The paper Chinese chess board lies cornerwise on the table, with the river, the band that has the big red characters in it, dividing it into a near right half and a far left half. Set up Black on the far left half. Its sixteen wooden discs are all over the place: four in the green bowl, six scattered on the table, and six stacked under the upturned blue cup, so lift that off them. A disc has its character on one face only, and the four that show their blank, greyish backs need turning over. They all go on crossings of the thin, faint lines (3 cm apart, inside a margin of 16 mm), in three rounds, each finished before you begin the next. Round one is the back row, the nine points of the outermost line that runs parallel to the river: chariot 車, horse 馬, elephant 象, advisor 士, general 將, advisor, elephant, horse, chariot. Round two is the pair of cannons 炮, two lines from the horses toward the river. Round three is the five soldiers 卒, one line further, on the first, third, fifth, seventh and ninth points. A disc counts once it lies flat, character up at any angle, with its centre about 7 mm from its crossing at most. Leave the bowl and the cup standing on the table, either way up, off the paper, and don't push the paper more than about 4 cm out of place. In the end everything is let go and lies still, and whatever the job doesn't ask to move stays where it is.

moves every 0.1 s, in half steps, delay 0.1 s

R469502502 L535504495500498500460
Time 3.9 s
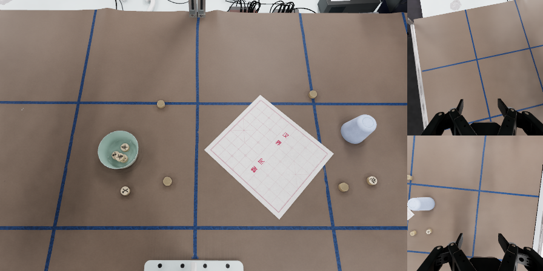C569 R691655316502600499600498508087 L281641318504600508598497478087

R438504504500502500500 L567510491500498500460
R373508508500504500500 L629518482497496501460
R322510510501506503500 L677524477497494501490
R289512511501508503500 L709528473497492501460
R272514511501508503500 L724530468497492501472
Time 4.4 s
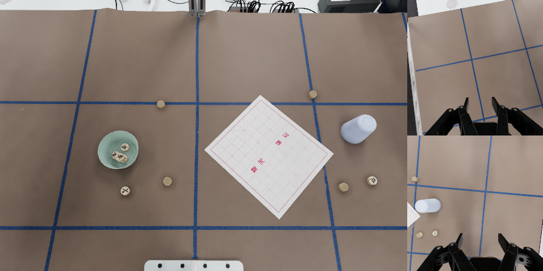C569 R676656317502600499600498506087 L297644316504600507598498480048

R265514512501508503500 L729530466497492501486
R263514511501506503500 L731530467497492501486
R265514512501506503500 L731530467497492501493
R268512511501506503500 L731530467497492501500
R286512510501506503500 L731530467497492501500
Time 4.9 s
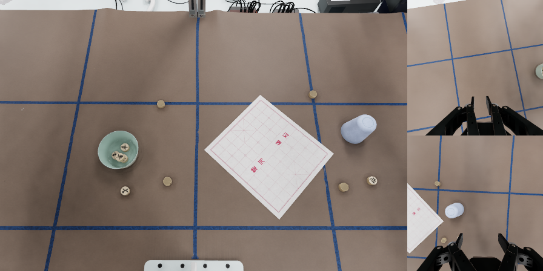C569 R641658319501600500600499503087 L331648312503600505599498484034

R302510508501506503500 L733530468497492501500
R336508507502506501500 L731530467497490501500
R366508504 L731530467497490501500
R405504504 L731530467497490501500
R438504502 L732530465497492501500
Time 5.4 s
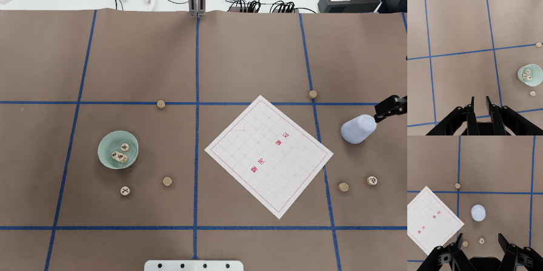C569 R615660320500600500600500500087 L366653307502600504599499489033

R465502501 L732530465496492500500
R484500502 L732530465496492500500
R493500501 L731530467496492500500
L731530467497492501500
L729530466497492501500
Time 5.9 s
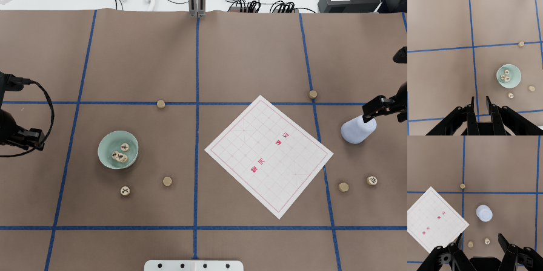C569 R611660321500600500600500499087 L401658303501600502600499493033

L725530466497490503500
L709528468497492503500
L693526470497492503500
L660520476497494501500
L630518481
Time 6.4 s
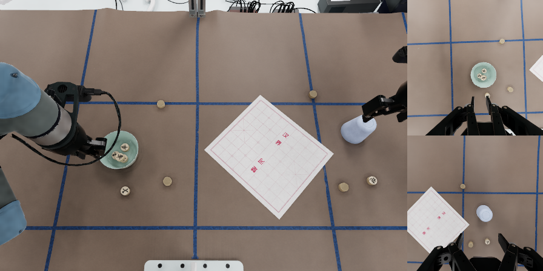C569 R611660321500600500600500499087 L432662298500600500600500497033

L590512486
L560508491
L532504496
L514502497
L504502500
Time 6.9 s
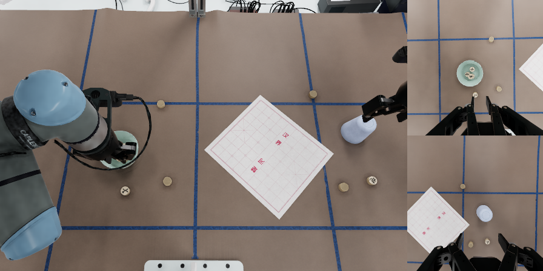C569 R611660321500600500600500499087 L443663297500600500600500498033

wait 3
R517522516 L483504510
R533546531 L465508520
R548576546 L449534528500498500500
R558596557 L437560536
R548606546 L443586532
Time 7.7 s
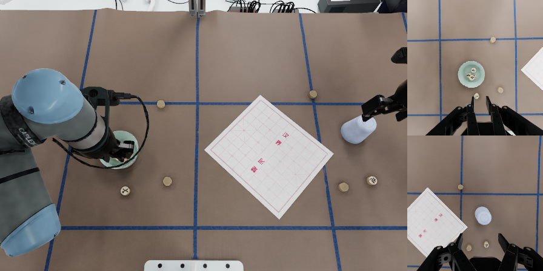C569 R615666324500600500600500499087 L439666299500600500600500499033

R534612534 L452606527
R520606519 L466608518
R510600508 L480602511
R503584503 L490582504
R502570501 L496562500
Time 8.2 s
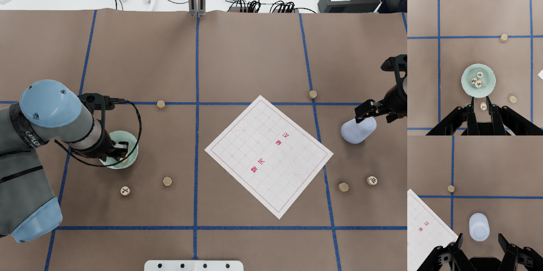C569 R619682328500600500600500499087 L434681302500600500600500499033

R500550500 L498538499
R500536500 L500522500
R500522500 L500510500
R502512501
R502506501
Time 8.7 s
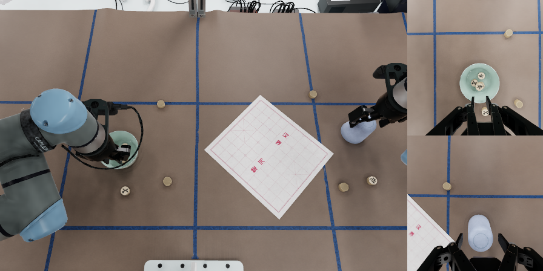C569 R619688328500600500600500499087 L434685302500600500600500499033

hold
hold
hold
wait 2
R500498500499500502460 L500500515500500500506
R500498500499500502460 L501500533500500500506
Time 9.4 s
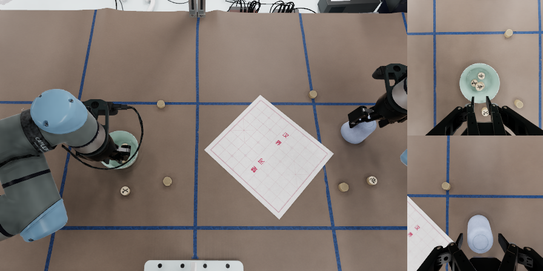C569 R619688328500600500600500499087 L434685302500600500600500499033

R500498500499500502460 L502512538500500500506
L501522539500500500506
R500498500500500500460 L500540526
R500500500500500500460 L500552515
R500498500500500500460 L499556508
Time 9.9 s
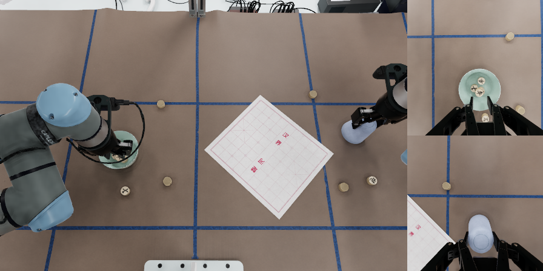C569 R619688328500600500600500499061 L434689307500600500600500499039

R500498500500500500460 L498554504
R500484500 L500544500
R500470500 L500534500
R500450500 L500522500
R500434500 L500512500
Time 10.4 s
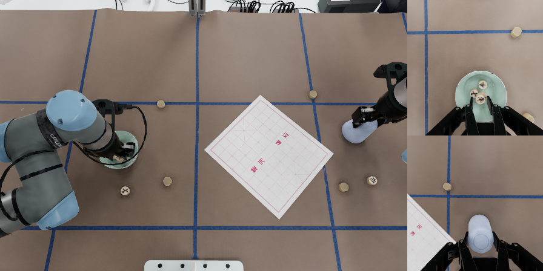C569 R619686329500600500600500499061 L434696307500600500600500499039

R500426500 L500506500
R501424498
R529440497
R558456496
R618476493
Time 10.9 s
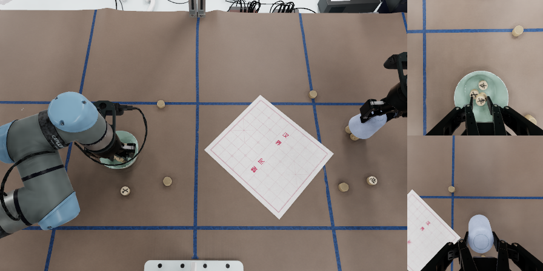C569 R621676329500600500600500499061 L434696307500600500600500499039

R668490492
R686506491
R691520489
R652540490
R612558493
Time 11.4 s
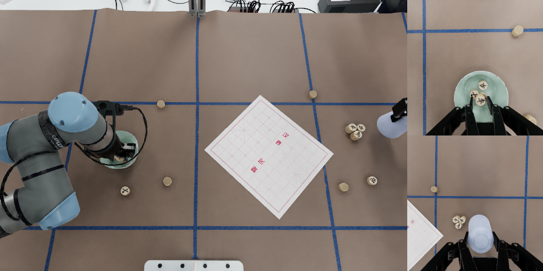C569 R645676328500600500600500499061 L434696307500600500600500499039

R565566495
R532570496
R512560496
R503552499
R498538499
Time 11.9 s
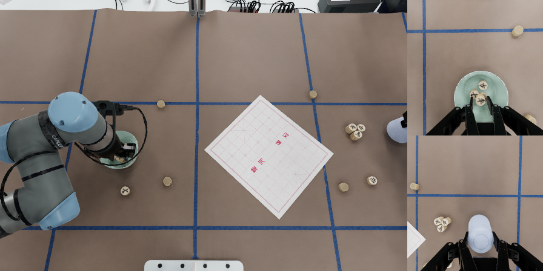C569 R653685327499600500600501499061 L434696307500600500600500499039

R498526499
R498516499
R500508500
R500504500
hold
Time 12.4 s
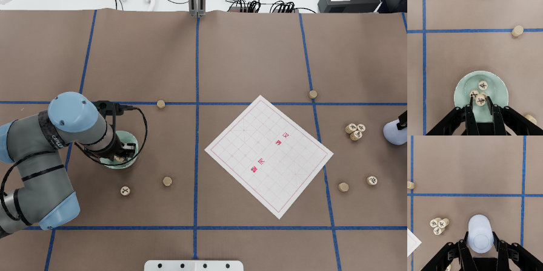C569 R653688327499600500600501499061 L434696307500600500600500499039

hold
hold
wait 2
R500500500500500500520 L500500500500500500460
R500500500500500500520 L500500500500500500460
R500490500500500500520 L500500500500500500460
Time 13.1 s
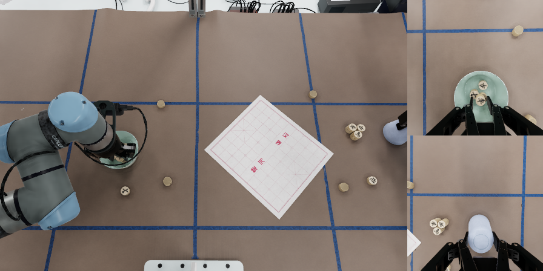C569 R653688327500600500600500499061 L434696307500600500600500499039

R500480500500500500520
R500446500500500500516 L500494500500500500471
R500416500 L500486500500500500476
R471420497 L500448500500500500476
R440432492 L502412501500500500476
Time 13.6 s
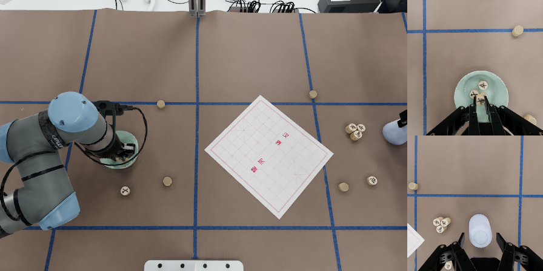C569 R652681327500600500600500499080 L434696307500600500600500499024

R389458486 L524408506500508500490
R345480481 L549414508500516500490
R331504479 L609444515500534500490
R328520480 L664470523500552500490
R355542483 L699486527500564500490
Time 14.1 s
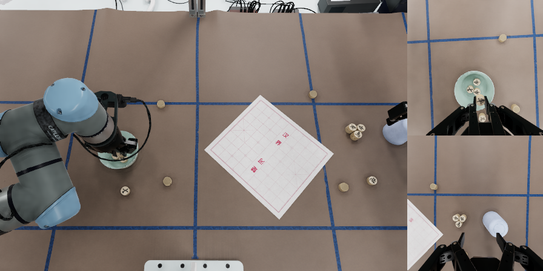C569 R634677325500600500600500499080 L442684308500600500600500490024

R381562485 L721496527500570500490
R418562487 L727498528500572500490
R449558492 L729498529500574500490
R474540495 L721500527500572500490
R490522498 L714500527500568500490
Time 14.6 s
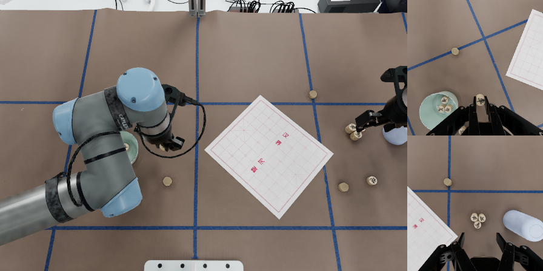C569 R619685323500600500600500499080 L475684313500600500589500455024

R496510498 L688518522500560500490
R500504500 L665538520500552500490
L626556514500540500490
L595568512500530500490
L560560508500520500490
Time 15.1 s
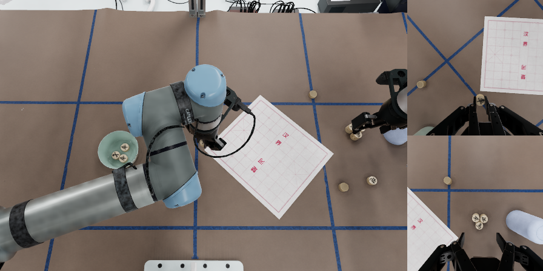C569 R619686323500600500600500499080 L500689316500600500574500432024

L533548503500512500490
L517530501
L506516500
L503506499
hold
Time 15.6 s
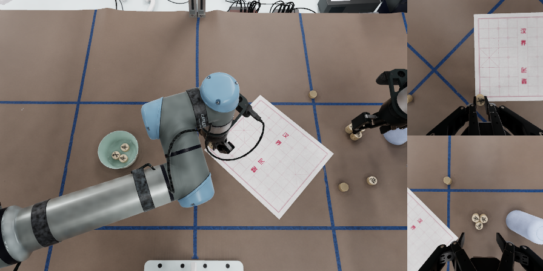C569 R619686323500600500600500499080 L504694316500600500570500429024

hold
hold
R500500500498500499460 L497510492
R500500500498500499460 L493520486
R499516502498500499460 L495526487
R498532504 L495530491
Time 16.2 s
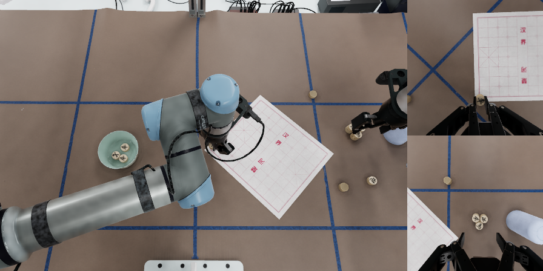C569 R619687323500600500600500499067 L504695315500600500570500429024

R499546502500500500474 L497526497
R497558501500500500488 L496524498
R499556502 L496516500
R500552500 L497510501
R500540500 L497506501
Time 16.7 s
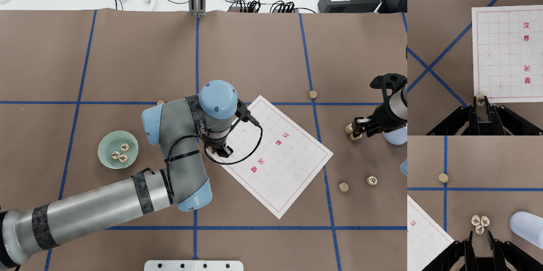C569 R619694323500600499600500499040 L503698315500600500570500428024

R500528500 L498504499
R500516500
R500508500
R500504500
hold
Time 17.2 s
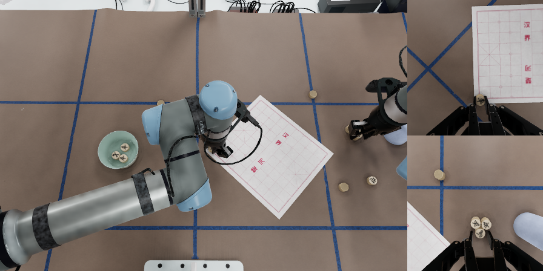C569 R619697323500600499600500499040 L503699315500600500570500429024

hold
hold
hold
hold
R500500500500500500460 L500500500500500500514
R500500500500500500460 L500500500500500500510
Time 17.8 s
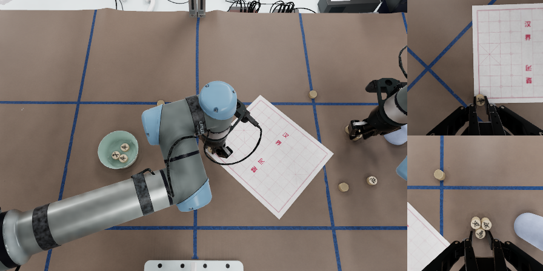C569 R619697323500600499600500499040 L503699315500600500570500429024

R500500500500500500460 L499484502500500500510
L497468501500500500510
R500496500500500500473 L460432496500502500509
R500494500500500500477 L424398494500506500500
R497470501500500500477 L368402490500512500500
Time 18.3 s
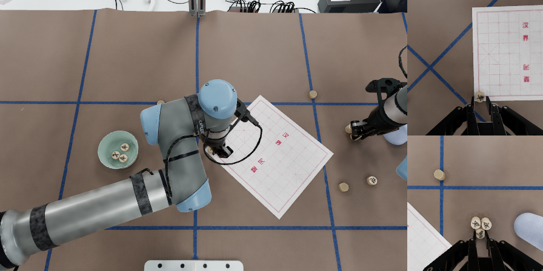C569 R619697323500600499600500499024 L501694314499600500570500428034

R495448502500500500477 L321414483500516500500
R459448515500510500490 L293446481500520500500
R423456528500522500490 L281472480501522498500
R371474548500538500490 L277486478501522498500
R328486564500550500490 L279492479501522498500
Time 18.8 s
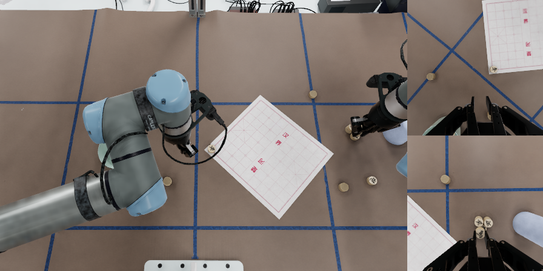C569 R613691326500600499600500494024 L473686312499600500563500422034

R303494571500556500490 L282494478501522498500
R293500576500560500490 L286494477500520500500
R290500577500560500490 L302494480500518500500
R290500577500560500490 L317492482500518500500
R291498575500560500490 L348492484500514500500
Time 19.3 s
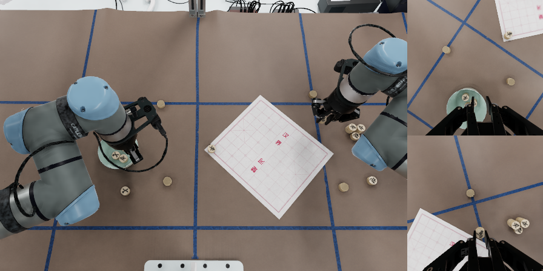C569 R584691337500600500594500465024 L441686308499600500554500416034

R293498576501560498490 L375494487500512500500
R301498571501556498490 L412494491501508498500
R311498568500554500490 L443496496501506498500
R337500557500546500490 L470496498
R360502550500540500490 L487496501
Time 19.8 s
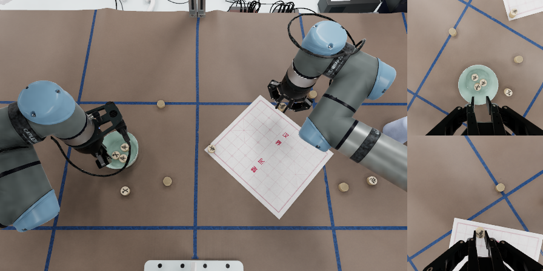C569 R554691348500600500579500439024 L426685307500600500550500414034

R393510538500530500490 L497496501
R423520528500522500490 L501496503
R452522517500514500490 L501496503
R475520509500506500490 L501496503
R488514504 L501496503
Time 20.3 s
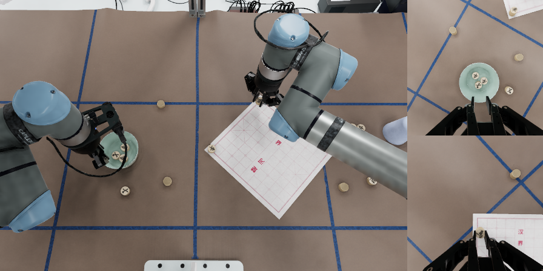C569 R541693352500600500571500429024 L425685307500600500550500413034

R496508500 L502496501
R497504501
hold
hold
hold
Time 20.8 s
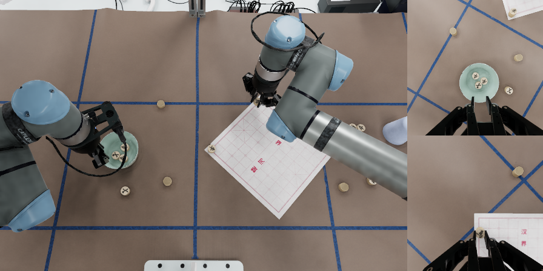C569 R540694353500600500571500429024 L425685307500600500550500413034

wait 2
R497508497 L507502505499526502500
R495520496 L511502509499550502500
R495526496 L519502517499580502500
R497530497 L524502521499600502500
R499526497 L520512519500588500500
R500522500 L515524515500572500500
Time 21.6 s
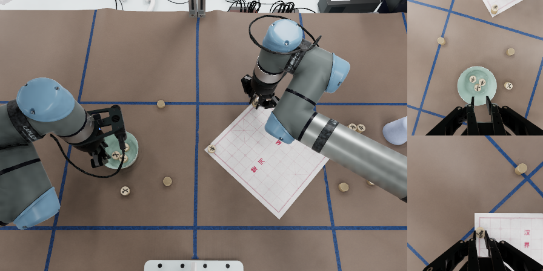C569 R540697352500600500571500429024 L428685308500600500518500402034

R500514500 L509544510500544500500
R500510500 L507562505500524500500
R500504500 L504572502500510500500
L503574499
L501566498
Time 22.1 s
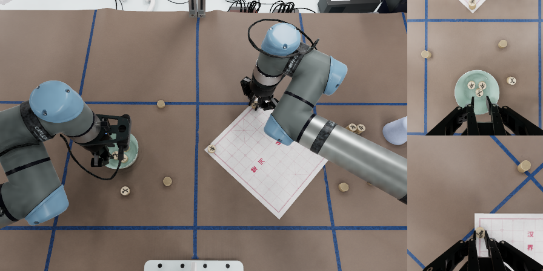C569 R540699352500600500571500429024 L429692310500600500500500400034

L501558498
L501544498
L500532500
L500520500
L500512500
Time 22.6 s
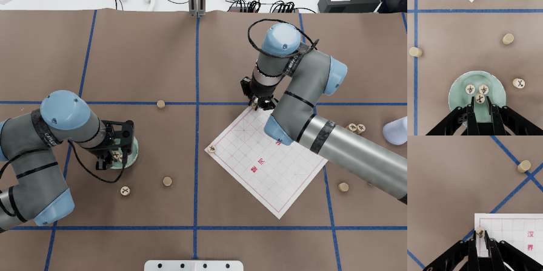C569 R540699352500600500571500429024 L429699310500600500500500400034

L501506498
L501504498
hold
hold
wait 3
R500500500500500500514 L500500500500500500465
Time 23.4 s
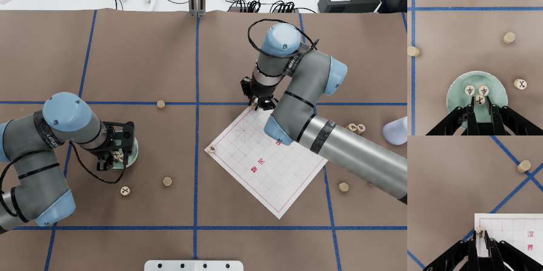C569 R540699352500600500571500429024 L429700310500600500500500400034

R500500500500500500511 L500498500500500500465
R500482500500500500511 L500500500500500500465
R500464500500500500511
R516432494500498500506 L500484500500500500476
R532406490500494500500 L500468500500500500476
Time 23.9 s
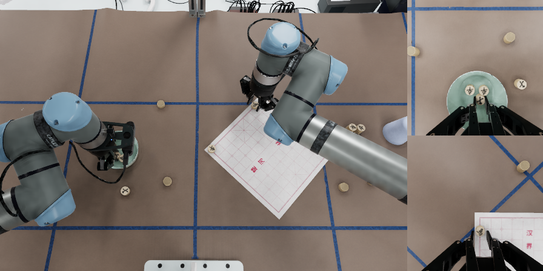C569 R540697352500600500571500429034 L429700310500600500500500400024

R587416469500482500500 L500428500500500500476
R634434450500470500500 L499392502
R675460435500460500500 L509392504500498500490
R699482425500454500500 L521402507500494500490
R709492421500450500500 L575436518500482500490
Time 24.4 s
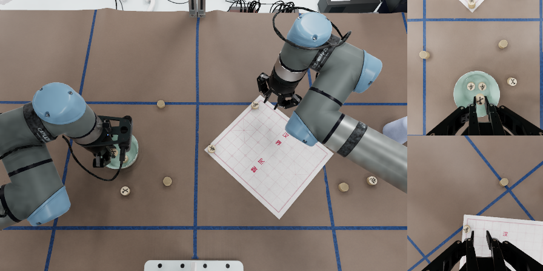C569 R556687346500600500579500439034 L430688310500600500500500400024

R712496418500450500500 L628464532500468500490
R712496418500448500500 L674484540500456500490
R711496417500448500500 L701496548500448500490
R705496419500450500500 L716500547500446500490
R703496420500452500500 L722500550500444500490
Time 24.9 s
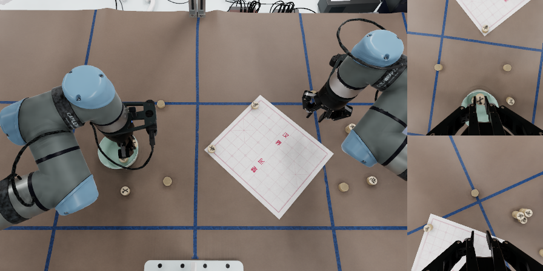C569 R588687333500600500593499462034 L452684315500600500519500402024

R684496428500456500500 L722498550500444500490
R666496435500460500500 L722498550500444500490
R632498449500468500500 L722498550500444500490
R604498459501474503500 L723498548500446500490
R568498472501484503500 L715498547500448500490
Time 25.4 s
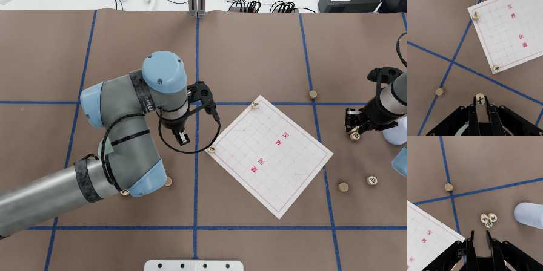C569 R613686323501600500598499482034 L485684323500600500547500412024

R542498483501490503500 L705498545500450500490
R521498491 L679518538500456500490
R510498498 L655538533500462500490
L618556524500470500490
L586566517500478500490
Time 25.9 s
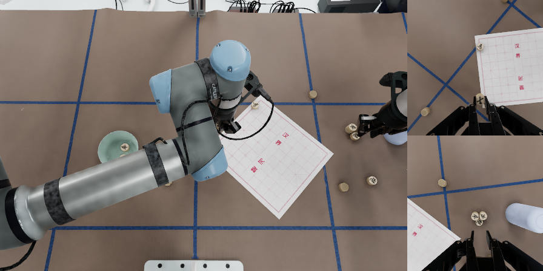C569 R618686321500600500599500486034 L512687329500600500566500425024

L553558509500486500490
L528546505500494500490
R499500502 L513528501
L504514500
L502506501
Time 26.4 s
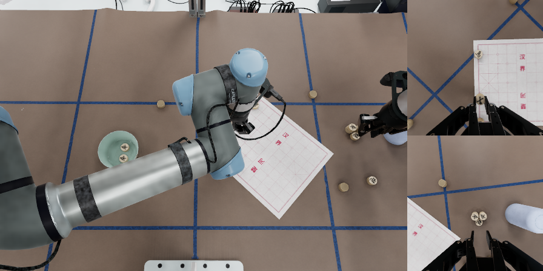C569 R619686321499600500599501487034 L518694330499600500570500429024

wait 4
L502510501
L503520503
L501526503
L502530501
L500526500
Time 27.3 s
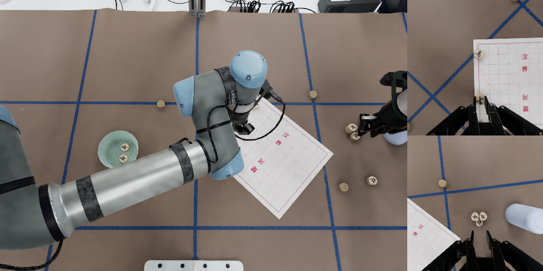C569 R618686322500600500599500486034 L519696331500600500570500429024

L500522500
L501514498
L501508498
L501504498
hold
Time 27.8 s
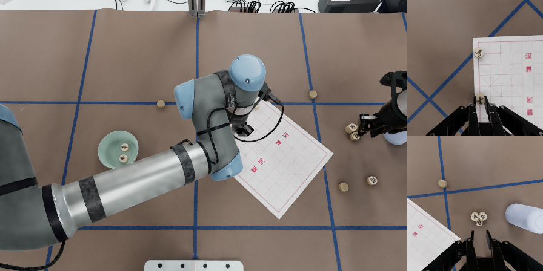C569 R618686322500600500599500486034 L519699331500600500570500429024

hold
hold
L500500500500498500514
L500500500500498500510
L498480499500500500510
L494462498500500500510
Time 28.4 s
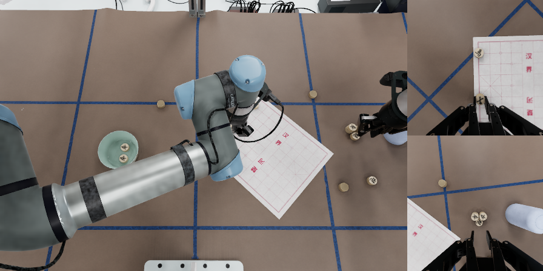C569 R618686322500600500599500486034 L519699330500600500570500429025

L457442473502500496509
L414430453504500495500
L364446426508500492500
L327464401511500489500
L307482386512500488500
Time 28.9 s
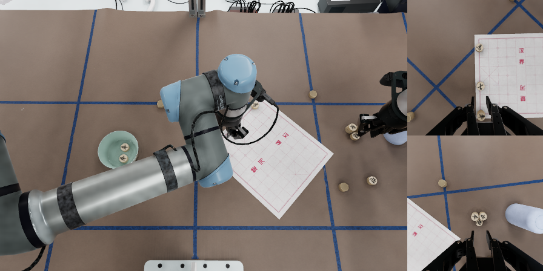C569 R618686322500600500599500486034 L509691324502600502570500429034

L298492376512500488500
L296494377512500488500
L296494377512500488500
L297494378514500488500
L297494378514500488500
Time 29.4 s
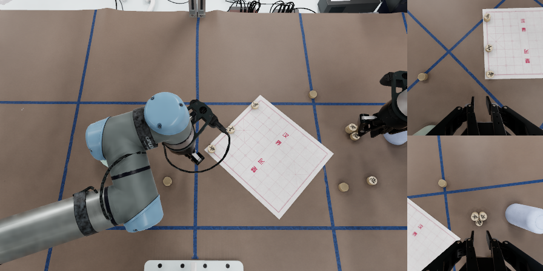C569 R618686322500600500599500486034 L479691306509599509570500429034

L301494380514500488500
L303494380512500488500
L317492388512500488500
L331492396512500488500
L360492415508500490500
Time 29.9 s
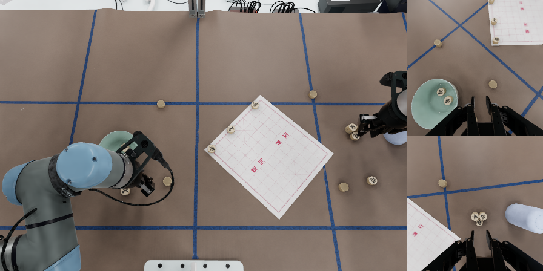C569 R618686322500600500599500486034 L450691288515598515570500429034

L386492430508500492500
L420494453504500495500
L446496469
L470496483
L486498492
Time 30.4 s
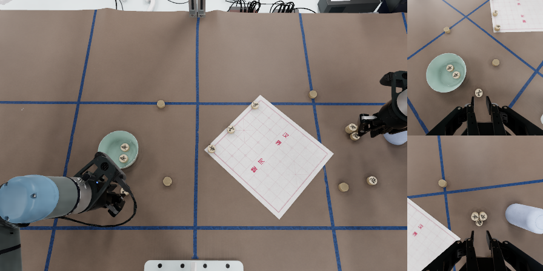C569 R618686322500600500599500486034 L436690280518597518571500429034

L494498498
hold
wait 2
L507512509500500500505
L516526518500500500505
L518542519500500500505
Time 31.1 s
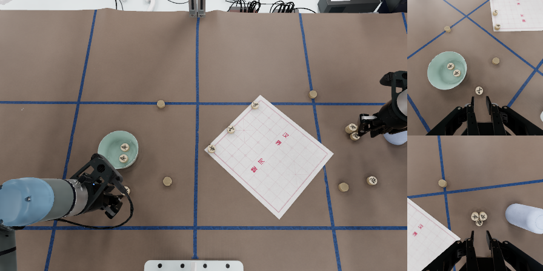C569 R618686322500600500599500486034 L436691280518597518571500429034

L516554518500500500505
L514554514
L511550511
L507540509
L504530506
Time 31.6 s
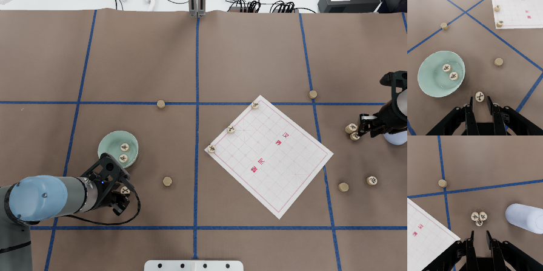C569 R618686322500600500599500486034 L438698282518597518571500429039

L503518503
L502510501
L500506500
hold
hold
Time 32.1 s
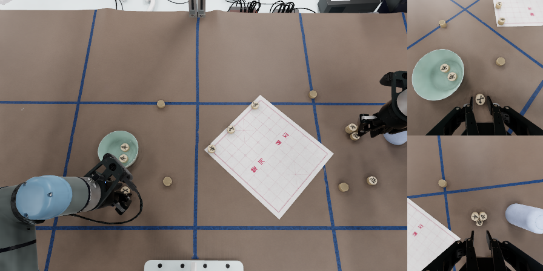C569 R618686322500600500599500486034 L439700283518597518571500429039

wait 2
L500500500500500500460
L500500500500500500460
L502498501500500500460
hold
L500490500500500500471
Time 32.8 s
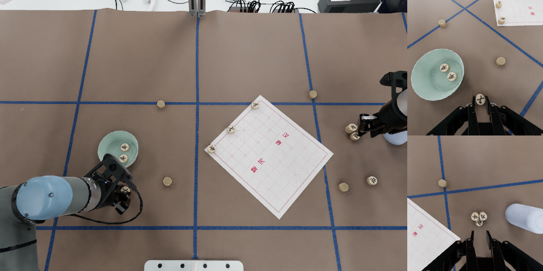C569 R618686322500600500599500486034 L439700283518597518571500429024

L500484500500500500476
L507454505500500500476
L511428509500500500476
L555432538
L598446565
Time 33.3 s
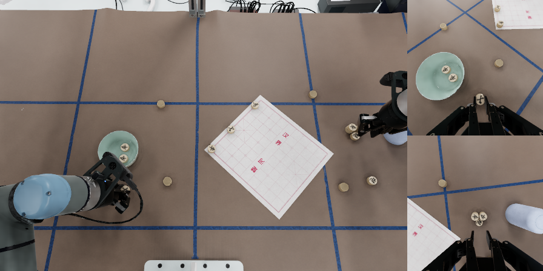C569 R618686322500600500599500486034 L440695283518597518571500429024

L643466595
L673484614
L688494625
L695496630
L697496630
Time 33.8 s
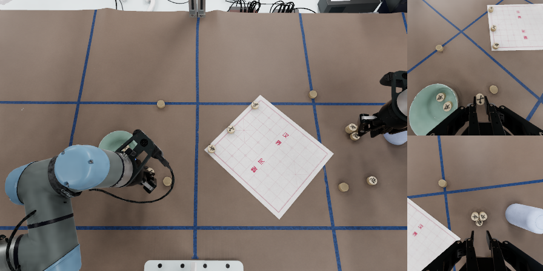C569 R618686322500600500599500486034 L463691298518597518571500429024

L697496630
L695496630
L695496630
L695496630
L695494630
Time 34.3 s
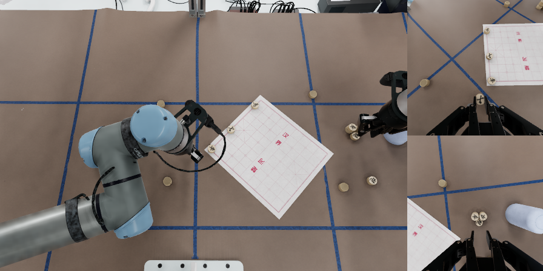C569 R618686322500600500599500486034 L493692317518597518571500429024

L690494625
L683494622
L661494607
L643494595
L608502574
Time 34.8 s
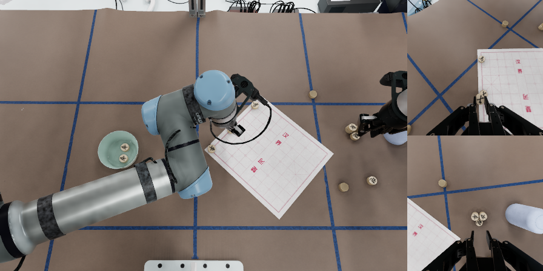C569 R618686322500600500599500486034 L520692335518597518571500429024

L581508556
L550512536
L526514520
L512508512
L504504506
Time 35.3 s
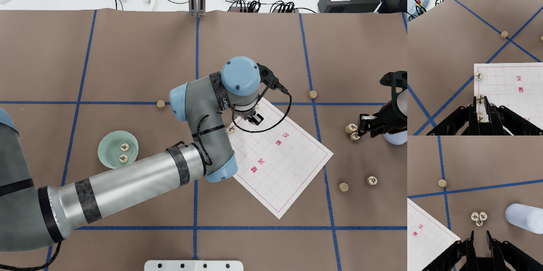C569 R618686322500600500599500486034 L530693341518597518571500429024

hold
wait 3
L499508502
L498518504
L498526504
L499530502
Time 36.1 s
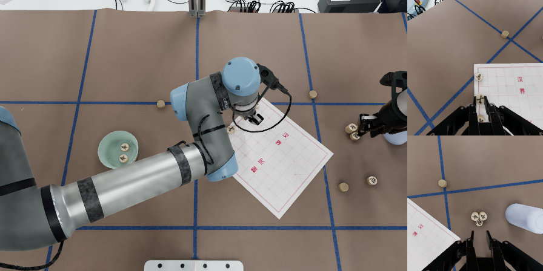C569 R618686322500600500599500486034 L530695342518597518571500429024

L500526500
L501522498
L502516496
L502510496
L502506496
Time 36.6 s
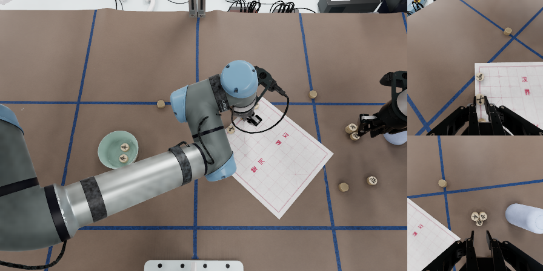C569 R618686322500600500599500486034 L529698342518597518571500429024

L502504496
L502502496
L502502496
hold
hold
hold
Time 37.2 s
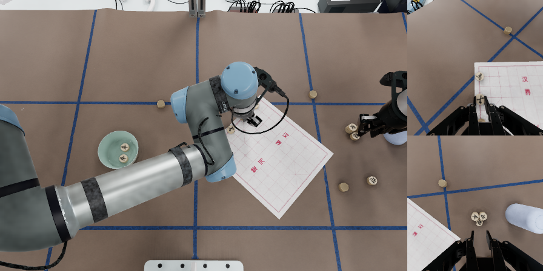C569 R618686322500600500599500486034 L530698342518597518571500429024

R486500470500500500506 L500498500500500500514
R474500443500500500506 L500498500500500500510
R450500388500500500506 L497480501500500500510
R431500343500500500506 L495462502500500500510
R422500324 L450444510497500503509
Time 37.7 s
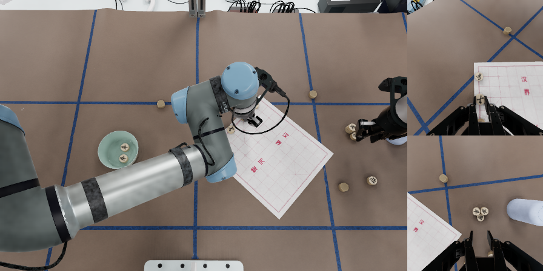C569 R615686313500600500599500486041 L530697341518597518570500429035

R421498317 L403434518492500508500
R429498338 L345448528488500512500
R438500359 L301468534485500515500
R455510396 L277484536484500517500
R466518427 L265494538484500517500
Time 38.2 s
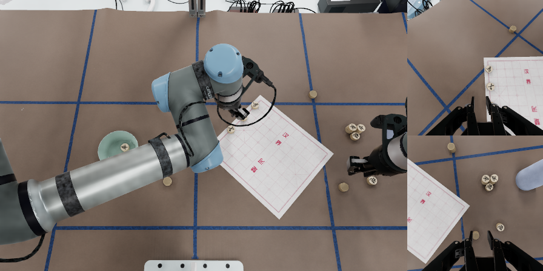C569 R604687289500600500599500486041 L512690345513598513570500429033

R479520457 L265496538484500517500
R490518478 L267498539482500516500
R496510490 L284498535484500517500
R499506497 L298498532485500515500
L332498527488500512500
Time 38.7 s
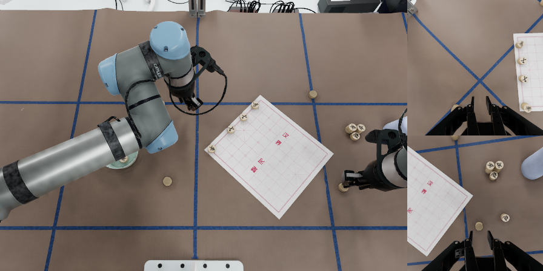C569 R602689284500600500599500486041 L478690350505600505570500429033

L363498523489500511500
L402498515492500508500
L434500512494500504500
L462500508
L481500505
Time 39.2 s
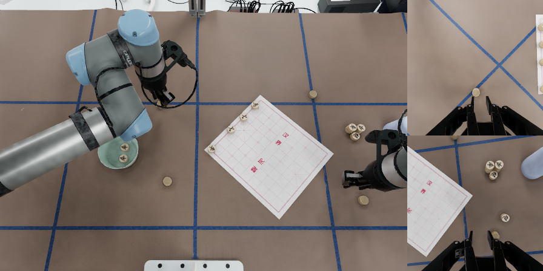C569 R602689284500600500599500486041 L462690352500600500570500429033

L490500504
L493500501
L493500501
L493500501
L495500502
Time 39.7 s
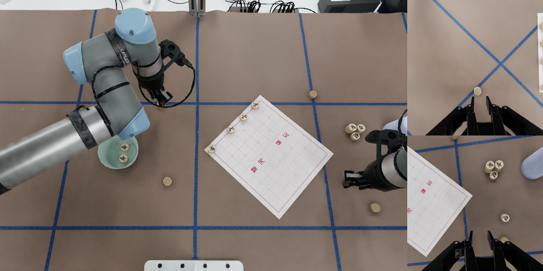C569 R602689284500600500599500486041 L461690352500600500570500429033

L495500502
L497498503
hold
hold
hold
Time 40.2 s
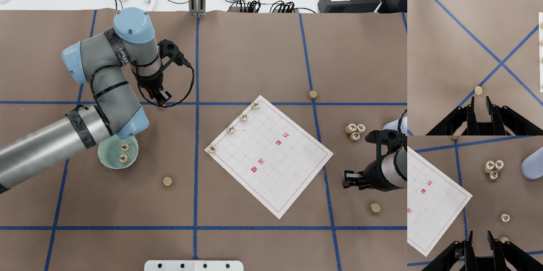C569 R602689284500600500599500486041 L460690353500600500570500429033

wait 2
R520500474
R539500449
R569498408
R590498377
R598498370
R595496373
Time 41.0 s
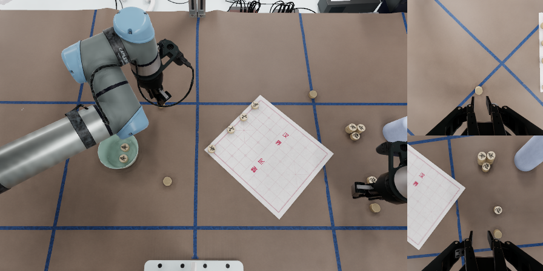C569 R610690272500600500599500486041 L460690353500600500570500429033

R578496396
R562496420
R540496447
R523498471
R511498485
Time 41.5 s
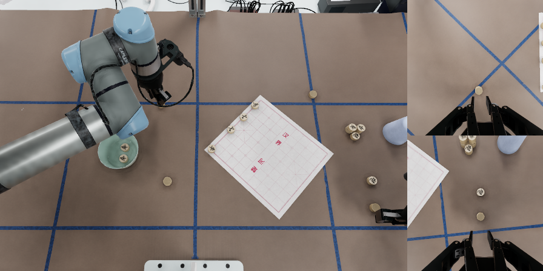C569 R620690259500600500599500486041 L460690353500600500570500429033

R504498495
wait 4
R503498523
R506500548
R507516566
R507532577
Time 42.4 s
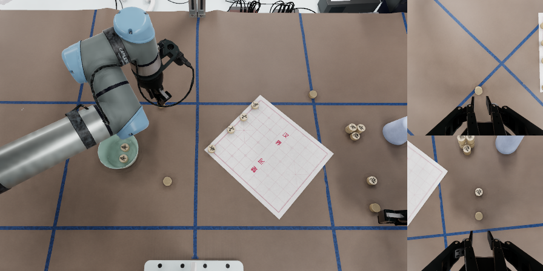C569 R621689262500600500599500486041 L461690353500600500570500429033

R505548561
R505558541
R501556522
R500552511
R500540504
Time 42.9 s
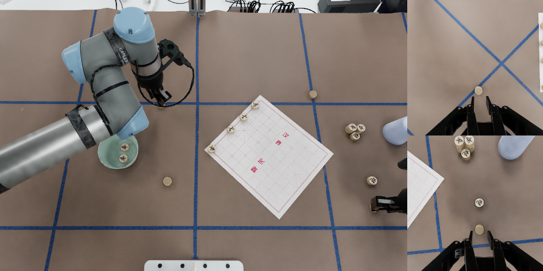C569 R622696269500600500599500486041 L461690353500600500570500429033

R499530502
R500520500
R500512500
R498506499
hold
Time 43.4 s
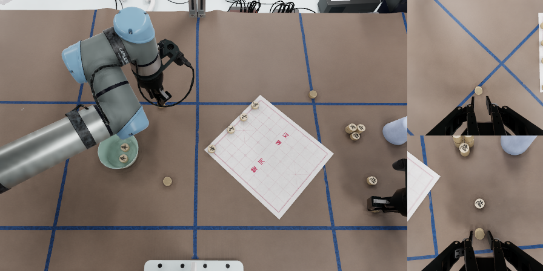C569 R622700269500600500599500486041 L461690353500600500570500429033

hold
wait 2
R499500502500500500460
R500500500501500498460
R500500500501500498460
hold
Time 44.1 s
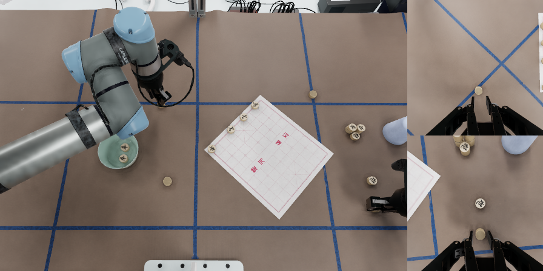C569 R621700269500600500599500486027 L461690353500600500570500429033

R500494500500500500474
R500488500500500500477
R495450502499500502477
R490416504500500504477
R442384519501498522490
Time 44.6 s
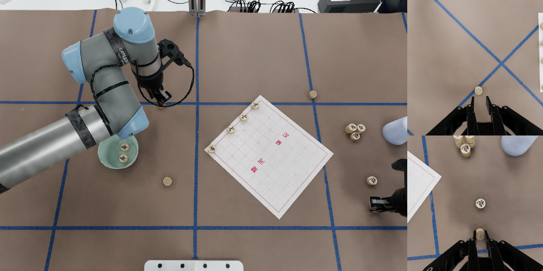C569 R621697269500600500599500486023 L461690353500600500570500429033

R393362533502498538490
R340354550504496558490
R303348561505496571490 L500496500
R282346569506494578490 L501464498
R275344570505494580490 L501430498501500498500
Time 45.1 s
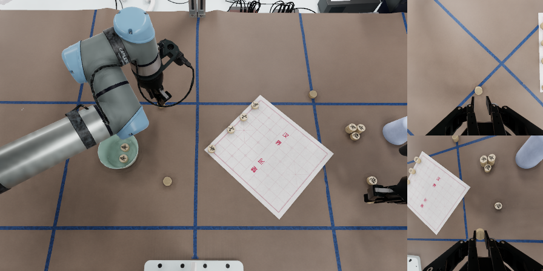C569 R600677275475597502596525487023 L461689353500600500570500429033

R275342570505494580490 L514394478510510476500
R280344570506494578490 L522368457519518456500
R280344568506494578490 L541354428531530426500
R280344568506494578490 L555346404540538404500
R280344568506494578490 L562342389543544392500
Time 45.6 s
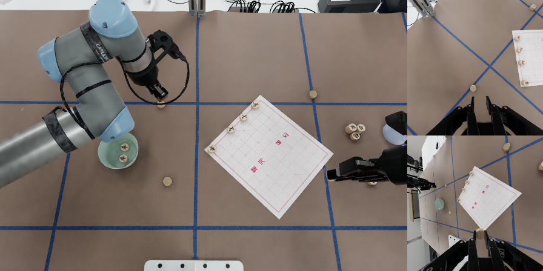C569 R566654286438578503578562491023 L465673347521597508563492423033

R280344568505494580490 L564338379545546387500
R282350569505494580490 L564338373545548387500
R282354569507494581490 L562336372546548385500
R282376569507494581490 L560336371546548385500
R283396567505494580490 L558336372546548385500
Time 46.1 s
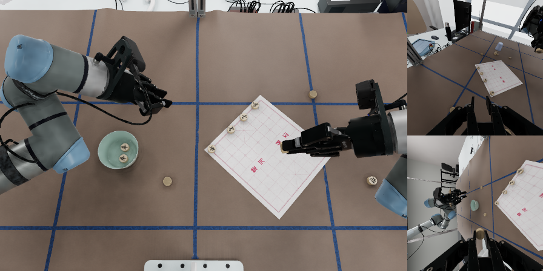C569 R533632297411546504546589496023 L476649331574565516534484407033

R292428562505494576490 L552344376545546389500
R301452560504494573490 L548350381542544394500
R331472551504494562490 L541374398536538409500
R359486541504496552490 L532396414530532424500
R401492528502496538490 L521430439521524446500
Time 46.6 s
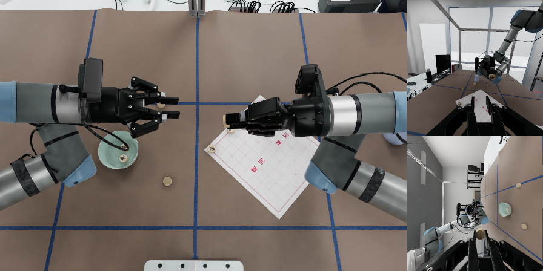C569 R503623306401510502510599499023 L484627314599515505506495400033

R434496518503498525490 L514458460514516462500
R466498509501498513490 L507480477509508480500
R485500505 L504492491504504491500
R496502500 L502498496
R500502500
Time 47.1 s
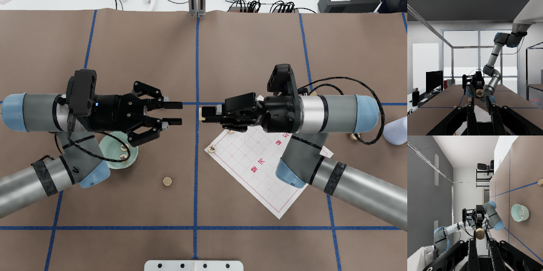C569 R495622309400500501500600500023 L486622309600500499499500400033

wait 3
L516502498
L532504496
L546504498
L557502498
L555500499
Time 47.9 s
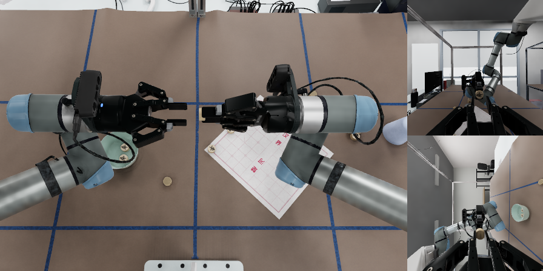C569 R495623308400500501500600500023 L489623309600500499499500400033

L550500499
L539500501
L528500501
L517500501
L508500501
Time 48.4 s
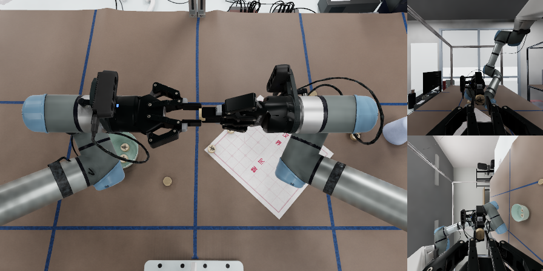C569 R495623308400500500500600500023 L496623308600500499499500400033

L504500502
hold
hold
hold
L500500500500500500466
L500500500500500500466
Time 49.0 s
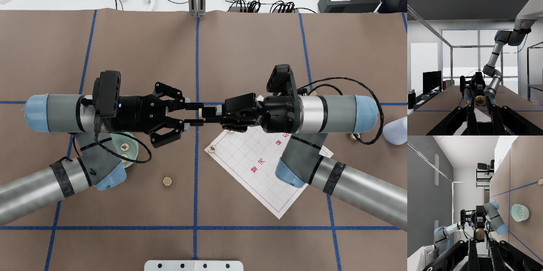C569 R495623308400500500500600500023 L496623309600500499499500400033

L500500500500500500466
hold
L500500500500500500476
L500500500500500500476
L500500500500500500476
hold
R500498500500500500517
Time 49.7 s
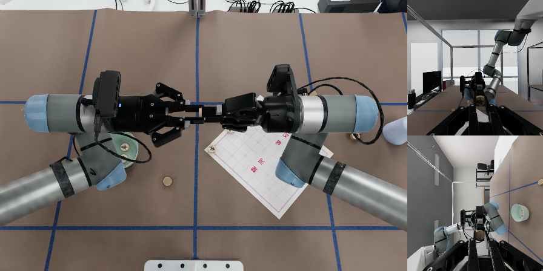C569 R495623309400500501500600500023 L496623308600500499499500400024

R500498500500500500517
R513498499500500500517
R527500498500500500517
R560500501499502497512 L491500501
R590502503 L482500501499500502490
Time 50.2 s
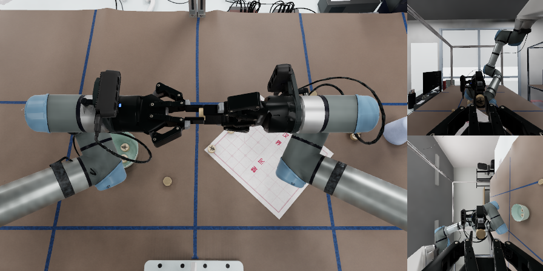C569 R497622308400500500500600500040 L496623309600500499499500400024

R625514528490510476500 L452508512491492520490
R651526555483518458500 L422516526485484537490
R673562588471528434500 L400546547471470568490
R688594611464536415500 L387576563462460595490
R696618623460540405500 L382604574455452613490
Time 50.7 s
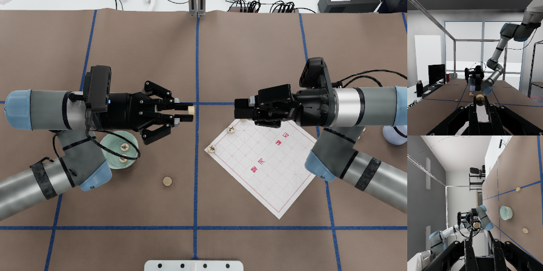C569 R517627316402520507519598492040 L488626312598519506507493401024

R700632627457542402500 L379622577451448622490
R703636626456544399500 L376630578448446628490
R704638625455544401500 L372638578445444631490
R704636623455544401500 L367642579444444633490
R705636621457544402500 L363644577443442636490
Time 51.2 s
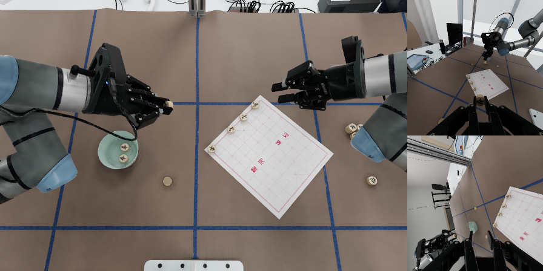C569 R546647335429568517560571464040 L474644324569571516538484409024

R704634618457542402500 L370646571446446629490
R702632617457542402500 L375646565448448624490
R687630607460538409500 L391646552456456605490
R675630600462536415500 L409644542463464589490
R649628580468528430500 L435636527474476561490
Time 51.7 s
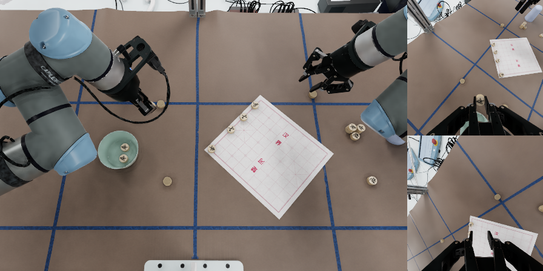C569 R575667354474596510574526438040 L458665334516598506565494424024

R623626564475524442500 L460630513484484539490
R587616545480516459500 L478626506491492520490
R559608529488512471500 L490624502496496509490
R533588514492506484500 L497616501
R516568504497502492500 L500608500
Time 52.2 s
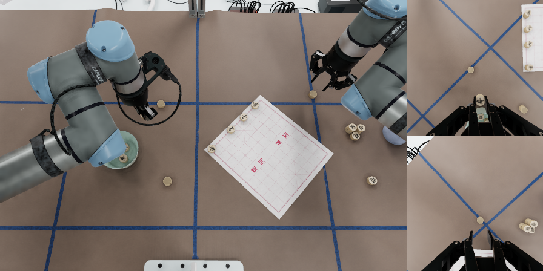C569 R589684362499600500571501429040 L453684336500600500570500429024

R506542500 L501592498
R503524499 L501580498
R501512498 L501562498
R501506498 L503550499
R501504498 L502534501
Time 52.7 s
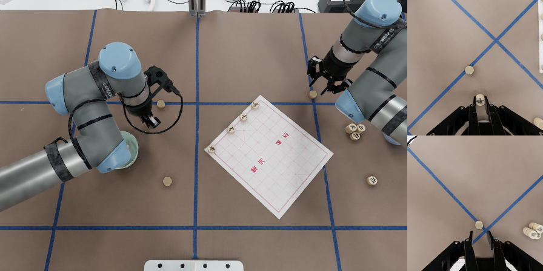C569 R590689362500600500571500429040 L453697335500600500570500429024

R503504499 L502522501
R503504499 L502514501
R503504499 L502506501
R503504499
hold
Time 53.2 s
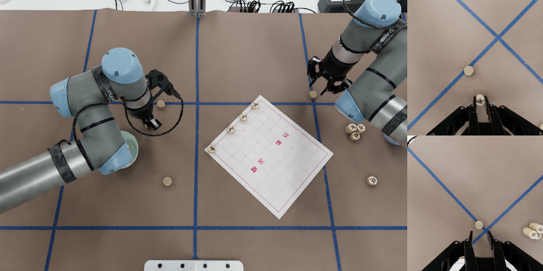C569 R590689362500600500571500429040 L453700336500600500570500429024

hold
hold
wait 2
R506516507 L501500498500500500514
R510534513 L500500500500500500510
R508548512 L500484500500500500510
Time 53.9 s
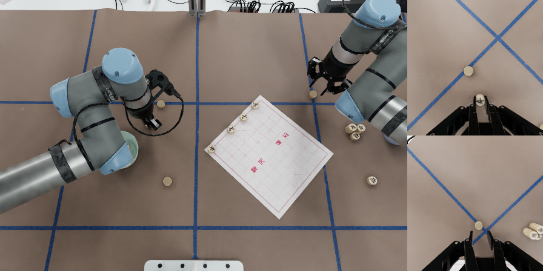C569 R591691362500600500570500429040 L453700336500600500570500429024

R502556510 L500466500500500500510
R500554504 L507424494504504491509
R498548504 L514386488509508480500
R497536501 L536362472521522450500
R497526501 L556350454531532422500
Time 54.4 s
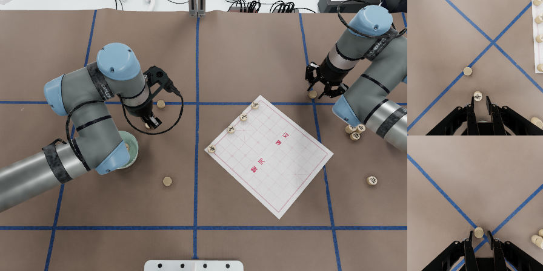C569 R592699363500600500570500429040 L455690334505600502569498427033

R496514500 L574342442540542400500
R496506500 L581338432545546389500
R495502502 L583334426547548383500
R497500503 L583332420547548383500
R497498503 L582332417547550383500
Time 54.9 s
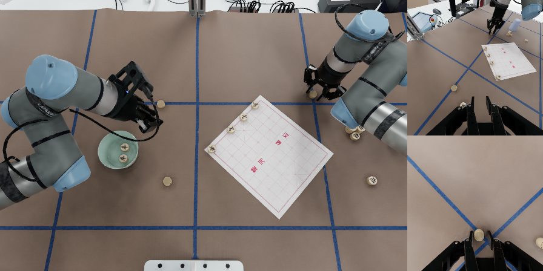C569 R592701363500600500570500429040 L468668326557581515545484412033

L580332419548550381500
L575332419547548383500
L573332420547548383500
L566332426542544394500
L556336434537538407500
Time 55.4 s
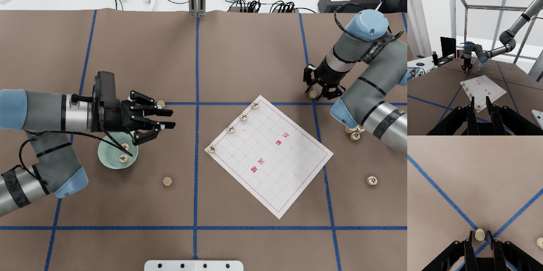C569 R591700363500600500571500429040 L481643315595531510513489401033

L539356449527528431500
L526376463521520450500
L513410479512512470500
L506438490506506485500
L501466498502502494500
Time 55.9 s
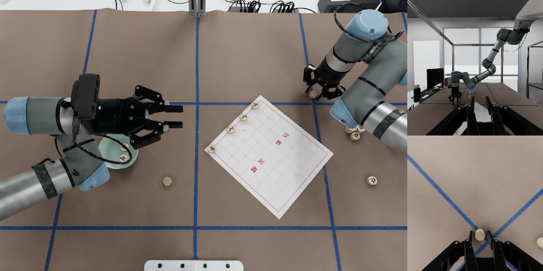C569 R591700363500600500571500429040 L486625309600501499499499400033

L499482502
L499492502
L498496504
L497498503
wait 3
R501502498500500500460
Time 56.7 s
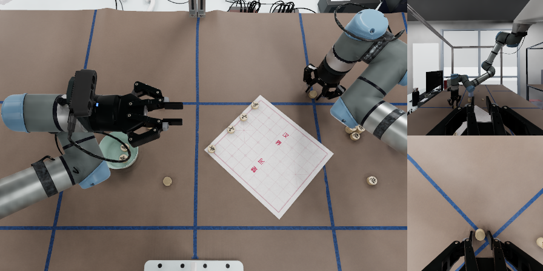C569 R591700363500600500571500429040 L486622309600500499499500400033

R500500500500500500460
R500500500500500500460
hold
R500492500500500500474
R500486500500500500477
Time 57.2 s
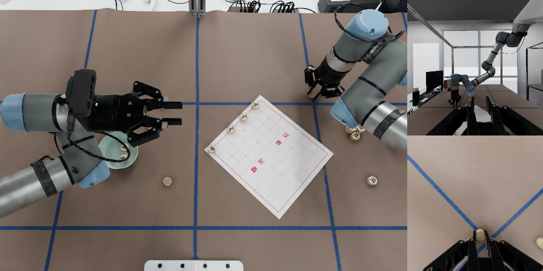C569 R591700363500600500571500429024 L485622309600500499499500400033

R492446494500500504477
R482408490503498508477
R433376463512488529490
R384356436522480551490
R340348411529470571490
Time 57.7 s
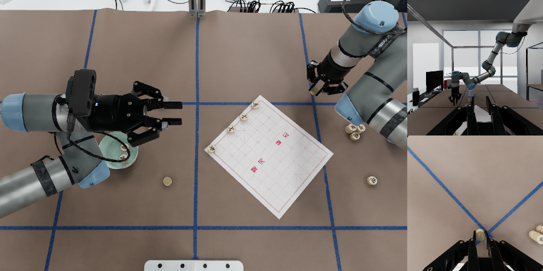C569 R587689361493600502572507431024 L485622309600500499499500400033

R309342392536466585490
R294340381538462590490
R289340372539460592490
R288338370539460594490
R290338371537460593490
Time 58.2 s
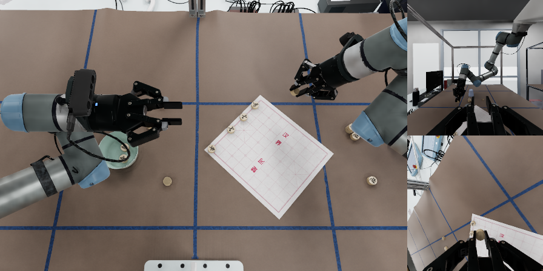C569 R557666346450585516570551450024 L485622309600500499499500400033

R290338371537460593490
R292338371537460593490
R292338371539460594490
R293340372539462594490
R303350376536462591490
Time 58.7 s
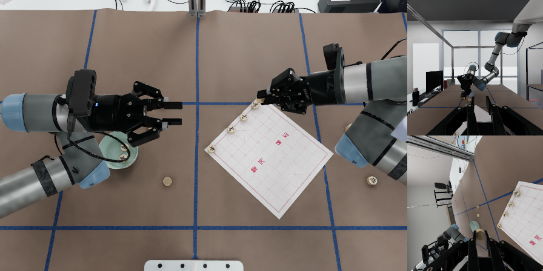C569 R525642327413547515544587477024 L486622309600500499499500400033

R311360382535464588490
R339388398529470575490
R363414412525474565490
R402446435517482546490
R432470456513488531490
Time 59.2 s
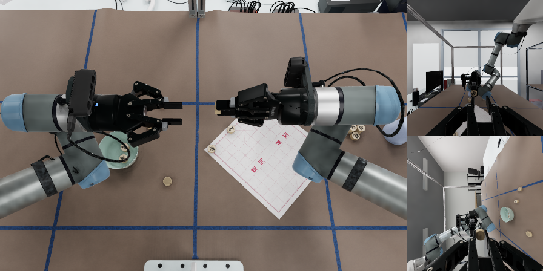C569 R500624312400508504508600497024 L486622309600500499499500400033

R461486475507492518490
R481496488503496508490
R492500494
R496502498
hold
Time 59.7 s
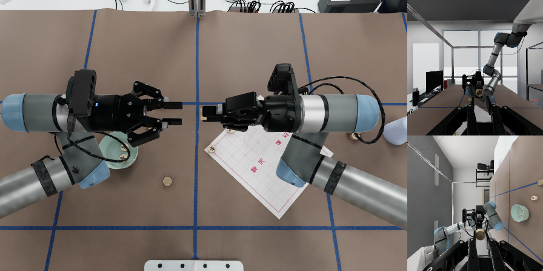C569 R496622309400500501500600500024 L486622309600500499499500400033

hold
L518500499
L533502499
L550502499
L559502499
L556500500
L553500498
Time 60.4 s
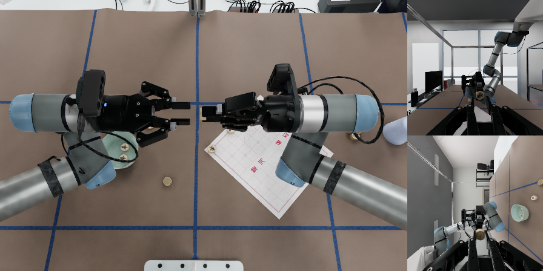C569 R495623309400500501500600500024 L491622309600500499499500400033

L541500500
L530500500
L520500500
L511502500
L506502500
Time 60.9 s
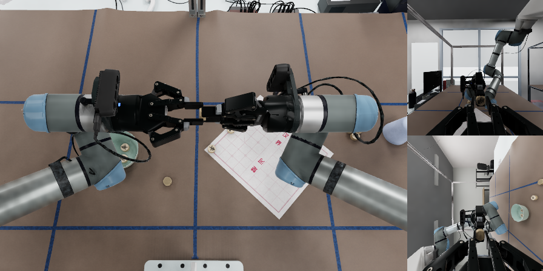C569 R495623309400500501500600500024 L496622309600500499499500400033

hold
hold
hold
hold
L498500499500500500466
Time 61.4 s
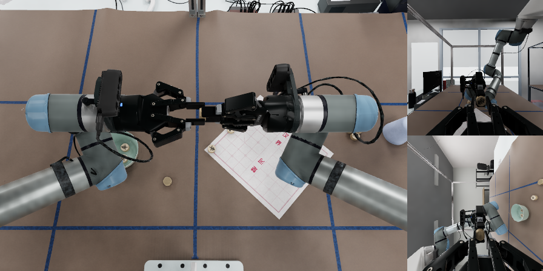C569 R495623309400500501500600500024 L497623309600500499499500400033

L498498499500500500466
L498498499500500500466
hold
L499500502500500500476
L499500502500500500476
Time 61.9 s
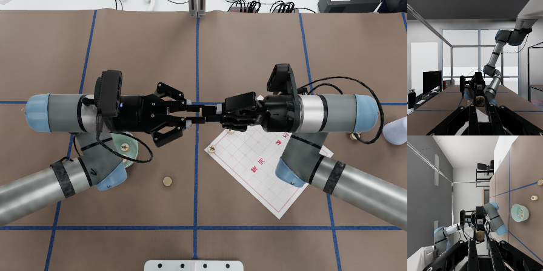C569 R495623309400500501500600500024 L497623309600500499499500400024

L499500502500500500476
hold
R501500498500500500517
R501500498500500500517
R514500497500500500517
R527500498500500500517
R561500500498502499512 L488500502
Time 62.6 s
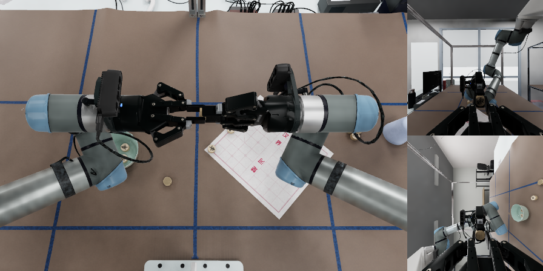C569 R496623309400500501500600500041 L497623309600500499499500400024

R591498501 L480500502
R632502512485516483500 L476508511491490522490
R665506521472528469500 L474516520482482542490
R693536536454544448500 L501548533472470573490
R656534531460540455500 L507550529473472569490
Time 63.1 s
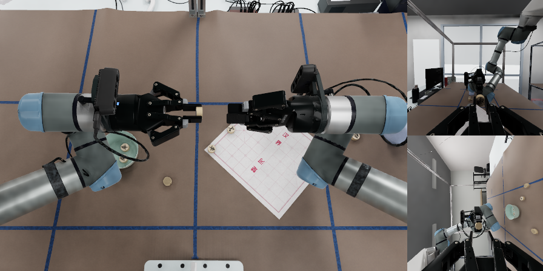C569 R513624310401509507508599492041 L495624310599511503504495400024

R671558537452548445500 L527574535467466584490
R625546527463538459500 L523564527473472569490
R643572532457544452500 L534584532466466581490
R663594536452550445500 L544600534461462592490
R689614540444556437500 L554616538455456607490
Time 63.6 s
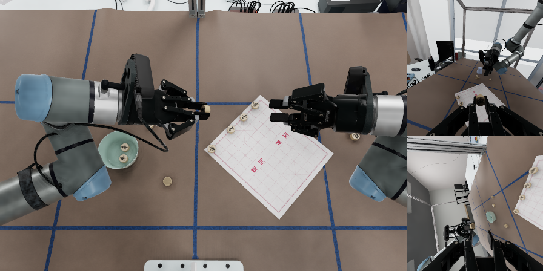C569 R536632315410537524528590466041 L500635316585552514525485404024

R709626544438562431500 L559624540453452617490
R722630545433566426500 L559630540451450622490
R729632544432568424500 L559632540450448624490
R731632543430570423500 L553636535452452619490
R735632540430570423500 L548636531456456610490
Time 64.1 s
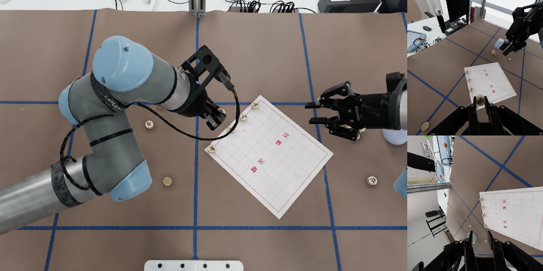C569 R567652322441575530540558429041 L509655323540591513555487417024

R731630538432568424500 L535630519465464587490
R726628536433566426500 L527624513473474565490
R704626531441560434500 L517622505483482541490
R683626529447554441500 L510624502490490524490
R647614523457544452500 L504624500495496511490
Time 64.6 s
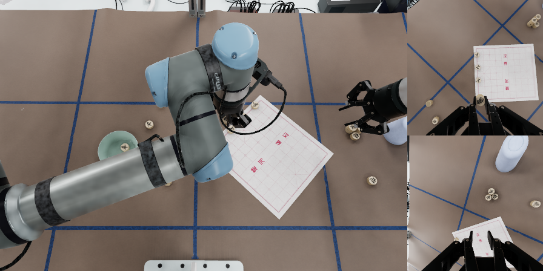C569 R600672328483598513525517405041 L513674326502600501570499428024

R614604518466534462500 L503622497
R576582510478522475500 L503608497
R547562507487514484500 L503594497
R526538505493506491500 L503568497
R510520502 L503548499
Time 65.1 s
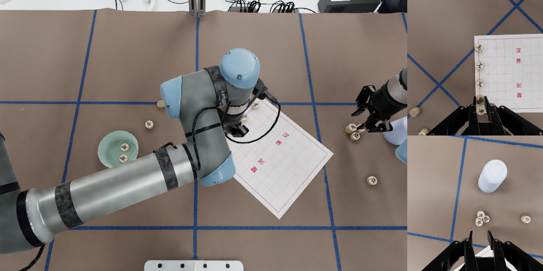C569 R614685330499600500513500401041 L513691326500600500570500429024

R504510502 L503526499
R502504501 L503512499
L503504499
hold
L503498497
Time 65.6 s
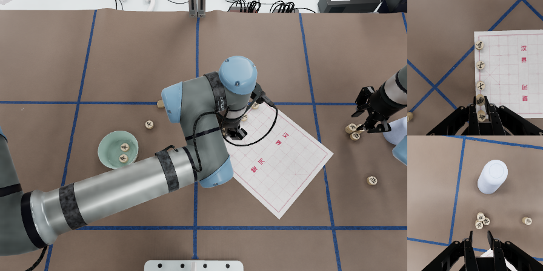C569 R614686331501600499513499401041 L513694326500600500570500429024

L503498497
L503498497
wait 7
L501512498
L503522497
L503528497
L501532498
L500528500
L500522500
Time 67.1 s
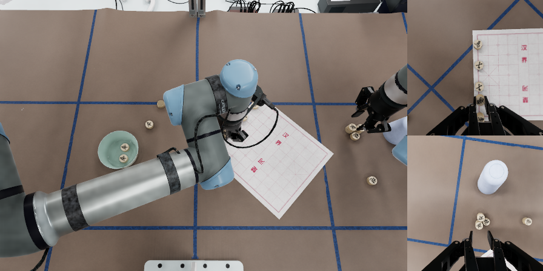C569 R614686331501600499513499401041 L514697325500600500570500429024

L500516500
L500510500
L500506500
L500504500
hold
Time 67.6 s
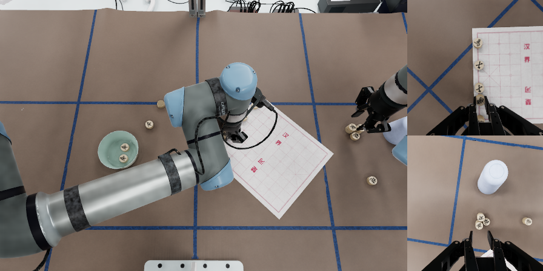C569 R614686331501600499513499401041 L514698325500600500570500429024

hold
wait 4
L500500500500498500514
L500498500500498500510
L496478498500500500510
L493458495500500500510
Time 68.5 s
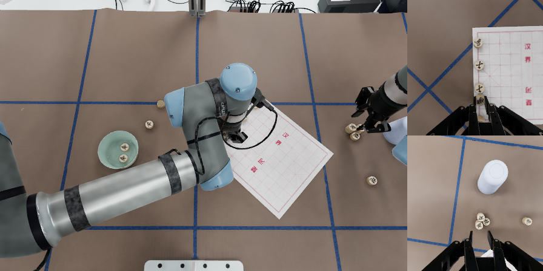C569 R614686331501600499513499401041 L514699325500600500570500429025

L456438466500500500508
L415430438
L370446402
L336466375
L320484355
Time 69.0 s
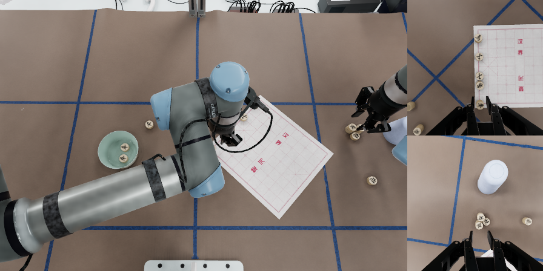C569 R614686331501600499513499401041 L504690317500600500570500429033

L312492349
L321496358
L332496367
L360496389
L383498407
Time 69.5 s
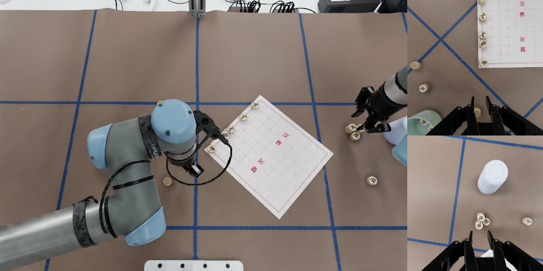C569 R614686331501600499513499401041 L478690296500600500570500429033

L417498435
L442498456
L467500475
L483500489
L491500496
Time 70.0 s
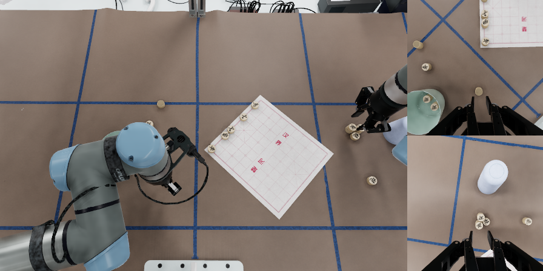C569 R614686331501600499513499401041 L468690288500600500570500429033

L496500498
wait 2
L504514506500500500506
L510526513500500500506
L510544513500500500506
L510556513500500500506
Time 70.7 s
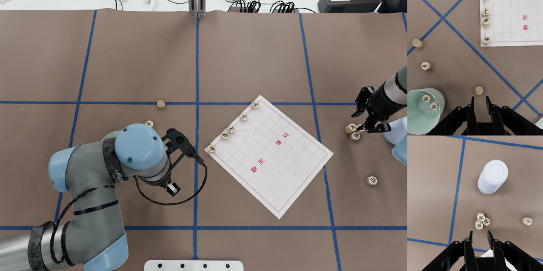C569 R614686331501600499513499401041 L468691289500600500571500429037

L507556509
L505554504
L504542502
L504532502
L502520501
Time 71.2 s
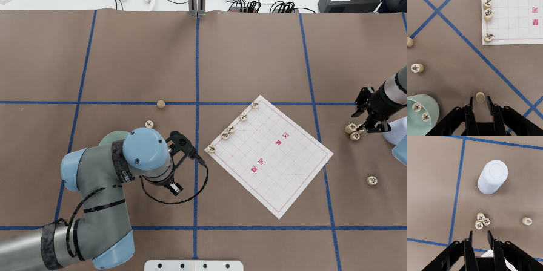C569 R614686331501600499513499401041 L469699290500600500571500429039

L502512501
L502506501
hold
hold
hold
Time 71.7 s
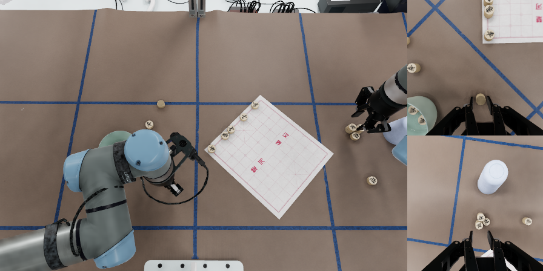C569 R614686331501600499513499401041 L469700290500600500571500429039

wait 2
R498476499501500503494 L502498501500500500460
R498454499501500503494 L500498500500500500460
R470414494511492511494 L500498500500500500460
R442382489517484520490
R381364478536466539500 L500496500500500500471
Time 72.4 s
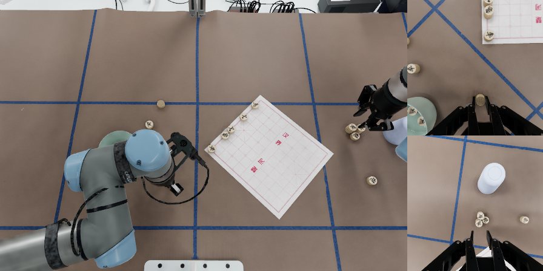C569 R612680330498600501514502401034 L469700290500600500570500429024

R330354470550450556500 L500492500500500500476
R297350462561440567500 L500458500501502498476
R277348457565434573500 L502424501502502496476
R271346452566434575500 L516390513511512474490
R270344449567432578500 L529368525519520454490
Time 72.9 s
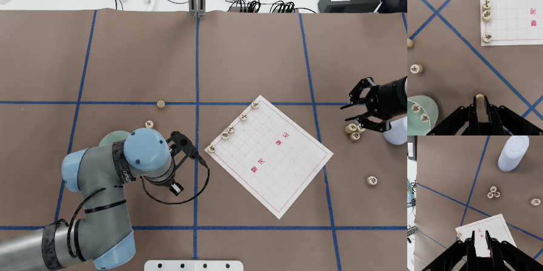C569 R586658326465591523534536413030 L470695290501600501570499429024

R271344447567434578500 L545356536529530425490
R273344446567434578500 L560350547538540403490
R275352447566434575500 L567346552543544392490
R277356448566434575500 L567342552546546389490
R277378448566434575500 L566340549547546388490
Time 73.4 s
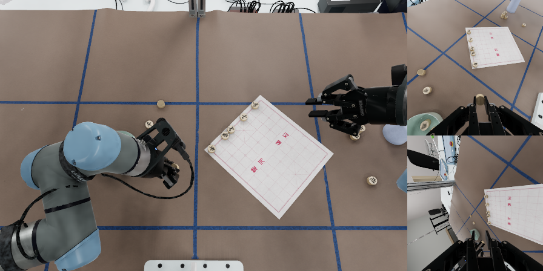C569 R551636319424558530537576446030 L479674296545588513552485416024

R278396446568434576500 L562342548547546388490
R288428448564436575500 L560342547546546389490
R298452448561440571500 L559342546547546388490
R328472456552448561500 L555340545546546391490
R356486461544456551500 L551340543544544395490
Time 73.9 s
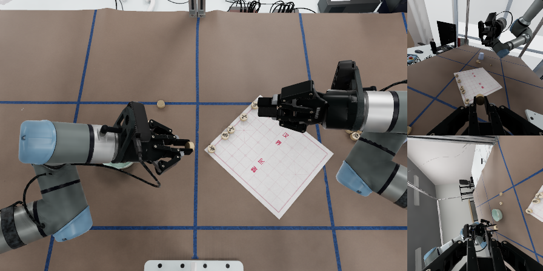C569 R519623312402517513515598485030 L490651303588546513522485404024

R397494472532468537500 L541344537539538408490
R431498480522478525500 L533348531533534421490
R460500487512488514500 L521370522524524443490
R482500492506494507500 L514388514516516461490
R493500497 L505420509511510479490
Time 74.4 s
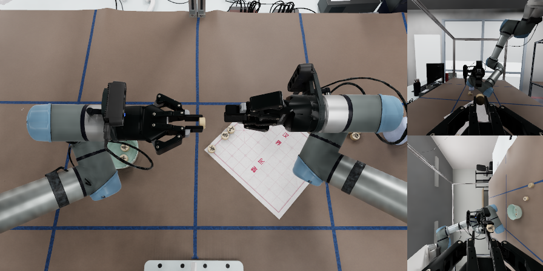C569 R506623309400500501500600500030 L496629308600504501501498400024

L500446504506504492490
L499470502
L498486499
L497494501
hold
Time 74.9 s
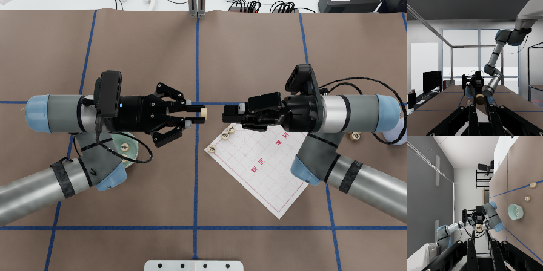C569 R506623309400500501500600500030 L497623309600500499499500400024

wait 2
R483502499
R468502499
R454502500
R445502503
R445500503
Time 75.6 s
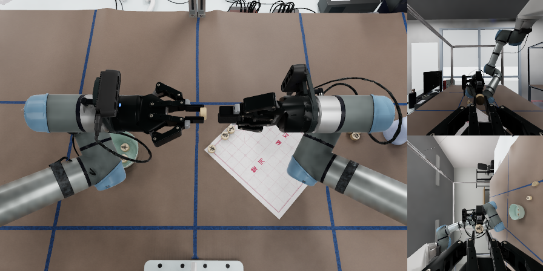C569 R502623309400500500500600500030 L496623309600500499499500400024

R449500502
R461500501
R471500501
R482500501
R491500501
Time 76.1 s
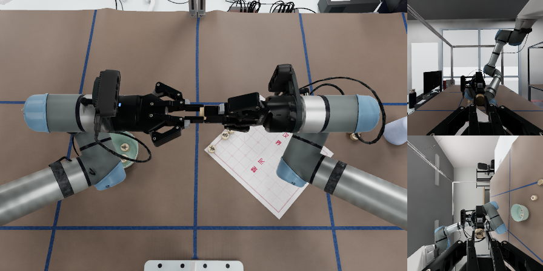C569 R496623309400500500500600500030 L496623309600500499499500400024

R495502502
R499502502
hold
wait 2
R500500500500500500470
R500498500500500500470
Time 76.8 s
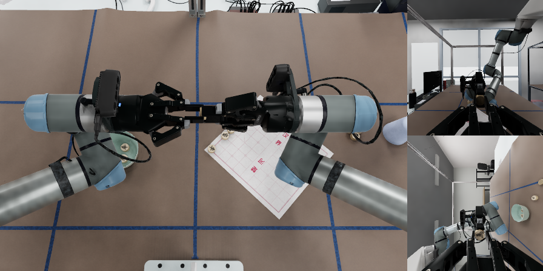C569 R495623309400500501500600500030 L496623309600500499499500400024

R500500500500500500470
hold
R500500500498500499477
R500500500498500499477
R500500500498500499477
hold
L503500499500500500516
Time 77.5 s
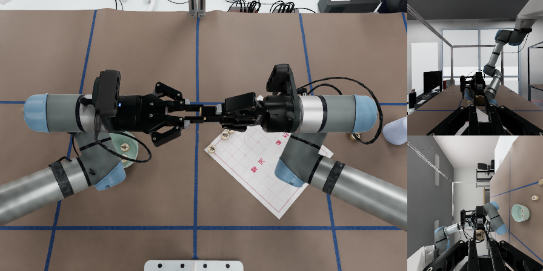C569 R495623309400500501500600500024 L496623309600500499499500400024

L503500499500500500516
L487500499500500500516
L474500500500500500516
R511500500 L442500499499500502515
R522500499501500498490 L412502502
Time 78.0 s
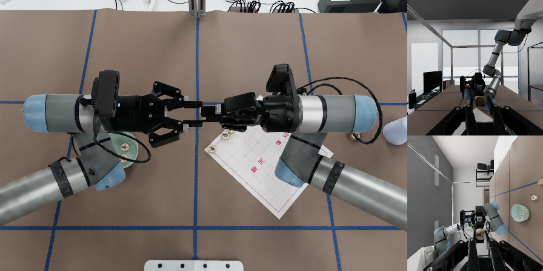C569 R495623309400500501500600499024 L495623308600500499499500400039

R539510505492510477490 L387512505488488528500
R556518512484518456490 L372522505478478552500
R553554524469532424490 L365558506464464585500
R543580531459540402490 L361588505454454609500
R532576527463536413490 L391580502462462590500
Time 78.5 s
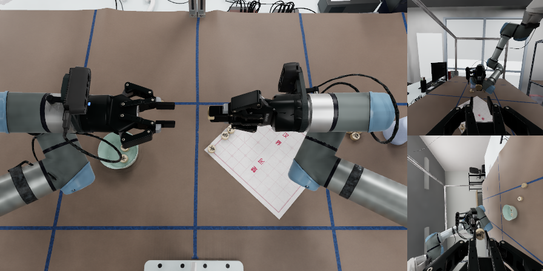C569 R501627311403521508521597490024 L478627310597524508510492401039

R530594528459540402490 L387596500459458598500
R527608529456542397490 L381608500459456604500
R528620531452546387490 L370622500454452615500
R531628530449550379490 L360630498451450622500
R530634528446552375490 L356634496450450624500
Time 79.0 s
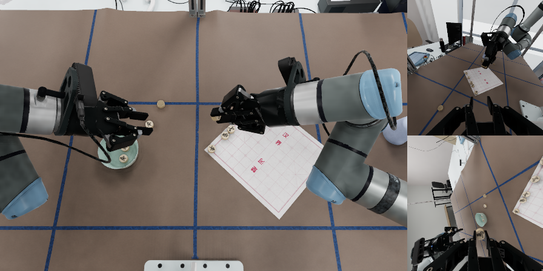C569 R503642316429568517559572463024 L463642310569571516538484409039

R532638527446552371490 L351638494447448625500
R531642524448550376490 L360638491451452616500
R531646519451546384490 L370640489455456607500
R529646514459540402490 L392626487463464589500
R523642507467530423490 L418608489472472566500
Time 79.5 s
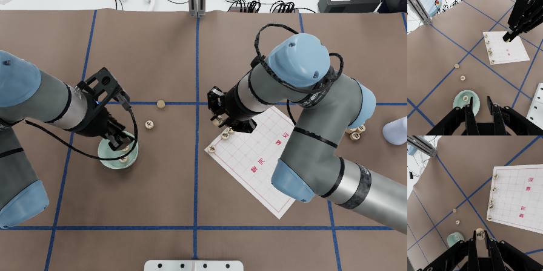C569 R507662321479597508574521436024 L445662310518598506564493424039

R516632503480520450490 L447578491482482542500
R509628499488512471490 L470554494490490524500
R505626498495506485490 L484532496495496511500
R501624498498502495490 L492516499
R498610499 L496508498
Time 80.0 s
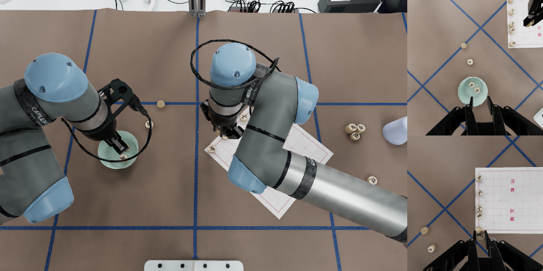C569 R509682321500600500570500429024 L439671309501600500570499429039

R498596499 L498504499
R501572498 L498502499
R501550498
R501528498
R501514498
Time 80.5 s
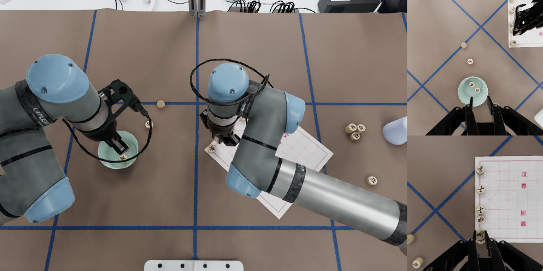C569 R508693321500600500570500429024 L439671309501600500570499429039

R501506498
hold
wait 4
R501510498
R500520494
R500528494
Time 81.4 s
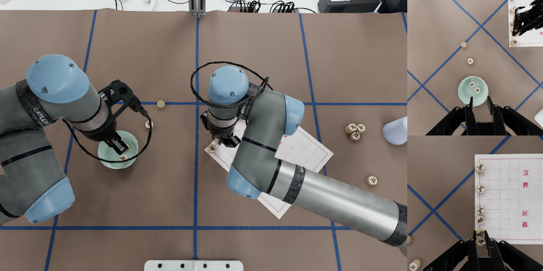C569 R508695321500600500570500429024 L439672309500600500570500429039

R500532496
R501528498
R500522500
R500514500
R500508500
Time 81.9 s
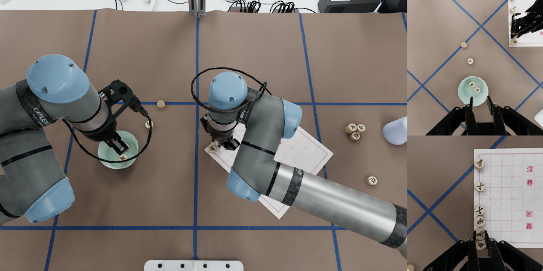C569 R509699320500600500570500429024 L439672309500600500570500429039

hold
hold
hold
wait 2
R498498499500500500514 L514500528
R498498499500500500511 L526500557
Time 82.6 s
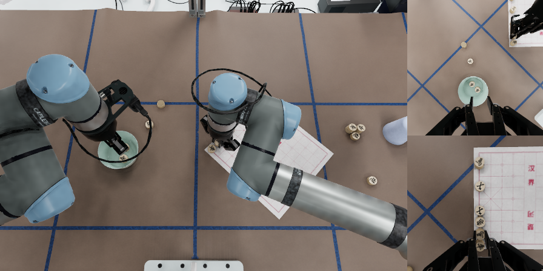C569 R509700320500600500570500429024 L439672309500600500570500429039

R498478499500500500511 L555500612
R500456500500500500511 L578498661
R519424501500504500506 L591510686
R541400506500508500500 L598520700
R603414513500518500500 L590552683
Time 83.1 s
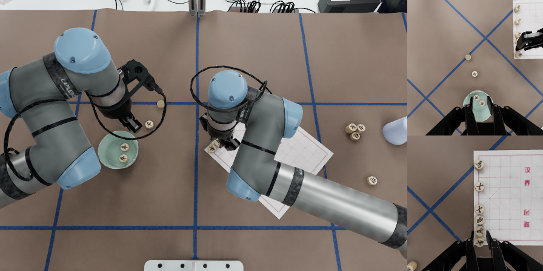C569 R509694320500600500570500428034 L449673329500600500570500429039

R660436517500528500500 L582580667
R699462521500536500500 L564594633
R723482522500540500500 L550598603
R732492521500542500500 L532580568
R734496522500542500500 L519560543
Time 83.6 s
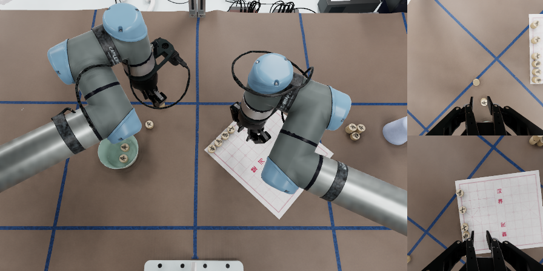C569 R535687323500600500558499418034 L459685350500600500570500429039

R735496523500542500500 L510536522
R735496523500542500500 L505518509
R735496523500542500500 L504508502
R734496522500542500500
R732496521500540500500
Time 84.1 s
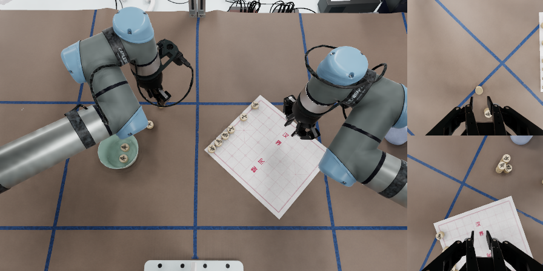C569 R570687326500600499538499408034 L460690353500600500570500429039

R730496521500540500500
R715496519502538501500
R700498519500536500500
R668500514500530500500
R638500512500524500500
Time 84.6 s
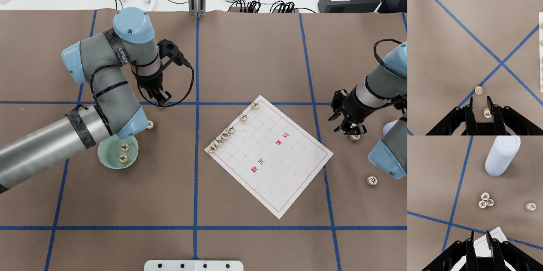C569 R602686330500600500520500402034 L460690353500600500570500429039

R596500508500518500500
R565498506500512500500
R538498503500506500500
R519500501
R508500501
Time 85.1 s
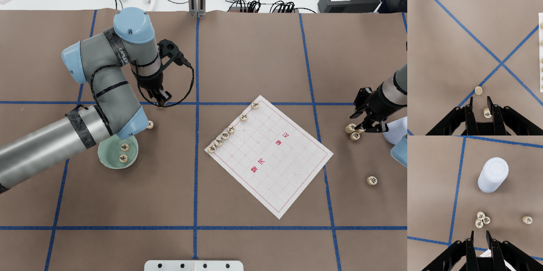C569 R613686331500600500513499401034 L461690353500600500570500429039

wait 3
L503516508
L508532516
L509548515
L507556509
L505556504
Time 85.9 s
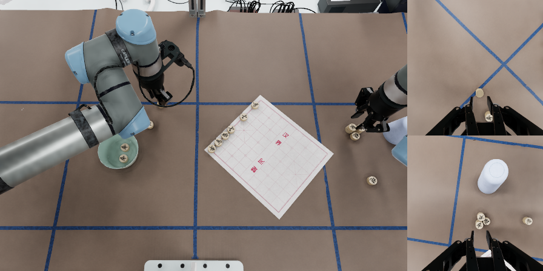C569 R614686331500600500512499401034 L461694354500600500570500429039

L504550502
L502538501
L502528501
L502516501
L502508501
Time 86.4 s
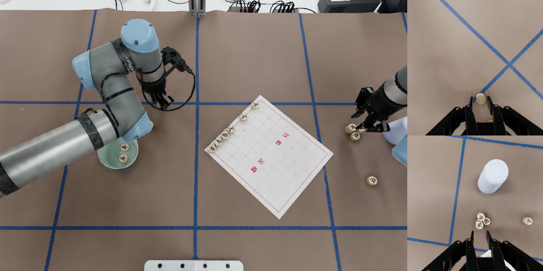C569 R614686331500600500513500401034 L461700354500600500570500429039

L502504501
hold
hold
hold
L503500499502500501460
L501498498502500501460
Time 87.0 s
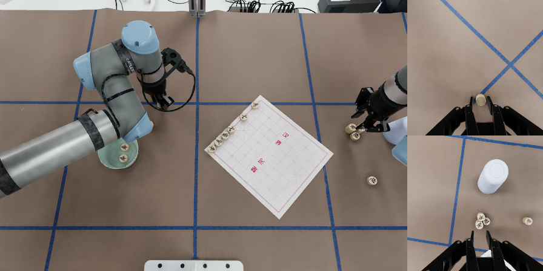C569 R614686331500600500512499401034 L461701355500600500570500429039

L501498498500500500460
R500498500
R500472500 L498496499500500500471
R498448499 L498492499500500500476
R467408495511490511500 L499458497501500498476
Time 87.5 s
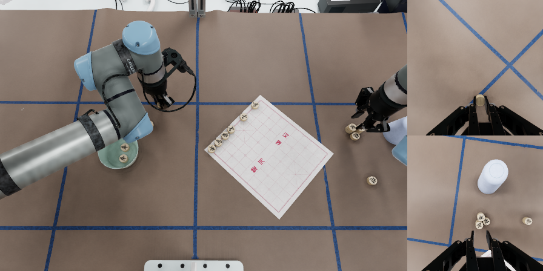C569 R614685331500600499512499401034 L462700354500600500570500429024

R436378488519482523500 L499424497502502496476
R375360478539464542500 L519392475511510474490
R325352468553448559500 L536368455519520454490
R293348461562440569500 L560356425529532425490
R274346455566434575500 L578348403538540403490
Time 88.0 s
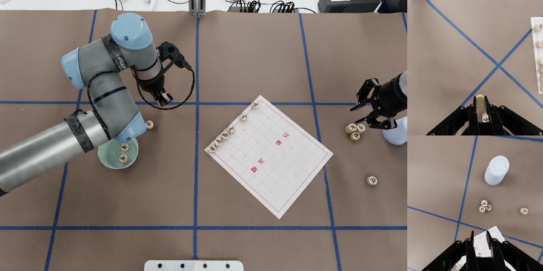C569 R598667329481597515526519406034 L465687351512599505566495425024

R271344452568432576500 L586344389543544392490
R270342449567432578500 L590342377545546389490
R272342448567432578500 L590340373545546387490
R273342446567434578500 L588340372545546387490
R275350447566434575500 L586340373545546387490
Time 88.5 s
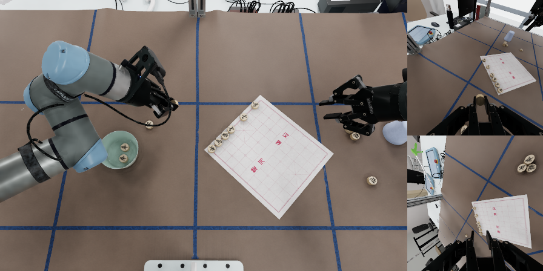C569 R564644322438572530539562433034 L479664334565574516540484410024

R275358447566434575500 L584342373545548389490
R278380446566434575500 L575346378543546392490
R280400447568434576500 L571346382541544398490
R291430449565438573500 L560350399535536411490
R302454449560440569500 L551354415530530424490
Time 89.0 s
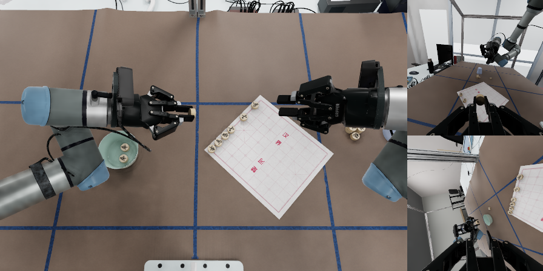C569 R530626315407531521525593472034 L492641316597524507510492401024

R334474456551450558500 L534374439521522444490
R361486463542458550500 L524392458514516462490
R402492474528470536500 L514422478509508480490
R436496482520480524500 L506448490504504491490
R463498489510490513500 L502468496
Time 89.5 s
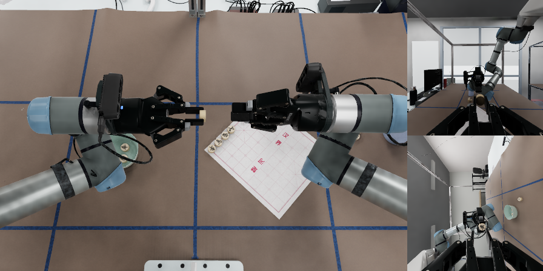C569 R508623309400503503503600498034 L496624309600501499499499400024

R483500493504496506500 L499484502
R493500497 L498496504
L498500504
L498500504
L498500504
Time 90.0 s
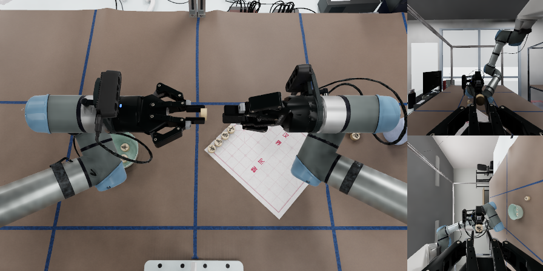C569 R506623309400500501500600499034 L496622309600500499499500400024

L498500504
L498500504
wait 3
R486500498
R470502494
R454502496
R442502498
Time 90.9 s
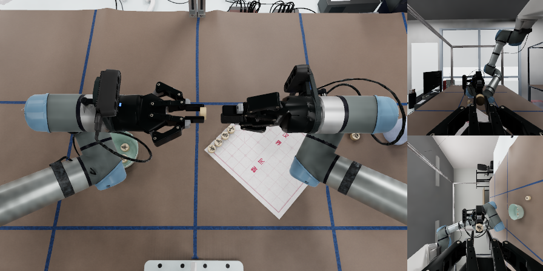C569 R504623308400500501500600499034 L496622309600500499499500400024

R444502498
R448502500
R461502501
R471502501
R482500501
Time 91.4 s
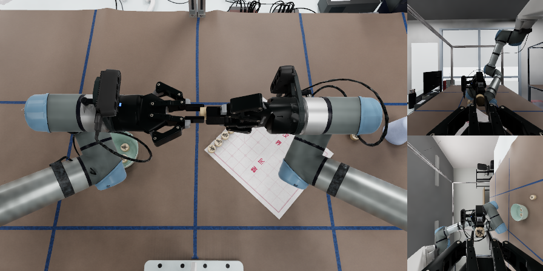C569 R497623308400500501500600499034 L496622309600500499499500400024

R489500500
R496500500
hold
hold
hold
R498500499501500498466
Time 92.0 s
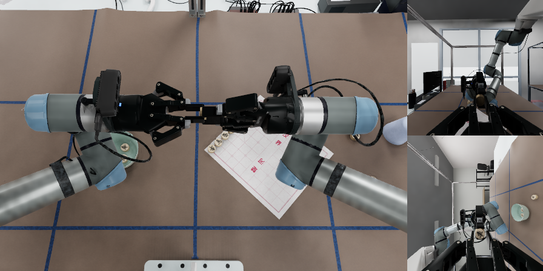C569 R495623308400500501500600499034 L496622309600500499499500400024

R500500500501500498466
R500500500500500500466
hold
R500502500500500500477
R500502500500500500477
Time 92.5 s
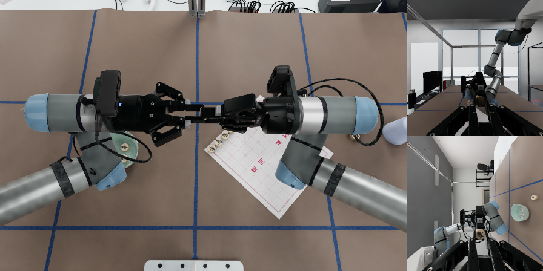C569 R495623308400500501500600500024 L496622309600500499499500400024

R500502500500500500477
hold
L500500500500500500516
L500500500500500500516
L487500501500500500516
L471500501500500500516
R511500500 L441500501499500502514
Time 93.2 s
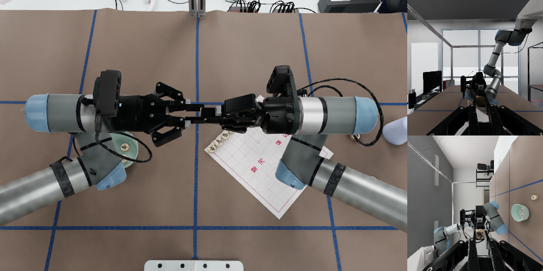C569 R495623308400500501500600500024 L496622309600500499499500400039

R521500502 L410500501498498504500
R558508527492508477490 L384512503485486524500
R593514552483518458490 L367524503474474546500
R622550592467532423490 L356562502457456575500
R639582623456542397490 L348594501446444599500
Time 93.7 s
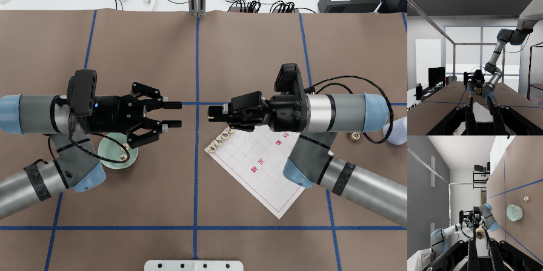C569 R502625312401512505511599495024 L481625309599512505506493400039

R645608641450550381490 L344618500438436611500
R646624648446554375490 L338630497436432616500
R650632650445554373490 L336638494433432617500
R653636651442556369490 L330642492432430621500
R656640650442556369490 L327644488432430621500
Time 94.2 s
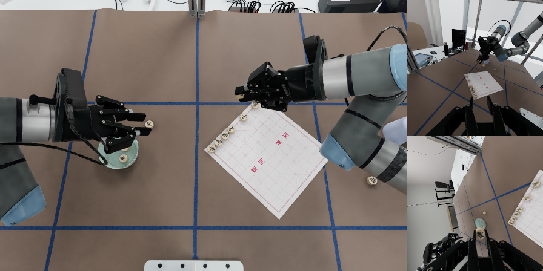C569 R520642332427566517558574465024 L461642310573565521544478413039

R656640650441556367490 L323646487431428623500
R650642639444554375490 L330646485434432616500
R642644627448550381490 L341644485439436609500
R625648605456542399490 L365642485449446591500
R601642579463534417490 L391636487458456574500
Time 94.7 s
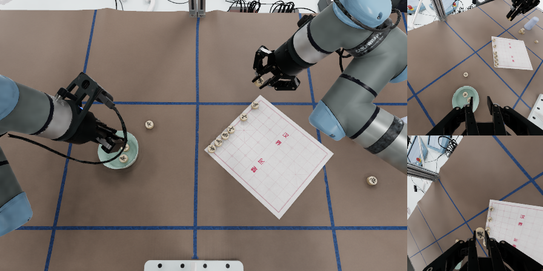C569 R538662352477597509574524437024 L440663309522597511578489438039

R569634548475522446490 L424628490472470551500
R541628526485514468490 L454622491482482532500
R520626510494506484490 L476602494491490516500
R507622503498502495490 L488586497495496507500
R502608501 L496558498
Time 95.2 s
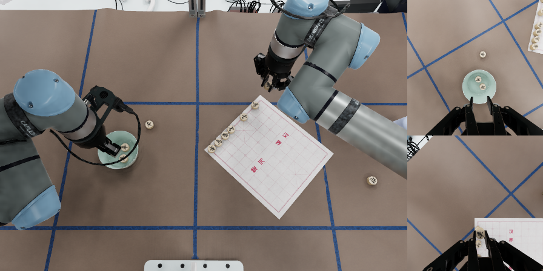C569 R547682358500600500570500429024 L431681308500600501586500449039

R498594499 L498538499
R498568499 L500520500
R497546501 L500510500
R497524501 L498504499
R497510501
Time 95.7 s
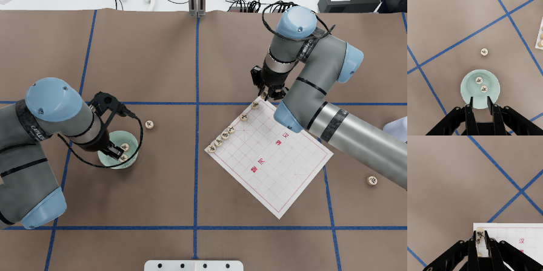C569 R547694358500600500571500429024 L431685308500600500586500449039

hold
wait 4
R495508502
R491518505
R494524504
R497528503
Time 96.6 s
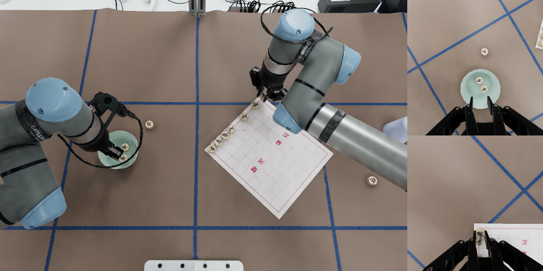C569 R546695358500600500571500429024 L430685308500600500586500449039

R497524501
R500520500
R500514500
R500508500
R500504500
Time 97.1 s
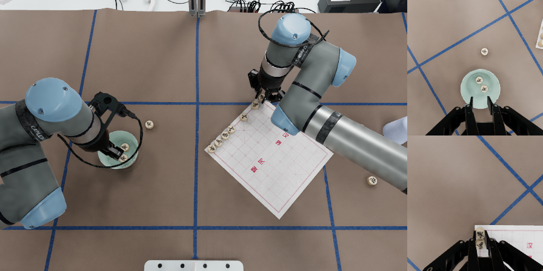C569 R546698358500600500571500429024 L430685308500600500586500449039

hold
hold
hold
R502500501498500499514
R500500500498500499511
R505478498498502499511
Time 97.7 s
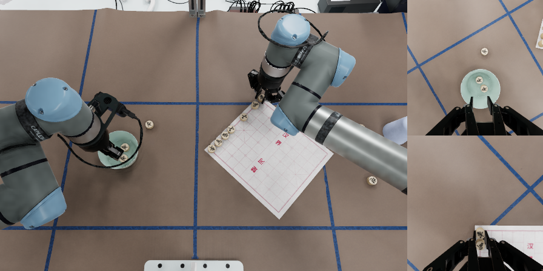C569 R546699358500600500570500429024 L430685308500600500586500449039

R508454497500502500511
R554426479500516500506
R600404464500526500500
R653422441500542500500
R692444424500552500500
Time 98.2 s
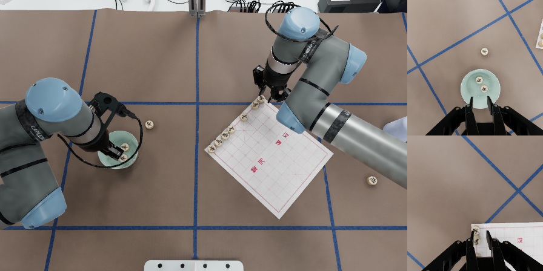C569 R553690355500600499566499424034 L430685308500600500586500449039

R712468413500558500500
R723484409500562500500
R723492409500562500500
R720494410502562501500
R707494415502558501500
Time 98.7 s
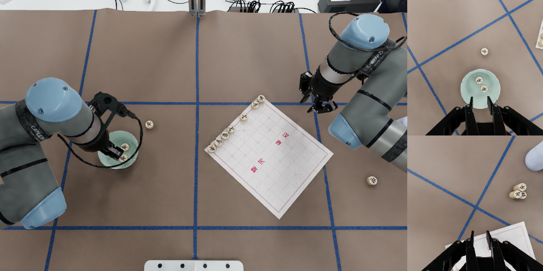C569 R585687343500600499540499408034 L430685308500600500586500449039

R694494421502554501500
R660496433500544500500
R634496445500536500500
R594496461500526500500
R563496474500518500500
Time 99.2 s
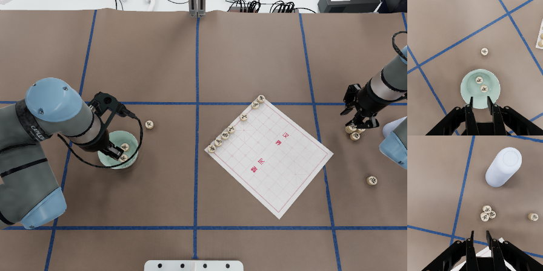C569 R610687332500600499516499401034 L430685308500600500586500449039

R534496486500510500500
R516496494
R507498499
R503498499
hold
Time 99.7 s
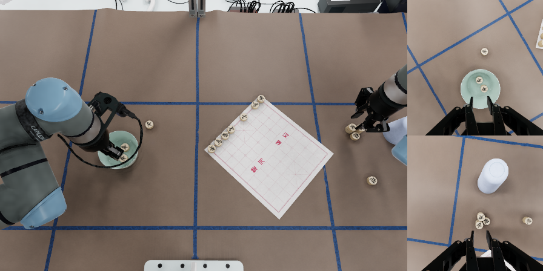C569 R614687331500600499512499401034 L430685308500600500586500449039

hold
R508512501502500501506
R516524503502500501506
R516542503502500501506
R515556500501500498506
R509558499
R505556498
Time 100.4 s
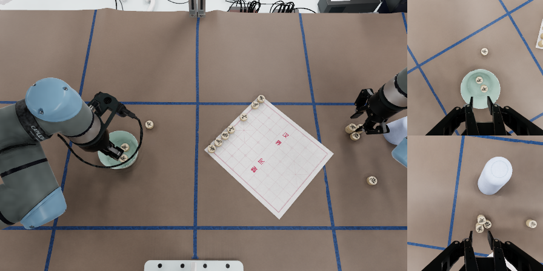C569 R616691331500600500512500401041 L430685308500600500586500449039

R502544501
R500534500
R500522500
R500512500
R500506500
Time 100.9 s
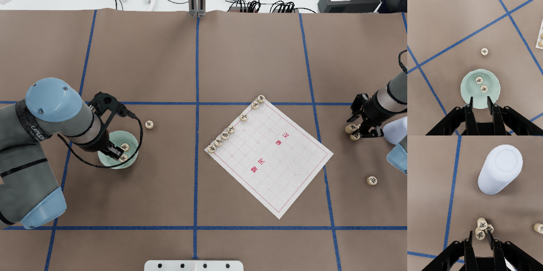C569 R616697331500600500512500401041 L430685308500600500586500449039

hold
hold
hold
hold
R500500500500500500460
R500498500500500500460
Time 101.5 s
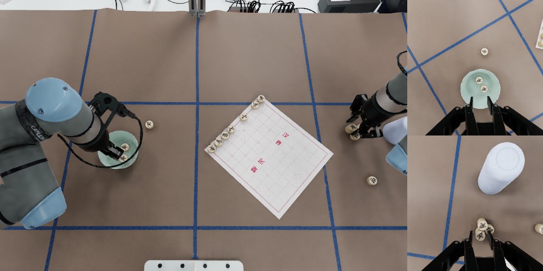C569 R616697331500600500512500401041 L430685308500600500586500449039

R500498500500500500460
hold
R500496500500500500473
R500494500500500500477
R498474499499498502477
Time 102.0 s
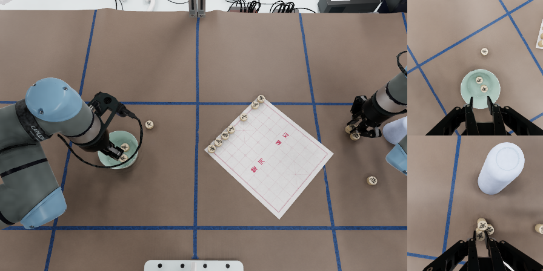C569 R616697331500600500512500401024 L430685308500600500586500449039

R498454499499498502477
R479452498500476500490
R459458494500454500490
R436472493500428500490
R418486489500410500490
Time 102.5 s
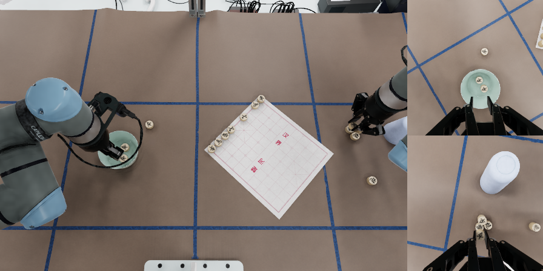C569 R613691331500600500524500403024 L430685308500600500586500449039

R411496489500406500490
R414502488500410500490
R430520490500426500490
R445534492500442500490
R463544495500462500490
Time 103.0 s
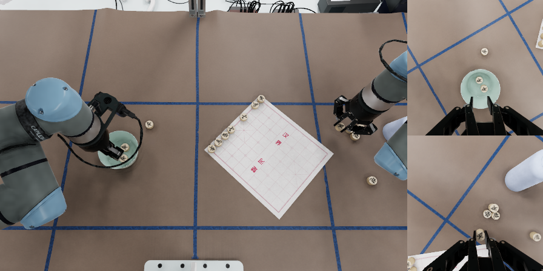C569 R601692329500600500563500423024 L430685308500600500586500449039

R479550498500478500490
R490544498500488500490
R496540500
R498530499
R500522500
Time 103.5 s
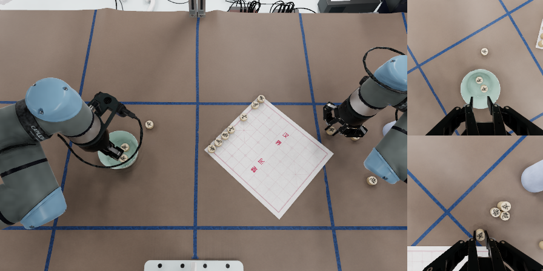C569 R599698329500600500570500429024 L430685308500600500586500449039

R500514500
R500508500
R500506500
hold
hold
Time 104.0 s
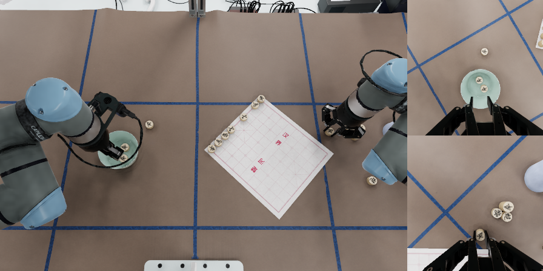C569 R599699329500600500571500429024 L430685308500600500586500449039

hold
hold
R500498500500502500514
R500498500500502500511
R500476500500504500511
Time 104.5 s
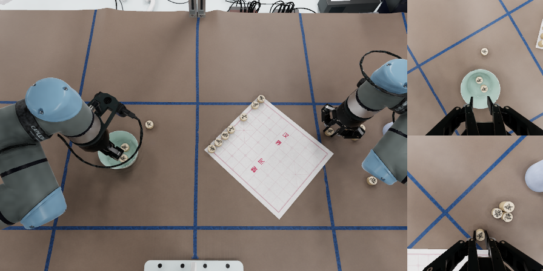C569 R599700329500600500570500429024 L430685308500600500586500449039

R502456501500504500511
R514424504500534500506
R526398506500562500500
R541412511500600500500
R551432513500630500500
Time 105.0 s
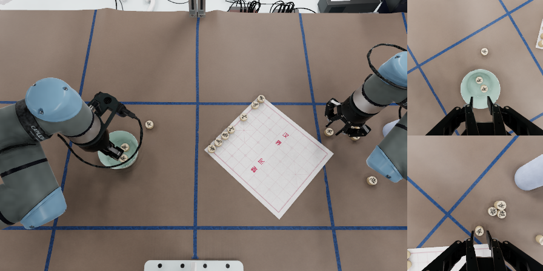C569 R600691329500600500558500418034 L430685308500600500586500449039

R559460514500644500500
R561482515500652500500
R557492515500642500500
R555498514500634500500
R546500510500610500500
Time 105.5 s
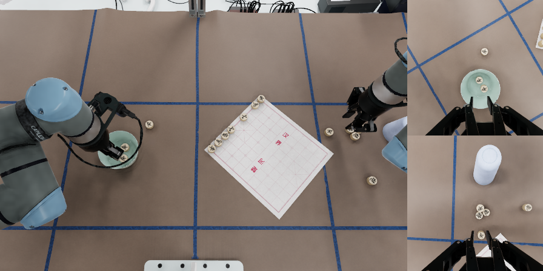C569 R608686331500600499488500401034 L430685308500600500586500449039

R539500510500592500500
R527500507500564500500
R520500504500542500500
R512500503500524500500
R506500500500510500500
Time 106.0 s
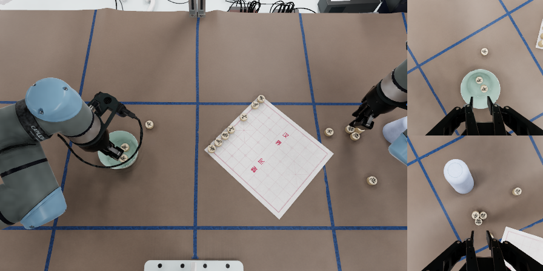C569 R613686332500600500451500413034 L430685308500600500586500449039

R504498500
hold
hold
hold
hold
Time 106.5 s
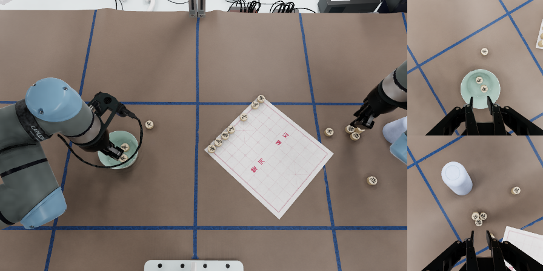C569 R613686332500600500449500414034 L430685308500600500586500449039

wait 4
R508510497500500500506
R514520493500500500506
R514542493500500500506
R514562493500502500506
R509570495
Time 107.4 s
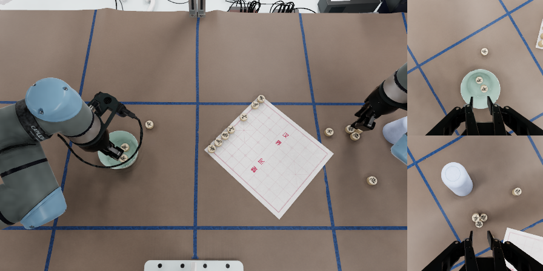C569 R614689332500600500450500413041 L430685308500600500586500449039

R505572498
R503564499
R500554500
R500542500
R498530499
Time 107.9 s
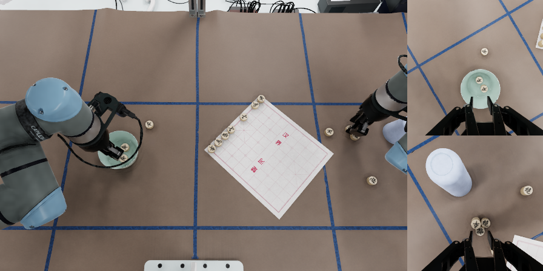C569 R615698331500600500449500414041 L430685308500600500586500449039

R498518499
R498512499
R498506499
R500504500
hold
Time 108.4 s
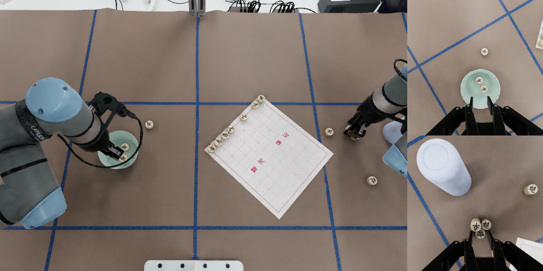C569 R615700331500600500449500414041 L430685308500600500586500449039

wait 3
R500500500500500500460
R500500500500500500460
R500500500500500500460
hold
R500496500500500500473
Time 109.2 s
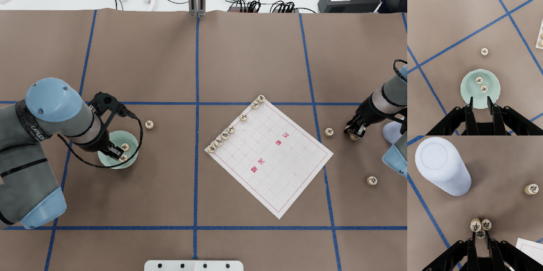C569 R615700331500600500449500414024 L430685308500600500586500449039

R500492500500500500477
R500462500500500500477
R500430500500500500477
R484426502500492500490
R469432502500486500490
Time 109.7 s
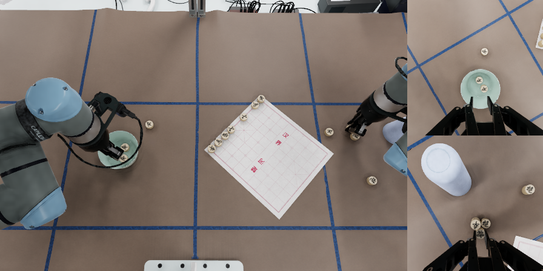C569 R615696332500600500449500414024 L430685308500600500586500449039

R412456504500462500490
R358478508500442500490
R316490510500424500490
R287498511500414500490
R278498511500410500490
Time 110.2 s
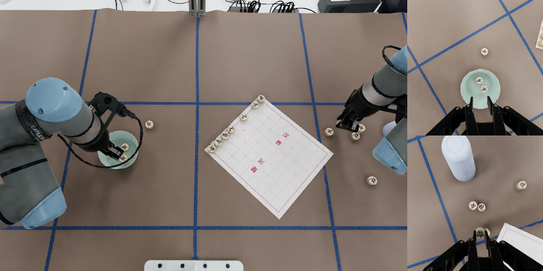C569 R597691333500600500473500404024 L430685308500600500586500449039

R275498510500408500490
R275498510500408500490
R277500509500408500490
R277500509500408500490
R277500509500408500490
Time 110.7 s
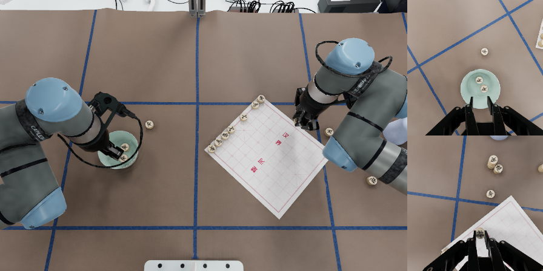C569 R564691335500600500520500402024 L430685308500600500586500449039

R288500509500412500490
R297498508500416500490
R324500506500428500490
R348500506500438500490
R386510504500454500490
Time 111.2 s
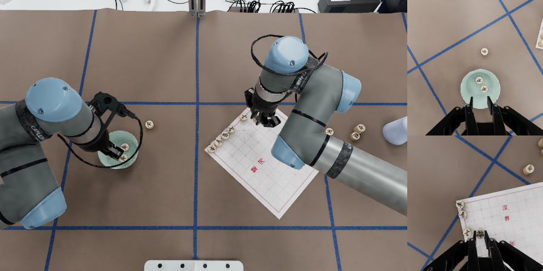C569 R534691336500600500559500420024 L430685308500600500586500449039

R416520504500466500490
R449524502500478500490
R471522501500488500490
R487516501
R496508500
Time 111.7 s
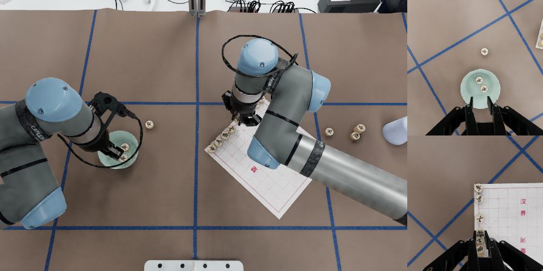C569 R524694336500600500570500429024 L430685308500600500586500449039

hold
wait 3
R503510499
R503520497
R503526497
R503530499
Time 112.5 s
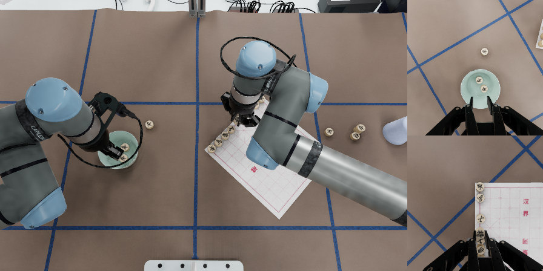C569 R524695336500600500571500429024 L430685308500600500586500449039

R504528500
R504522500
R503514499
R503508499
R500504500
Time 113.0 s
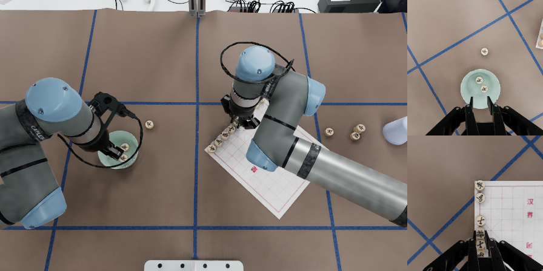C569 R524699336500600500571500429024 L430685308500600500586500449039

hold
hold
hold
hold
R500498500500500500514
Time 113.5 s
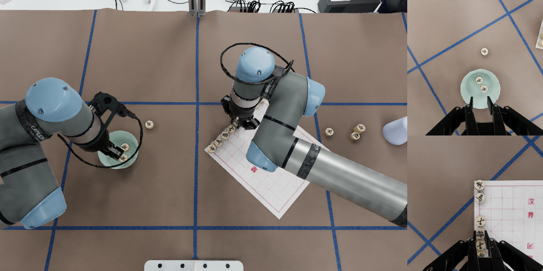C569 R524699336500600500570500429024 L430685308500600500586500449039

R500498500500500500511
R500482500500500500511
R500464500500500500511
R513432499500500500506
R529406499
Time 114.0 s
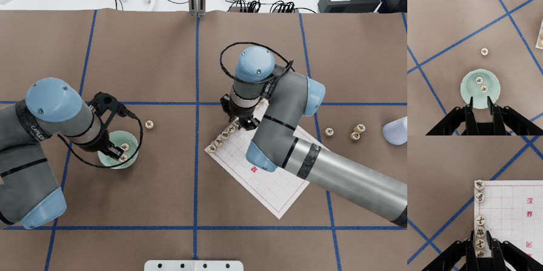C569 R524697336500600500570500429034 L430685308500600500586500449039

R587414495
R638430491
R683458488
R711480484
R722492483
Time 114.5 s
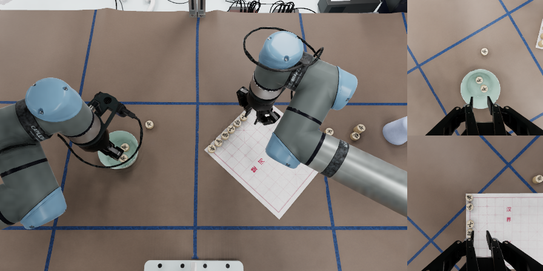C569 R541686335500600500570500429034 L430685308500600500586500449039

R727498482
R727498482
R727498482
R725498482
R725498482
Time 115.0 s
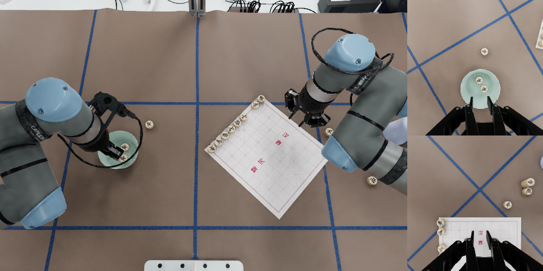C569 R574686332500600500570500429034 L430685308500600500586500449039

R720498482
R718498483
R700498484
R682496485
R649498487
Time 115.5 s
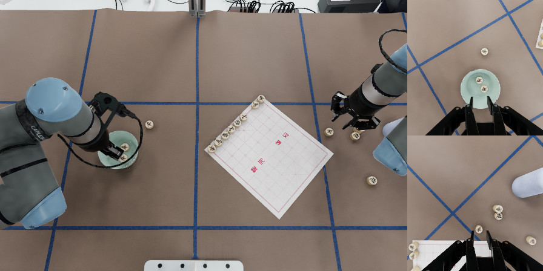C569 R606686330500600500570500429034 L430685308500600500586500449039

R622500488
R586500493
R557500494
R532500496
R516500498
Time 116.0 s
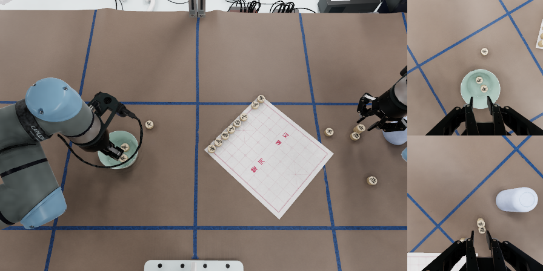C569 R620686329500600500570500429034 L430685308500600500586500449039

R507500499
R504500500
hold
hold
hold
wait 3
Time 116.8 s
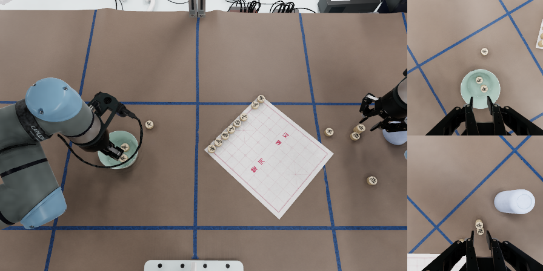C569 R621686329500600500570500429034 L430685308500600500586500449039

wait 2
R504514506500500500506
R511528511500500500506
R511544511500500500506
R507556509500500500506
R504558506
R501556503
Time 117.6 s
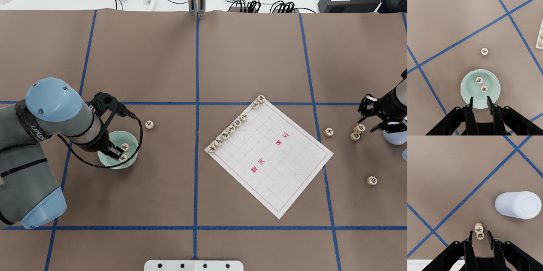C569 R623691330500600500570500429041 L430685308500600500586500449039

R499544502
R497532501
R498520499
R496512498
R496506498
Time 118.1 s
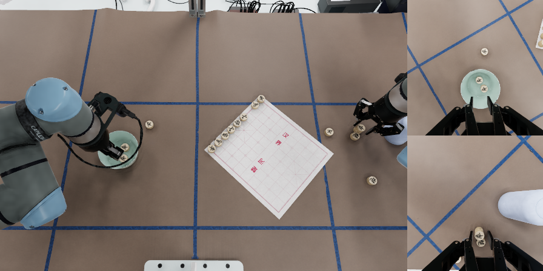C569 R623697330500600500570500429041 L430685308500600500586500449039

R496504500
R497502501
hold
hold
R498500499500500500460
R500498500500500500460
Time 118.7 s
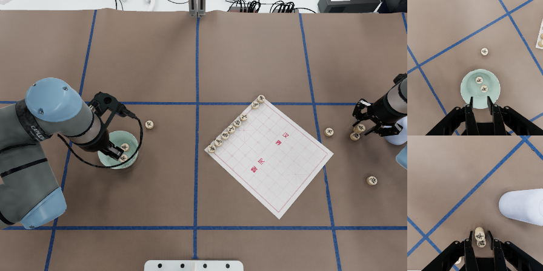C569 R623697330500600500570500429041 L430685308500600500586500449039

R500498500500500500460
hold
R500492500500500500474
R500486500500500500477
R481466514500500500477
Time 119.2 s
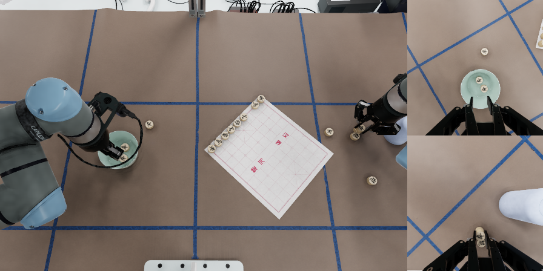C569 R623697330500600500570500429024 L430685308500600500586500449039

R463448526500500500477
R438454544
R417464558
R417492558
R423514554
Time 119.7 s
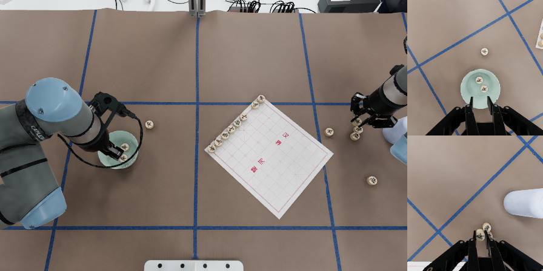C569 R615691336500600500570500429024 L430685308500600500586500449039

R447536538
R464546524
R479546513
R491544507
R497534503
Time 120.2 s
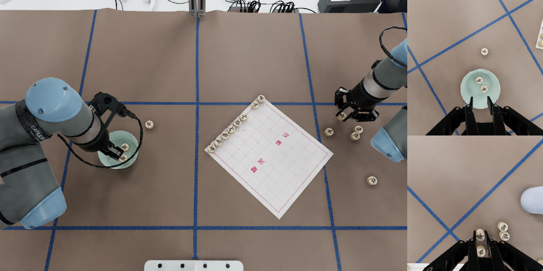C569 R608696340500600500570500429024 L430685308500600500586500449039

R499526502
R500516500
R500510500
R500506500
hold
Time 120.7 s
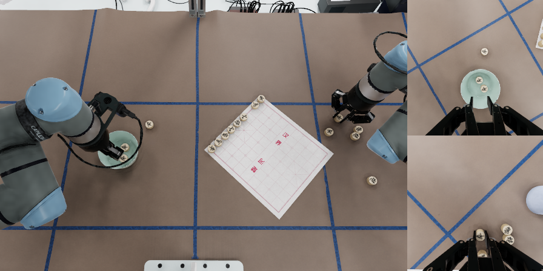C569 R608699340500600500570500429024 L430685308500600500586500449039

hold
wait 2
R500500500500500500514
R500498500500500500511
R500486500500500500511
R501474498500500500511
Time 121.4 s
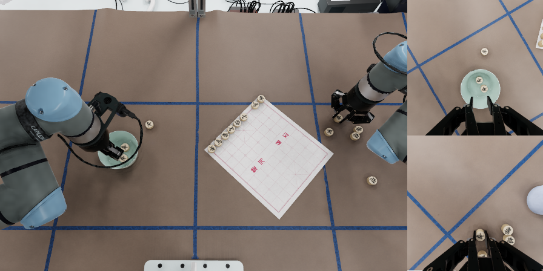C569 R608700340500600500570500429028 L430685308500600500586500449039

R511446474500500500506
R525420452
R536426424
R547440405
R544464406
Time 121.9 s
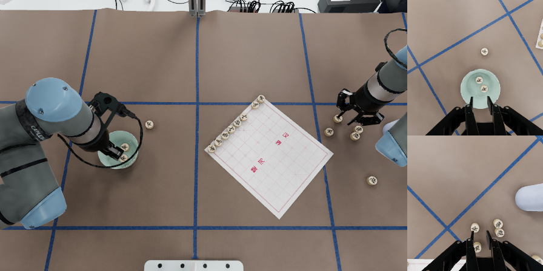C569 R611691334500600500570500429034 L430685308500600500586500449039

R540482415
R529494436
R519498456
R510500476
R505500489
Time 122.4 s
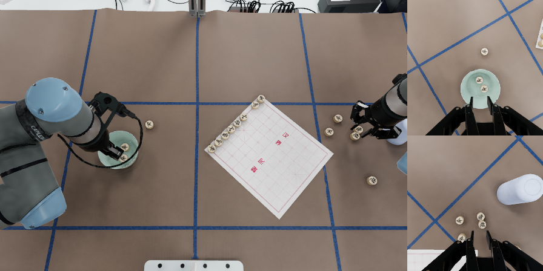C569 R616689324500600500570500429034 L430685308500600500586500449039

R502498496
hold
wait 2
R517500516500500500506
R534500534500500500506
R546518545500500500506
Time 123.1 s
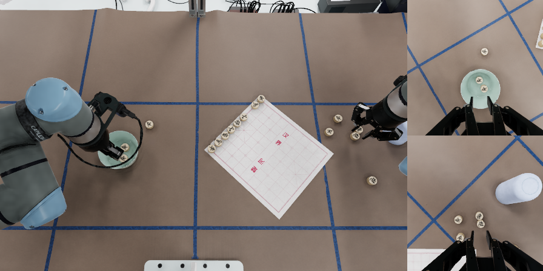C569 R617689324500600500570500429034 L430685308500600500586500449039

R550534551500500500506
R538548540
R524558525
R514556514
R507550505
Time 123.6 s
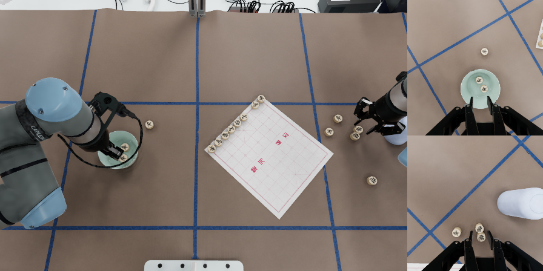C569 R622695330500600500570500429041 L430685308500600500586500449039

R502540501
R500528500
R500518500
R500510500
R500506500
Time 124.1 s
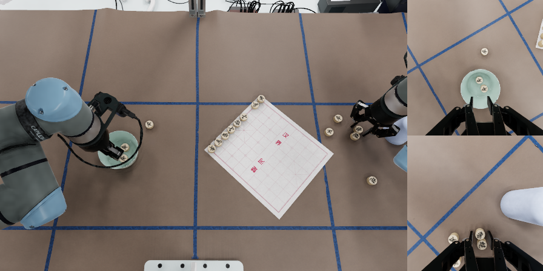C569 R623700330500600500570500429041 L430685308500600500586500449039

hold
hold
hold
hold
hold
R500498500500500500460
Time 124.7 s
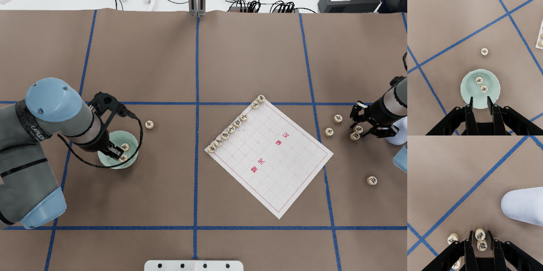C569 R623700330500600500570500429041 L430685308500600500586500449039

R500498500500500500460
R500498500500500500460
hold
R500492500500500500474
R500488500500500500477
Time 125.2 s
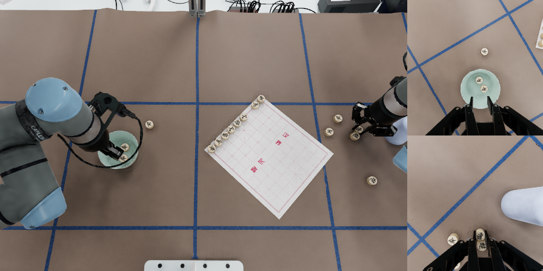C569 R623700330500600500570500429024 L430685308500600500586500449039

R497458501500500500477
R493428501500500500477
R448430511
R403438520
R349462530
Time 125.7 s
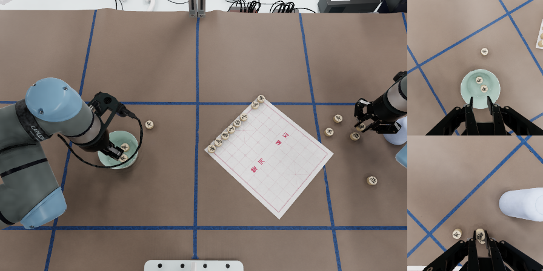C569 R619693331500600500570499429024 L430685308500600500586500449039

R306482538
R285494542
R274498542
R274502542
R274502542
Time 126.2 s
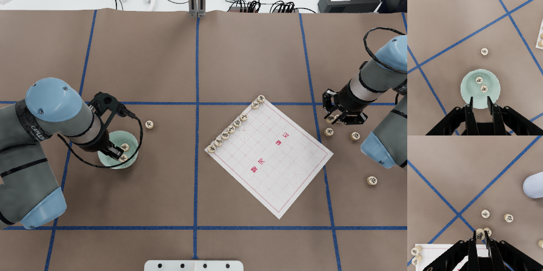C569 R590690337500600500570500429024 L430685308500600500586500449039

R277502541
R277502541
R286500540
R293500539
R319502533
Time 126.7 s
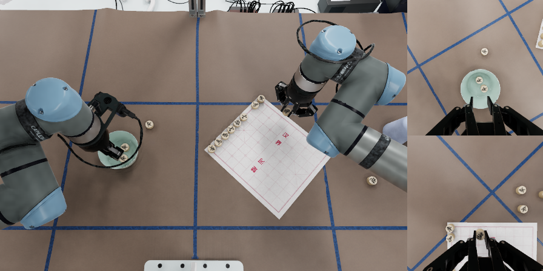C569 R557690343500600500570500429024 L430685308500600500586500449039

R342502529
R380514521
R411524515
R444526509
R468526504
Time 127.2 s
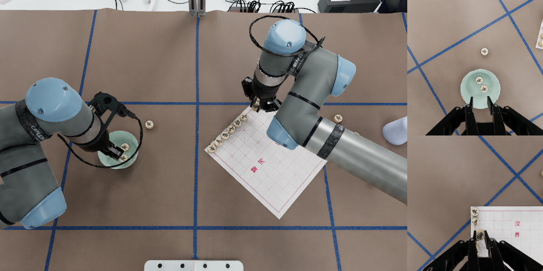C569 R537692347500600500570500429024 L430685308500600500586500449039

R484518502
R494510500
R498506499
hold
hold
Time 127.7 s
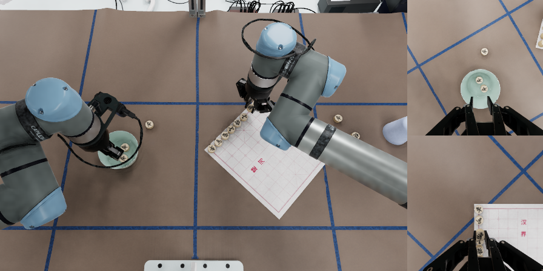C569 R535694347500600500570500429024 L430685308500600500586500449039

hold
R500512500
R499524502
R499530502
R499532502
R497526501
R497522501
R498514499
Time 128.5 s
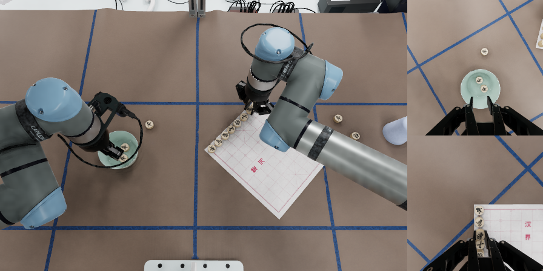C569 R536698347500600500570499429024 L430685308500600500586500449039

R498508499
hold
hold
hold
hold
R499500502500500500514
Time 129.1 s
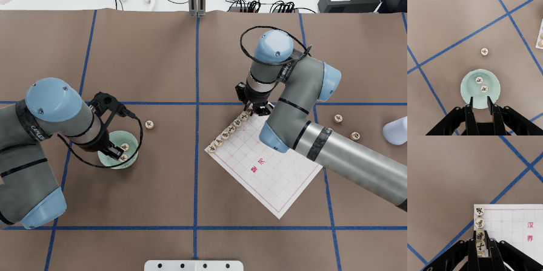C569 R536699347500600500570500429024 L430685308500600500586500449039

R499498502500500500511
R502478501500500500511
R505458498500500500511
R552436485500500500507
R598420474
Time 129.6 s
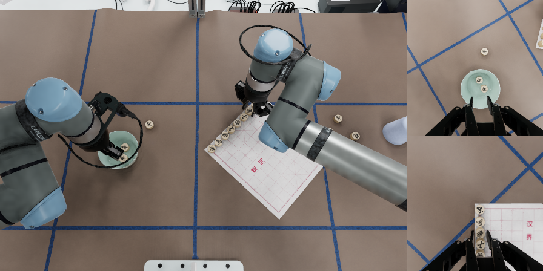C569 R535697347500600500570500429034 L430685308500600500586500449039

R655438457
R694458445
R717478437
R728490433
R728494433
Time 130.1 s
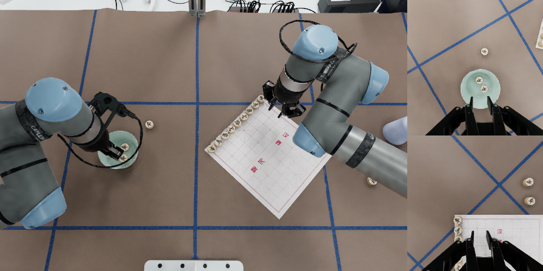C569 R561690340500600500570499429034 L430685308500600500586500449039

R728496431
R726496432
R723496433
R708496438
R694496440
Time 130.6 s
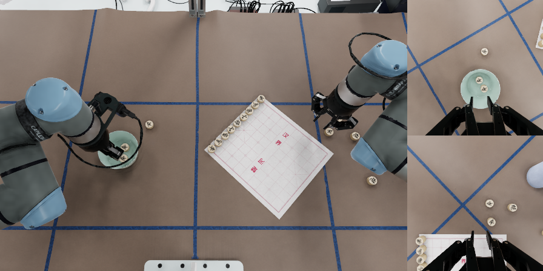C569 R595690330500600500570499429034 L430685308500600500586500449039

R662496451
R633496458
R592496471
R562496481
R535496489
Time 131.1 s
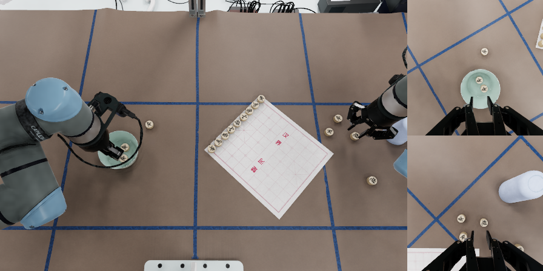C569 R615690324500600500570499429034 L430685308500600500586500449039

R518496494
R507498499
hold
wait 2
R508512506500500500506
R513524510500500500506
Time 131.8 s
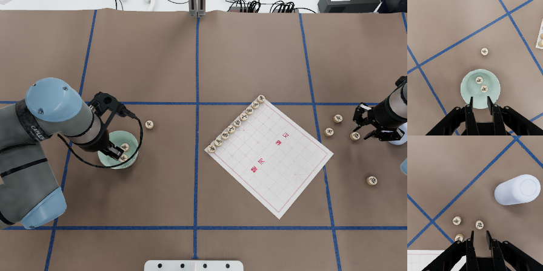C569 R617690323500600500570500429034 L430685308500600500586500449039

R513542510500500500506
R511556509500500500506
R507558505
R504556502
R502544501
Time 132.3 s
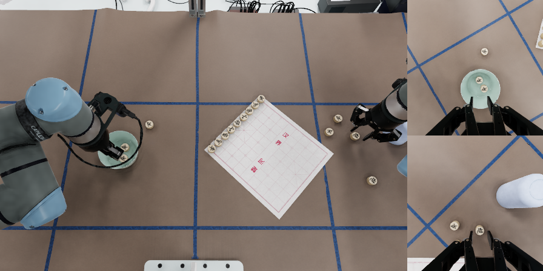C569 R619696325500600500570500429041 L430685308500600500586500449039

R500532500
R500520500
R501512498
R501506498
hold
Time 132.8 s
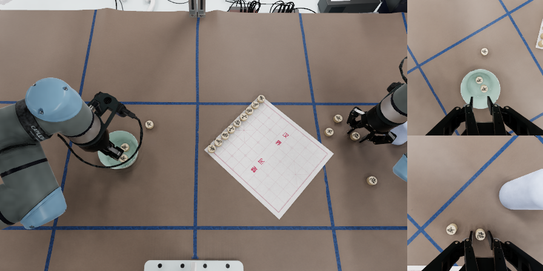C569 R619700325500600500570500429041 L430685308500600500586500449039

hold
hold
hold
R500500500500500500460
R500500500500500500460
R500500500500500500460
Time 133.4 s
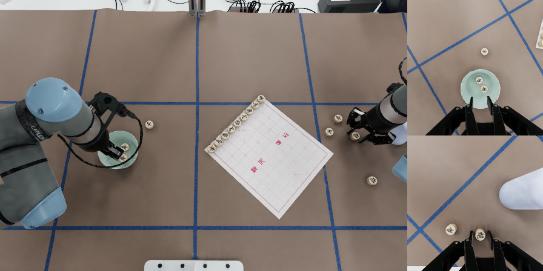C569 R619700325500600500570500429040 L430685308500600500586500449039

hold
R500496500500500500474
R500492500500500500477
R497462501500500500477
R496432500500500500477
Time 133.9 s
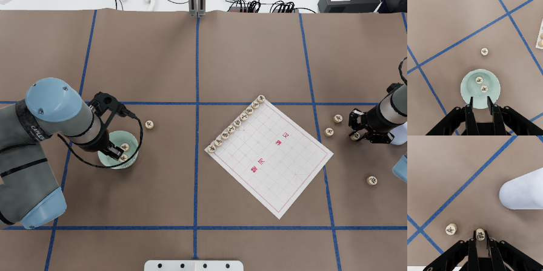C569 R619700325500600500570500429024 L430685308500600500586500449039

R458426513
R422432521
R368456536
R322476547
R296490551
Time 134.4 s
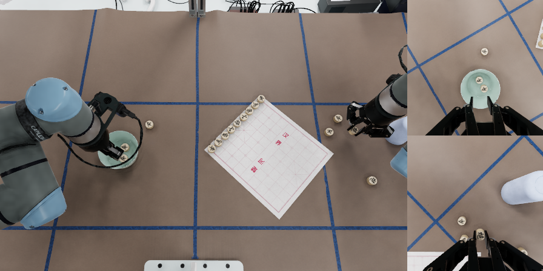C569 R608691328500600500570499429024 L430685308500600500586500449039

R284496555
R285498553
R285498553
R296498551
R306498549
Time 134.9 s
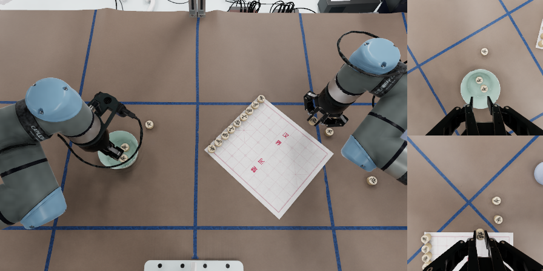C569 R577691336500600500570500429024 L430685308500600500586500449039

R333500542
R355502535
R391512526
R421522519
R452524512
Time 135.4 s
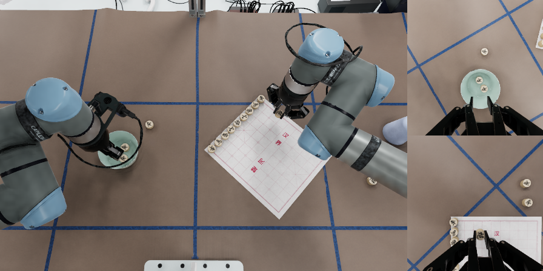C569 R555691341500600500570500429024 L430685308500600500586500449039

R474522506
R488514504
R495508502
R497502501
hold
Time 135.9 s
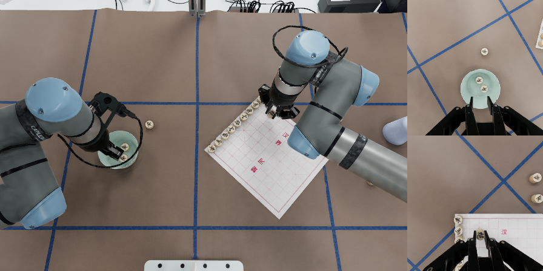C569 R552694342500600500570499429024 L430685308500600500586500449039

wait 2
R497510501
R500520500
R500528500
R500532500
R500526500
R500522500
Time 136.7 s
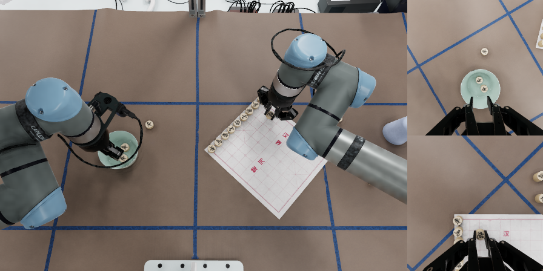C569 R551697342500600500570500429024 L430685308500600500586500449039

R500514500
R500508500
R500504500
hold
hold
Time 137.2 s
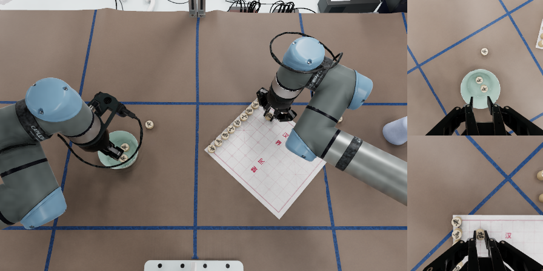C569 R551699342500600500570500429024 L430685308500600500586500449039

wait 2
R500500500500500500514
R500498500500500500511
R503484499500500500511
R503468497500500500511
R532442475500500500507
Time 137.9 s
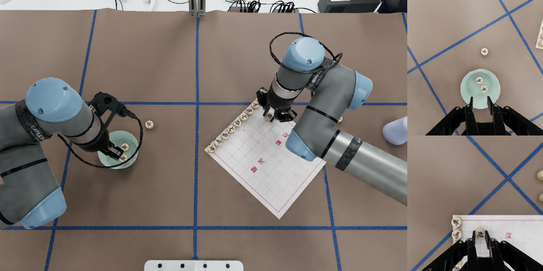C569 R551698342500600500570500429035 L430685308500600500586500449039

R564422455
R609434420
R645452392
R666472374
R676486366
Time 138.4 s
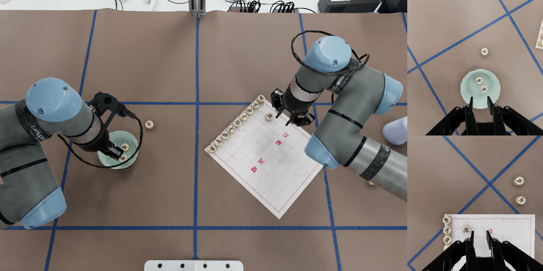C569 R565690332500600500570499429034 L430685308500600500586500449039

R677492364
R675496361
R673496362
R673496362
R671496366
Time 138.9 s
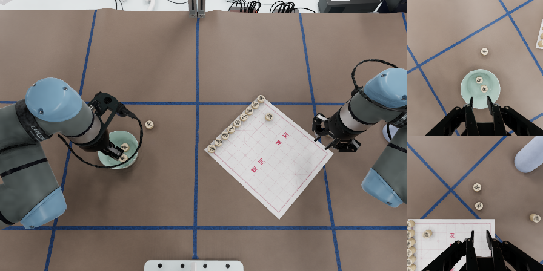C569 R591690312500600500570500429034 L430685308500600500586500449039

R669496367
R655496379
R640496389
R614496409
R591496428
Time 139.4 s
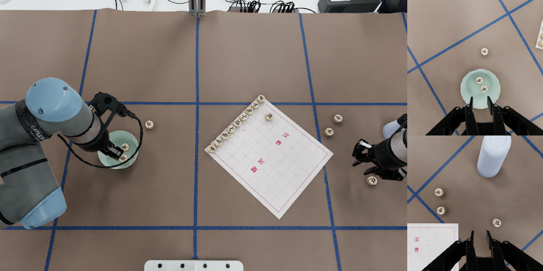C569 R615689293500600500570500429034 L430685308500600500586500449039

R562496450
R540498467
R522498483
R509498493
R503498497
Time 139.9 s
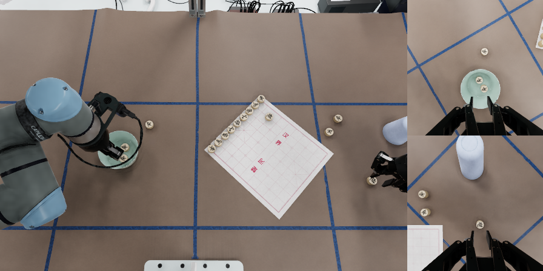C569 R622689287500600500570500429034 L430685308500600500586500449039

hold
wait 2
R507512505500500500506
R515526511500500500506
R515544511500500500506
R512558512502500501506
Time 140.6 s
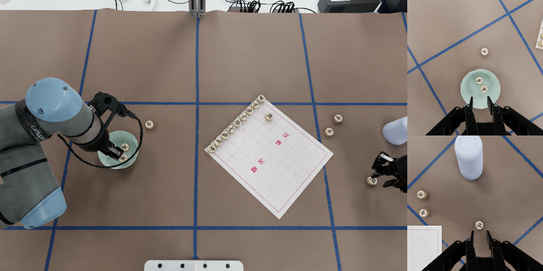C569 R623691288500600500570500429040 L430685308500600500586500449039

R508560508
R503558503
R501544503
R499534502
R499520502
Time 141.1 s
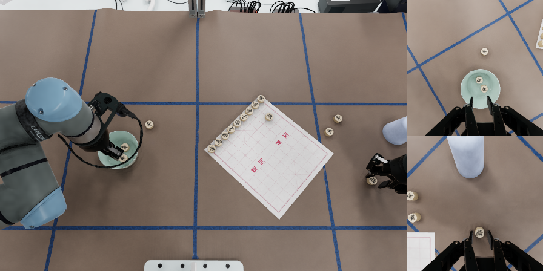C569 R624699289500600500570500429041 L430685308500600500586500449039

R499512502
R499506502
hold
hold
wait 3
R500500500498500499460
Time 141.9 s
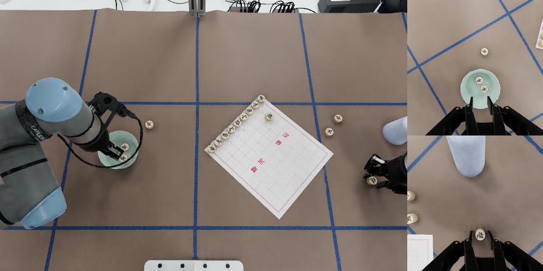C569 R624700289500600500570500429041 L430685308500600500586500449039

R501500498500500500460
R501500498498500499460
hold
R501492498500500500473
R500486500500500500477
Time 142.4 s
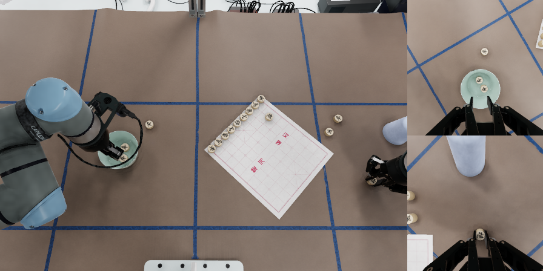C569 R624700289500600500570500429024 L430685308500600500586500449039

R495454502500500500477
R488426504500500500477
R438428513
R390440523
R338464534
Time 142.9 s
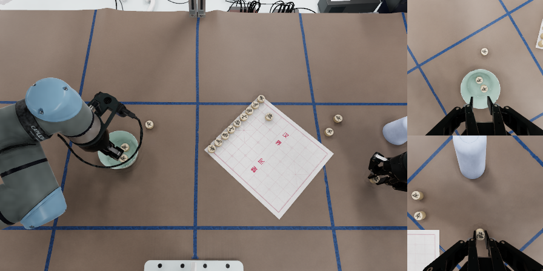C569 R620693290500600500570500429024 L430685308500600500586500449039

R298482541
R280492544
R271496545
R268498546
R268498546
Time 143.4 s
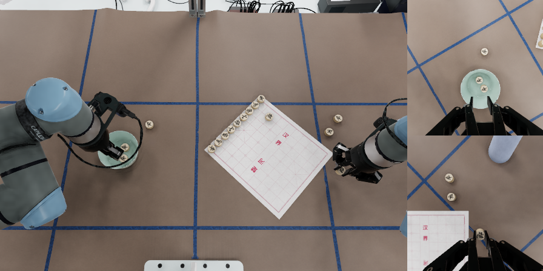C569 R589691296500600500571500429024 L430685308500600500586500449039

R271500545
R271498545
R271498545
R271498545
R278498543
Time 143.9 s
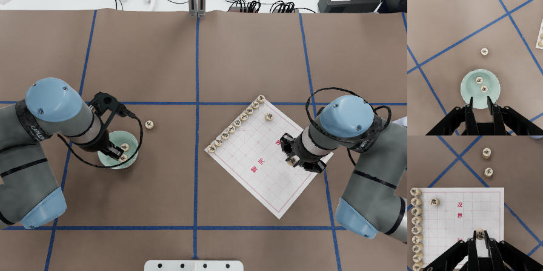C569 R555691303500600500570500429024 L430685308500600500586500449039

R285498542
R311498536
R335500532
R373510523
R406520517
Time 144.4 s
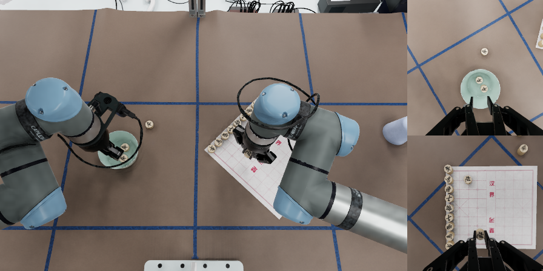C569 R526691309500600500570500429024 L430685308500600500586500449039

R442522510
R467522506
R483516504
R493508501
R496504500
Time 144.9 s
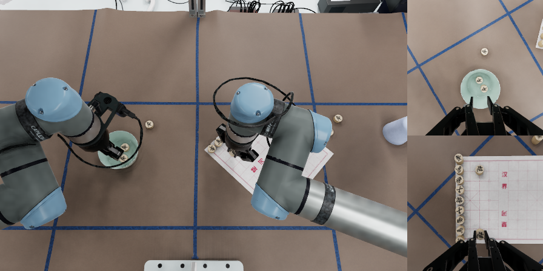C569 R519694310500600500570500429024 L430685308500600500586500449039

hold
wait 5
R501510498
R502522496
R502530496
R503534497
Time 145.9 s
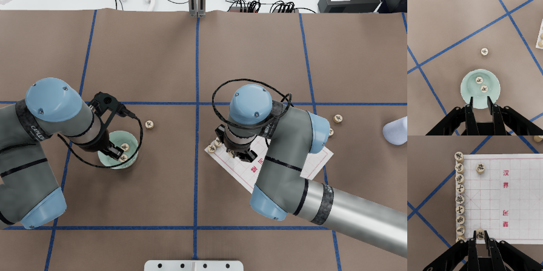C569 R519695310500600500570500429024 L430685308500600500586500449039

R503530499
R504524500
R504516500
R503510499
R503506499
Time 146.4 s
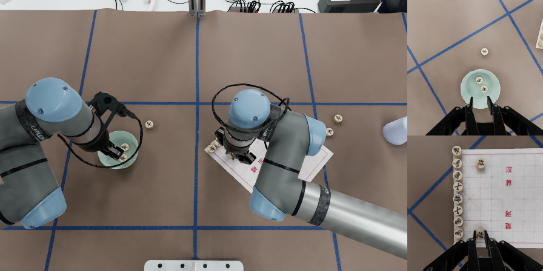C569 R519699310500600500570500429024 L430685308500600500586500449039

R503504499
hold
hold
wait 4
R500498500500500500514 L513500521500500500494
R500498500500500500511 L526500541500500500494
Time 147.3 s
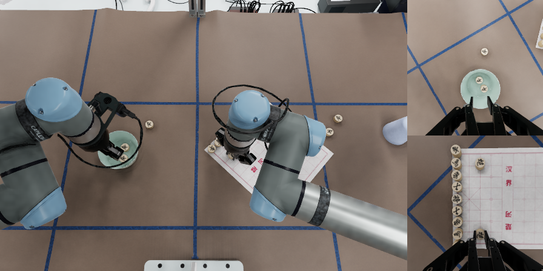C569 R519699310500600500570500429024 L431685308500600500586500449039

R502482501500500500511 L533504555500500500494
R504464502500500500511 L538506564
R543440511500500500507 L527528548
R583422520 L517548531
R638436532 L510562517
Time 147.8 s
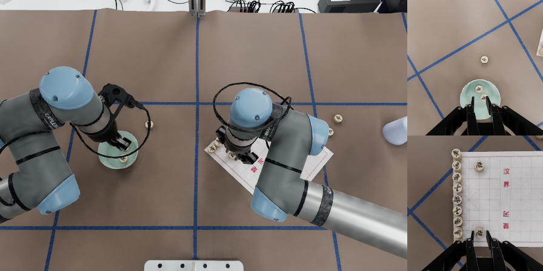C569 R522695310500600500570500429034 L435687315500600500586500449033

R683454540 L505570509
R708474546 L504568502
R721488547 L502564501
R723494548 L502550501
R723496548 L500540500
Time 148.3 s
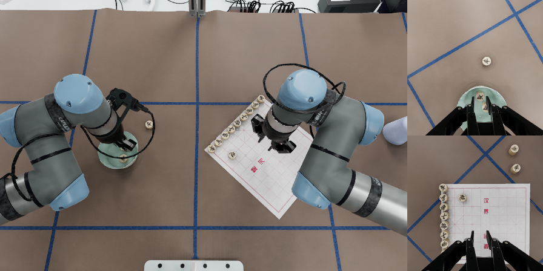C569 R550690317501600500570499429034 L435696316500600500586500449033

R719496546 L500526500
R716496547 L501516498
R699496542 L503510499
R685498541 L503506499
R652500531
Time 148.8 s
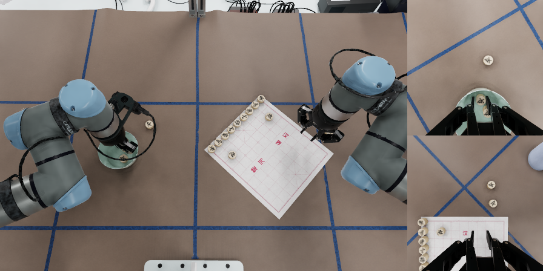C569 R582689324500600500570500429034 L435700316500600500586500449033

R624500526
R585498519
R557498513
R532498507
R514500504
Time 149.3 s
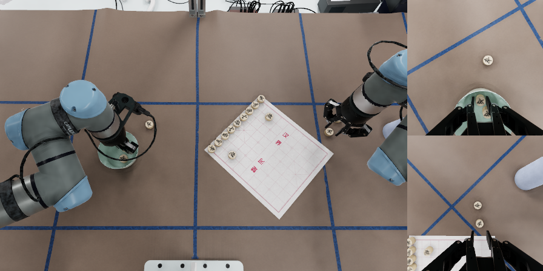C569 R597689327500600500570500429034 L436700316500600500586500449033

R506500502
hold
hold
hold
L500498500500500500466
L500498500500500500466
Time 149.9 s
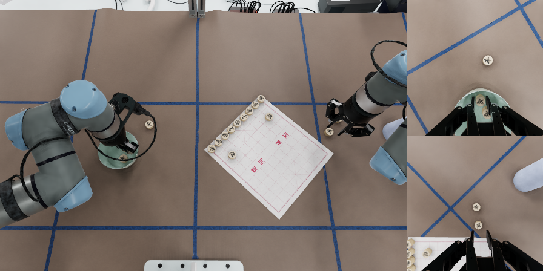C569 R598689327500600500570500429034 L436700316500600500586500449033

L500498500500500500466
hold
L500478500500500500476
L500456500500500500476
L497420501500500500476
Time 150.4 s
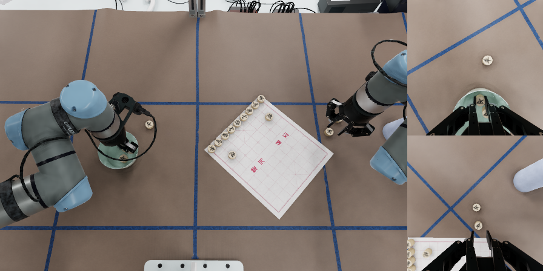C569 R598689327500600500570500429034 L436699316500600500586500449024

L497388501
L516396498
L535412493500504500490
L595446479500510500490
L651472470500514500490
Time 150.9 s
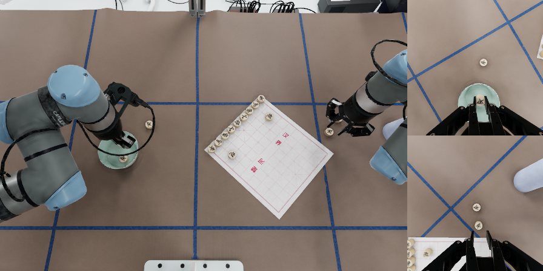C569 R598689327500600500570500429034 L439685315500600500586500449024

L695490460500518500490
L718500455500520500490
L726502452500520500490
L729502451500522500490
L729500451500522500490
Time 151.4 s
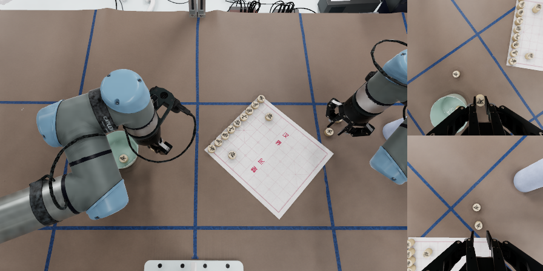C569 R598689327500600500570500429034 L469684310500600500581500441024

L729500451500522500490
L724500453500520500490
L717500454500520500490
L691520459500516500490
L668538462500516500490
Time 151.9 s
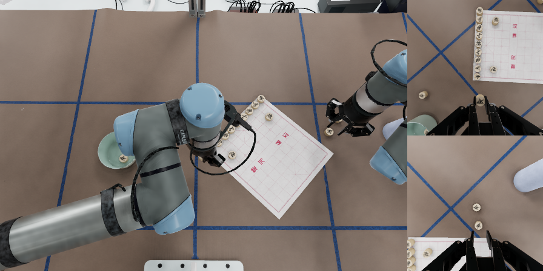C569 R598689327500600500570500429034 L502684303500600500574500433024

L629556472500512500490
L598570478500510500490
L562562487
L536552491
L517532496
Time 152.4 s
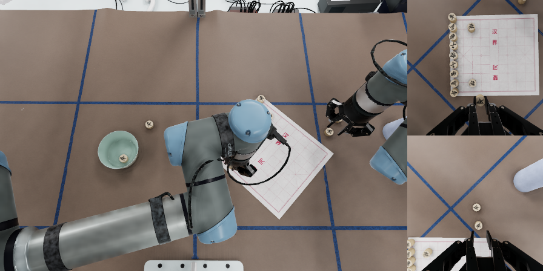C569 R598689327500600500570500429034 L518692299500600500570500429024

L507518499
L503508499
L501504498
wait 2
R513500516500500500506 L503512499
R527500535500500500506 L502520501500498500490
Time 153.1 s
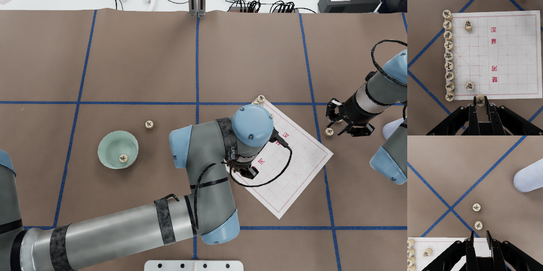C569 R598689327500600500570500429034 L519694299500600500570500428024

R545500558500500500506 L502528501
R559500577500500500506 L502530501
R559510577 L502526501
R555520571 L502522501
R541528552 L500516500
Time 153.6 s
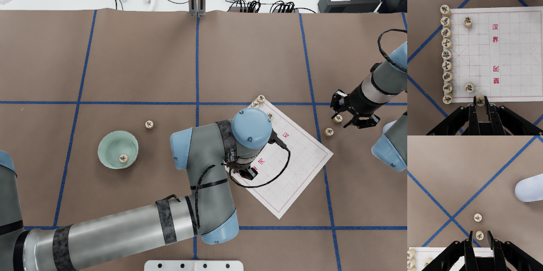C569 R605690336500600500570500429041 L519698299500600500570500429024

R528532536 L500510500
R517540522 L500506500
R508548512
R504546506
R501546503
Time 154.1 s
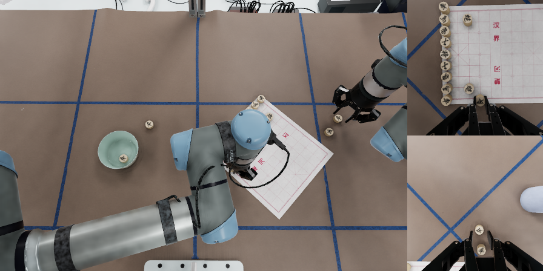C569 R608696340500600500570500429041 L519699299500600500570500429024

R502536501
R502526501
R502516501
R500510500
R499504502
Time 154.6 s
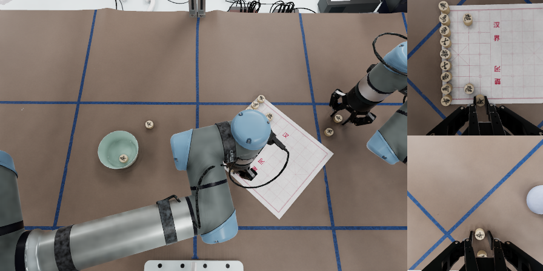C569 R608700340500600500570500429041 L519700299500600500571500429024

hold
hold
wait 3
R500500500500500500460 L500500500500500500514
R500500500500500500460 L500498500500500500510
R501500498500500500460 L500484500500500500510
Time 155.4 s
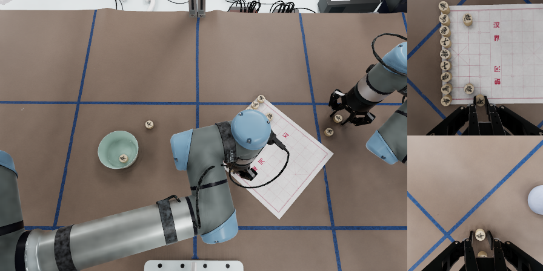C569 R608700340500600500570500429041 L519699299500600500571500429024

L500468500500500500510
R500496500500500500474 L489432500500496500508
R500494500500500500477 L475400503500492500500
R500464500500500500477 L420404505500468500500
R498434499500500500477 L369416508500448500500
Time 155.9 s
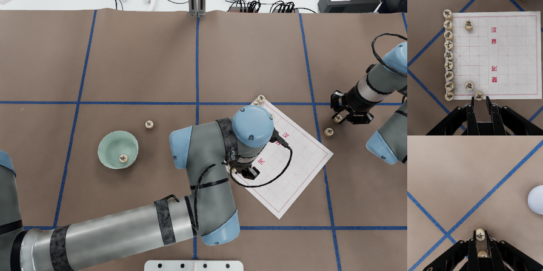C569 R608700340500600500570500429024 L518691299500600500572500431034

R462428502 L322448510500428500500
R425432503 L292474510499416502500
R368454505 L279490509499410502500
R319476507 L275498510499408502500
R300490507 L275500510500408500500
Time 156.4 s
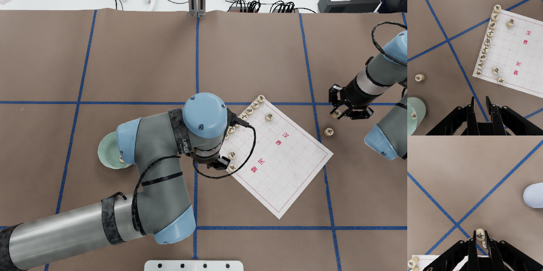C569 R598691341500600500570500429024 L490685300500600500593500464033

R293496507 L275498510500408500500
R314498504 L279498509500410500500
R336502503 L284498509500412500500
R371510502 L303498509500420500500
R400520501 L321498507500426500500
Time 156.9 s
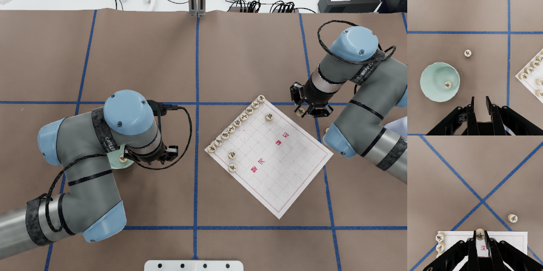C569 R570691342500600500570500429024 L457685302500600500600500510033

R435524501 L354498506500440500500
R461526499 L383498505500452500500
R480518500 L419498503500466500500
R492510499 L447498502500478500500
R498506499 L471498501500488500500
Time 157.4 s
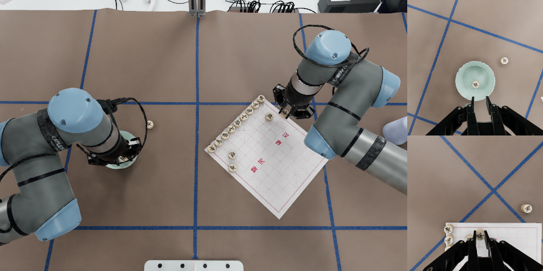C569 R562694342500600500570500429024 L439685302500600500593500536033

L487498501
L495498502
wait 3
R501510503 L492500518
R504520506 L488500534
R502526505 L486514540
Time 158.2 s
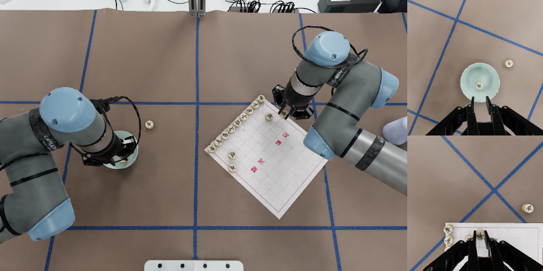C569 R562695342500600500570500429024 L437685303500600500592500538033

R500530504 L486528538
R499524502 L491548527
R497520501 L494564515
R497512501 L497570507
R497508501 L499572502
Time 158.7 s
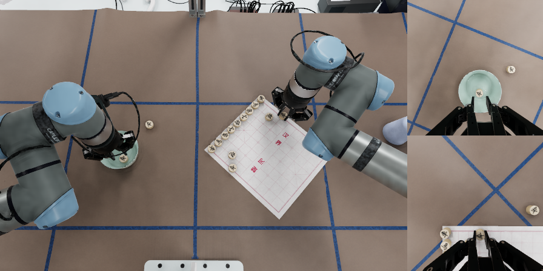C569 R563699342500600500570500429024 L435690308500600500592500538033

R497504501 L500564500
L501554498
L501542498
L501530498
L501520498
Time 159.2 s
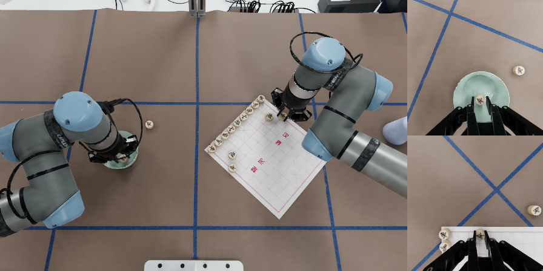C569 R562699342500600500570500429024 L435698308500600500592500538033

L500512500
L500506500
L500504500
hold
hold
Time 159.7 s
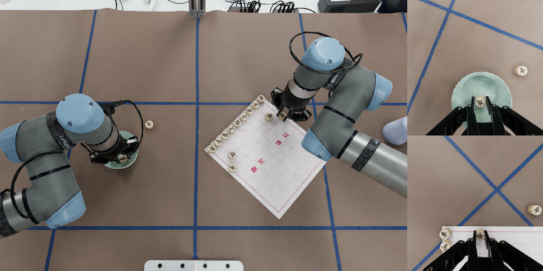C569 R562699342500600500570500429024 L435700308500600500592500538033

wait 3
R500498500500502500514 L500498500500502500466
R500498500500502500511 L500498500500502500466
R503480499500502500511 L500498500500502500466
R505462498500500500511
R543440481500500500506 L500480500500500500476
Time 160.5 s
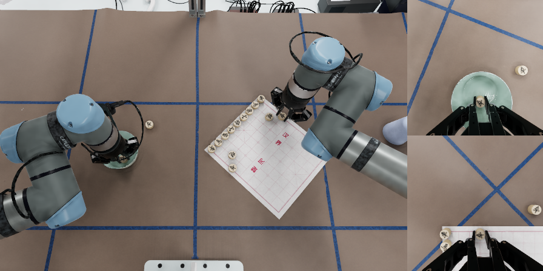C569 R562698342500600500570500429035 L435700308500600500593500538024

R582422465 L500462500500500500476
R628438443 L500424500500500500476
R663456427 L497390501
R671476424 L513394501500504500490
R666490424 L528408501500510500490
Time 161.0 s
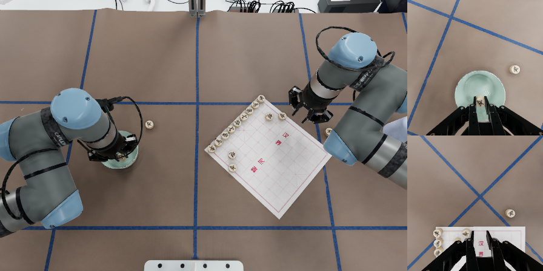C569 R578690335500600500570499428034 L436690308500600500593500537024

R638494439 L587442504500532500490
R612496450 L643470506500550500490
R577498465 L686488506500566500490
R549498477 L713498505500576500490
R526498489 L725500506500580500490
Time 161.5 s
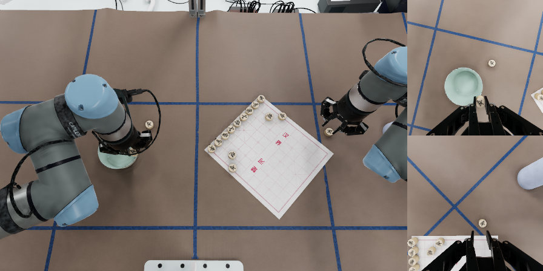C569 R596690327500600500570499428034 L454684308500600500599500516024

R510498496 L730500505500582500490
R504498500 L730500505500582500490
L731500504500582500490
L731500504500580500490
L730500505500580500490
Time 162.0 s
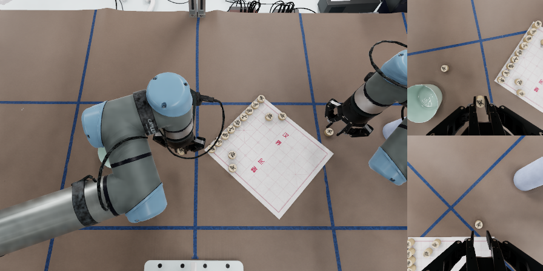C569 R597689327500600500570499428034 L488684309500600500596500473024

L722500504500578500490
L715500505500576500490
L688518503500566500490
L663538503500558500490
L625556502500544500490
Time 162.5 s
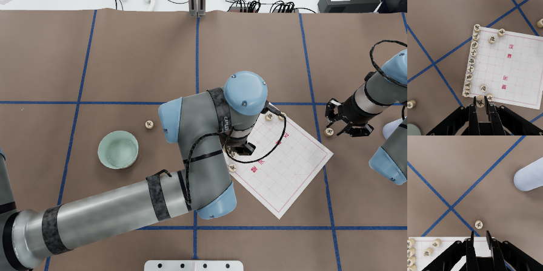C569 R597689327500600500570500429034 L519685310500600500579500439024

L592568502500532500490
L556560500500520500490
L531548498500510500490
L514530497
L505516498
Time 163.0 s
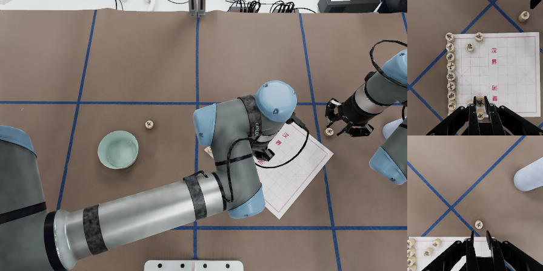C569 R597689327500600500570500429034 L530693310500600500570500429024

L503508499
hold
hold
hold
hold
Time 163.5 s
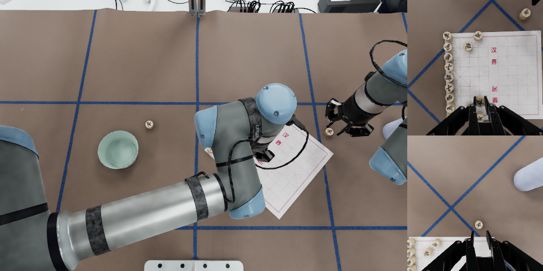C569 R597689327500600500570500429034 L530694310500600500570500429024

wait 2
R506514507500500500506 L499510502
R512526514500500500506 L499520502
R512544514500500500506 L499526502
R508558512499500502506 L500530500
R505558509 L500526500
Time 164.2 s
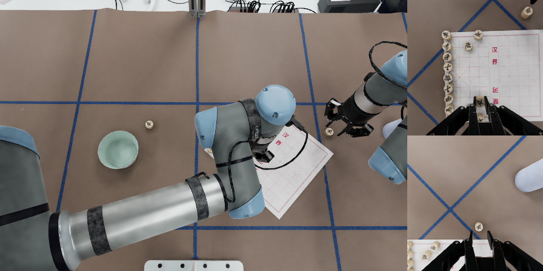C569 R598693328500600500570500429041 L530697311500600500570500429024

R500556504 L500522500
R499544502 L500514500
R499534502 L500508500
R500522500 L500504500
R500512500
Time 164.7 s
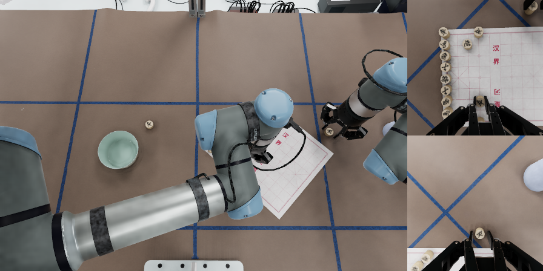C569 R599700328499600499570500429041 L530699310500600500570500429024

R500506500
hold
hold
hold
R499500502500500500460 L500500500500500500514
R500500500500500500460 L500500500500500500510
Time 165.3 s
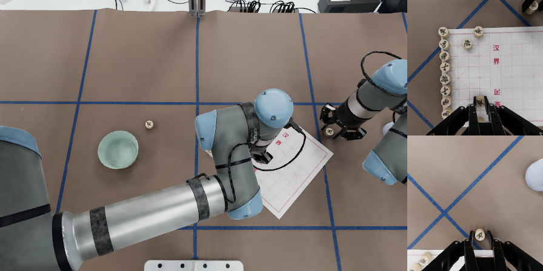C569 R599700328499600499570500429041 L530699310500600500570500429024

R500500500500500500460 L497482501500500500510
L495464502500500500510
R500492500500500500474 L453440513501500498508
R500486500500500500477 L410426527503500497500
R496456500500500500477 L353442545504500495500
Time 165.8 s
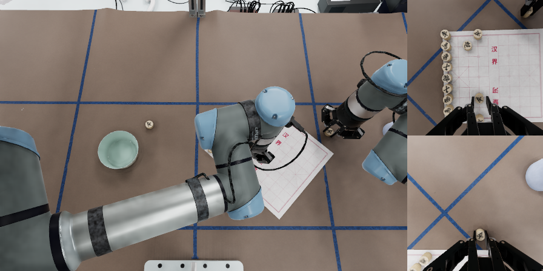C569 R598700328499600499570500429024 L528694311500600500570500429034

R489426500500500500477 L310460555507500494500
R442428504 L285480562508500492500
R395440508 L274490563508500492500
R341462511 L271496564508500492500
R301482514 L274496563508500492500
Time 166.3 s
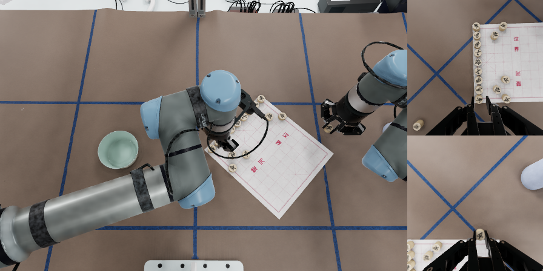C569 R591692329500600499570500429024 L500690319504600504570500429033

R290492514 L276496562508500492500
R292496515 L278496563508500492500
R322502512 L296496557508500492500
R346504509 L310496555508500492500
R387514507 L343496545507500494500
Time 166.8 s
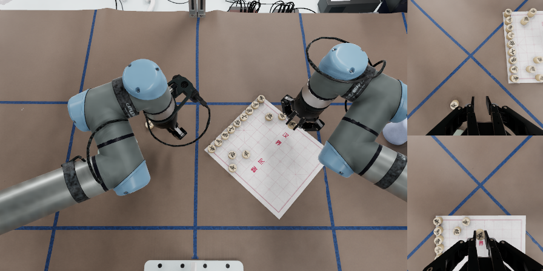C569 R561691331499600500570500429024 L468690329508599508570500429033

R420522503 L372496537504500495500
R452522501 L409498525
R476520501 L439498516
R489512500 L466498509
R496506500 L482498506
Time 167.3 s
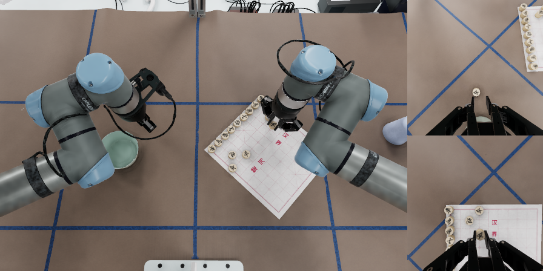C569 R552694332500600499570500429024 L452690333510599509570500429033

L492498503
L495498502
hold
hold
hold
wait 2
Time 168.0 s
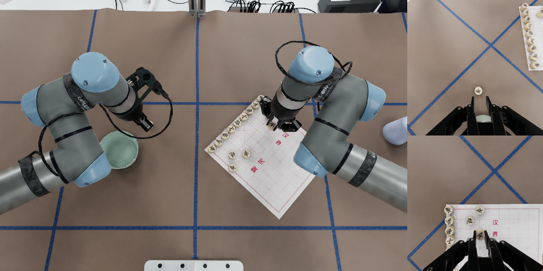C569 R551694332499600499570500429024 L451690333510599509570500429033

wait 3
R501510498 L507516509500500500506
R501520498 L513532521500500500506
R501528498 L513548521500500500506
R501532498 L513558516500500500506
R500528500 L511556511
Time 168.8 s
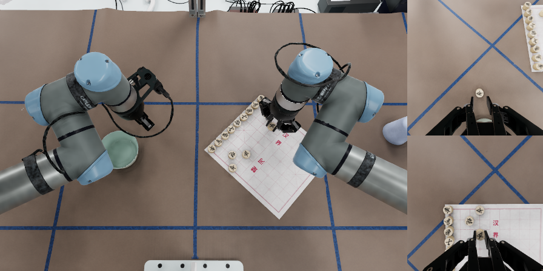C569 R551696332499600499570500429024 L452693335510599510570500429039

R500522500 L509554504
R500514500 L508542501
R500508500 L506532500
R500504500 L504520500
L503512499
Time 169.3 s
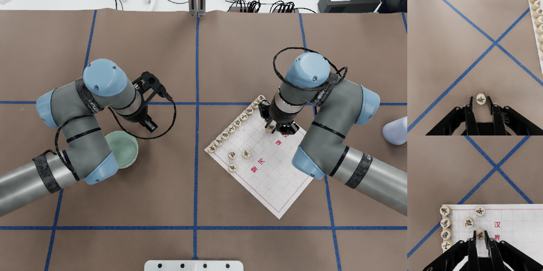C569 R551699332499600499570500429024 L453700336510599510570500428039

L503506499
L503504497
L503504497
L503502497
hold
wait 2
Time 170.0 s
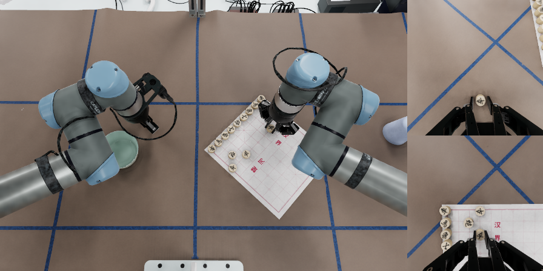C569 R551699332499600499570500429024 L453700336510599510570500429039

hold
R500500500501500498514 L497500501500500500460
R500500500501500498511 L497500501500500500460
R502482501501500498511 L497500501500500500460
R504464500500500500511
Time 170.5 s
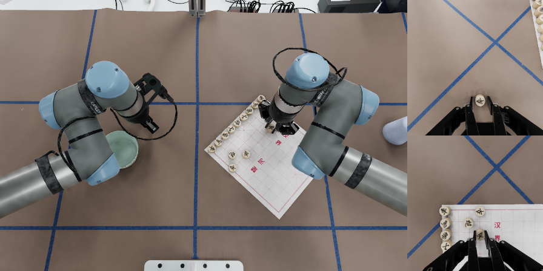C569 R552699332500600500570500428027 L454700336510599510570500429029

R542418498502500501507 L497494501500500500471
R585378499 L497490501500500500476
R645356496 L503458499500500500476
R689344495 L509428499500500500476
R709366492 L553428492
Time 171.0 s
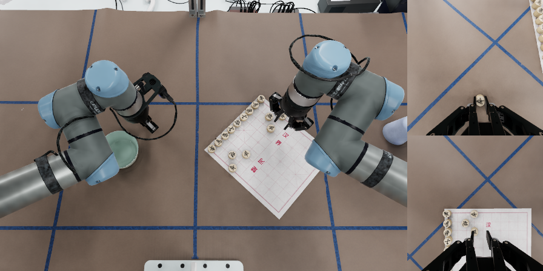C569 R563684332500600500570500429034 L454698336510599509570500429024

R714390490 L598438485
R695430491 L653460475
R675462491 L697480465
R638482493 L716494461
R606494495 L726500458
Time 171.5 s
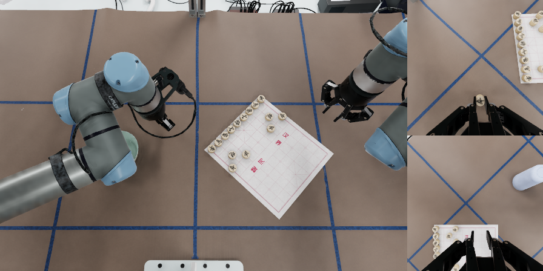C569 R592672331500600500570500428034 L472691333510599509570500429024

R571498497 L728500459
R544498499 L728498459
R522498499 L726498458
R511500500 L726498458
R504500500 L717498459
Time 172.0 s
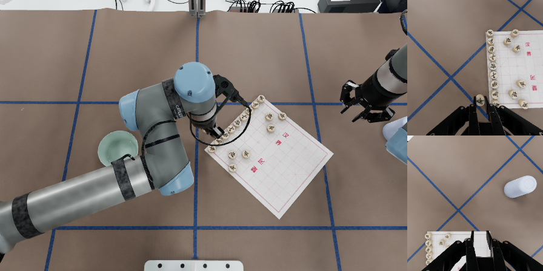C569 R600671330500600500570500428034 L506691327510599509570500429024

L710496460
L684498464
L660498470
L621506475
L590516481
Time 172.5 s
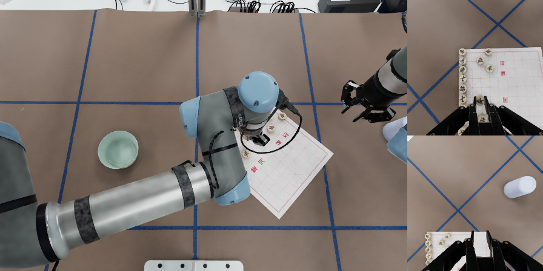C569 R600671330500600500570501429034 L534692322510599509570500429024

L557518487
L534518492
L517512496
L508506497
L505502498
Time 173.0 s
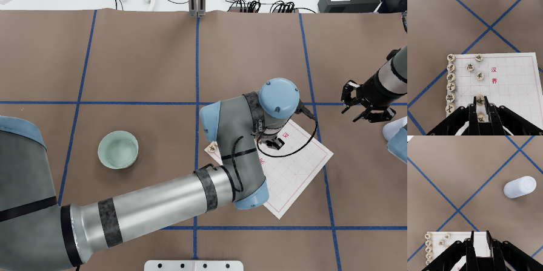C569 R600671330500600500570501429034 L540694321510599509570500429024

L503498497
L503498497
L503498497
L503498499
L503498499
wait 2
L503510499
L504520500
L504526500
L500532500
L500528500
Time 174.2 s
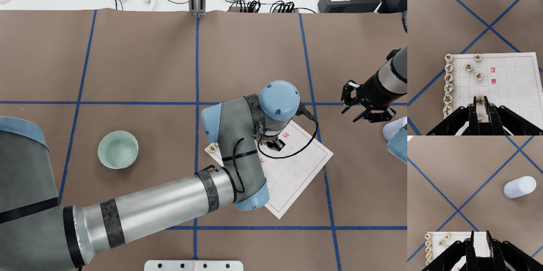C569 R600671330500600500570500428034 L541696321510599510570500429024

L500522500
L497516501
L497510501
L497506501
L497504501
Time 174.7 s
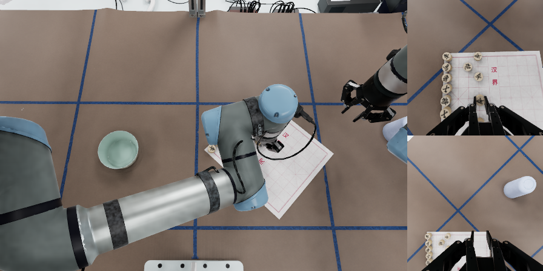C569 R600671330500600500570500428034 L541699321510599510570500429024

hold
hold
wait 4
L502498501500498500514
L502498501500498500510
L500482500500498500510
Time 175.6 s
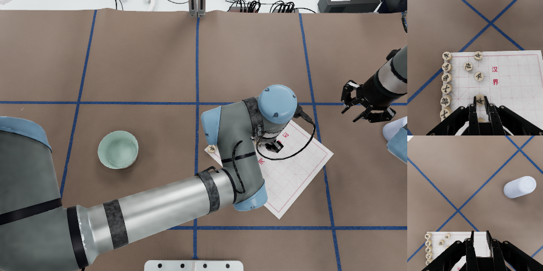C569 R600671330500600500570500428034 L541699321510599509570500429024

L498468499500500500510
L464422487496500505509
L428386476492500510500
L393360466488500512500
L371346457485500515500
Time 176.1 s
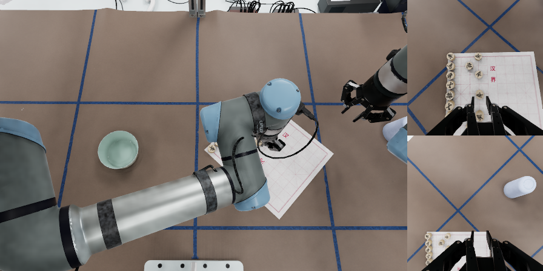C569 R600671330500600500570500428034 L537689319508599508570500429033

L373348457485500515500
L384354462486500514500
L412384472489500511500
L437412480492500508500
L463450489
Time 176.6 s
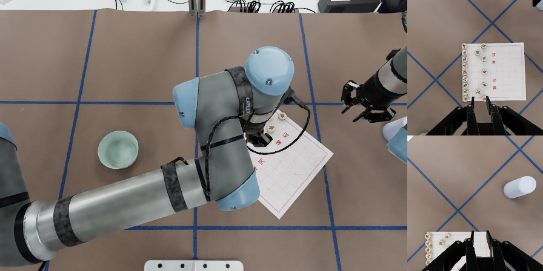C569 R600671330500600500570501428034 L521668313501600501570500429033

L480478496
L489492500
L493500501
L495502502
L495502502
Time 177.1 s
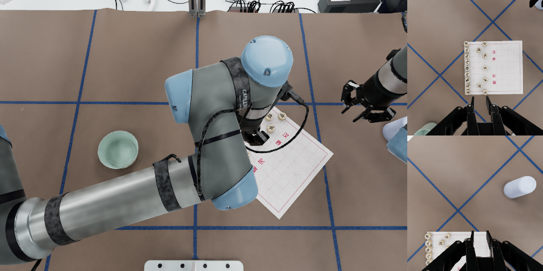C569 R600671330500600500570501428034 L519665312500600500570500429033

L496502500
L496502500
hold
hold
hold
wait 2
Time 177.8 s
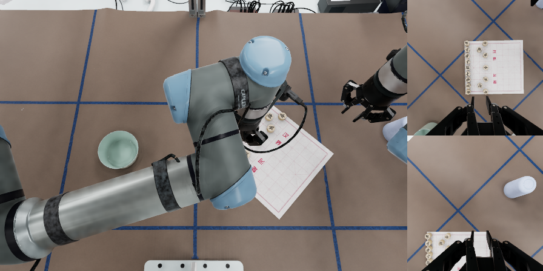C569 R600671330500600500570501428034 L518665313500600500570500429033

hold
hold
hold
hold
hold
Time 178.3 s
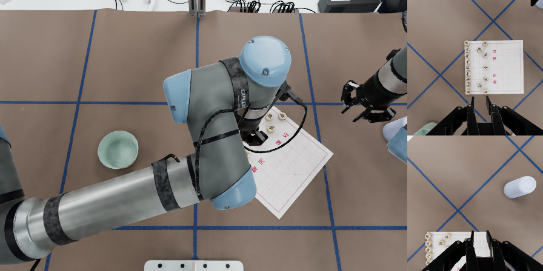C569 R600671330500600500570501428034 L518665313500600500570500429033

hold
hold
hold
hold
hold
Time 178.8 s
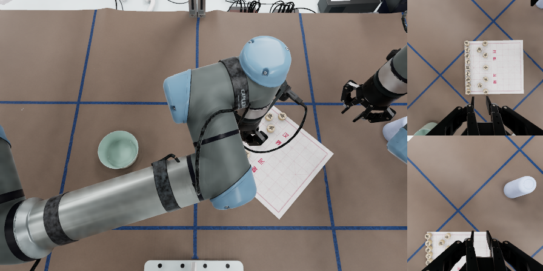C569 R600671330500600500570501428034 L518665313500600500570500429033

done
